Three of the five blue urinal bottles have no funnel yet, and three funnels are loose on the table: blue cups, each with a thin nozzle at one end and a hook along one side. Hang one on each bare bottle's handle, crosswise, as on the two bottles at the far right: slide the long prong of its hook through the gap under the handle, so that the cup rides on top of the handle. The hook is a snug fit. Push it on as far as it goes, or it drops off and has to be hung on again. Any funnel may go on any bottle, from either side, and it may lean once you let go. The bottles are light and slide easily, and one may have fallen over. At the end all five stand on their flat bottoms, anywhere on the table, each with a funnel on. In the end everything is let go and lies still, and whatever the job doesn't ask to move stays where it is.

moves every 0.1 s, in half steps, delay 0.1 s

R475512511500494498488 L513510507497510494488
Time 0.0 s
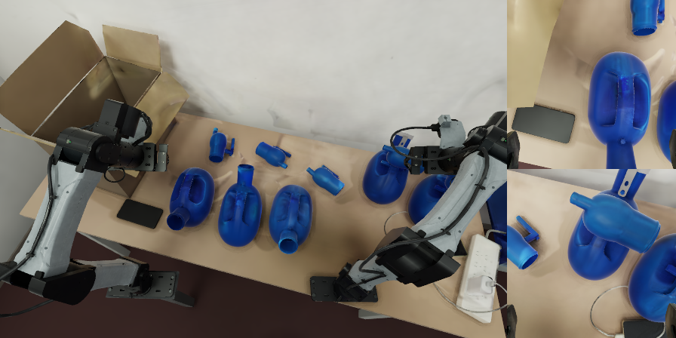C559 R612650347504586550600497496098 L430652351500587549600501498098

R449522524500486498488 L526518515497518488488
R448520522502486498493 L526518515497518488493
R445512525505486495500 L530522519495522489500
R443512527507488491500 L537524522494526485500
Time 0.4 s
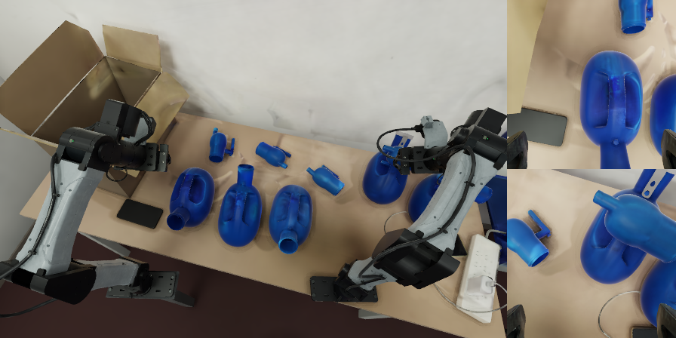C559 R605655350500588548600498504087 L433654352507588548600496493087

R431518532507486491500 L541530525494530483500
R424522537507484493500 L544532527494534481500
R432520538507486493500 L547530527494536481500
R434522540507486493500 L549528526496536480500
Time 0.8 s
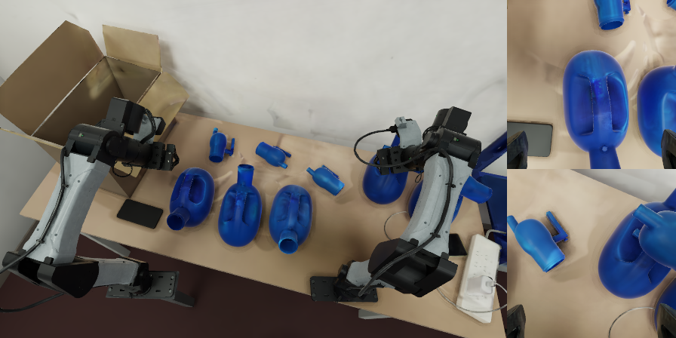C559 R593660355497587549599495514087 L438658355519588543597488481087

R457510529507492493500 L536520518498528484500
R457510527507492493500 L536520516498526484500
R451510530509490493500 L536520518498528482500
R432520534509486493500 L543526521496532480500
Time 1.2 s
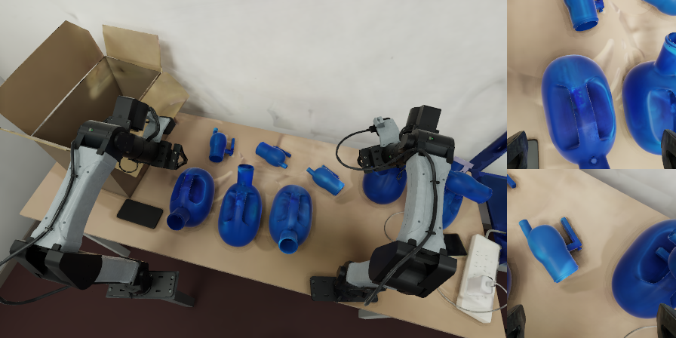C559 R584664359496587549597493522087 L443662357531587538593480469087

R451512526508490497500 L534522516494526485500
R453510528510492497500 L536522516496526484500
R449510532509492495500 L538520514496528480500
R432522536507486495500 L542526517495532478500
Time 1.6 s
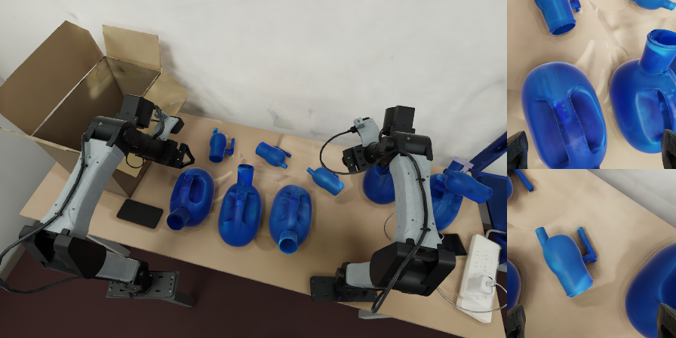C559 R575668363493587550595490530087 L448665360541585531587473459087

R449514528505490495500 L532522512496524482500
R455520532505492495500 L536522512496526482500
R450526536505490495500 L538520512496528480500
R432536538505486495500 L544524517495532478500
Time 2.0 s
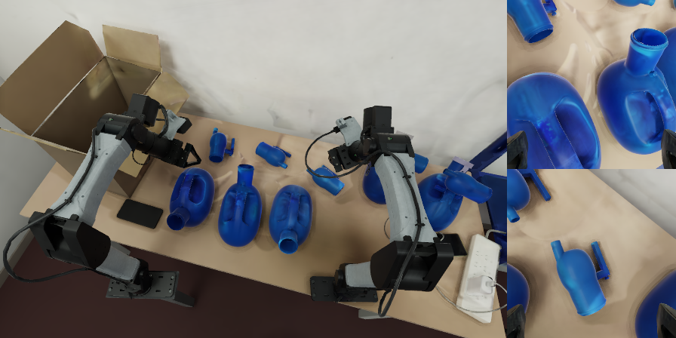C559 R566671367491586551592487538087 L453669362551583524580465450087

R449528530504490498500 L534518512496526482500
R453526532506492497500 L536510512500526480500
R448524536506490497500 L540504513501528478500
R432532540505486495500 L546510517501532474500
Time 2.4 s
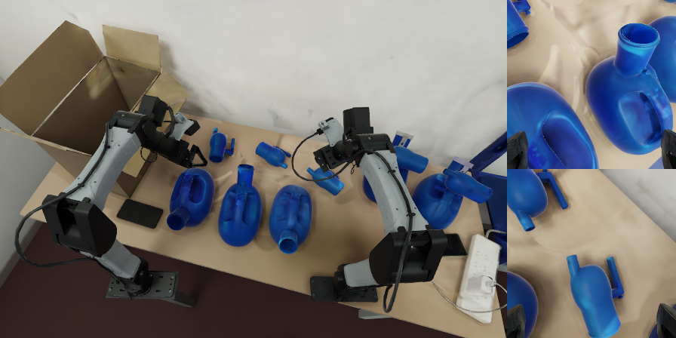C559 R557676371489585551588485545087 L458674364558580514571458443087

R445528531504488498500 L538508514500526480500
R449528532505490495500 L539510509499526478500
R448528534507488495500 L545506507499528476500
R430534541507484495500 L552510510499532474500
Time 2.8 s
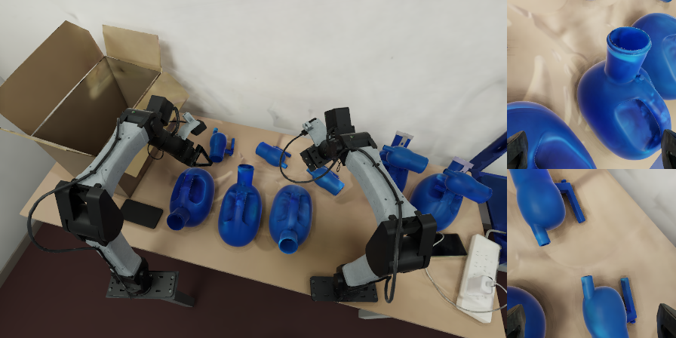C559 R547681375486585551584483552087 L462678367566575506561452437087

R445528531504488498500 L541506505497526478500
R449528532506488497500 L544510499497528478500
R446524537508488497500 L548508494495530476500
R431530543509482495500 L556512497495532472500
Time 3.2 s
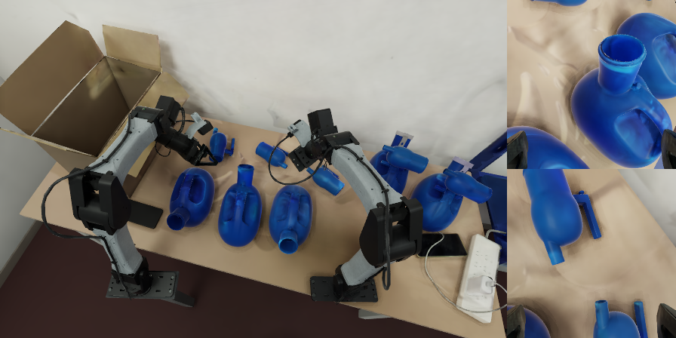C559 R539687379484585550580481558087 L467681369572570498549448430087

R421536548509480495500 L558520493491534473500
R422530554511478495500 L557522485491532473500
R424522557516478496500 L554516483491532473500
R428518557516480496500 L550510480491528475500
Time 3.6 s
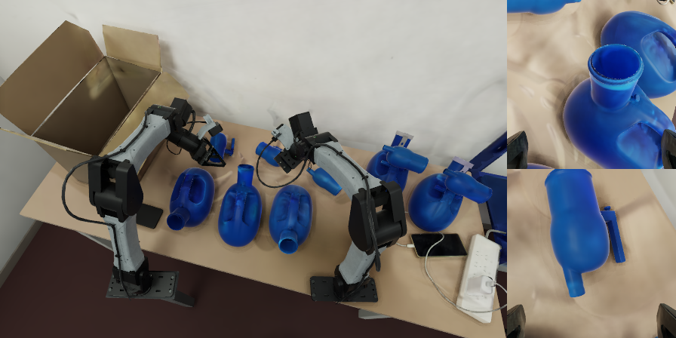C559 R528696384482586547573480566087 L474687371576563486534443425087

R438518552514480496500 L544506481491524477500
R447516547512484497500 L536502480492520481500
R457512541512486497500 L530498480492516483500
R469500530510490499500 L522494483492510485500
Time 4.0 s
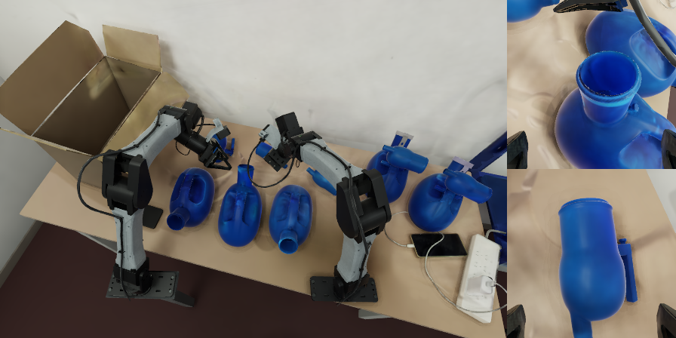C559 R519702389479585548566476571087 L480690370579557477521440423087

R473498525510490499500 L516492484491508489500
R475498525510490499500 L510492485491504491500
R473502525508490499500 L509494487489504493500
R475504523508492499500 L508494485489504493500
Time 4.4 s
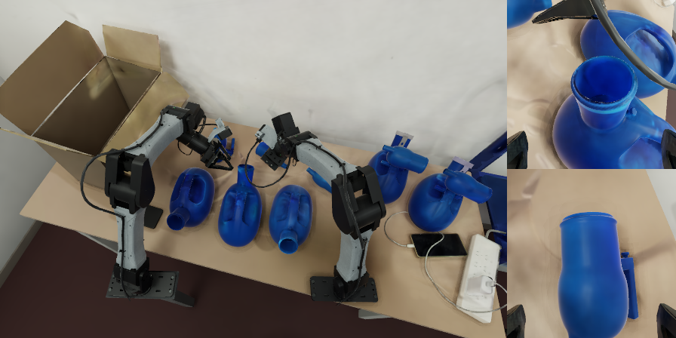C559 R517704392478585549563474573087 L481690370580556476518441422087

R474504521506492499500 L509494487489504493500
R476502521506492501500 L507496487491502495500
R474502521508492501500 L505496491494502497500
R478500519506492501500 L503496494
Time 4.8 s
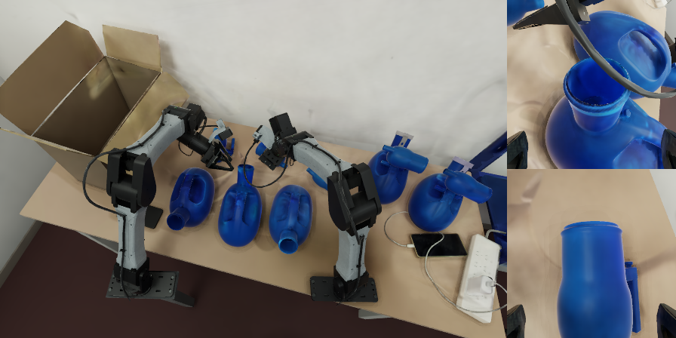C559 R515706393478585549561473574087 L482689368580553473515438423087

R480496515506494501500
R481492512504494502500
R483490512504496502500
R483490510504496502500
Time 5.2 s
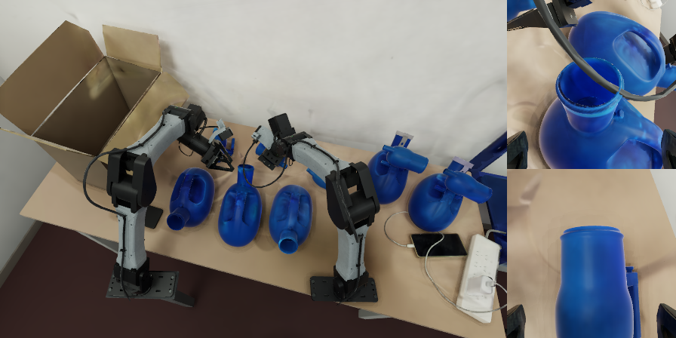C559 R514707394478584549560472575087 L482689368581552472515436424087

R485494508
R489496505
R493498505
R497498504
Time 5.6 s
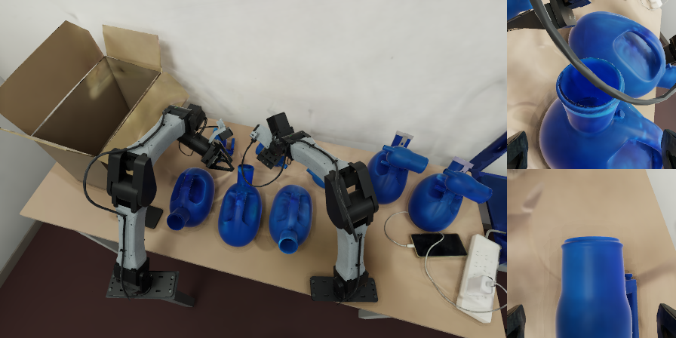C559 R513707395477584550559472575087 L482689368581552472515436424087

hold
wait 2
R493520513 L521514493
R489542525 L542528485
R484560536 L558540477
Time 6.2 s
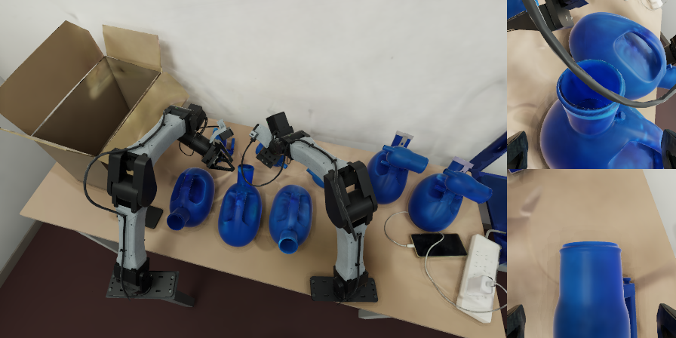C559 R512707396476583550559471575087 L484690367581552472514436424087

R484566536 L564540476
R486550532 L553524490504494498500
R485532530 L544510499506494497500
R488512522 L527496505508492497500
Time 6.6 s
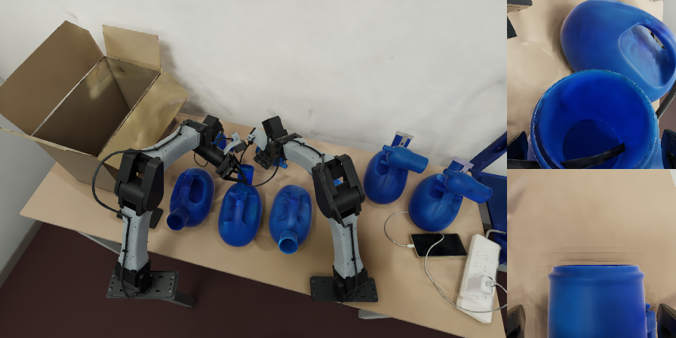C559 R510719401477585548559472576087 L493699362579552468513434426087

R492504515 L515488508508494497500
R497502506502500502460 L505486505506494497460
R498502504502500502460 L500482504506496497460
R498502502500500502470 L500482502506496497467
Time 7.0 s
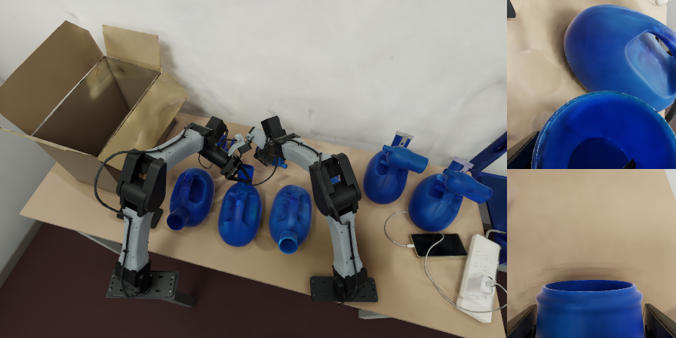C559 R509720403476583550559471575062 L496700362580551469514434426060

R500504500500500500483 L496486500504496502484
R500504500500500500483 L494486499504496502485
R500502500500500500483 L494488499504496502485
R504474500498506504490 L494486501
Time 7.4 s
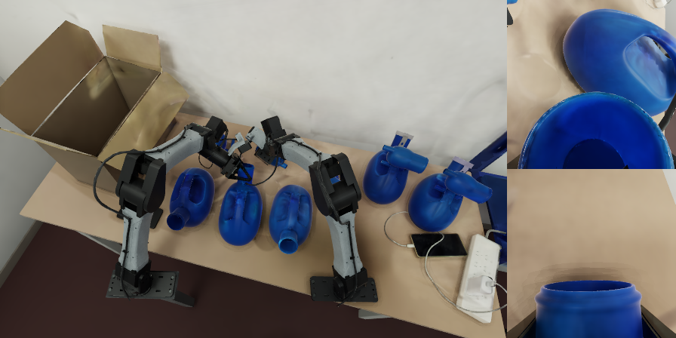C559 R509720404476583550559471575056 L496700362581551470513435425052

R506448497499510508490 L492484503
R512426503498522518490 L494484503
R519410506499534526490 L496486500
R525398511502542534490 L500488498
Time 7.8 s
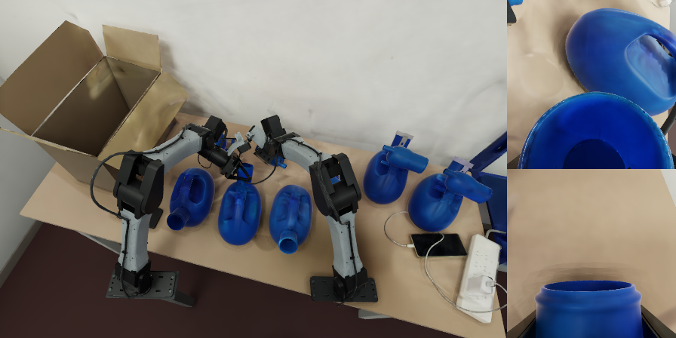C559 R508718403476583550563475574056 L496699363580553472515437424052

R532390516505548538490 L500488498
R539400520505550538490 L500490498
R542414517503550540490 L500492498
R542426517503550540490 L500484498
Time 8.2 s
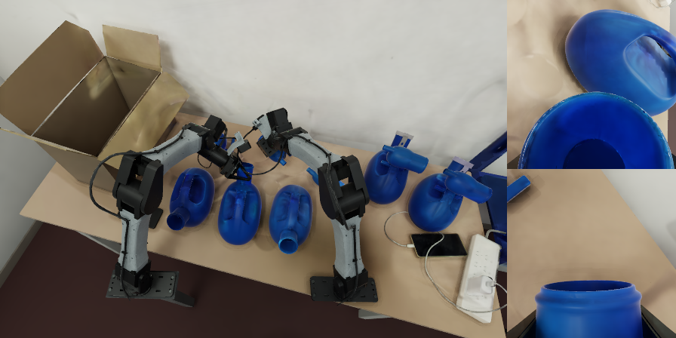C559 R511708406474579555579485559056 L496698363580553472515437424052

R544434515503550540490 L500476498
R546436517503550540490 L498468502
R546436517505550540490 L499458510500498498490
R547434519505550542490 L496452521500494498490
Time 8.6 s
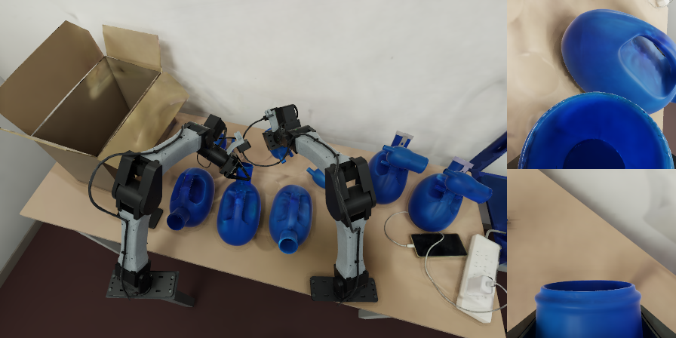C559 R516702409474576560592499540056 L496696362580553472515436425052

R549434518505550542490 L493452525498490498490
R549434520507550541490 L487450540496484498490
R551436518507550541490 L482448554496480500490
R551436518507548541490 L481448573496476500490
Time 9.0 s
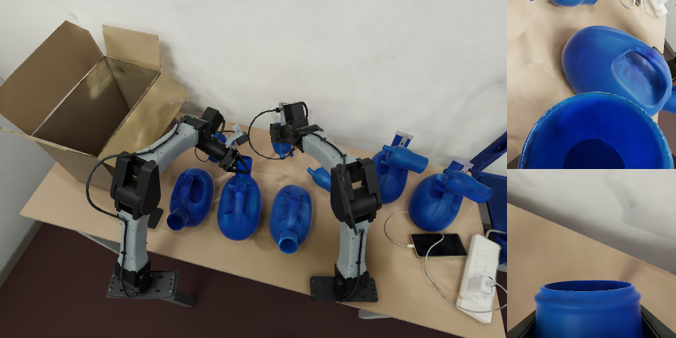C559 R522698412476571566597516518056 L495690366581553475519436426052

R553438518507550539490 L480454583496472500490
R542444513508538529490 L485482562494480503490
R540444511510538529490 L486506566490478503490
R541444509510540531490 L489518576489476505490
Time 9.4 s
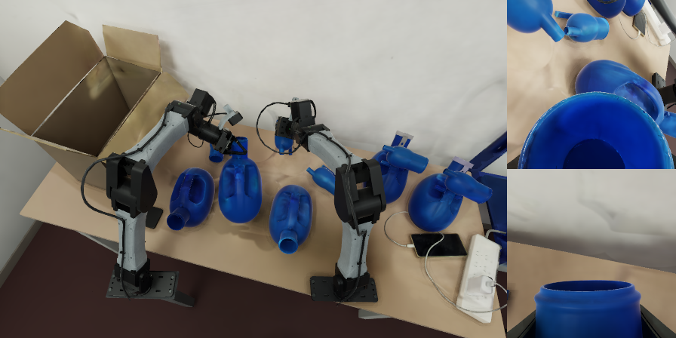C559 R527695415477568570595532500056 L492677376585551486526438426052

R541448507509534525490 L492526569489478505490
R548446510509538527490 L492524584492476503490
R550444512509542527490 L493524593494472503490
R543448509509536523490 L496524585498476502490
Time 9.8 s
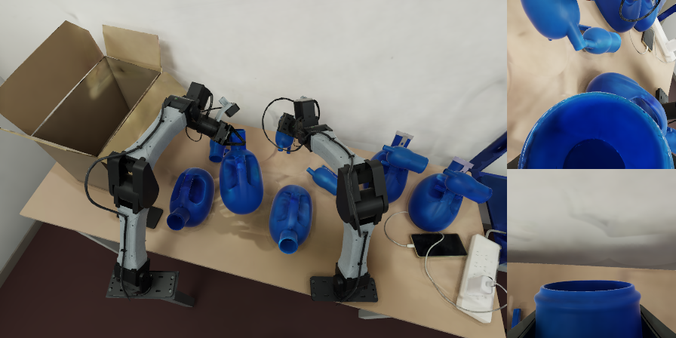C559 R530693416479566572589543487056 L491676384585552493534435432052

R543448509509540525490 L499532593500472502490
R545446509510544529490 L502538600500470500490
R541446507511536523490 L505536588502476500490
R543446507511540527490 L507542596504472500490
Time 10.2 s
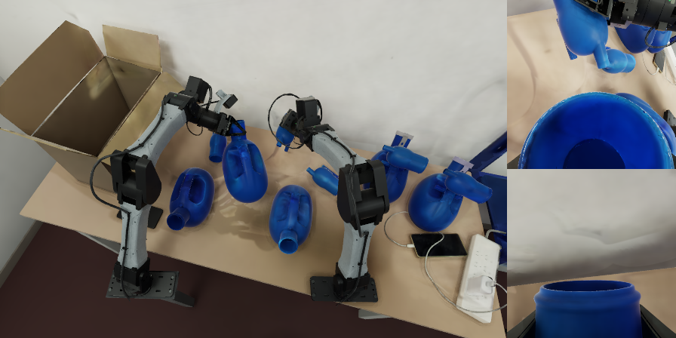C559 R533691418483564575581553473056 L491677394585552503542434438052

R545448505512544529490 L510546598504468500490
R543452503510550533490 L518552603506464499490
R540456499510552535490 L523558604506462499490
R532460494510552535490 L527568591506462499490
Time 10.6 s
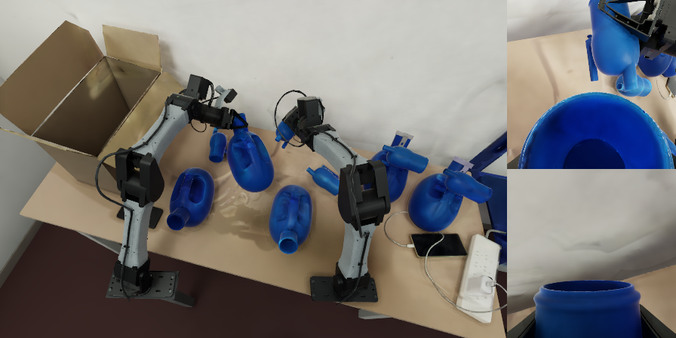C559 R535690419488562577568562461056 L492679404584552515551434444052

R525464491510550533490 L529576577506464499490
R521462491511540525490 L529566557506474499490
R509464487511534521490 L530554549508478499490
R504466485510530519490 L526542547512480499490
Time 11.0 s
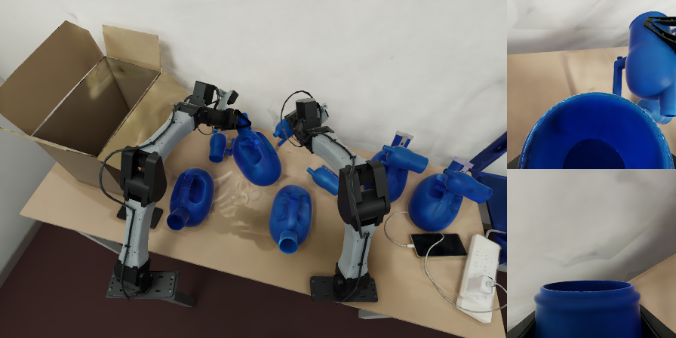C559 R537690419495561579550570449056 L494687411580554526559434454052

R506466485510526515490 L519540544512482499490
R513464488511520511490 L517544538510486499490
R517460492511516507490 L516536536510488499490
R517458494511512505490 L516534534512490499490
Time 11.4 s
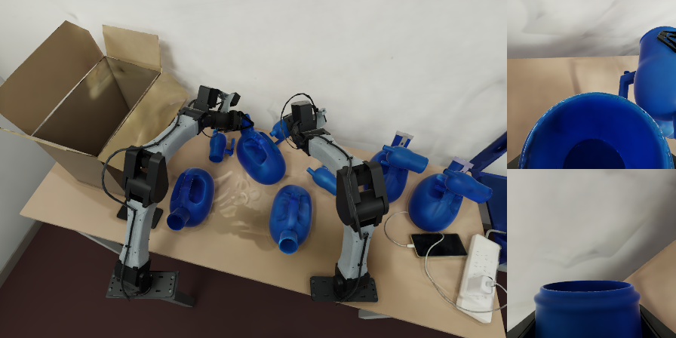C559 R536691418498561579541572445056 L496691413578554531562434458052

R513458494510508503490 L516534532512490499490
R509460493510506503490 L514536531512492499490
R509464495508506503490 L514536531512494499490
R506478497506504501490 L512534529512496499490
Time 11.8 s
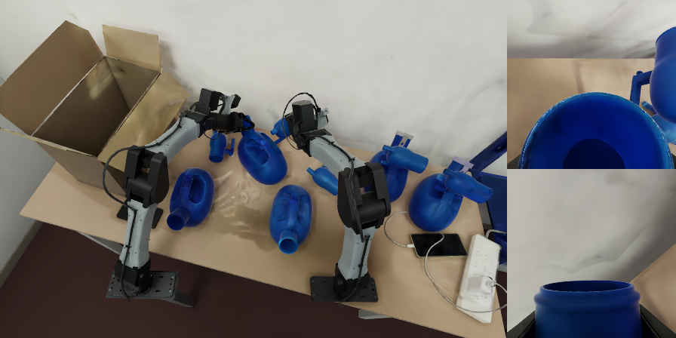C559 R537688418499559581539575446056 L497693414577554533564434459052

R506494499 L511534527512496499490
R504508500 L509536525510498501490
R504510500 L509534523508498501490
R502508500 L511530523508498501490
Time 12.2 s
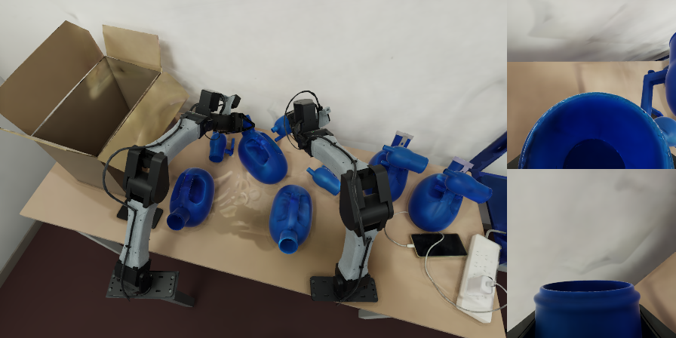C559 R538685417500557582537576447056 L497694414577553535564435459052

R502506500 L511530523508498499490
R500506500 L511530523508498499490
R500506500 L509526521508498499490
R500506500 L506512515508498499490
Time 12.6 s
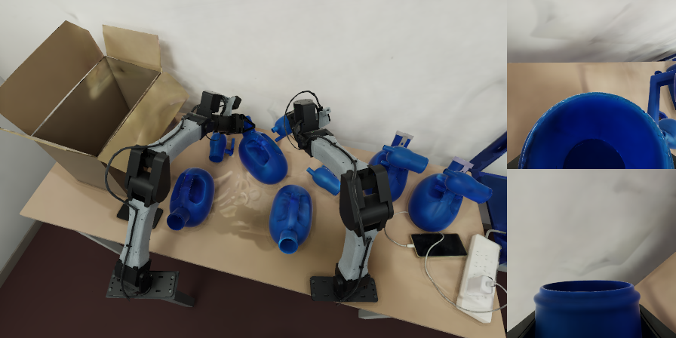C559 R538685417501557582537576447056 L497697415577553535564435459052

R500506500 L505496511508500499490
R500506500 L503486506506500497490
R500504500 L500490502
R498504502 L500494500
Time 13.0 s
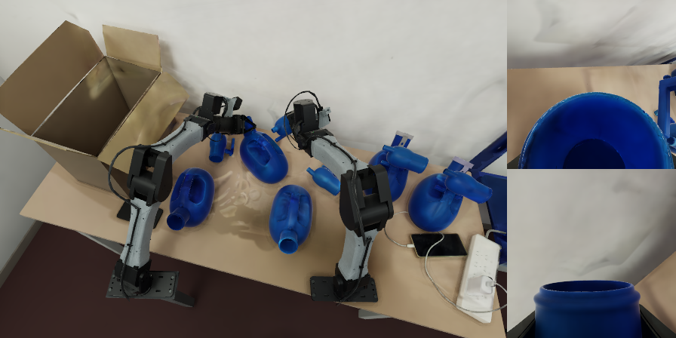C559 R538685417501557582537576447056 L498698417577552537564436457052

L500496498
hold
L500496498
L500496498
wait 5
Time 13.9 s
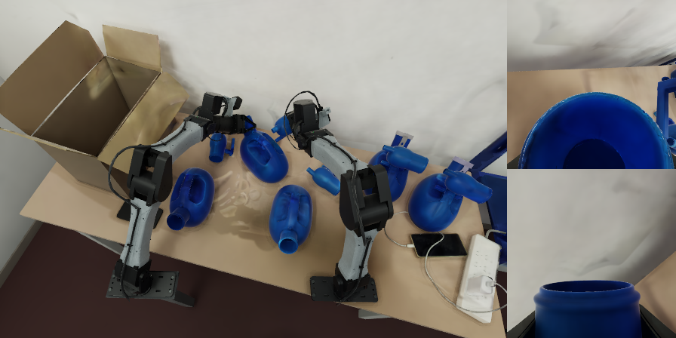C559 R538686417501557582538576447056 L498698417577552537564436457052

hold
hold
R500496500
R500496500 L500496500
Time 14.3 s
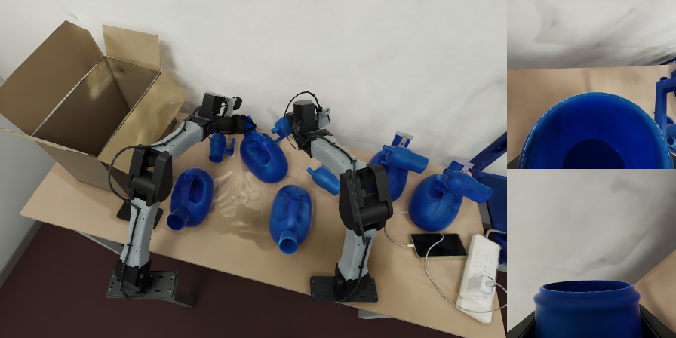C559 R538686417501557582538576447056 L498698417577552537564436457052

R500496500 L500496500
R500496500 L500496500
R482496498498498502490 L500494500
R463498496498494502490 L500494500
R450498488498494502490 L500496500
R447502478496496502490 L500496500
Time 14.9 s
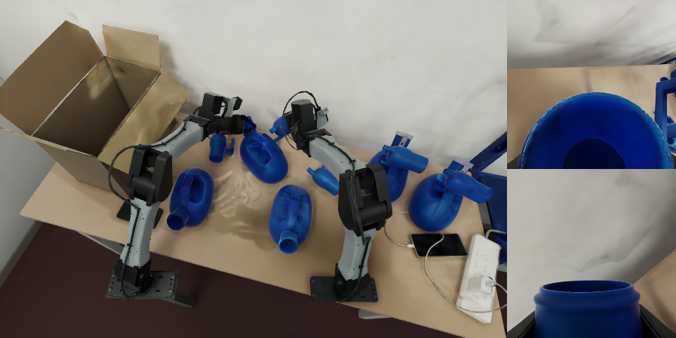C559 R535686417499557582539576448056 L498698417577552537564436458052

R454506471 L500496500
R462504466496504502490 L500496502
R467504460496504502490 L500494502
R466504454494504503490 L500492502
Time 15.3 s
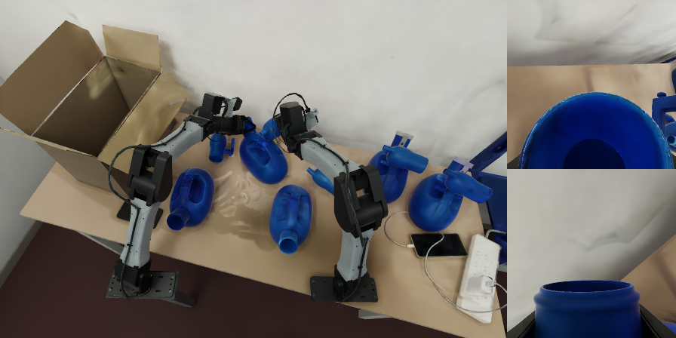C559 R526685415496556583540577449056 L498699417576553536564436458052

R470502451494504501490 L502490504
R476502452494504501490 L502492504
R483504456492504499490 L502492504
R485508459492502501490 L500492504
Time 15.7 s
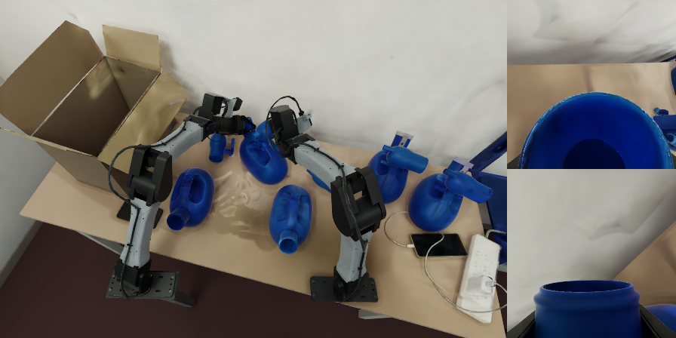C559 R522684411499555584539577450056 L498699416577553536564436458052

R479510460490498503490 L501494506
R475510459490496503490 L501494506
R468512455491494505490 L499494506
R464512454489492505490 L499494506
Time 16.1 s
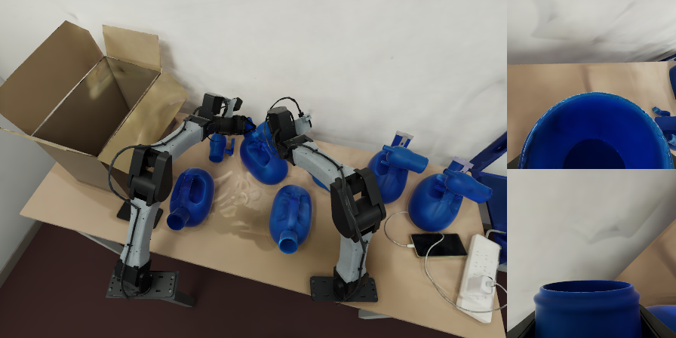C559 R522684410503554584538577449056 L498699416577553535563435458052

R460512452489490505490 L499494506
R458514453489488505490 L499494506
R465512458489490505490 L499496506
R482512466489492505490
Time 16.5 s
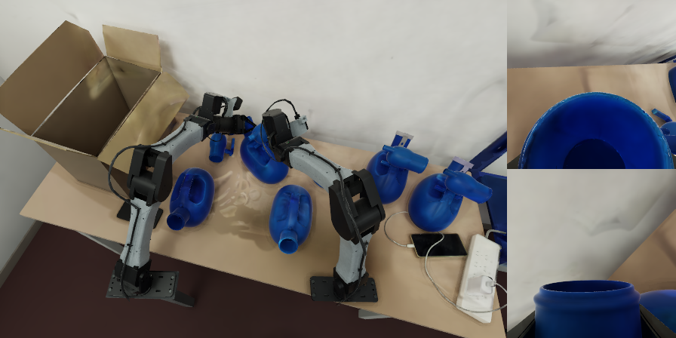C559 R518684408502554584538577449056 L498698417578552536563435457052

R482512468488492503490
R482514468488492503490
R482514468488492503490
R482512468488492503490
R482512468490492503490
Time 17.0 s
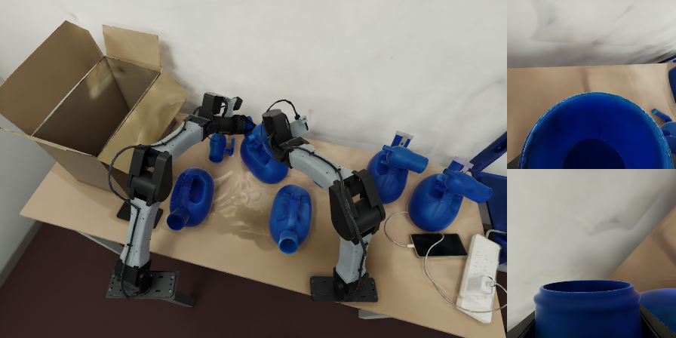C559 R518684407502554584537577449056 L498698416578552536563435457052

R483512472490490503490
R481514480492490501490 L497500504
R480512486492492501490 L495498509
R494508497 L493498509
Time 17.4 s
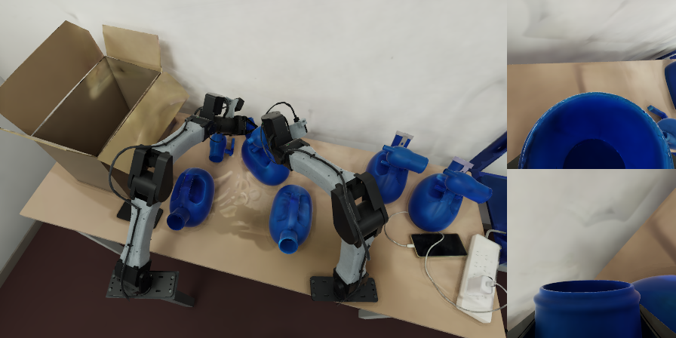C559 R517684404500557582538576448056 L500698415579552534562434457052

R496508498 L493498511504496503490
R496506498 L493498511504496502490
R494504499 L493496511504496502490
R496504500 L493496511504496502490
R496504500 L493496511504496502490
R496504500 L495496509504496502490
R496504500 L495496509504496502490
R496504500 L495496509504496502490
R496504500 L493496509504496502490
R496504500 L495496509
R496504500 L495496509
R498510500 L497508504502498502490
R500518500500500500490 L500518500500500500490
R500518500500500500532 L500518500500500500536
R500518500500500500532 L500518500500500500536
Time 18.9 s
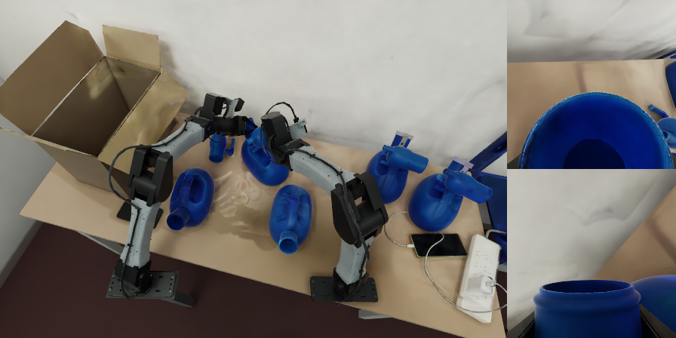C559 R516685404498558582538576447059 L500698416578552535563435457056

R508514503502504498523 L501520492496502500525
R535492524510514497500 L503534473488510501500
R546492529512518497500 L504538465484510502500
R548492531512520497500 L504538465484510502500
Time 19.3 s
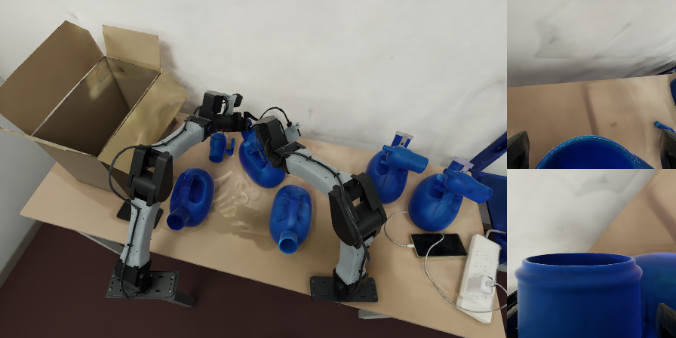C559 R511688400491562578541574447086 L499696419577549542564437456085

R543480507512518497500 L483522462484510502500
R539464487512516497500 L465498462490508501500
R532448468511512495500 L449474462497506504500
R531434458511508493500 L439452465505504507500
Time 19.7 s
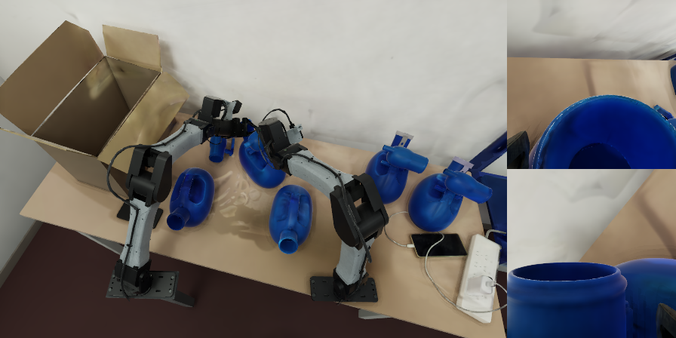C559 R513688399493562578540574445086 L496701414577553535563434459085

R533436456512500486500 L440446455512506517500
R535444458514494480500 L444456438513510525500
R538460467514492478500 L454476439510510529500
R539468471513488474500 L454490433510508533500
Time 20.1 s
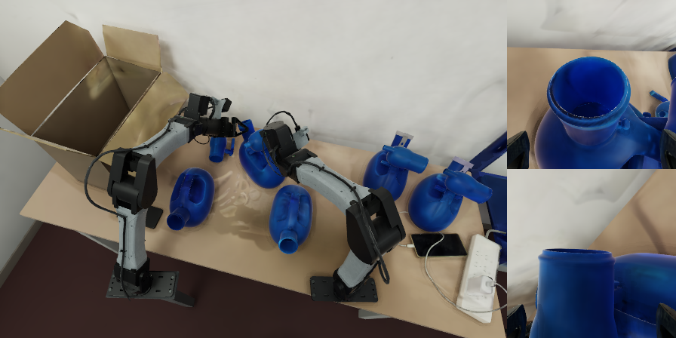C559 R517682390493560580544574449086 L488691407575556536566440455085

R541470475513484472500 L451500429508506537500
R543468475515480472500 L446506418509506539500
R533464488516486480500 L463502444508506531500
R535466492516486480500 L465500442510506531500
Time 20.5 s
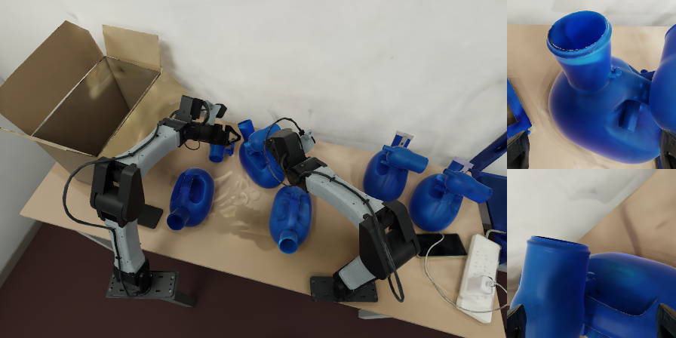C559 R521682383491560579557568454086 L480688397567564537573452450085

R535468492518484480500 L468504435510508533500
R542476485517480476500 L462508416507508537500
R535470492516486482500 L472502433506508532500
R534468496518484482500 L470500435508506531500
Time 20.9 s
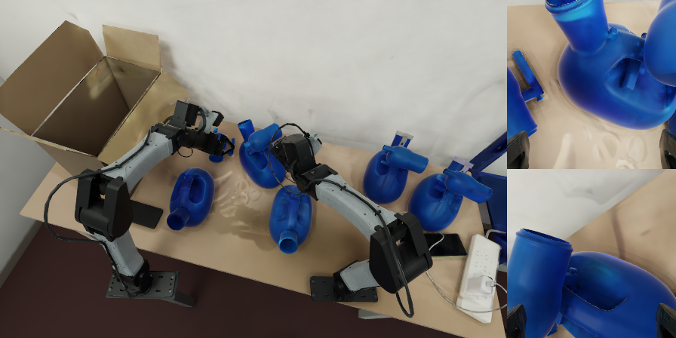C559 R526682379489560579567563461086 L475687387560571538576465446085

R534472496518482480500 L467506429508506533500
R543482489517480476500 L461512412507506537500
R536476496516486480500 L470508431506506532500
R532474496518484480500 L468504433508506533500
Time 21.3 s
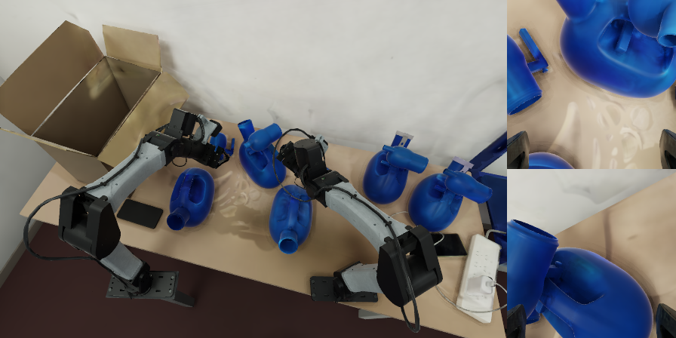C559 R531683375486560579576557470086 L471685375551576540578478442085

R534476496518482480500 L464510432506506536500
R543486489517480476500 L459514414505506540500
R536482496518484480500 L465510430504504534500
R534480496518482480500 L464508432506504534500
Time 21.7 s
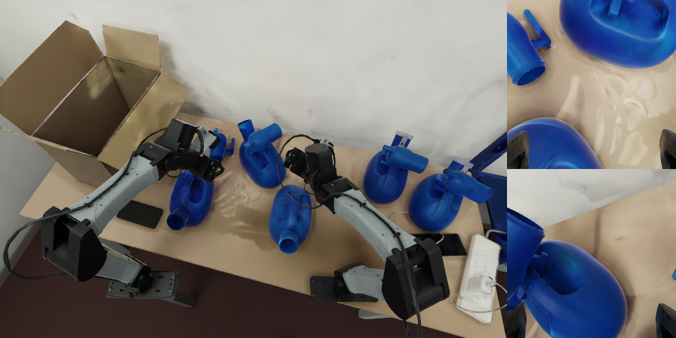C559 R536684371484560578583551478086 L468683364543580543578491438085

R534480498517480478500 L461512428506504536500
R543484493519478476500 L456516415507506539500
R534482498518484480500 L462514432504504534500
R532486494517482478500 L458512437506502536500
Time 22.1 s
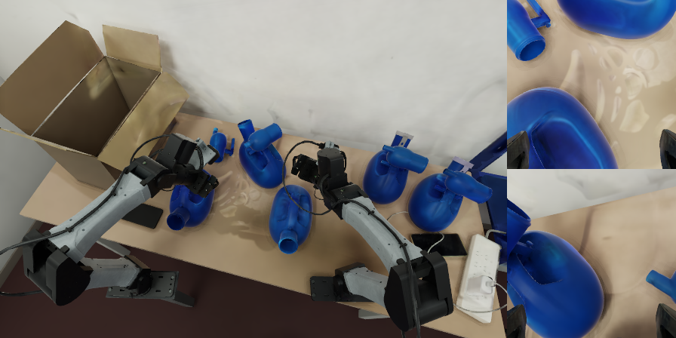C559 R542686368482560578589544488086 L464682352535582546576504435085

R534486494517480478500 L456516433507502539500
R543492491517476474500 L452518417507504543500
R536486498518482480500 L456514439504502534500
R532490494517480478500 L451512443506498536500
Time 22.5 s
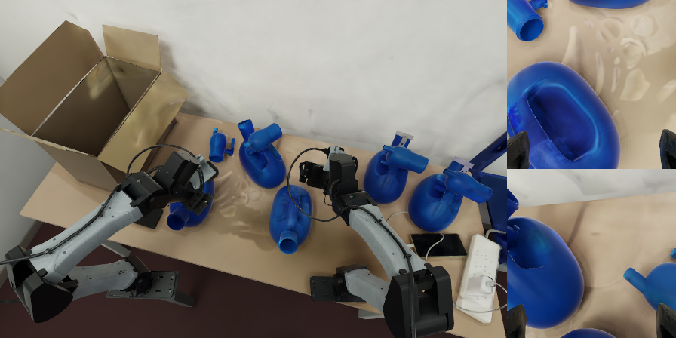C559 R547687365479560577593536497086 L461681340526583549570518431085

R535496490515476474500 L446518440507496539500
R543498487517476472500 L447520428507500543500
R549500486516472468500 L439518425512500547500
R548506480516468466500 L431518428516498550500
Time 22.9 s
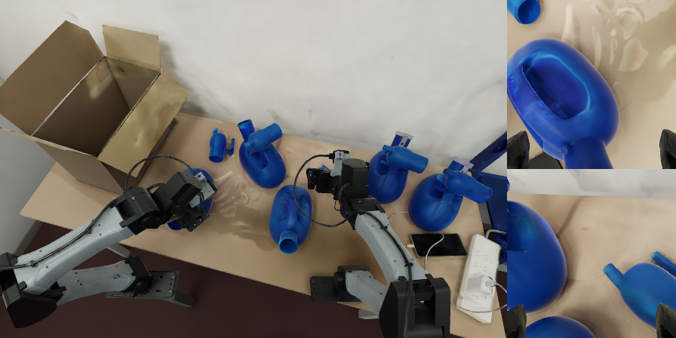C559 R553690362477559577596527508086 L457682330518584551563530429085

R538506483515472470500 L435518443513494545500
R540510479514468466500 L431522458518494546500
R544514477516462462500 L429524466522492548500
R553520473515460458500 L434528474522496548500
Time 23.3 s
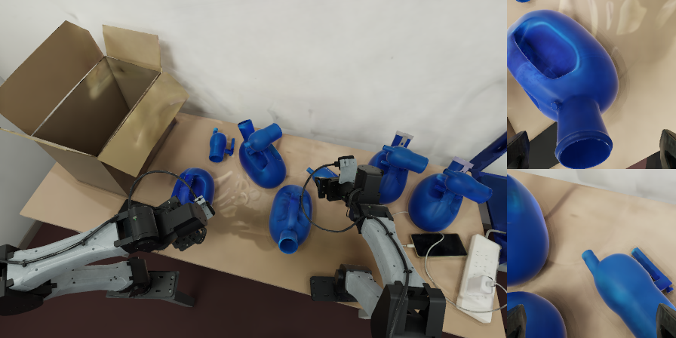C559 R561693358475560576597514521086 L452685319506583555553545428085

R553524471515458456500 L442524487524496546500
R545526474517454456500 L452514504520492534500
R542530477517452456500 L463504510515492524500
R536536482515450456500 L473496511512494517500
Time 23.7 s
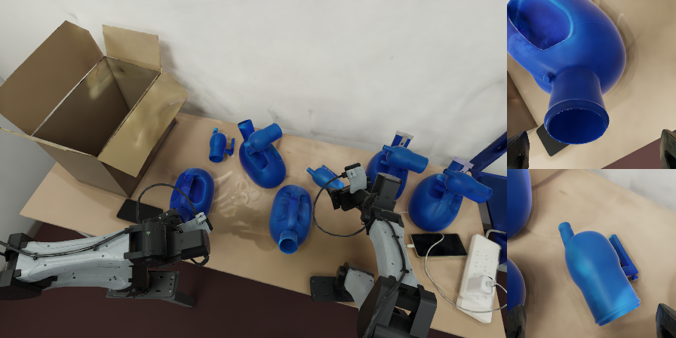C559 R571698353474561575593495537086 L447689315494579560545556430085

R531536486513454458500 L479496511510496515500
R519524494512462466500 L481496508510498515500
R514520500513466470500 L481496508508498515500
R513518505511472475500 L483498506508498513500
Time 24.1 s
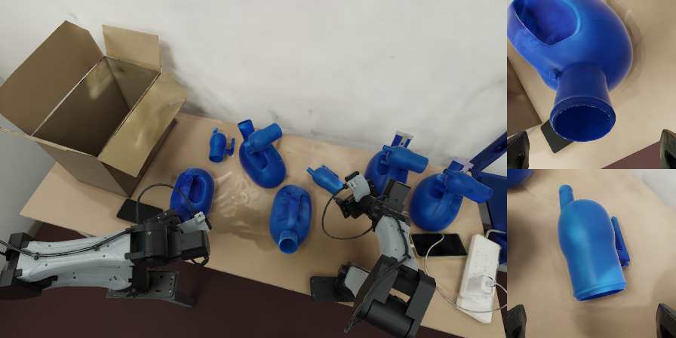C559 R575704350470563571582479553086 L445689316492578562544559432085

R513518507509476477500 L488500503505500509500
R515512508510480481500 L494500501
R514506512512484482500
R514506514512486482500
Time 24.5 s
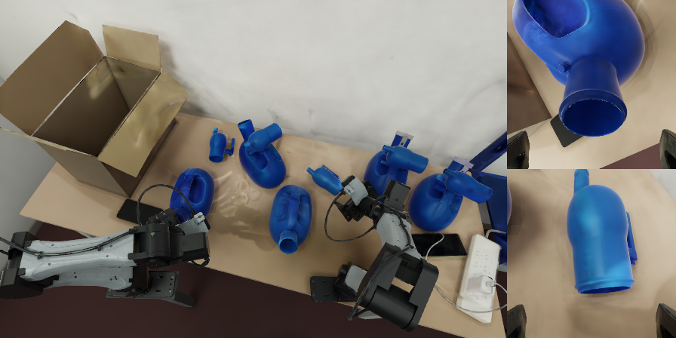C559 R576708350467565569574473562086 L443689316488576564542563434085

R512506519512486482500
R510508517510488485500
R510504515507492489500
R509498511507494491500
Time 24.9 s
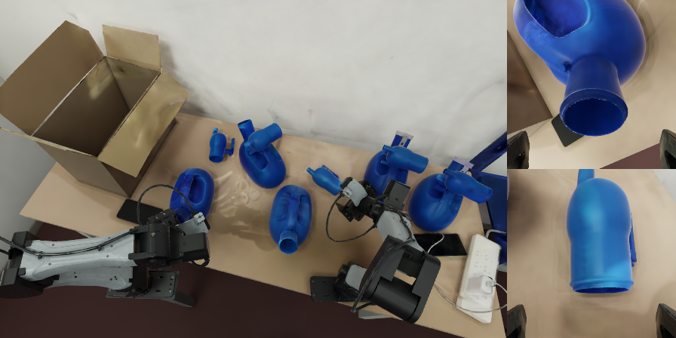C559 R577710351466565568567466566086 L443689316488575565542563434085

R509496509505498493500
R509494509505498495500
R509494509
R509494509
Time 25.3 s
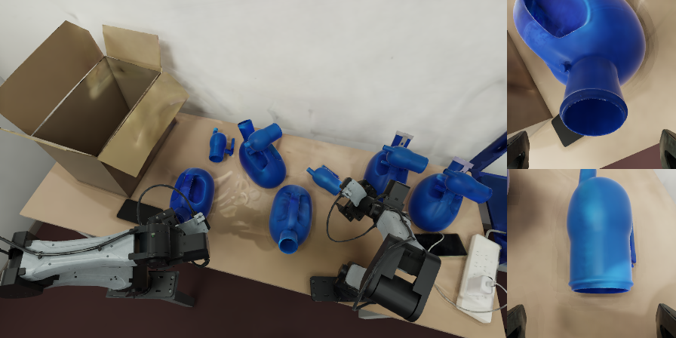C559 R577710351466565568566464566086 L443689316488575565542563434085

R507494509
R505494507
R505492507
R505492505
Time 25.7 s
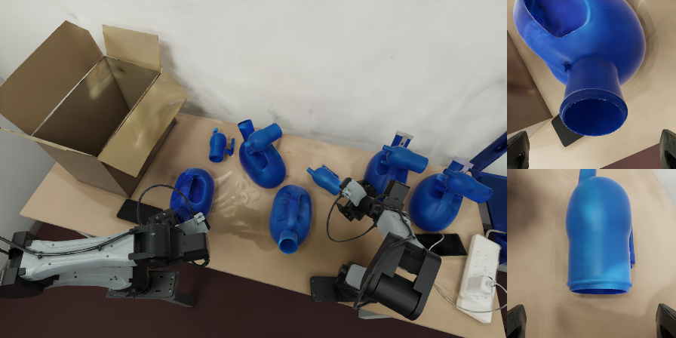C559 R577710351466565568565463567086 L443689316488575565542563434085

R505494505
R502496504
hold
hold
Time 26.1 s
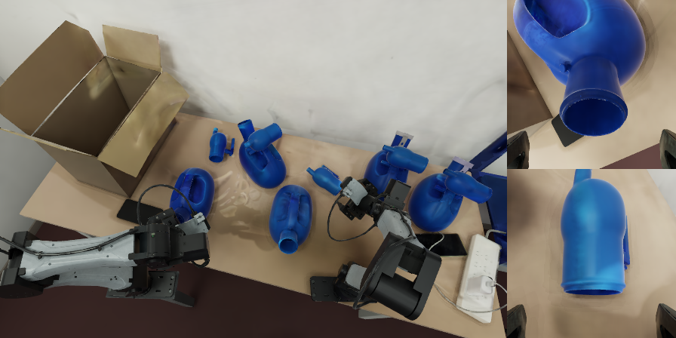C559 R578710352467564569565462566086 L443689316488575565542563434085

hold
R492512519 L498520516
R482524538 L496542533
R478536553 L493554545
R481538557 L500554550
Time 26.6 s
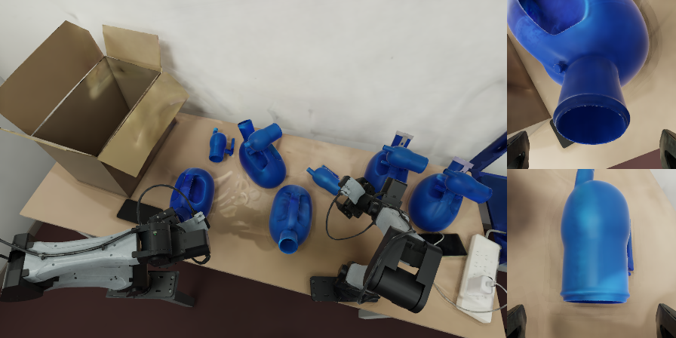C559 R576712355464564568564464568086 L441693319485575564541564435085

R492530553503508496500 L509540545501506492500
R498524547503510496500 L515532539501508492500
R504518536505510495500 L519516528503508492500
R505516526503508496500 L517508520503508494500
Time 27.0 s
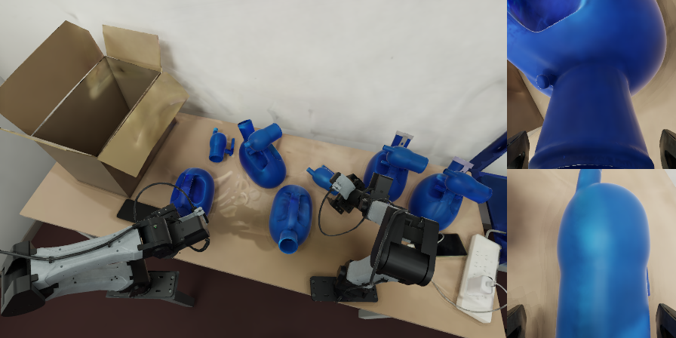C559 R572719361463564567564465569086 L439701324484576563541563434085

R508510517503508496460 L514502512501506494460
R505506509502506496460 L509500509502502496460
R504504503500506496470 L505498505500502496467
R502506502498504496482 L506500503500502496484
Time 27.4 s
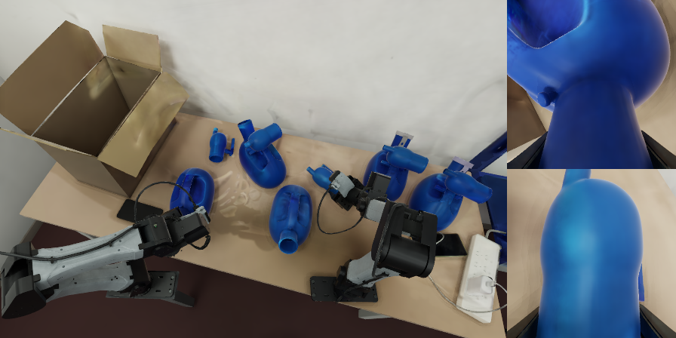C559 R573719364465563569564463567057 L441702326486575564541564434052

R500506500498504496482 L506500503500502496484
R500506500498504498482 L506500503499500494484
R496478497494502501490 L504500502
R493450491492498503490 L504500502
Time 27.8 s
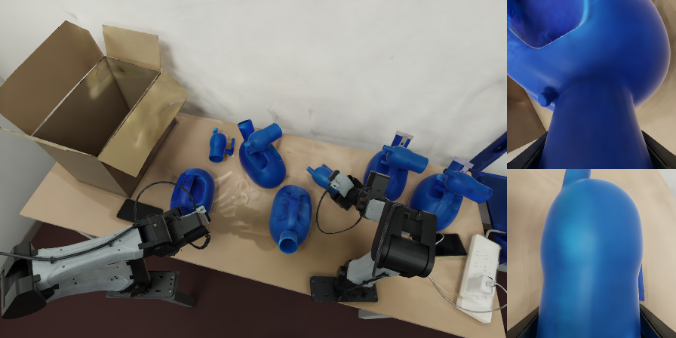C559 R573720364466564569565462566057 L441702326486575564540564434052

R476426485485494508490 L504500500
R461414480481488512490 L504500500
R452432471476486515490 L504500500
R440450457468486518490 L504500500
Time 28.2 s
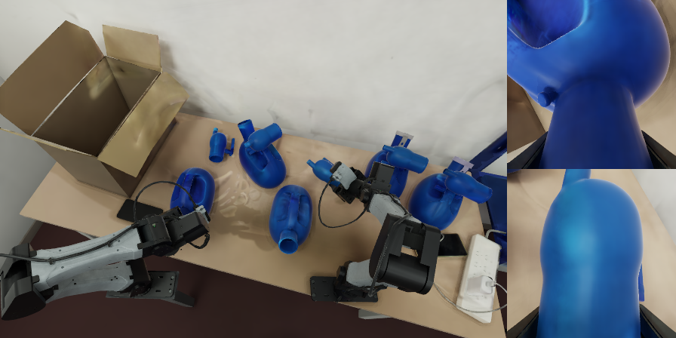C559 R571707365464565567563464569057 L441702326487575564541563434052

R431456446464484520490 L504500500
R425446447466484522490
R442452457474488519490
R438452455476488519490
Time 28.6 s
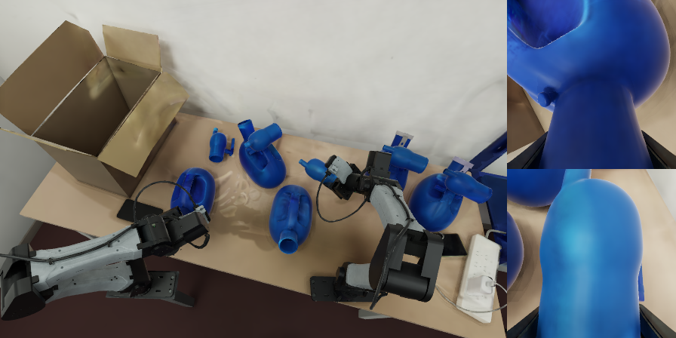C559 R563700362456570556560477577057 L441701326487575564541563434052

R432454452472486519490
R420444451472484521490
R437448461478488519490
R434454457476488519490
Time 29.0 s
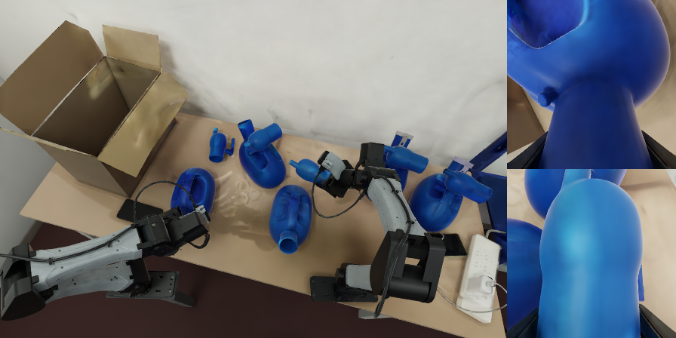C559 R554693358448573545556489582057 L441701326487575564541563434052

R428458454474488517490
R414452454472484519490
R433460462476488517490
R433468466474490517490
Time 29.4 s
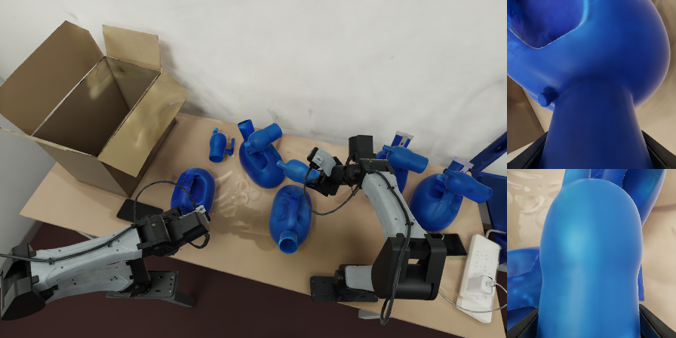C559 R543686355442574535550499587057 L441701326487575564541563434052

R425478465468490516490
R409476463466486516490
R428478468472490515490
R432480472474492515490
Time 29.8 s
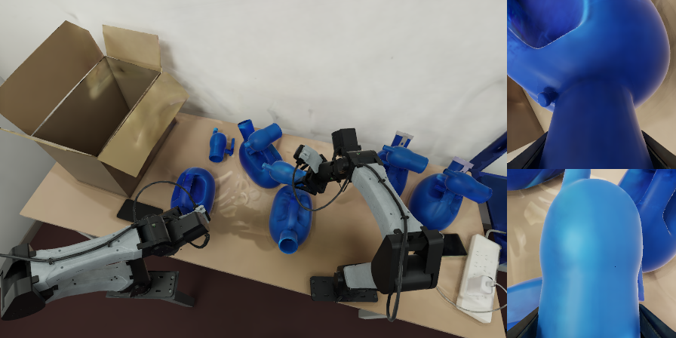C559 R532683352437574522544511589057 L441701327487575564542563435052

R426484473471492514490
R410482474470488516490
R427484479473490513490
R431486480473490513490
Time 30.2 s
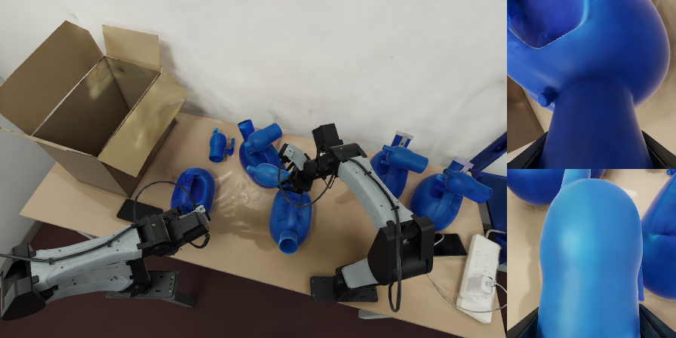C559 R520682350433573511538522590057 L441701327487575564542563435052

R427488479471490514490
R411488476470486516490
R429488476473490513490
R431490480473490513490
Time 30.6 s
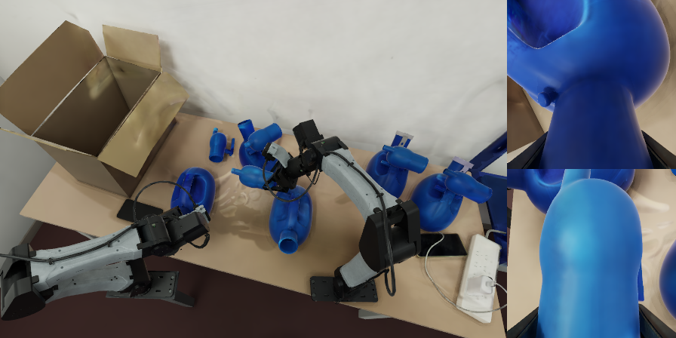C559 R508682349430571499532533589057 L441701327487575564542563435052

R427490483471490514490
R411492482469486514490
R429492480473488511490
R435494480473490511490
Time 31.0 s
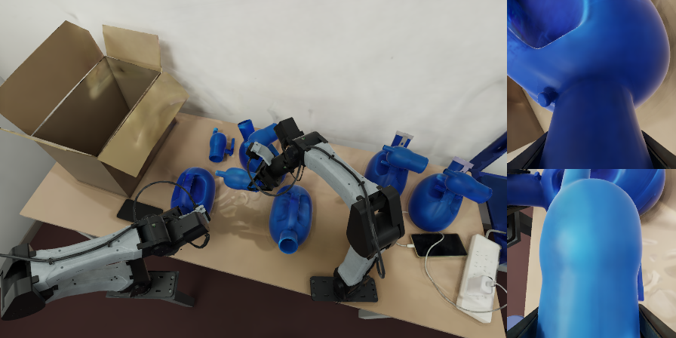C559 R496683349428568488526543586057 L441701327487575564542563435052

R442492483473492511490
R438494485473490513490
R444496483475490511490
R464494482479492511490
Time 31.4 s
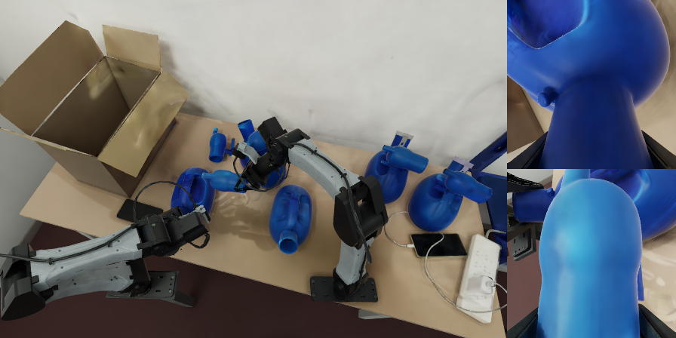C559 R486684348427564479522552583057 L441701327487575564542563435052

R472490483483494508490
R474488485485494508490
R472490487485492508490
R474494485485492508490
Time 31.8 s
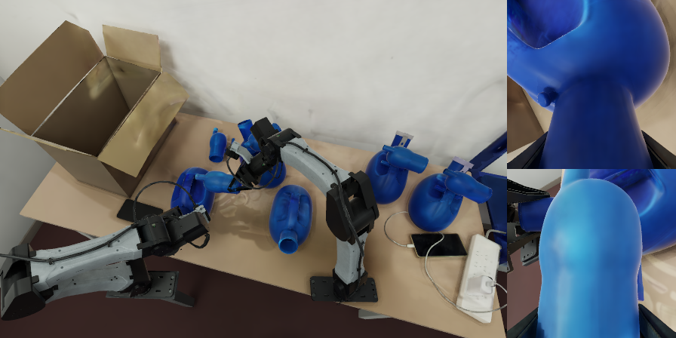C559 R482685348426562474519556581057 L441701327487575564542563435052

R480496484483494508490
R482496484485494506490
R480492486485494508490
R480492488487494508490
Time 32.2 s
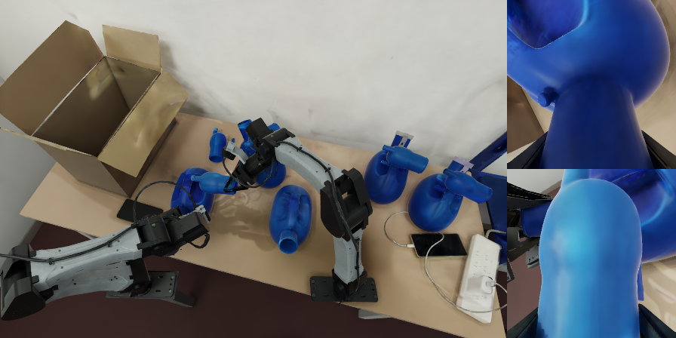C559 R479686348426560471517559579057 L441701327487575564542563435052

R486492486489494505490
R492494485489494505490
R496494486490496503490
R498494486490496503490
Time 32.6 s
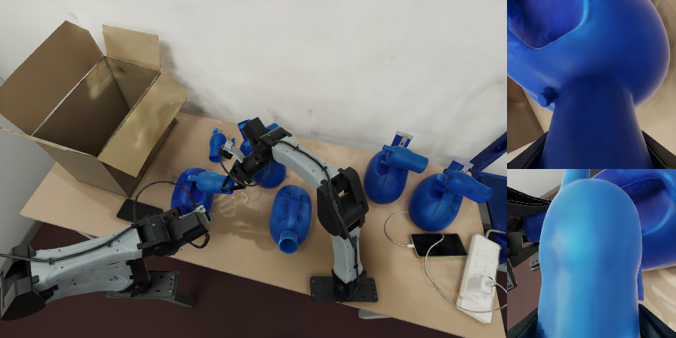C559 R477686348425558469515561578057 L441701327487575564542563435052

R498494486490496503490
R498494486490496503490
R499494488492496503490
R499494490
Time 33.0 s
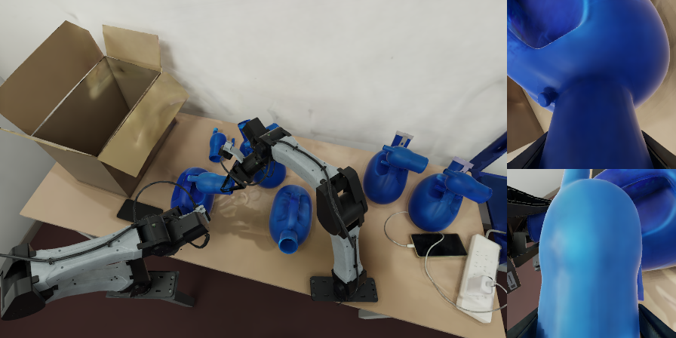C559 R477686348425558468515562577057 L441701327487575564542563435052

R499494494
hold
hold
hold
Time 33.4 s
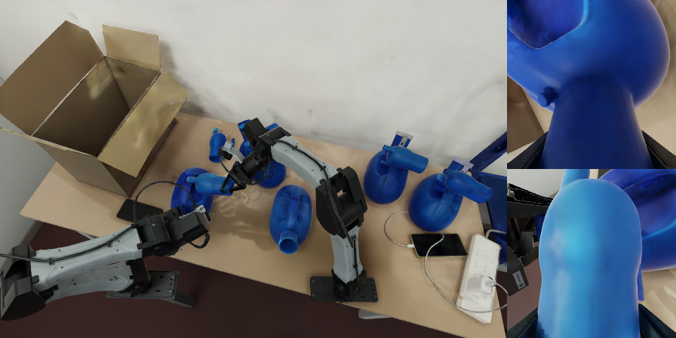C559 R476685346425556465513565575057 L441701327487575564542563435052

hold
hold
R491500509498498502490
R484498514497494506490
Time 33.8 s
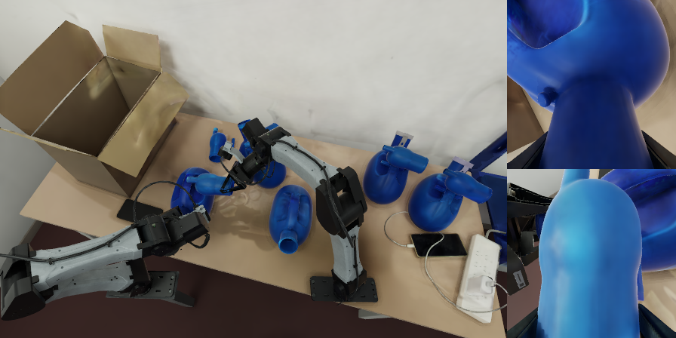C559 R476685346425556465512564576057 L441701327487575564542563435052

R470500516497494506490
R461500509495494505490
R456500501494496503490
R449496498
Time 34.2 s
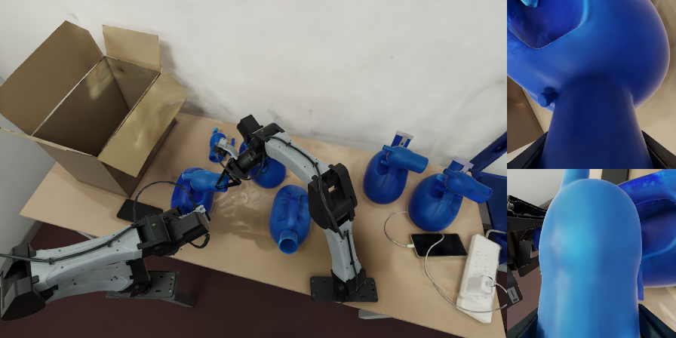C559 R471685350424553463508565576057 L441701327487575564542563435052

R449496498
R450494502
R466496506
R467494510
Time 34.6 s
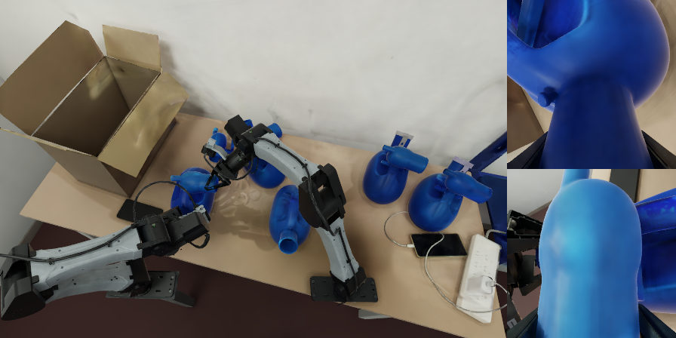C559 R464685349425552460506567574057 L441701327487575564542563435052

R469490508
R465488508
R471490508
R469490508506500503490
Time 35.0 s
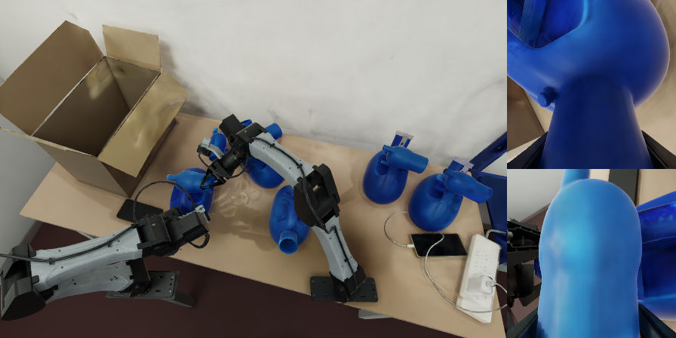C559 R460685349425553459509569572057 L440701327486575564543563435052

R469490508507500505490 L506500501
R465490508509500505490 L506500501
R463490507509500507490 L508500501
R461490507509500507490 L510500501
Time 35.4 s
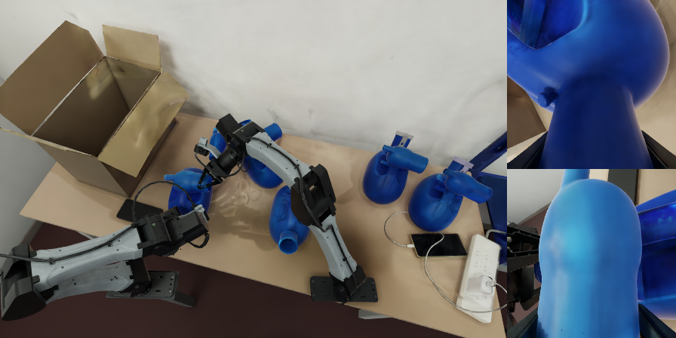C559 R459685350426553459510569571057 L440702326485575564542563435052

R461490507509500509490 L510500501
R464490506511500509490 L510500501
R468492506511498509490 L510500501
R472492505511498509490 L508500501
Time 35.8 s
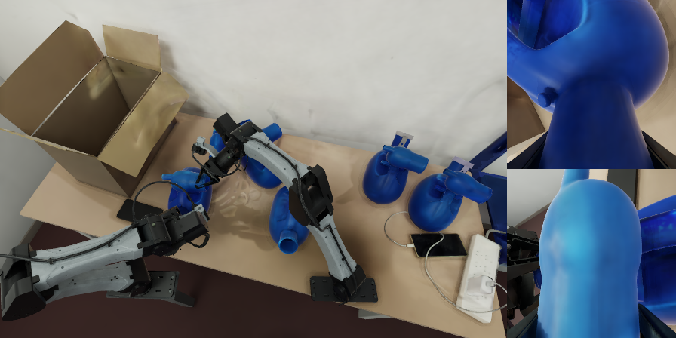C559 R457685350426554459511569571057 L440701327486575564543563436052

R478492505507500507490 L504500500
R482490502507500507490
R482490502507500507490
R484492504507498507490
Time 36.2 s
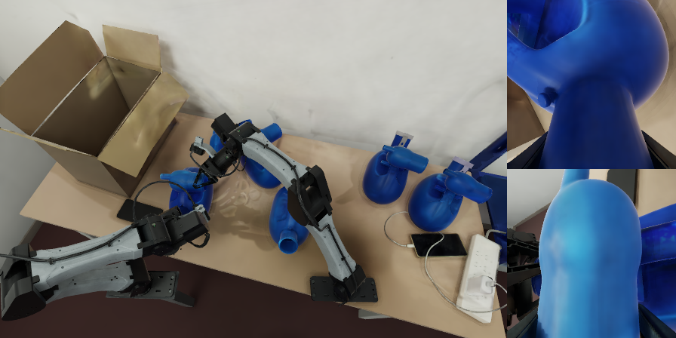C559 R455685350426554460511569572057 L440701327486575564543563435052

R486492504507498507490
R488492503507498507490
R490492503505498507490
R492492503505498507490
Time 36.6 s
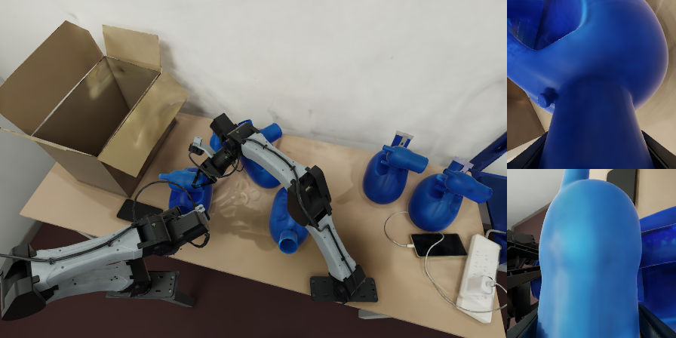C559 R454685350426554461511568573057 L440701327486575565543563435052

R494492503503498506490
R496492502
R498494500
R500492500
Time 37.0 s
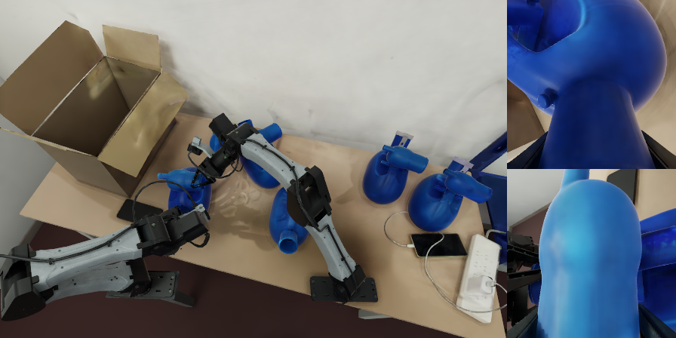C559 R454685351425554461510567574057 L441701327487575565544563436052

R500492500 L498502498
R502492498 L496504498
R506490497 L492502497
R506492497 L492502497
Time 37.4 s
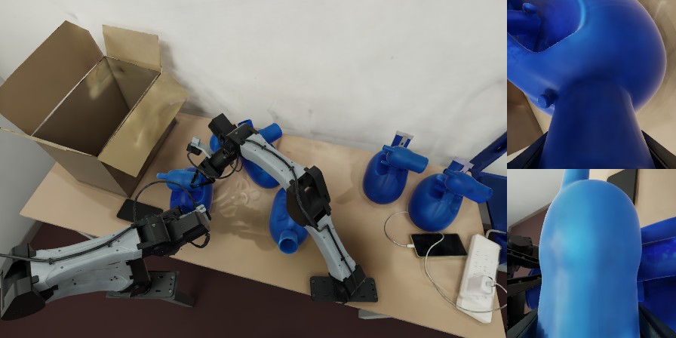C559 R453685351425554462509566575057 L442701327489575565543563435052

R504492498 L492502499
R502498500 L496504498498500502490
R500504500500500500490 L500504500500500500490
R500504500500500500530 L500504500500500500535
R500504500500500500530 L500504500500500500535
R504508500500502496523 L494502503502496502525
R516528500496506484500 L483496508508490503500
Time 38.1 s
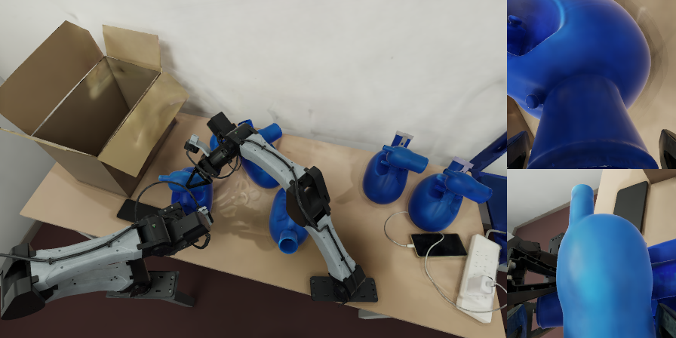C559 R451682351422548460501565576085 L444702326493578562541559431085

R522538501493508479500 L481494510509490505500
R522538501493508479500 L481494510508490503500
R540526511493508479500 L483494508508490503500
R555508522496508480500 L485496506506492503500
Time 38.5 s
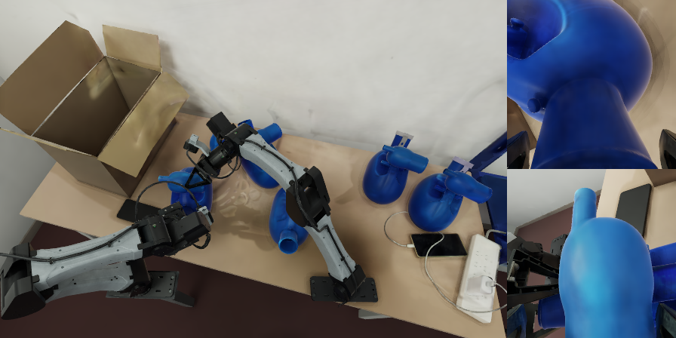C559 R451682350422548460501565576086 L444702326492577563541560432085

R564490527502506486500 L488498503504494502500
R567474534507508489500 L492500501
R573476517518512486500 L496500498
R576472495528516481500
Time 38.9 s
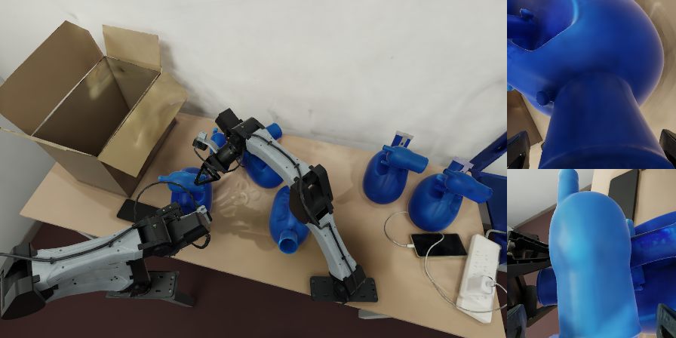C559 R459682353424552461508567574086 L443702327489575565543562435085

R581470472540518479500 L502482486
R577464471550520480500 L507466471
R551480488542518485500 L507464473
R543496489540520483500 L511454475
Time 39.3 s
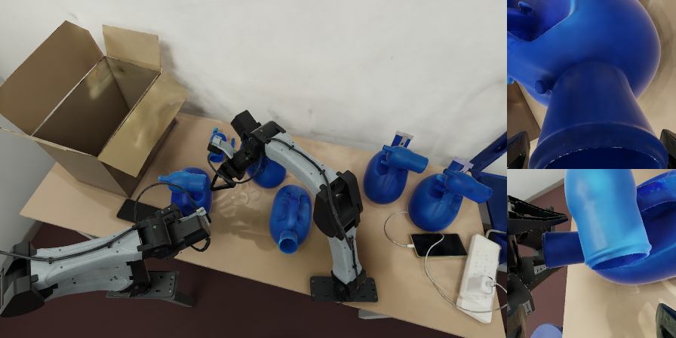C559 R472677346427564474519555582086 L443700324489575565542563434085

R544510483538522481500 L507454475500494496500
R546518480530522480500 L507456477498496496500
R548502476536524484500 L513452492495490491500
R548494478541524485500 L517450504490482485500
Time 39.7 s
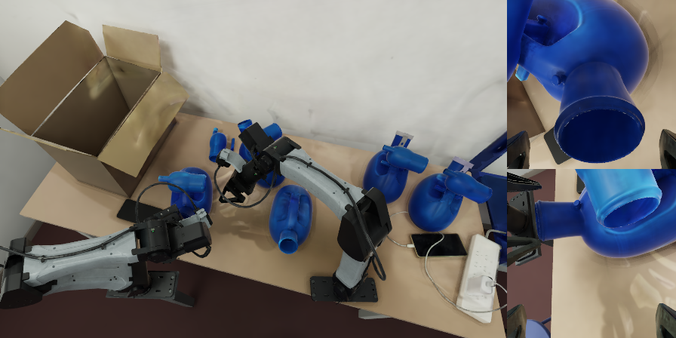C559 R479678339432572488527541587086 L445694321491575565545561435085

R547502474536524484500 L523450507488482481500
R549500472536526484500 L529450523485480478500
R549504474539528485500 L532452534483480476500
R551508476535528486500 L535456538483482476500
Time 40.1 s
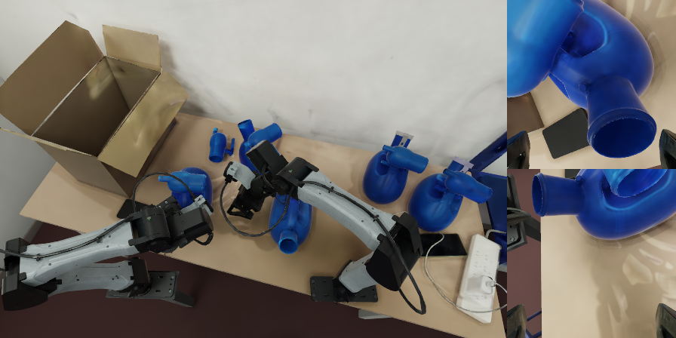C559 R487677329437577504535524591086 L447685325491578562558555440085

R551506476537528486500 L540462548483486474500
R550504480537530488500 L541466556481488474500
R553508475537530486500 L542468565483488474500
R557508475537532486500 L547472573484490470500
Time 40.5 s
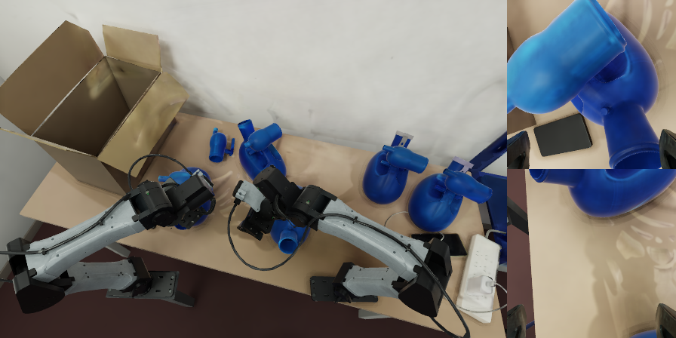C559 R494679319442579519541508591086 L450678334490583555572544447085

R558506477537534488500 L547480577486492467500
R562508476537536488500 L546484581486492467500
R568512478537536486500 L546494585486492465500
R570514480539538485500 L547504587488492463500
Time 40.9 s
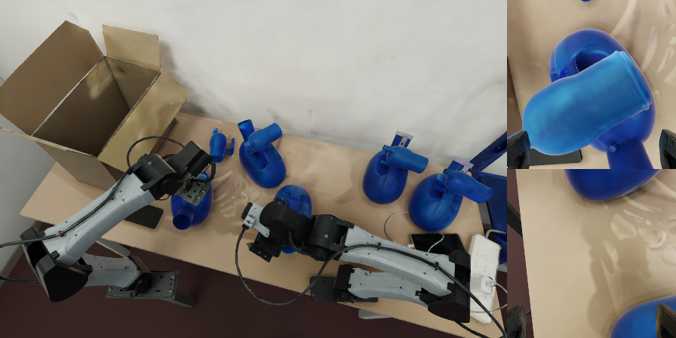C559 R501680308447578534545491589086 L453676347494587549583531454085

R571514485539538487500 L542510584490494463500
R571514491539540487500 L540518584490494463500
R572512497541540491500 L539522586491494461500
R568510500541540493500 L539524588491492461500
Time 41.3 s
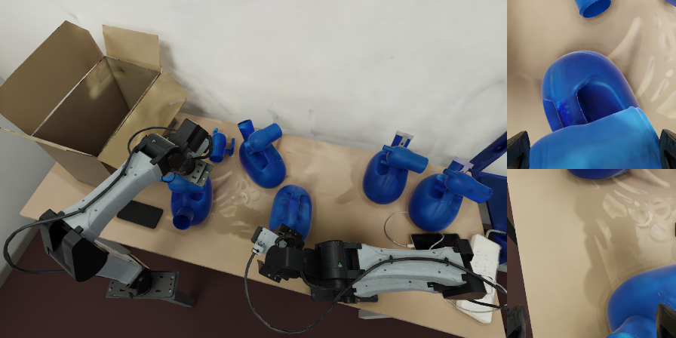C559 R509683298455575548549476584086 L454679359501591541591517462085

R565508506542536495500 L537530588491492461500
R560504515540536497500 L537532588493490461500
R556502517540532499500 L535534587495488458500
R553502518540528501500 L532540585495488458500
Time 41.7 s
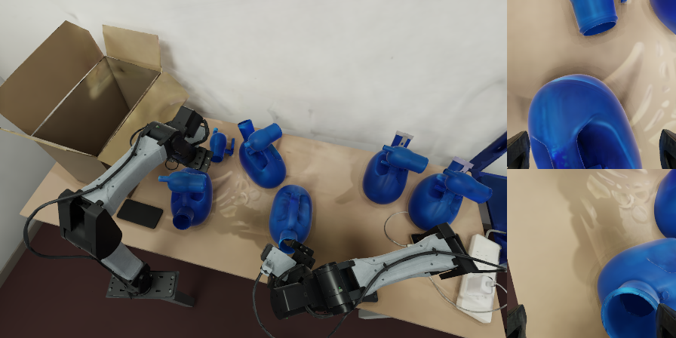C559 R516687293463570561553462576086 L454687371509593535595502470085

R549500518541526503500 L533540587495488458500
R545498521541524503500 L535540587495488458500
R537494524541520505500 L536538580495488460500
R533492524541516507500 L536532568497490462500
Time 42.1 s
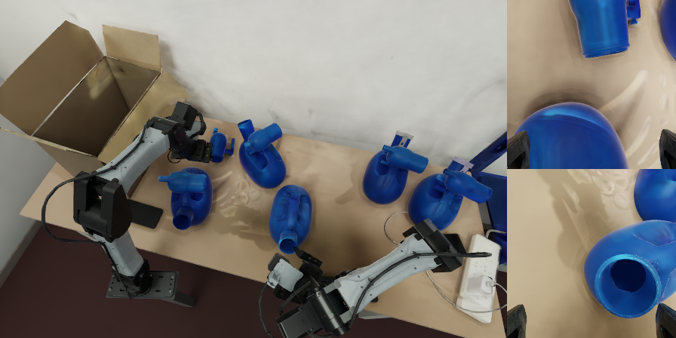C559 R521690291469564570557453568086 L454695380517594531597489480085

R527488525537514508500 L535524558500492466500
R521484524535510508500 L532516553500494470500
R513480523529506509500 L530506545503496475500
R509480523529504507500 L529504541503498477500
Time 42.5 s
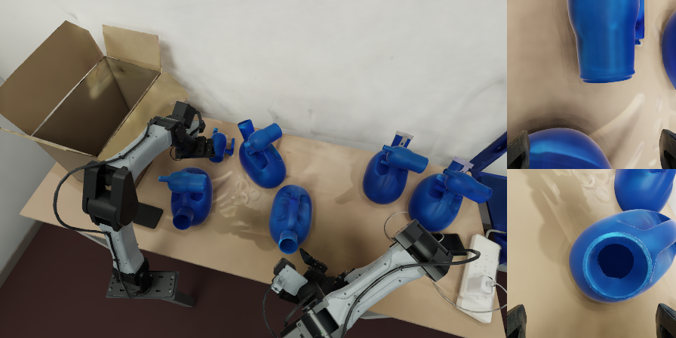C559 R525693291476556579561446558086 L455702388526592528597476489085

R507480523529502505500 L526504533504500479500
R505482524529500503500 L526506533502500480500
R505482522529498503500 L524508531502500482500
R502480520527498503500 L524508531502500482500
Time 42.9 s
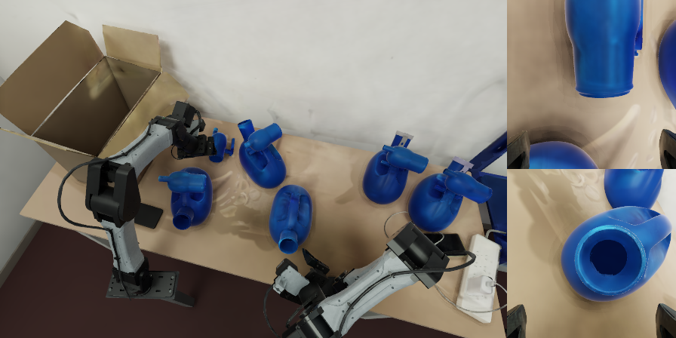C559 R527694292478552582564444553086 L457705390529591528596471493085

R502480520528496501500 L524506531502500482500
R500480520526496501500 L522506530504500483500
R500478518524494501500 L519500528504502485500
R498476516522494501500 L519496524505504487500
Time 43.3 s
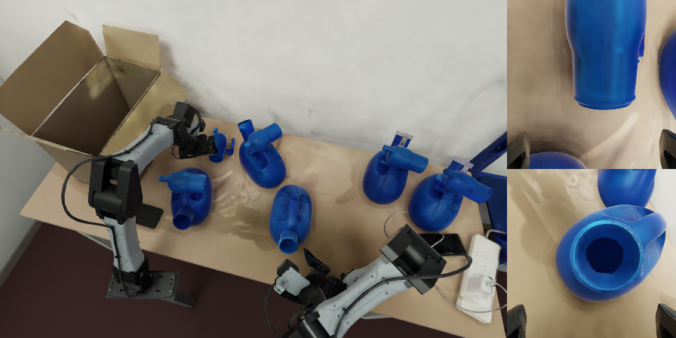C559 R528696292479549585565442549086 L457707392532591527595468496085

R496474517522494501500 L519496520505504487500
R496474517522492499500 L518496518505504489500
R496474517522492499500 L518496518505504489500
R498476514518492498500 L518496516505504489500
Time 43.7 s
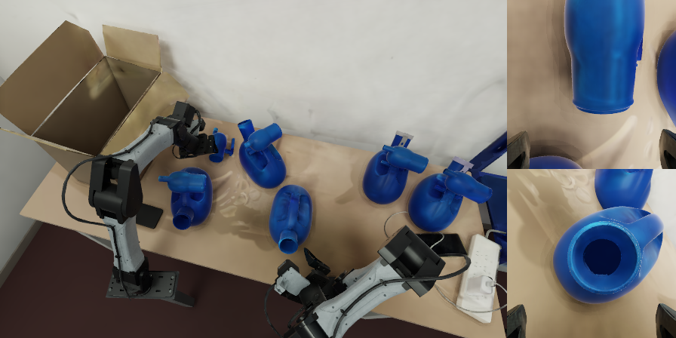C559 R528695293479547586565441548086 L458707393533590528594467496085

R495482511514494498500 L514496514503504492500
R497488504508496501500 L509496511503504494500
R496494502 L505496507
L502498504
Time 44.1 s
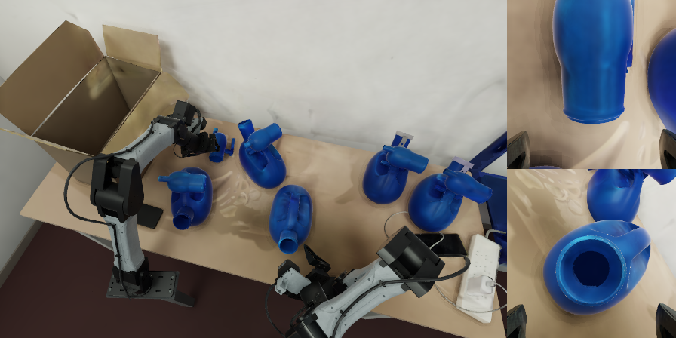C559 R528693294477541588564438545086 L459706395537589528593463495085

hold
hold
hold
hold
R497510512
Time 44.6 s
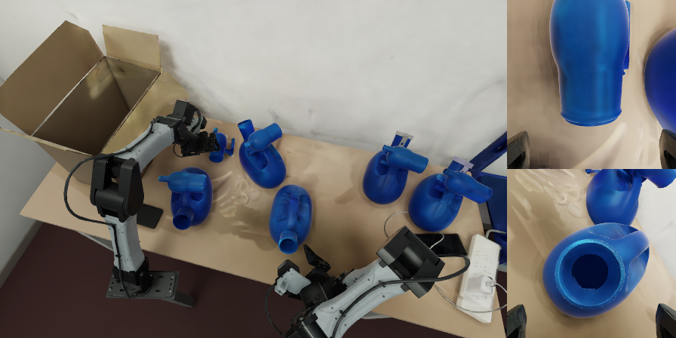C559 R527692294476540589564437545086 L460706395538588529592462494085

R493516527
R490520535
R482520532
R473518525498492502500
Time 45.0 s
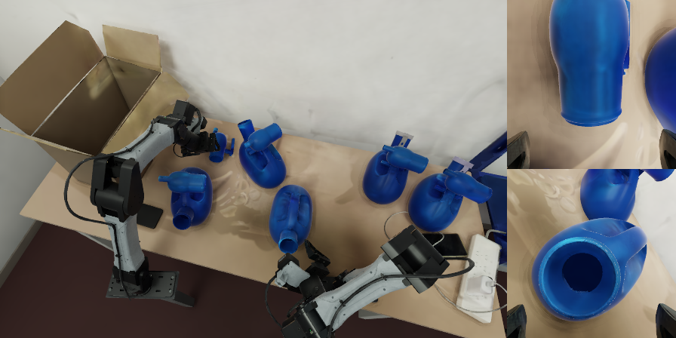C559 R529694299480540589564437543086 L460706395538588529593463493085

R471516524498492502500
R468514522498492504500 L509520507
R468512522501492506500 L520540514
R468510520501492506500 L528556519
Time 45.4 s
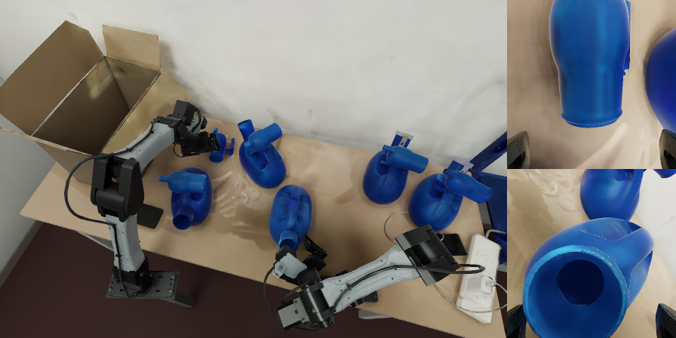C559 R528697305480542589563436544086 L460707396538588529593463493085

R468508518501492506500 L531560520
R467504514501494506500 L530548519
R469502510501494508500 L528534517
R471500508501494508500 L520524516
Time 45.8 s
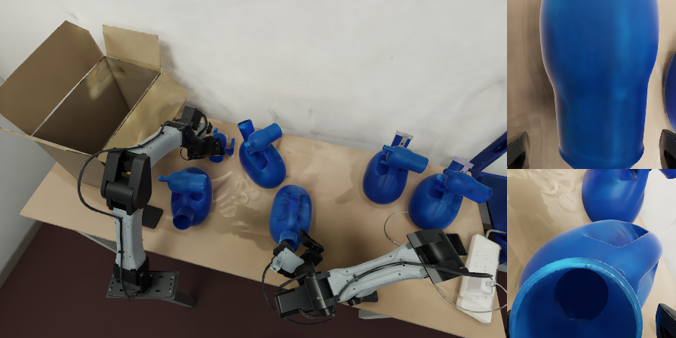C559 R527700308480542589562435545086 L463717398537589527593463493085

R475498507499496510500 L516518512
R476494505499498510460 L511512507502496500460
R478492501499498510460 L508506503500496500460
R480494498499498510467 L508504499500496500471
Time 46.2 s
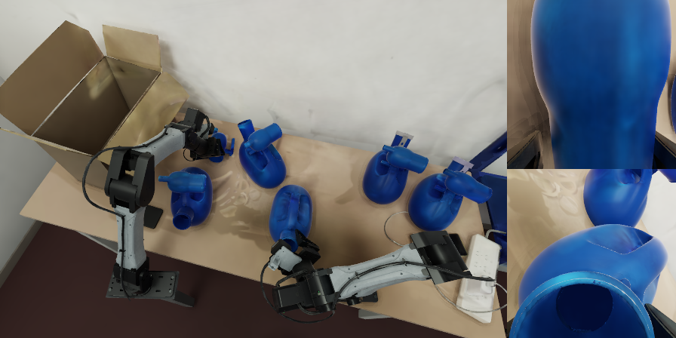C559 R526700309479542588561435545061 L464720400537588528593463493061

R484494498499498510482 L508502499500496500485
R484494500499498510483 L508502499500496500486
R486494500499500510483 L508504499500496500486
R490494499499500508490 L505476493502502504490
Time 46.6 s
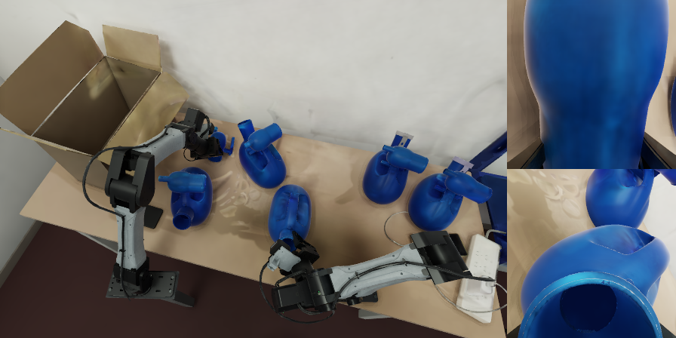C559 R524700309478541588561435546053 L464720400537588529593463493053

R494496499 L499448488505508507490
R496496498 L489424473510520515490
R496496500 L483402462515530520490
R498496500 L484400464518530518490
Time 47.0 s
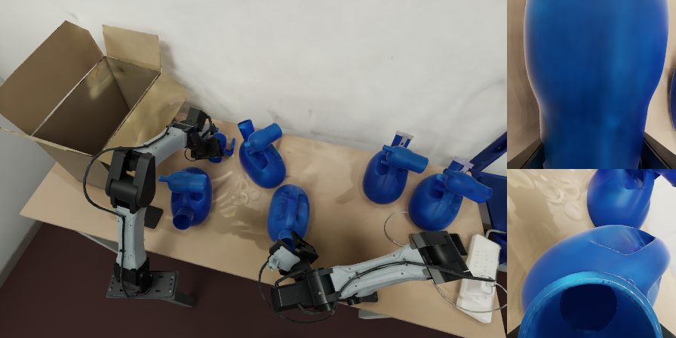C559 R524700309477541588562436546053 L464718398534590527594467491053

L485394456522534519490
L483402446523536521490
L484426448517532520490
L488432437515534520490
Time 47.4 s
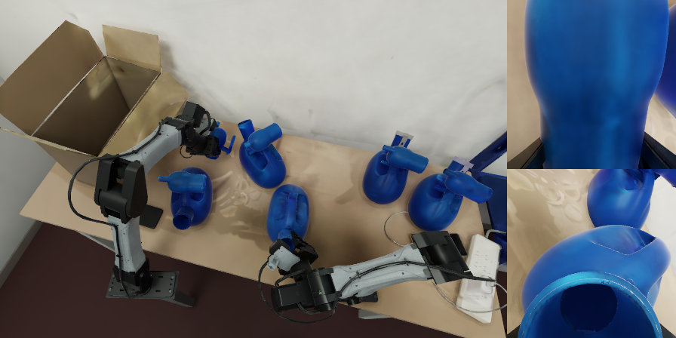C559 R524700309476541588563437546053 L463705393531590531594477474053

L492434432517538522490
L493448438512532519490
L500440434517534520490
L506436431520538520490
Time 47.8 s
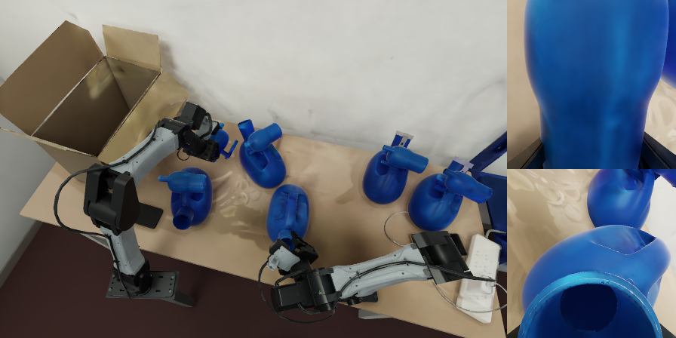C559 R523700309476541588563437546053 L464698385528590533590487458053

L501450439516530518490
L506448435516534518490
L508448433519536520490
L501462441514530518490
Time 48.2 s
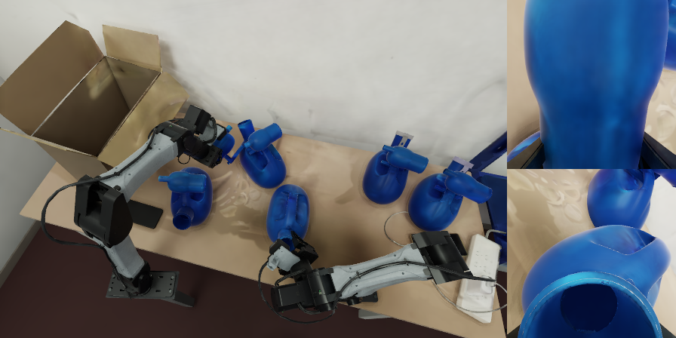C559 R523700309476541588563437546053 L467692376527590535583498444053

L505458437518532518490
L505456437522536517490
L509458437526540519490
L515454442530546519490
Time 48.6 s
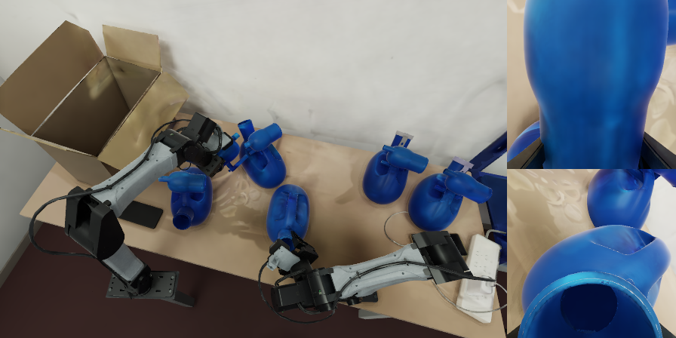C559 R523700309476541588563437546053 L470687367525589538572509431053

L521460453530546519490
L522466461533544520490
L526472467533544520490
L530474468534544518490
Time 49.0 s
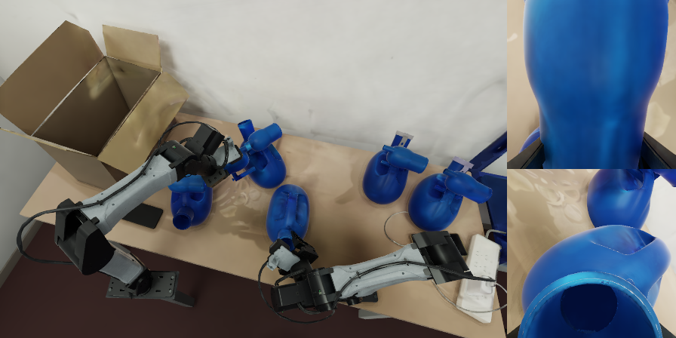C559 R523700309476541588563438546053 L475684359527587542552524418053

L531476470536544518490
L533476472536544516490
L537480471536544516490
L539480473536544516490
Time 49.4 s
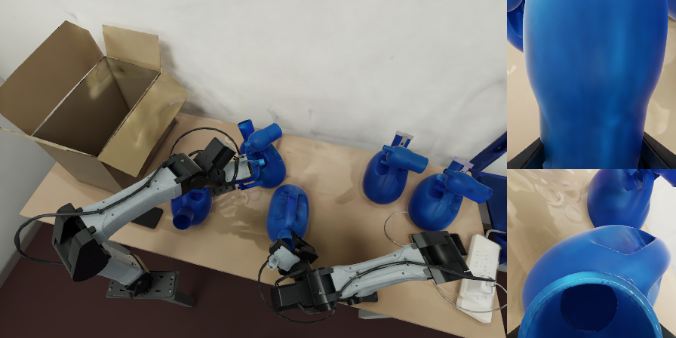C559 R523700309476541588563438546053 L482685352529584546529539412053

L543484473536544516490
L543486475536542516490
L528484485529530509490
L525486491527526507490
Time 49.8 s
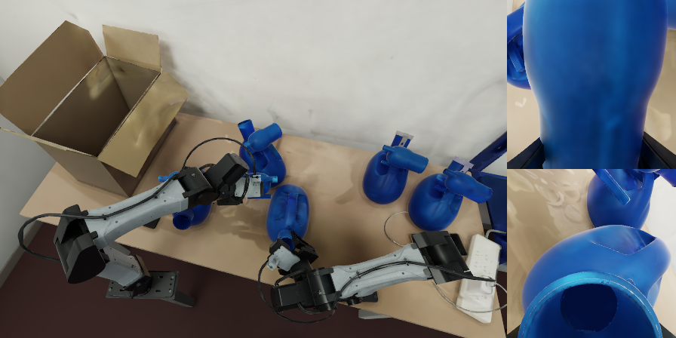C559 R523700309476541588563438546053 L489686346532580550505551414053

L522488495523522505490
L524490495523520505490
L523492493519518504490
L517496494515514504490
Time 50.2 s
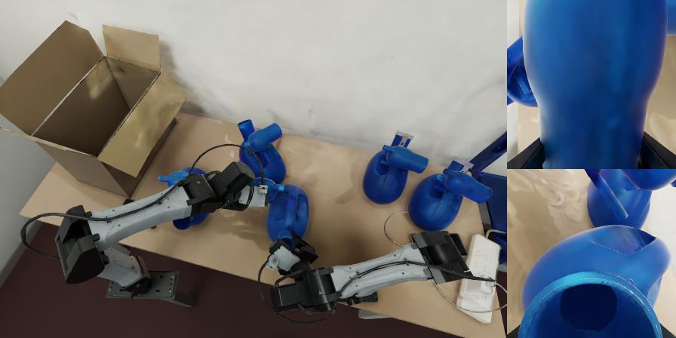C559 R523700309476541588563438546053 L493686344535577553493559419053

L514500498512510503490
L512504499510510503490
L514506498511510505490
L514506498511510505490
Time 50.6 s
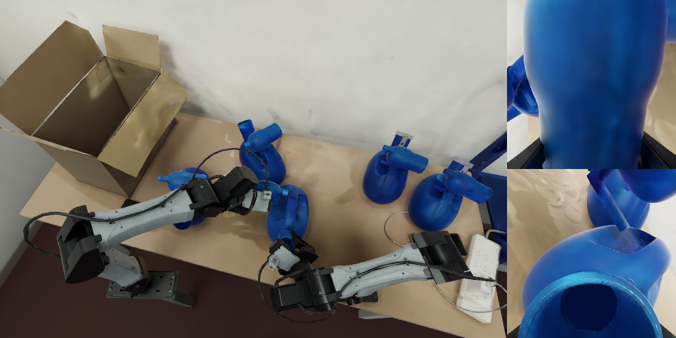C559 R523700309476541588563438546053 L496687343537575554487562423053

L512504499508508503490
L506500499506506501490
L500498502506504499490
hold
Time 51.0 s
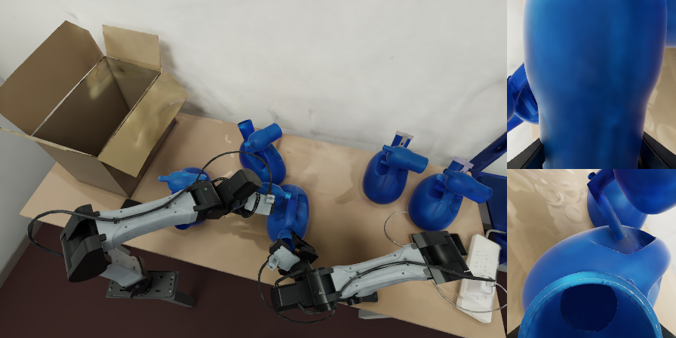C559 R523700309476541588563438546053 L498688343538575555483564425053

hold
L498496502
L498494500
L496494500
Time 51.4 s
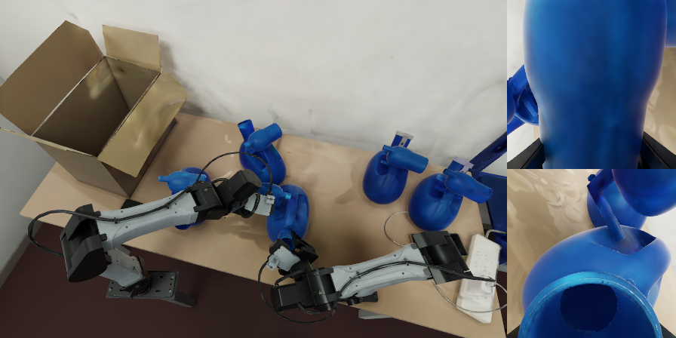C559 R523700309476541588563438546053 L498688343538574555483564426053

L496494498
L496494498
L496494498
L498494498
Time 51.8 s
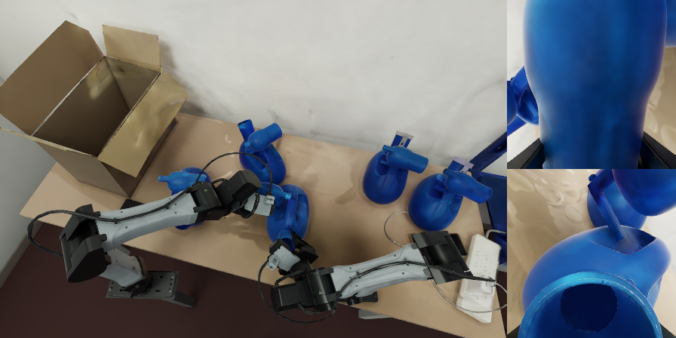C559 R523700309476541588563438546053 L498688343538574556482565426053

L498496498
hold
hold
hold
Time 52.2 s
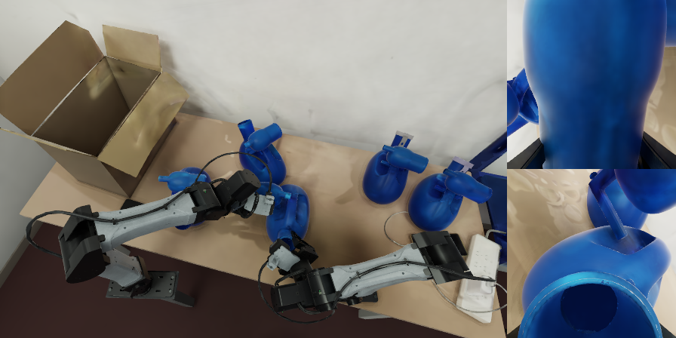C559 R523700309476541588563438546053 L498688343539573556483566427053

hold
hold
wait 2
L508494497495498505490
L515490494491498509490
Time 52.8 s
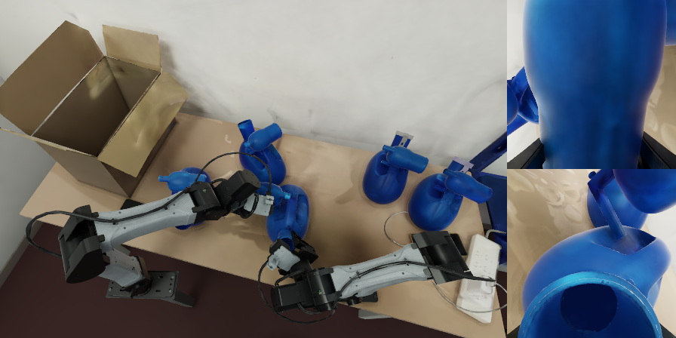C559 R523700309476541588563438546053 L497688343538574556482565426053

L532486494491496507490
L544494495491496507490
L545512491491496507490
L547518490493496507490
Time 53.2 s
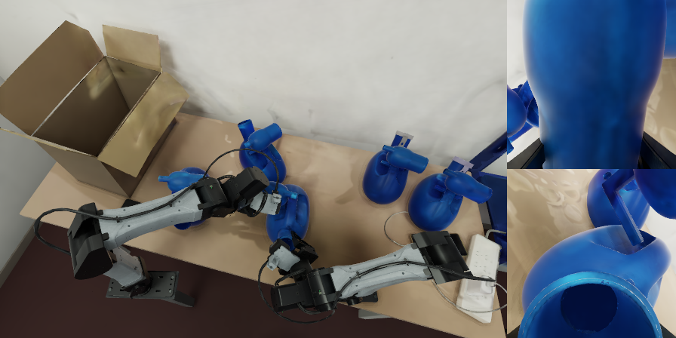C559 R523700309476541588563438546053 L502684342537576554480563425053

L551514490495496505490
L557506491496496500490
L542502499498494498490
L540498499498494496490
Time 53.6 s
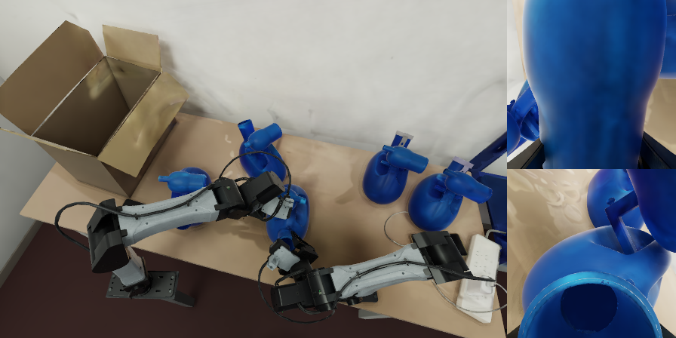C559 R523700309476541588563438546053 L509686339534579552477560424053

L542496501500494496490
L550496500499494494490
L545498503499496492490
L542498501499496490490
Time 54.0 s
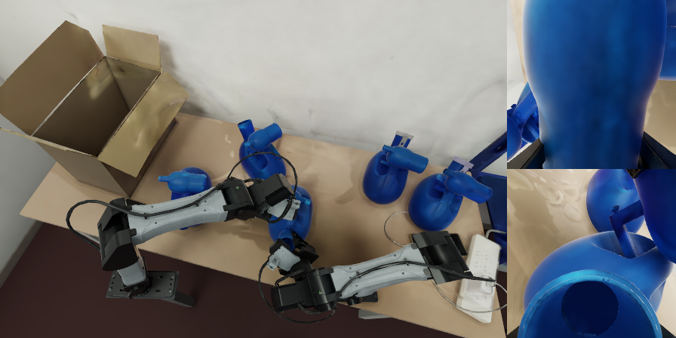C559 R524700309477541588563437546052 L512686338531579553476560424053

L544498501497496488490
L550498500497498488490
L554500500499498488490
R496500498 L558500497498498486490
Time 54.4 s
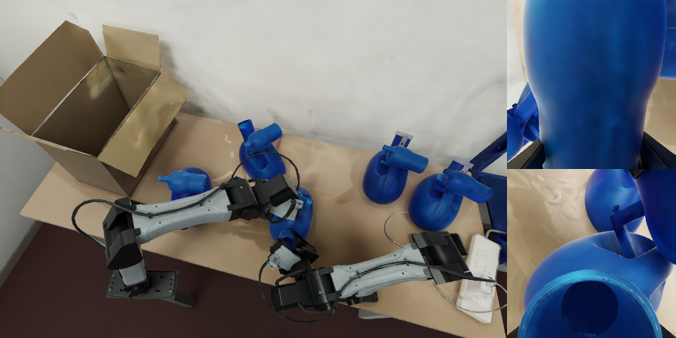C559 R524700310478541588563437545052 L512685338529580553476560423053

R496500498 L560500497498498484490
R496500498 L558502497496498482490
R496500498 L556502499496500480490
R496500498 L554502500496500480490
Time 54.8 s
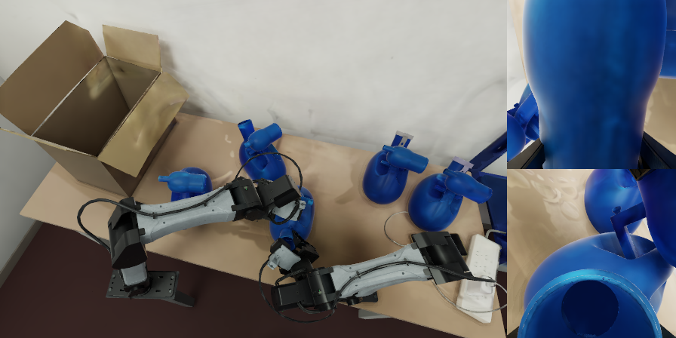C559 R524700310478541588563437545052 L513685338527580554475560424053

R496500498 L554502500496500480490
R496500498 L554502500496500480490
R496500498 L554502500496500480490
R496500498 L552500498496500480490
R496500498 L550500498498500480490
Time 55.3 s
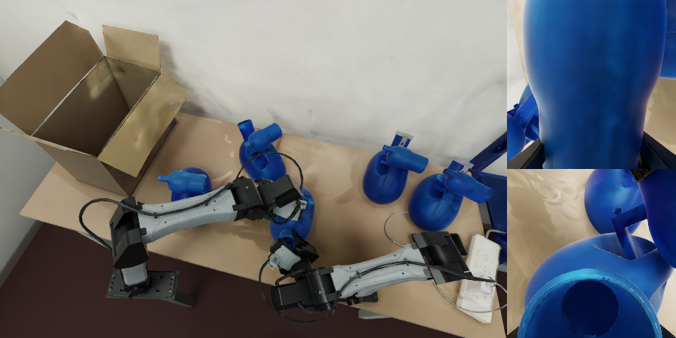C559 R524700310478541588563437545052 L514685338526580554475559423053

R496500498 L548500498498500480490
R496500498 L546500498498502480490
R496502498 L546500498498502480490
L546500498498502482490
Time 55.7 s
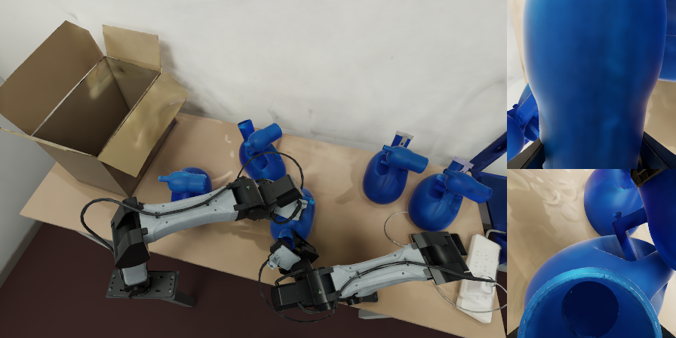C559 R524699310478541589564437545052 L514685338526580554476559423053

L546500498498502482490
L546500498498502482490
R500504498 L546500498498502482490
R502504498 L544500499498502482490
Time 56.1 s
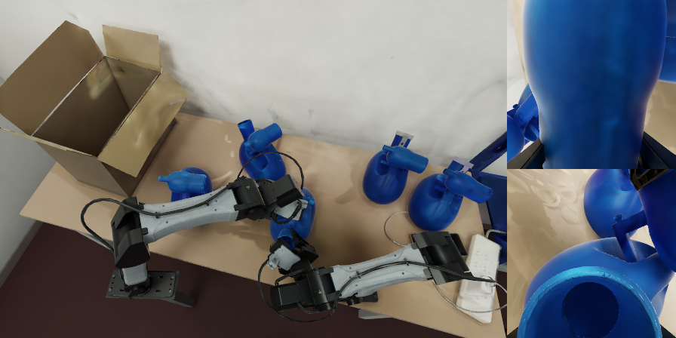C559 R524699310477540589564438545052 L514685338526580554476559423053

R502504498 L544500499498502482490
R502504498 L544500499498502482490
R502504498 L544500499498502482490
R502504498 L500500500500500500490
R502504498
R502504498
R502504498
R502504498 L499502506497506494490
R502504498 L495506511495510491490
R502504498 L495506511495510491490
L497506510495514489490
L499506510494516487490
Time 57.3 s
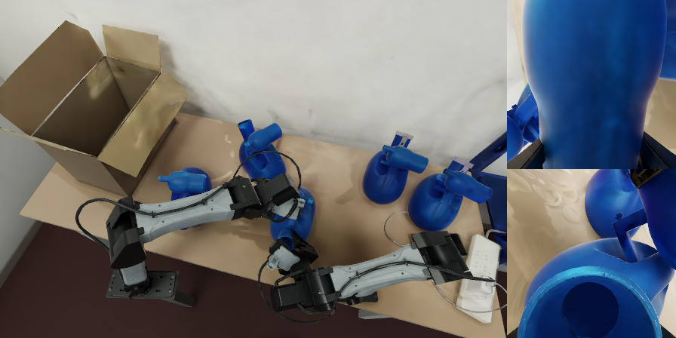C559 R523699309477540589562436545052 L513686340529580553478559423053

L495506505493518489490
L492506503493520489490
L490506503493520491490
L490504503493520491490
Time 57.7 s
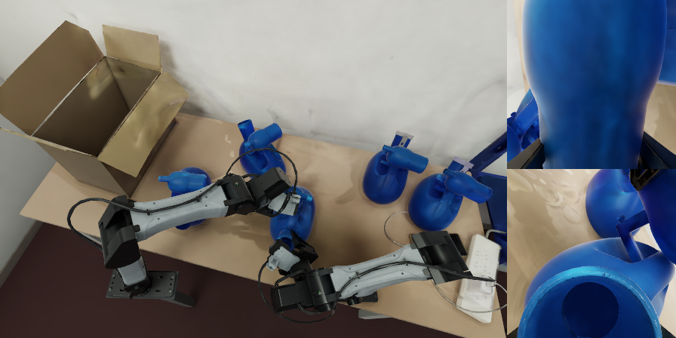C559 R523699309476540589562436545052 L513687342537579550479559422053

L492502499495516495490
L492500497498514498490
L491498495498510500490
L489498495500508502490
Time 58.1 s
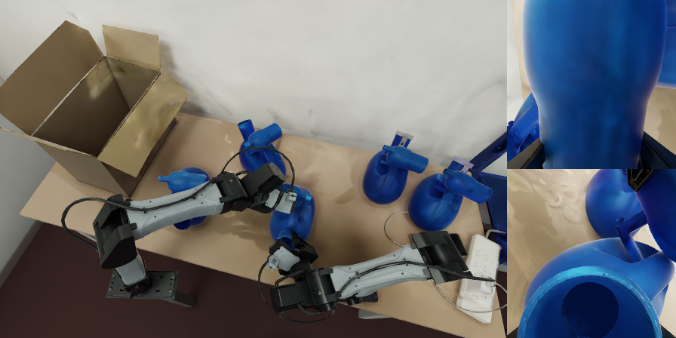C559 R523699309477540589563436545052 L513688343542578546478558422053

L489498495500508502490
L487498495500506502490
L487498493498506502490
L489498493
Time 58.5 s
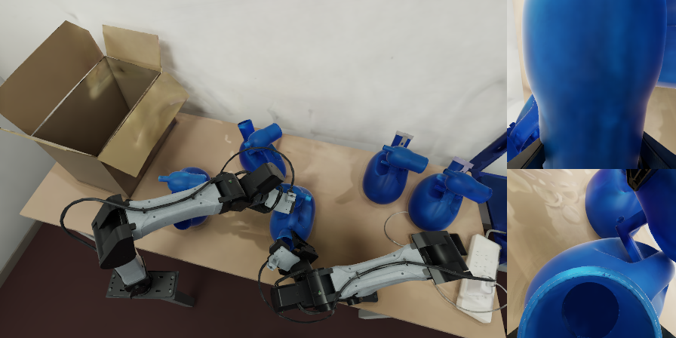C559 R523699309477540589563437545052 L513688343543578546476559423053

L493500495
L494500497
L494500497
L494500497
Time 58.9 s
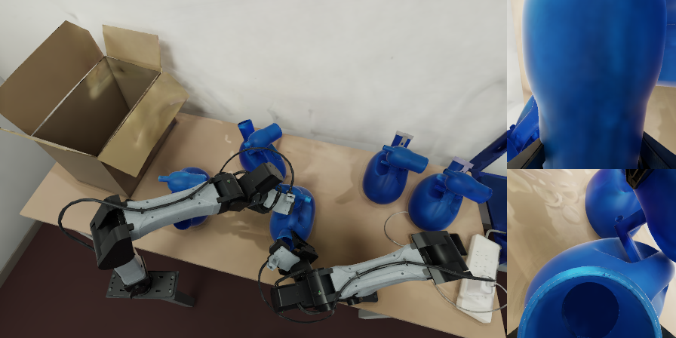C559 R523699309477540589563437545052 L513687342544578545475558423053

L496500497
L496500498
hold
hold
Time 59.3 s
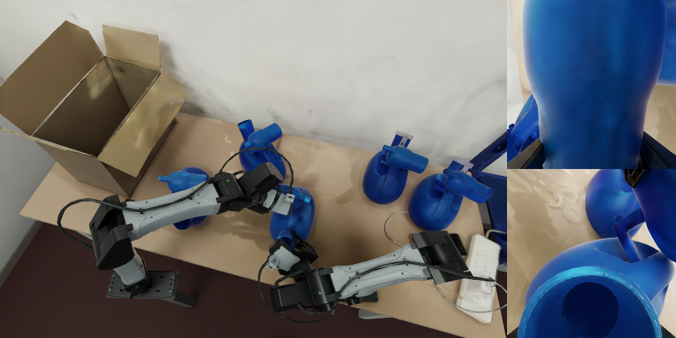C559 R523699309476540589563437545052 L512687342543578544474558423053

hold
hold
hold
hold
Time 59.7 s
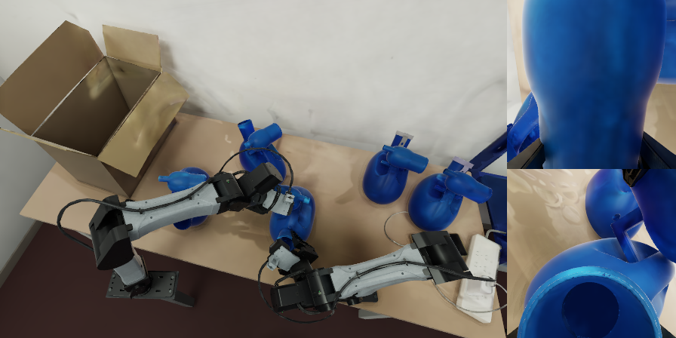C559 R523699309476540589563437545052 L512687341543579544474557422053

hold
L502498504
L503496508
L503496508
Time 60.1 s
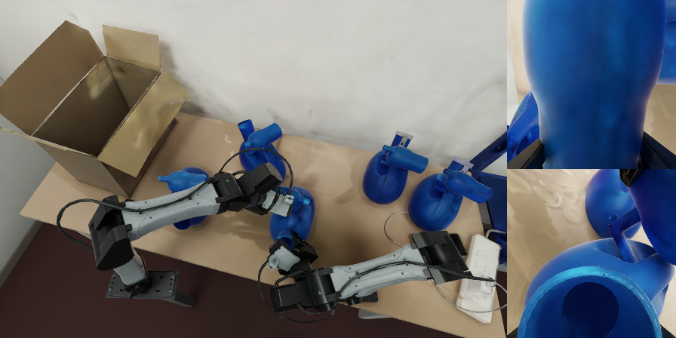C559 R523699309476540589563437545052 L512688341543580542473556422053

L503496508
L505492511
L508488517
L518486512
L527488509
L541490505
L549490502503496496490
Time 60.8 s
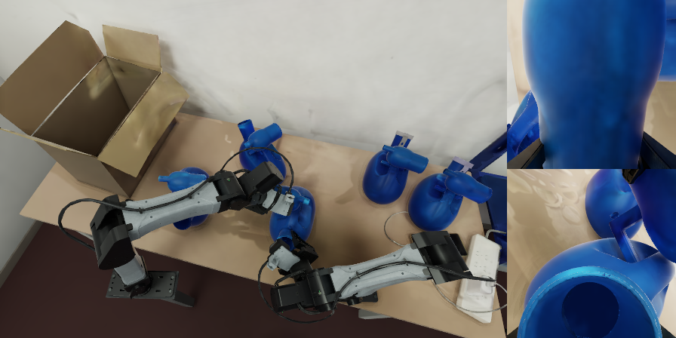C559 R523699309476540589563437545052 L512687341541581542472556422053

L547492502503496494490
L548492500503496490490
L550494496501496488490
L554494496499498488490
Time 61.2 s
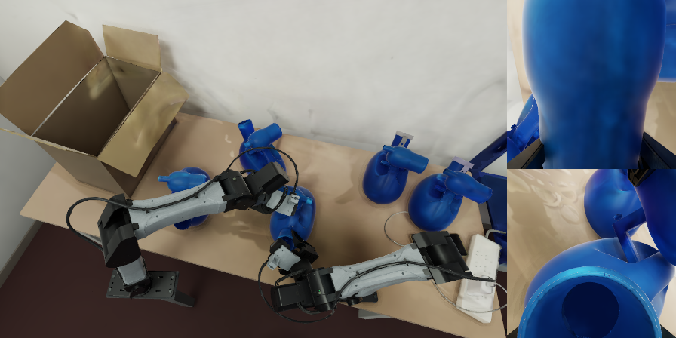C559 R524699309477540589564437545052 L514686341538581545471557423053

L555496491496500486490
L557498485496500486490
L558498483496500486490
L562496480496502484490
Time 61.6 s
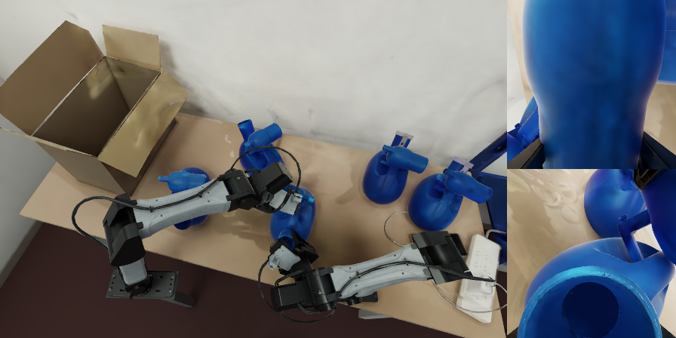C559 R524699309477540589564437545052 L515686342537581546471557423053

L562498480496502484490
L558498481494504483490
L551496486494502483490
L541496491494502485490
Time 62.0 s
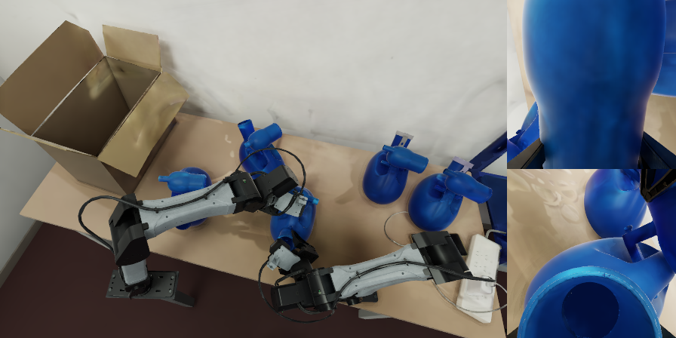C559 R524699309477540589563437545052 L518686341537580547471558423053

L539496491496502486490
L539496491496502486490
L537494492496502486490
L533494492496502486490
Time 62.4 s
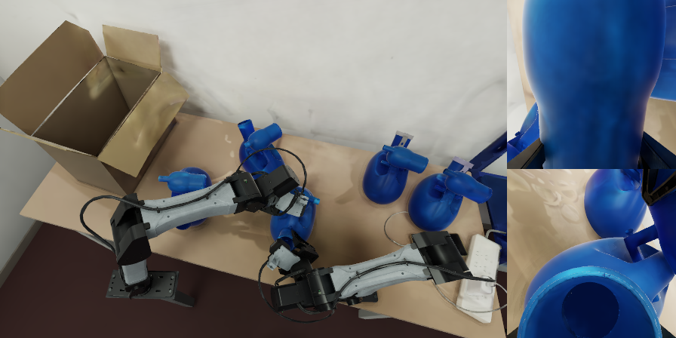C559 R524699309477540589563437545052 L519686341537580546472557423053

L529494492497502488490
L527492491499504488490
L525492491499504488490
L519492494499504490490
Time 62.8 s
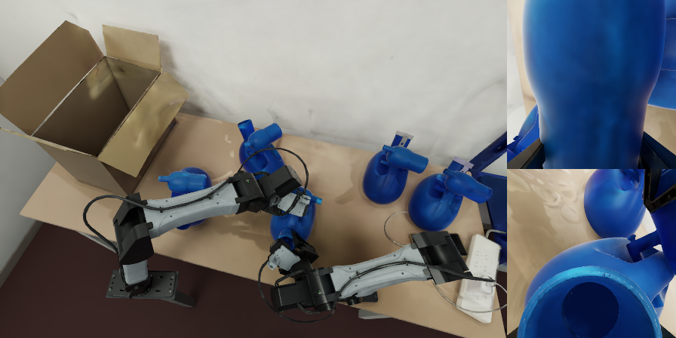C559 R524699309477540589564437545052 L522687340539580545473557422053

L502488502
L502490502
L502490502
L502490502
L502490502
L502490502
L502490502
L502490502
L502490502
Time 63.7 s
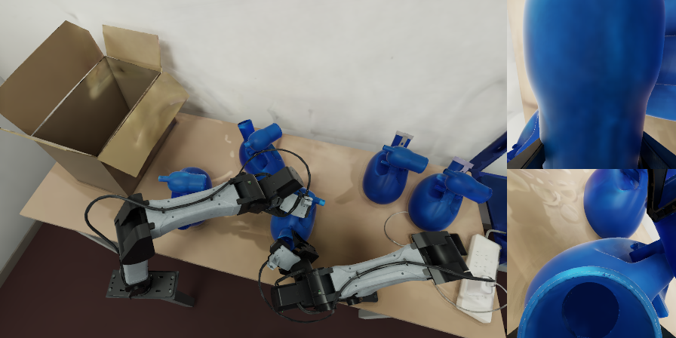C559 R524699310477540589563437545052 L523687340541580544474557422053

L500490502
L500492502
L500492500
L500492500
L500492502
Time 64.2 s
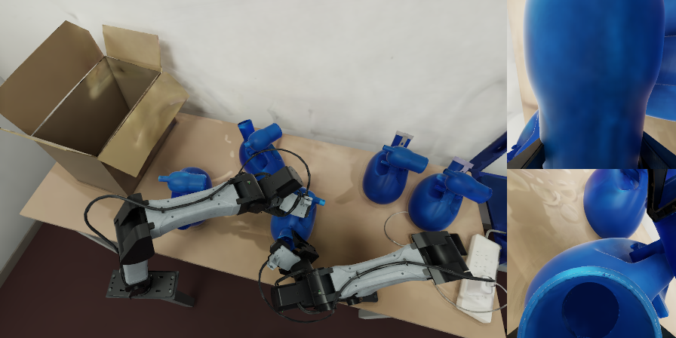C559 R524699310477540589563437545052 L523687340541580544474557422053

L500492502
R500500500 L502496500
R502500500 L502502500500500500490
R502500500500500500535 L502502500500500500535
R500500500500500502535 L502502500500500500535
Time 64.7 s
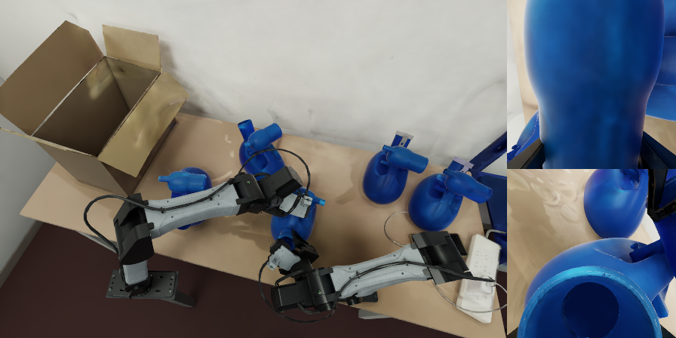C559 R524700309477541588563437546056 L524687339543579543474557422057

R504496503504502500525 L490508503501498506524
R511488511510504499500 L455540511499492528500
R518484514514506496500 L438564518499488540500
R518484514514506496500 L428576519499486544500
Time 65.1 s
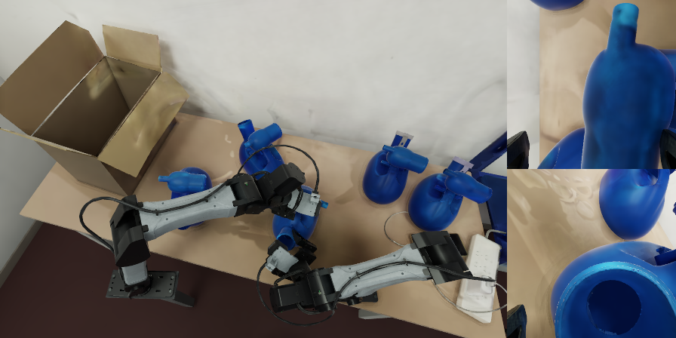C559 R522702308474546585563441551085 L533678337560569541481562424086

R517480506514506498500 L420562504498486547500
R516476496512504501500 L410544493498486547500
R512476486510504501500 L405526483497486543500
R510470483507504505500 L404502475496488537500
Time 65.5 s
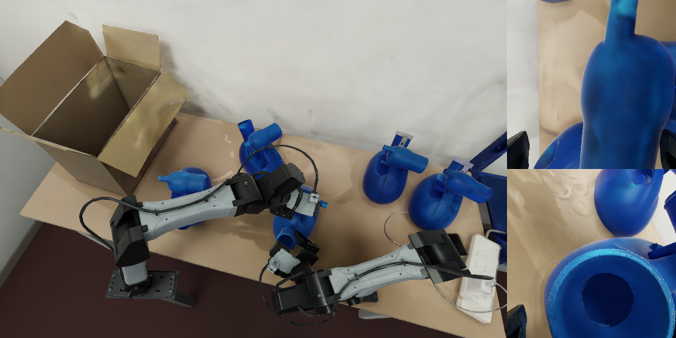C559 R524702307476544587561437549085 L531679337556571542480561423086

R508466483507506507500 L395484480491478529500
R512466484505506507500 L387476485489470524500
R514468484507506505500 L373482501484458520500
R514468482506506503500 L362492510480452520500
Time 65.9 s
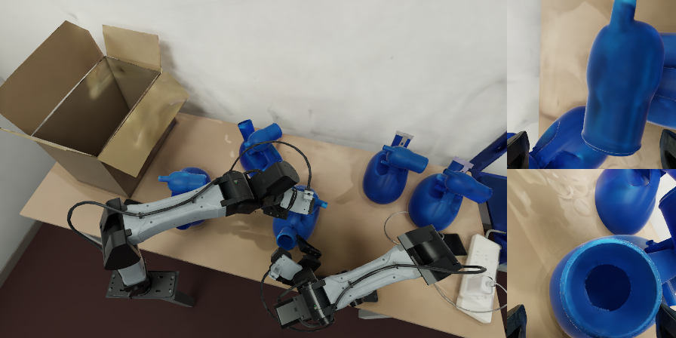C559 R525699303475543587561437549085 L525671335555571544487559421086

R513474488504506503500 L378512511483460524500
R513468490495510505500 L373520519481458526500
R517462488487512506500 L368522522479458527500
R514466486484508504500 L377528519481464528500
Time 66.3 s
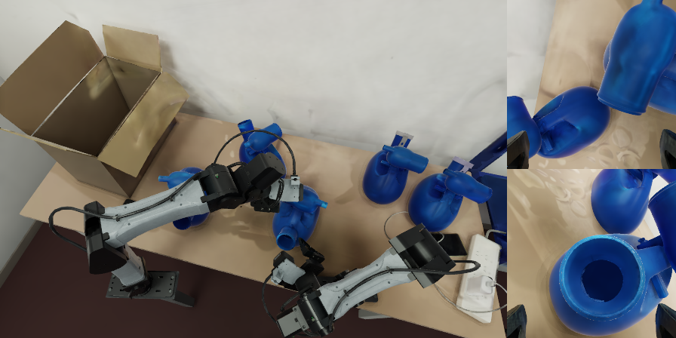C559 R525697300476543587563438547085 L516665338551571548503554416086

R523458487476510503500 L372520521481460524500
R534452494470514500500 L369518518479460523500
R532454494471514497500 L379524513481464524500
R541450505469516496500 L373522515479462525500
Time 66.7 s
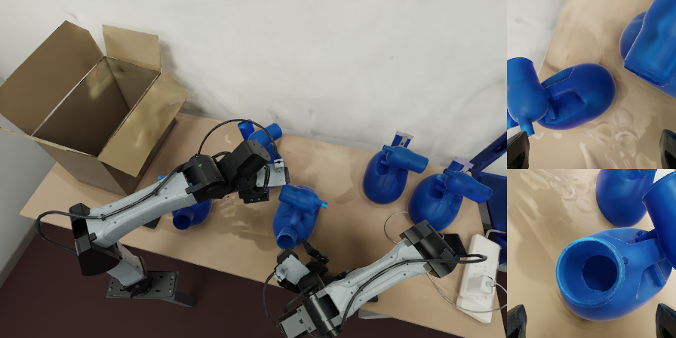C559 R526690297476553582568450553085 L506661344546572552520548415086

R552452514469518492500 L371522513477462523500
R548456516471514491500 L380526510477466523500
R555450520469514494500 L380522510476466521500
R561450523467514490500 L382518504476466521500
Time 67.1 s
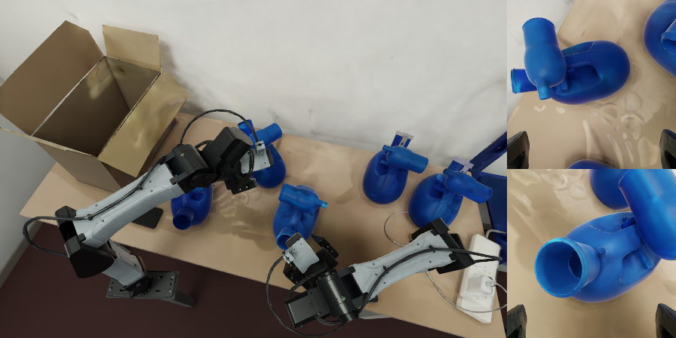C559 R531682299481565574576462553085 L495659350540574554535542417086

R555458520473510491500 L393522499479470523500
R557458519471510491500 L395522496479472523500
R563462521469510490500 L398524492476474521500
R548470516475508491500 L408528489479478523500
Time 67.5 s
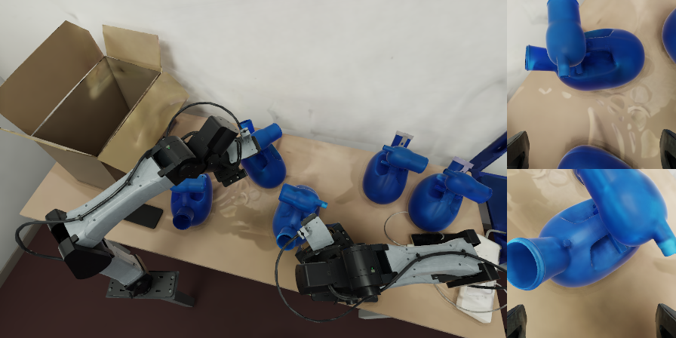C559 R540674305489575565583471548085 L487656354536574556547537420086

R542472511477502493500 L423532481481484524500
R537478510475498493500 L438536471481492526500
R545474521475508497500 L444536470481494528500
R541472523478504501500 L444536472483494528500
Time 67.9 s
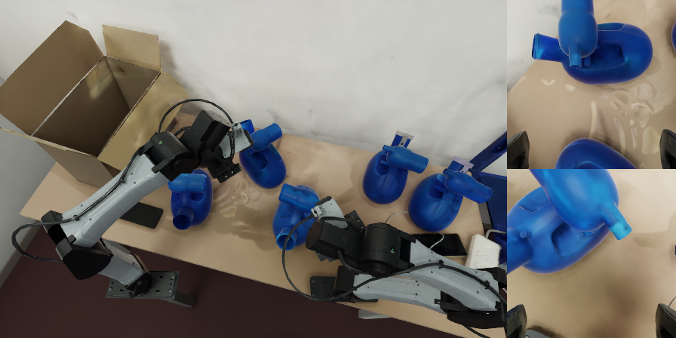C559 R550670309501583556588473539085 L484655356535575556552535422086

R529474527480498504500 L445536474483494528500
R524472533481496508500 L447540474483494526500
R522472550483498510500 L451536476485494524500
R520472564485498512500 L459530479486496522500
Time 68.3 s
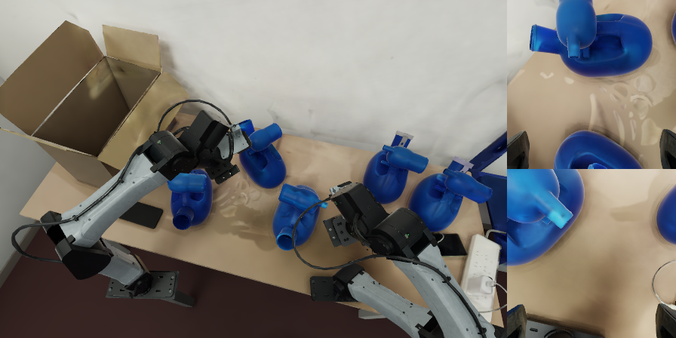C559 R560667314509589545593476528085 L481656355531577555552535422086

R507476558491494513500 L469526480488498518500
R508476564494494515500 L478520483491500513500
R514474569496498517500 L484514488493500509500
R526470580498508516500 L491510493497500504500
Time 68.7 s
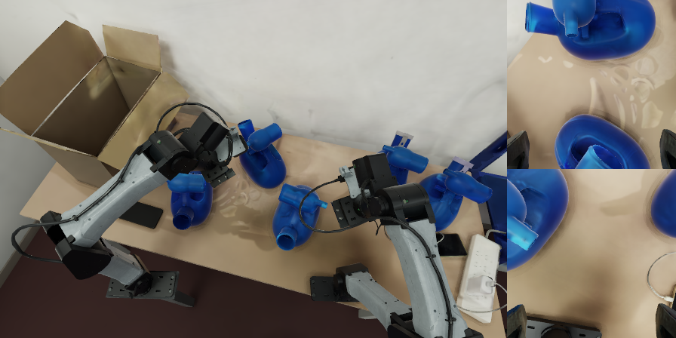C559 R566665322509593535596482523085 L478658353525581552550535421086

R518476566500504514500 L497506494
R514480567500504514500
R515478561502506514500
R520474562502510514500
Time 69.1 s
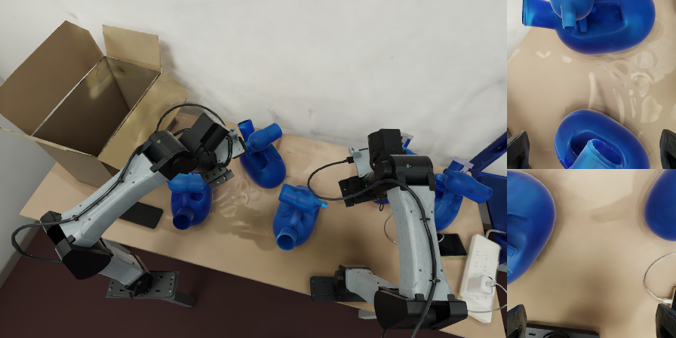C559 R571664333507596528598488517085 L477659352524582551550535421086

R516480552499508512500
R506486534501504510500
R505486526501502510500
R505486522501502510500
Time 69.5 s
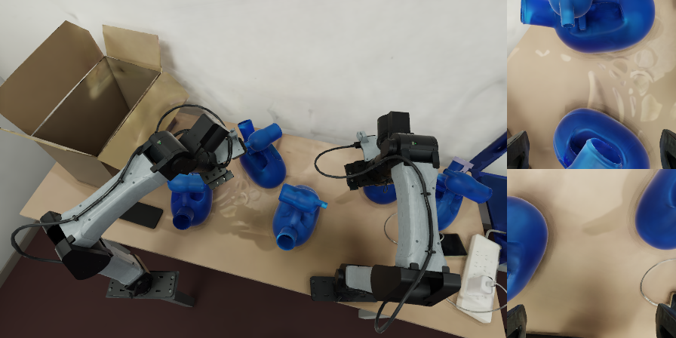C559 R574663341506596526599491511085 L477660352523583551550535421086

R507486525501504510500
R503490524501502508500
R503490522501502508500
R502488520503502508500
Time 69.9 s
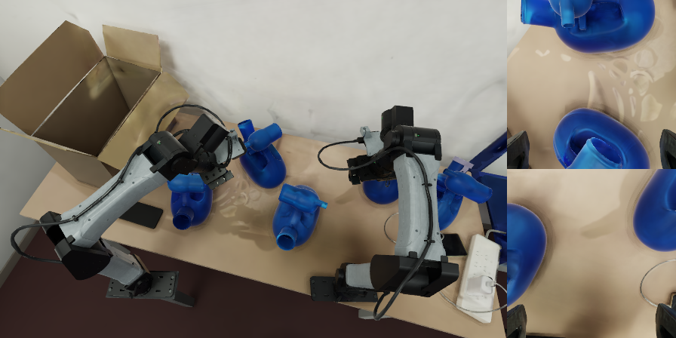C559 R576662344505597524599493509085 L477660352523583551550535421086

R505486522503504508500
R502488518503504508500
R500490514503502508500
R497492508503502508500
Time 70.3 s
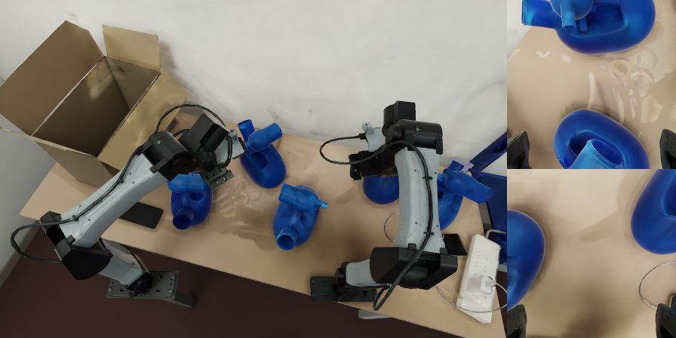C559 R577662346504597524600494507085 L477659352524582552550535421086

R497492506503500508500
R497490506503500506500
R497490506503500506500
R497492506
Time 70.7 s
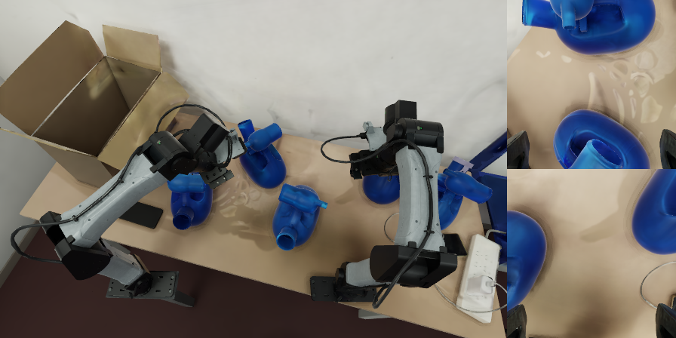C559 R577661346503597524600495507085 L477659352524582552550535421086

R496496502
hold
hold
hold
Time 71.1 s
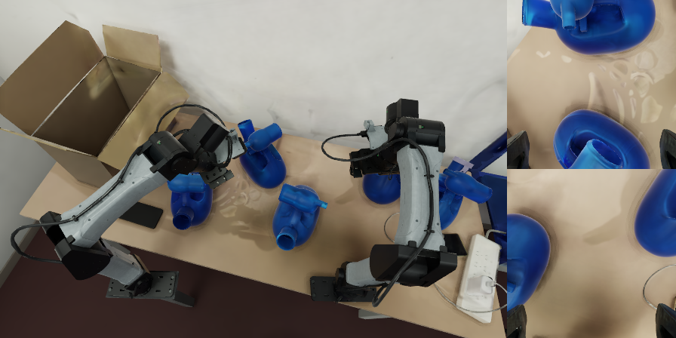C559 R577661347501597525600497507085 L477659352524582552550535421086

hold
hold
hold
hold
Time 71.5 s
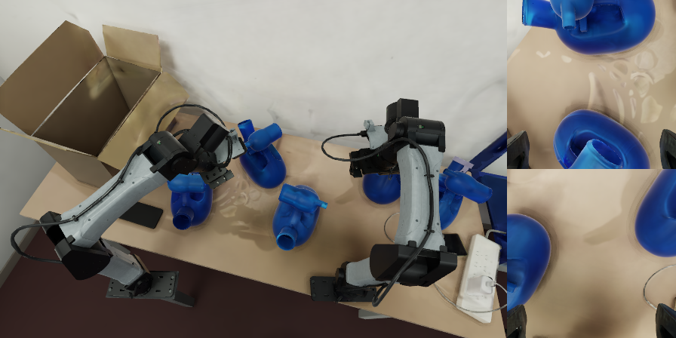C559 R577660347501597525600497507085 L477659352524582552550535421086

hold
hold
hold
hold
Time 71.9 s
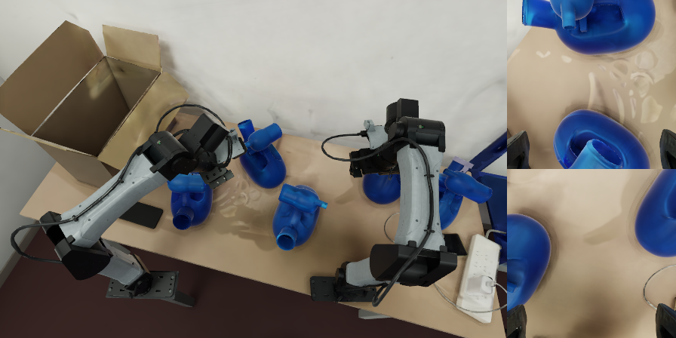C559 R577660347501597525600497507085 L477659352524582552550535421086

hold
hold
hold
hold
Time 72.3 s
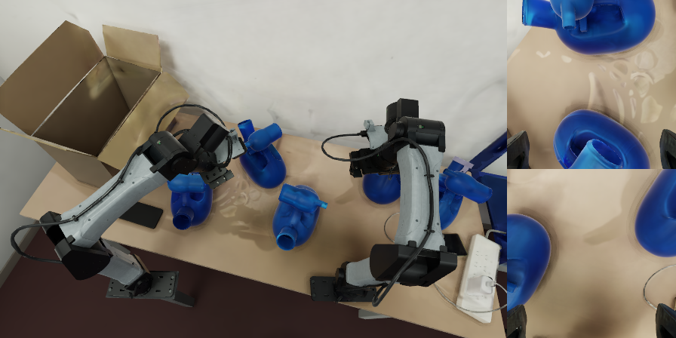C559 R577660347501597525600497507085 L477659352524582552550535421086

done
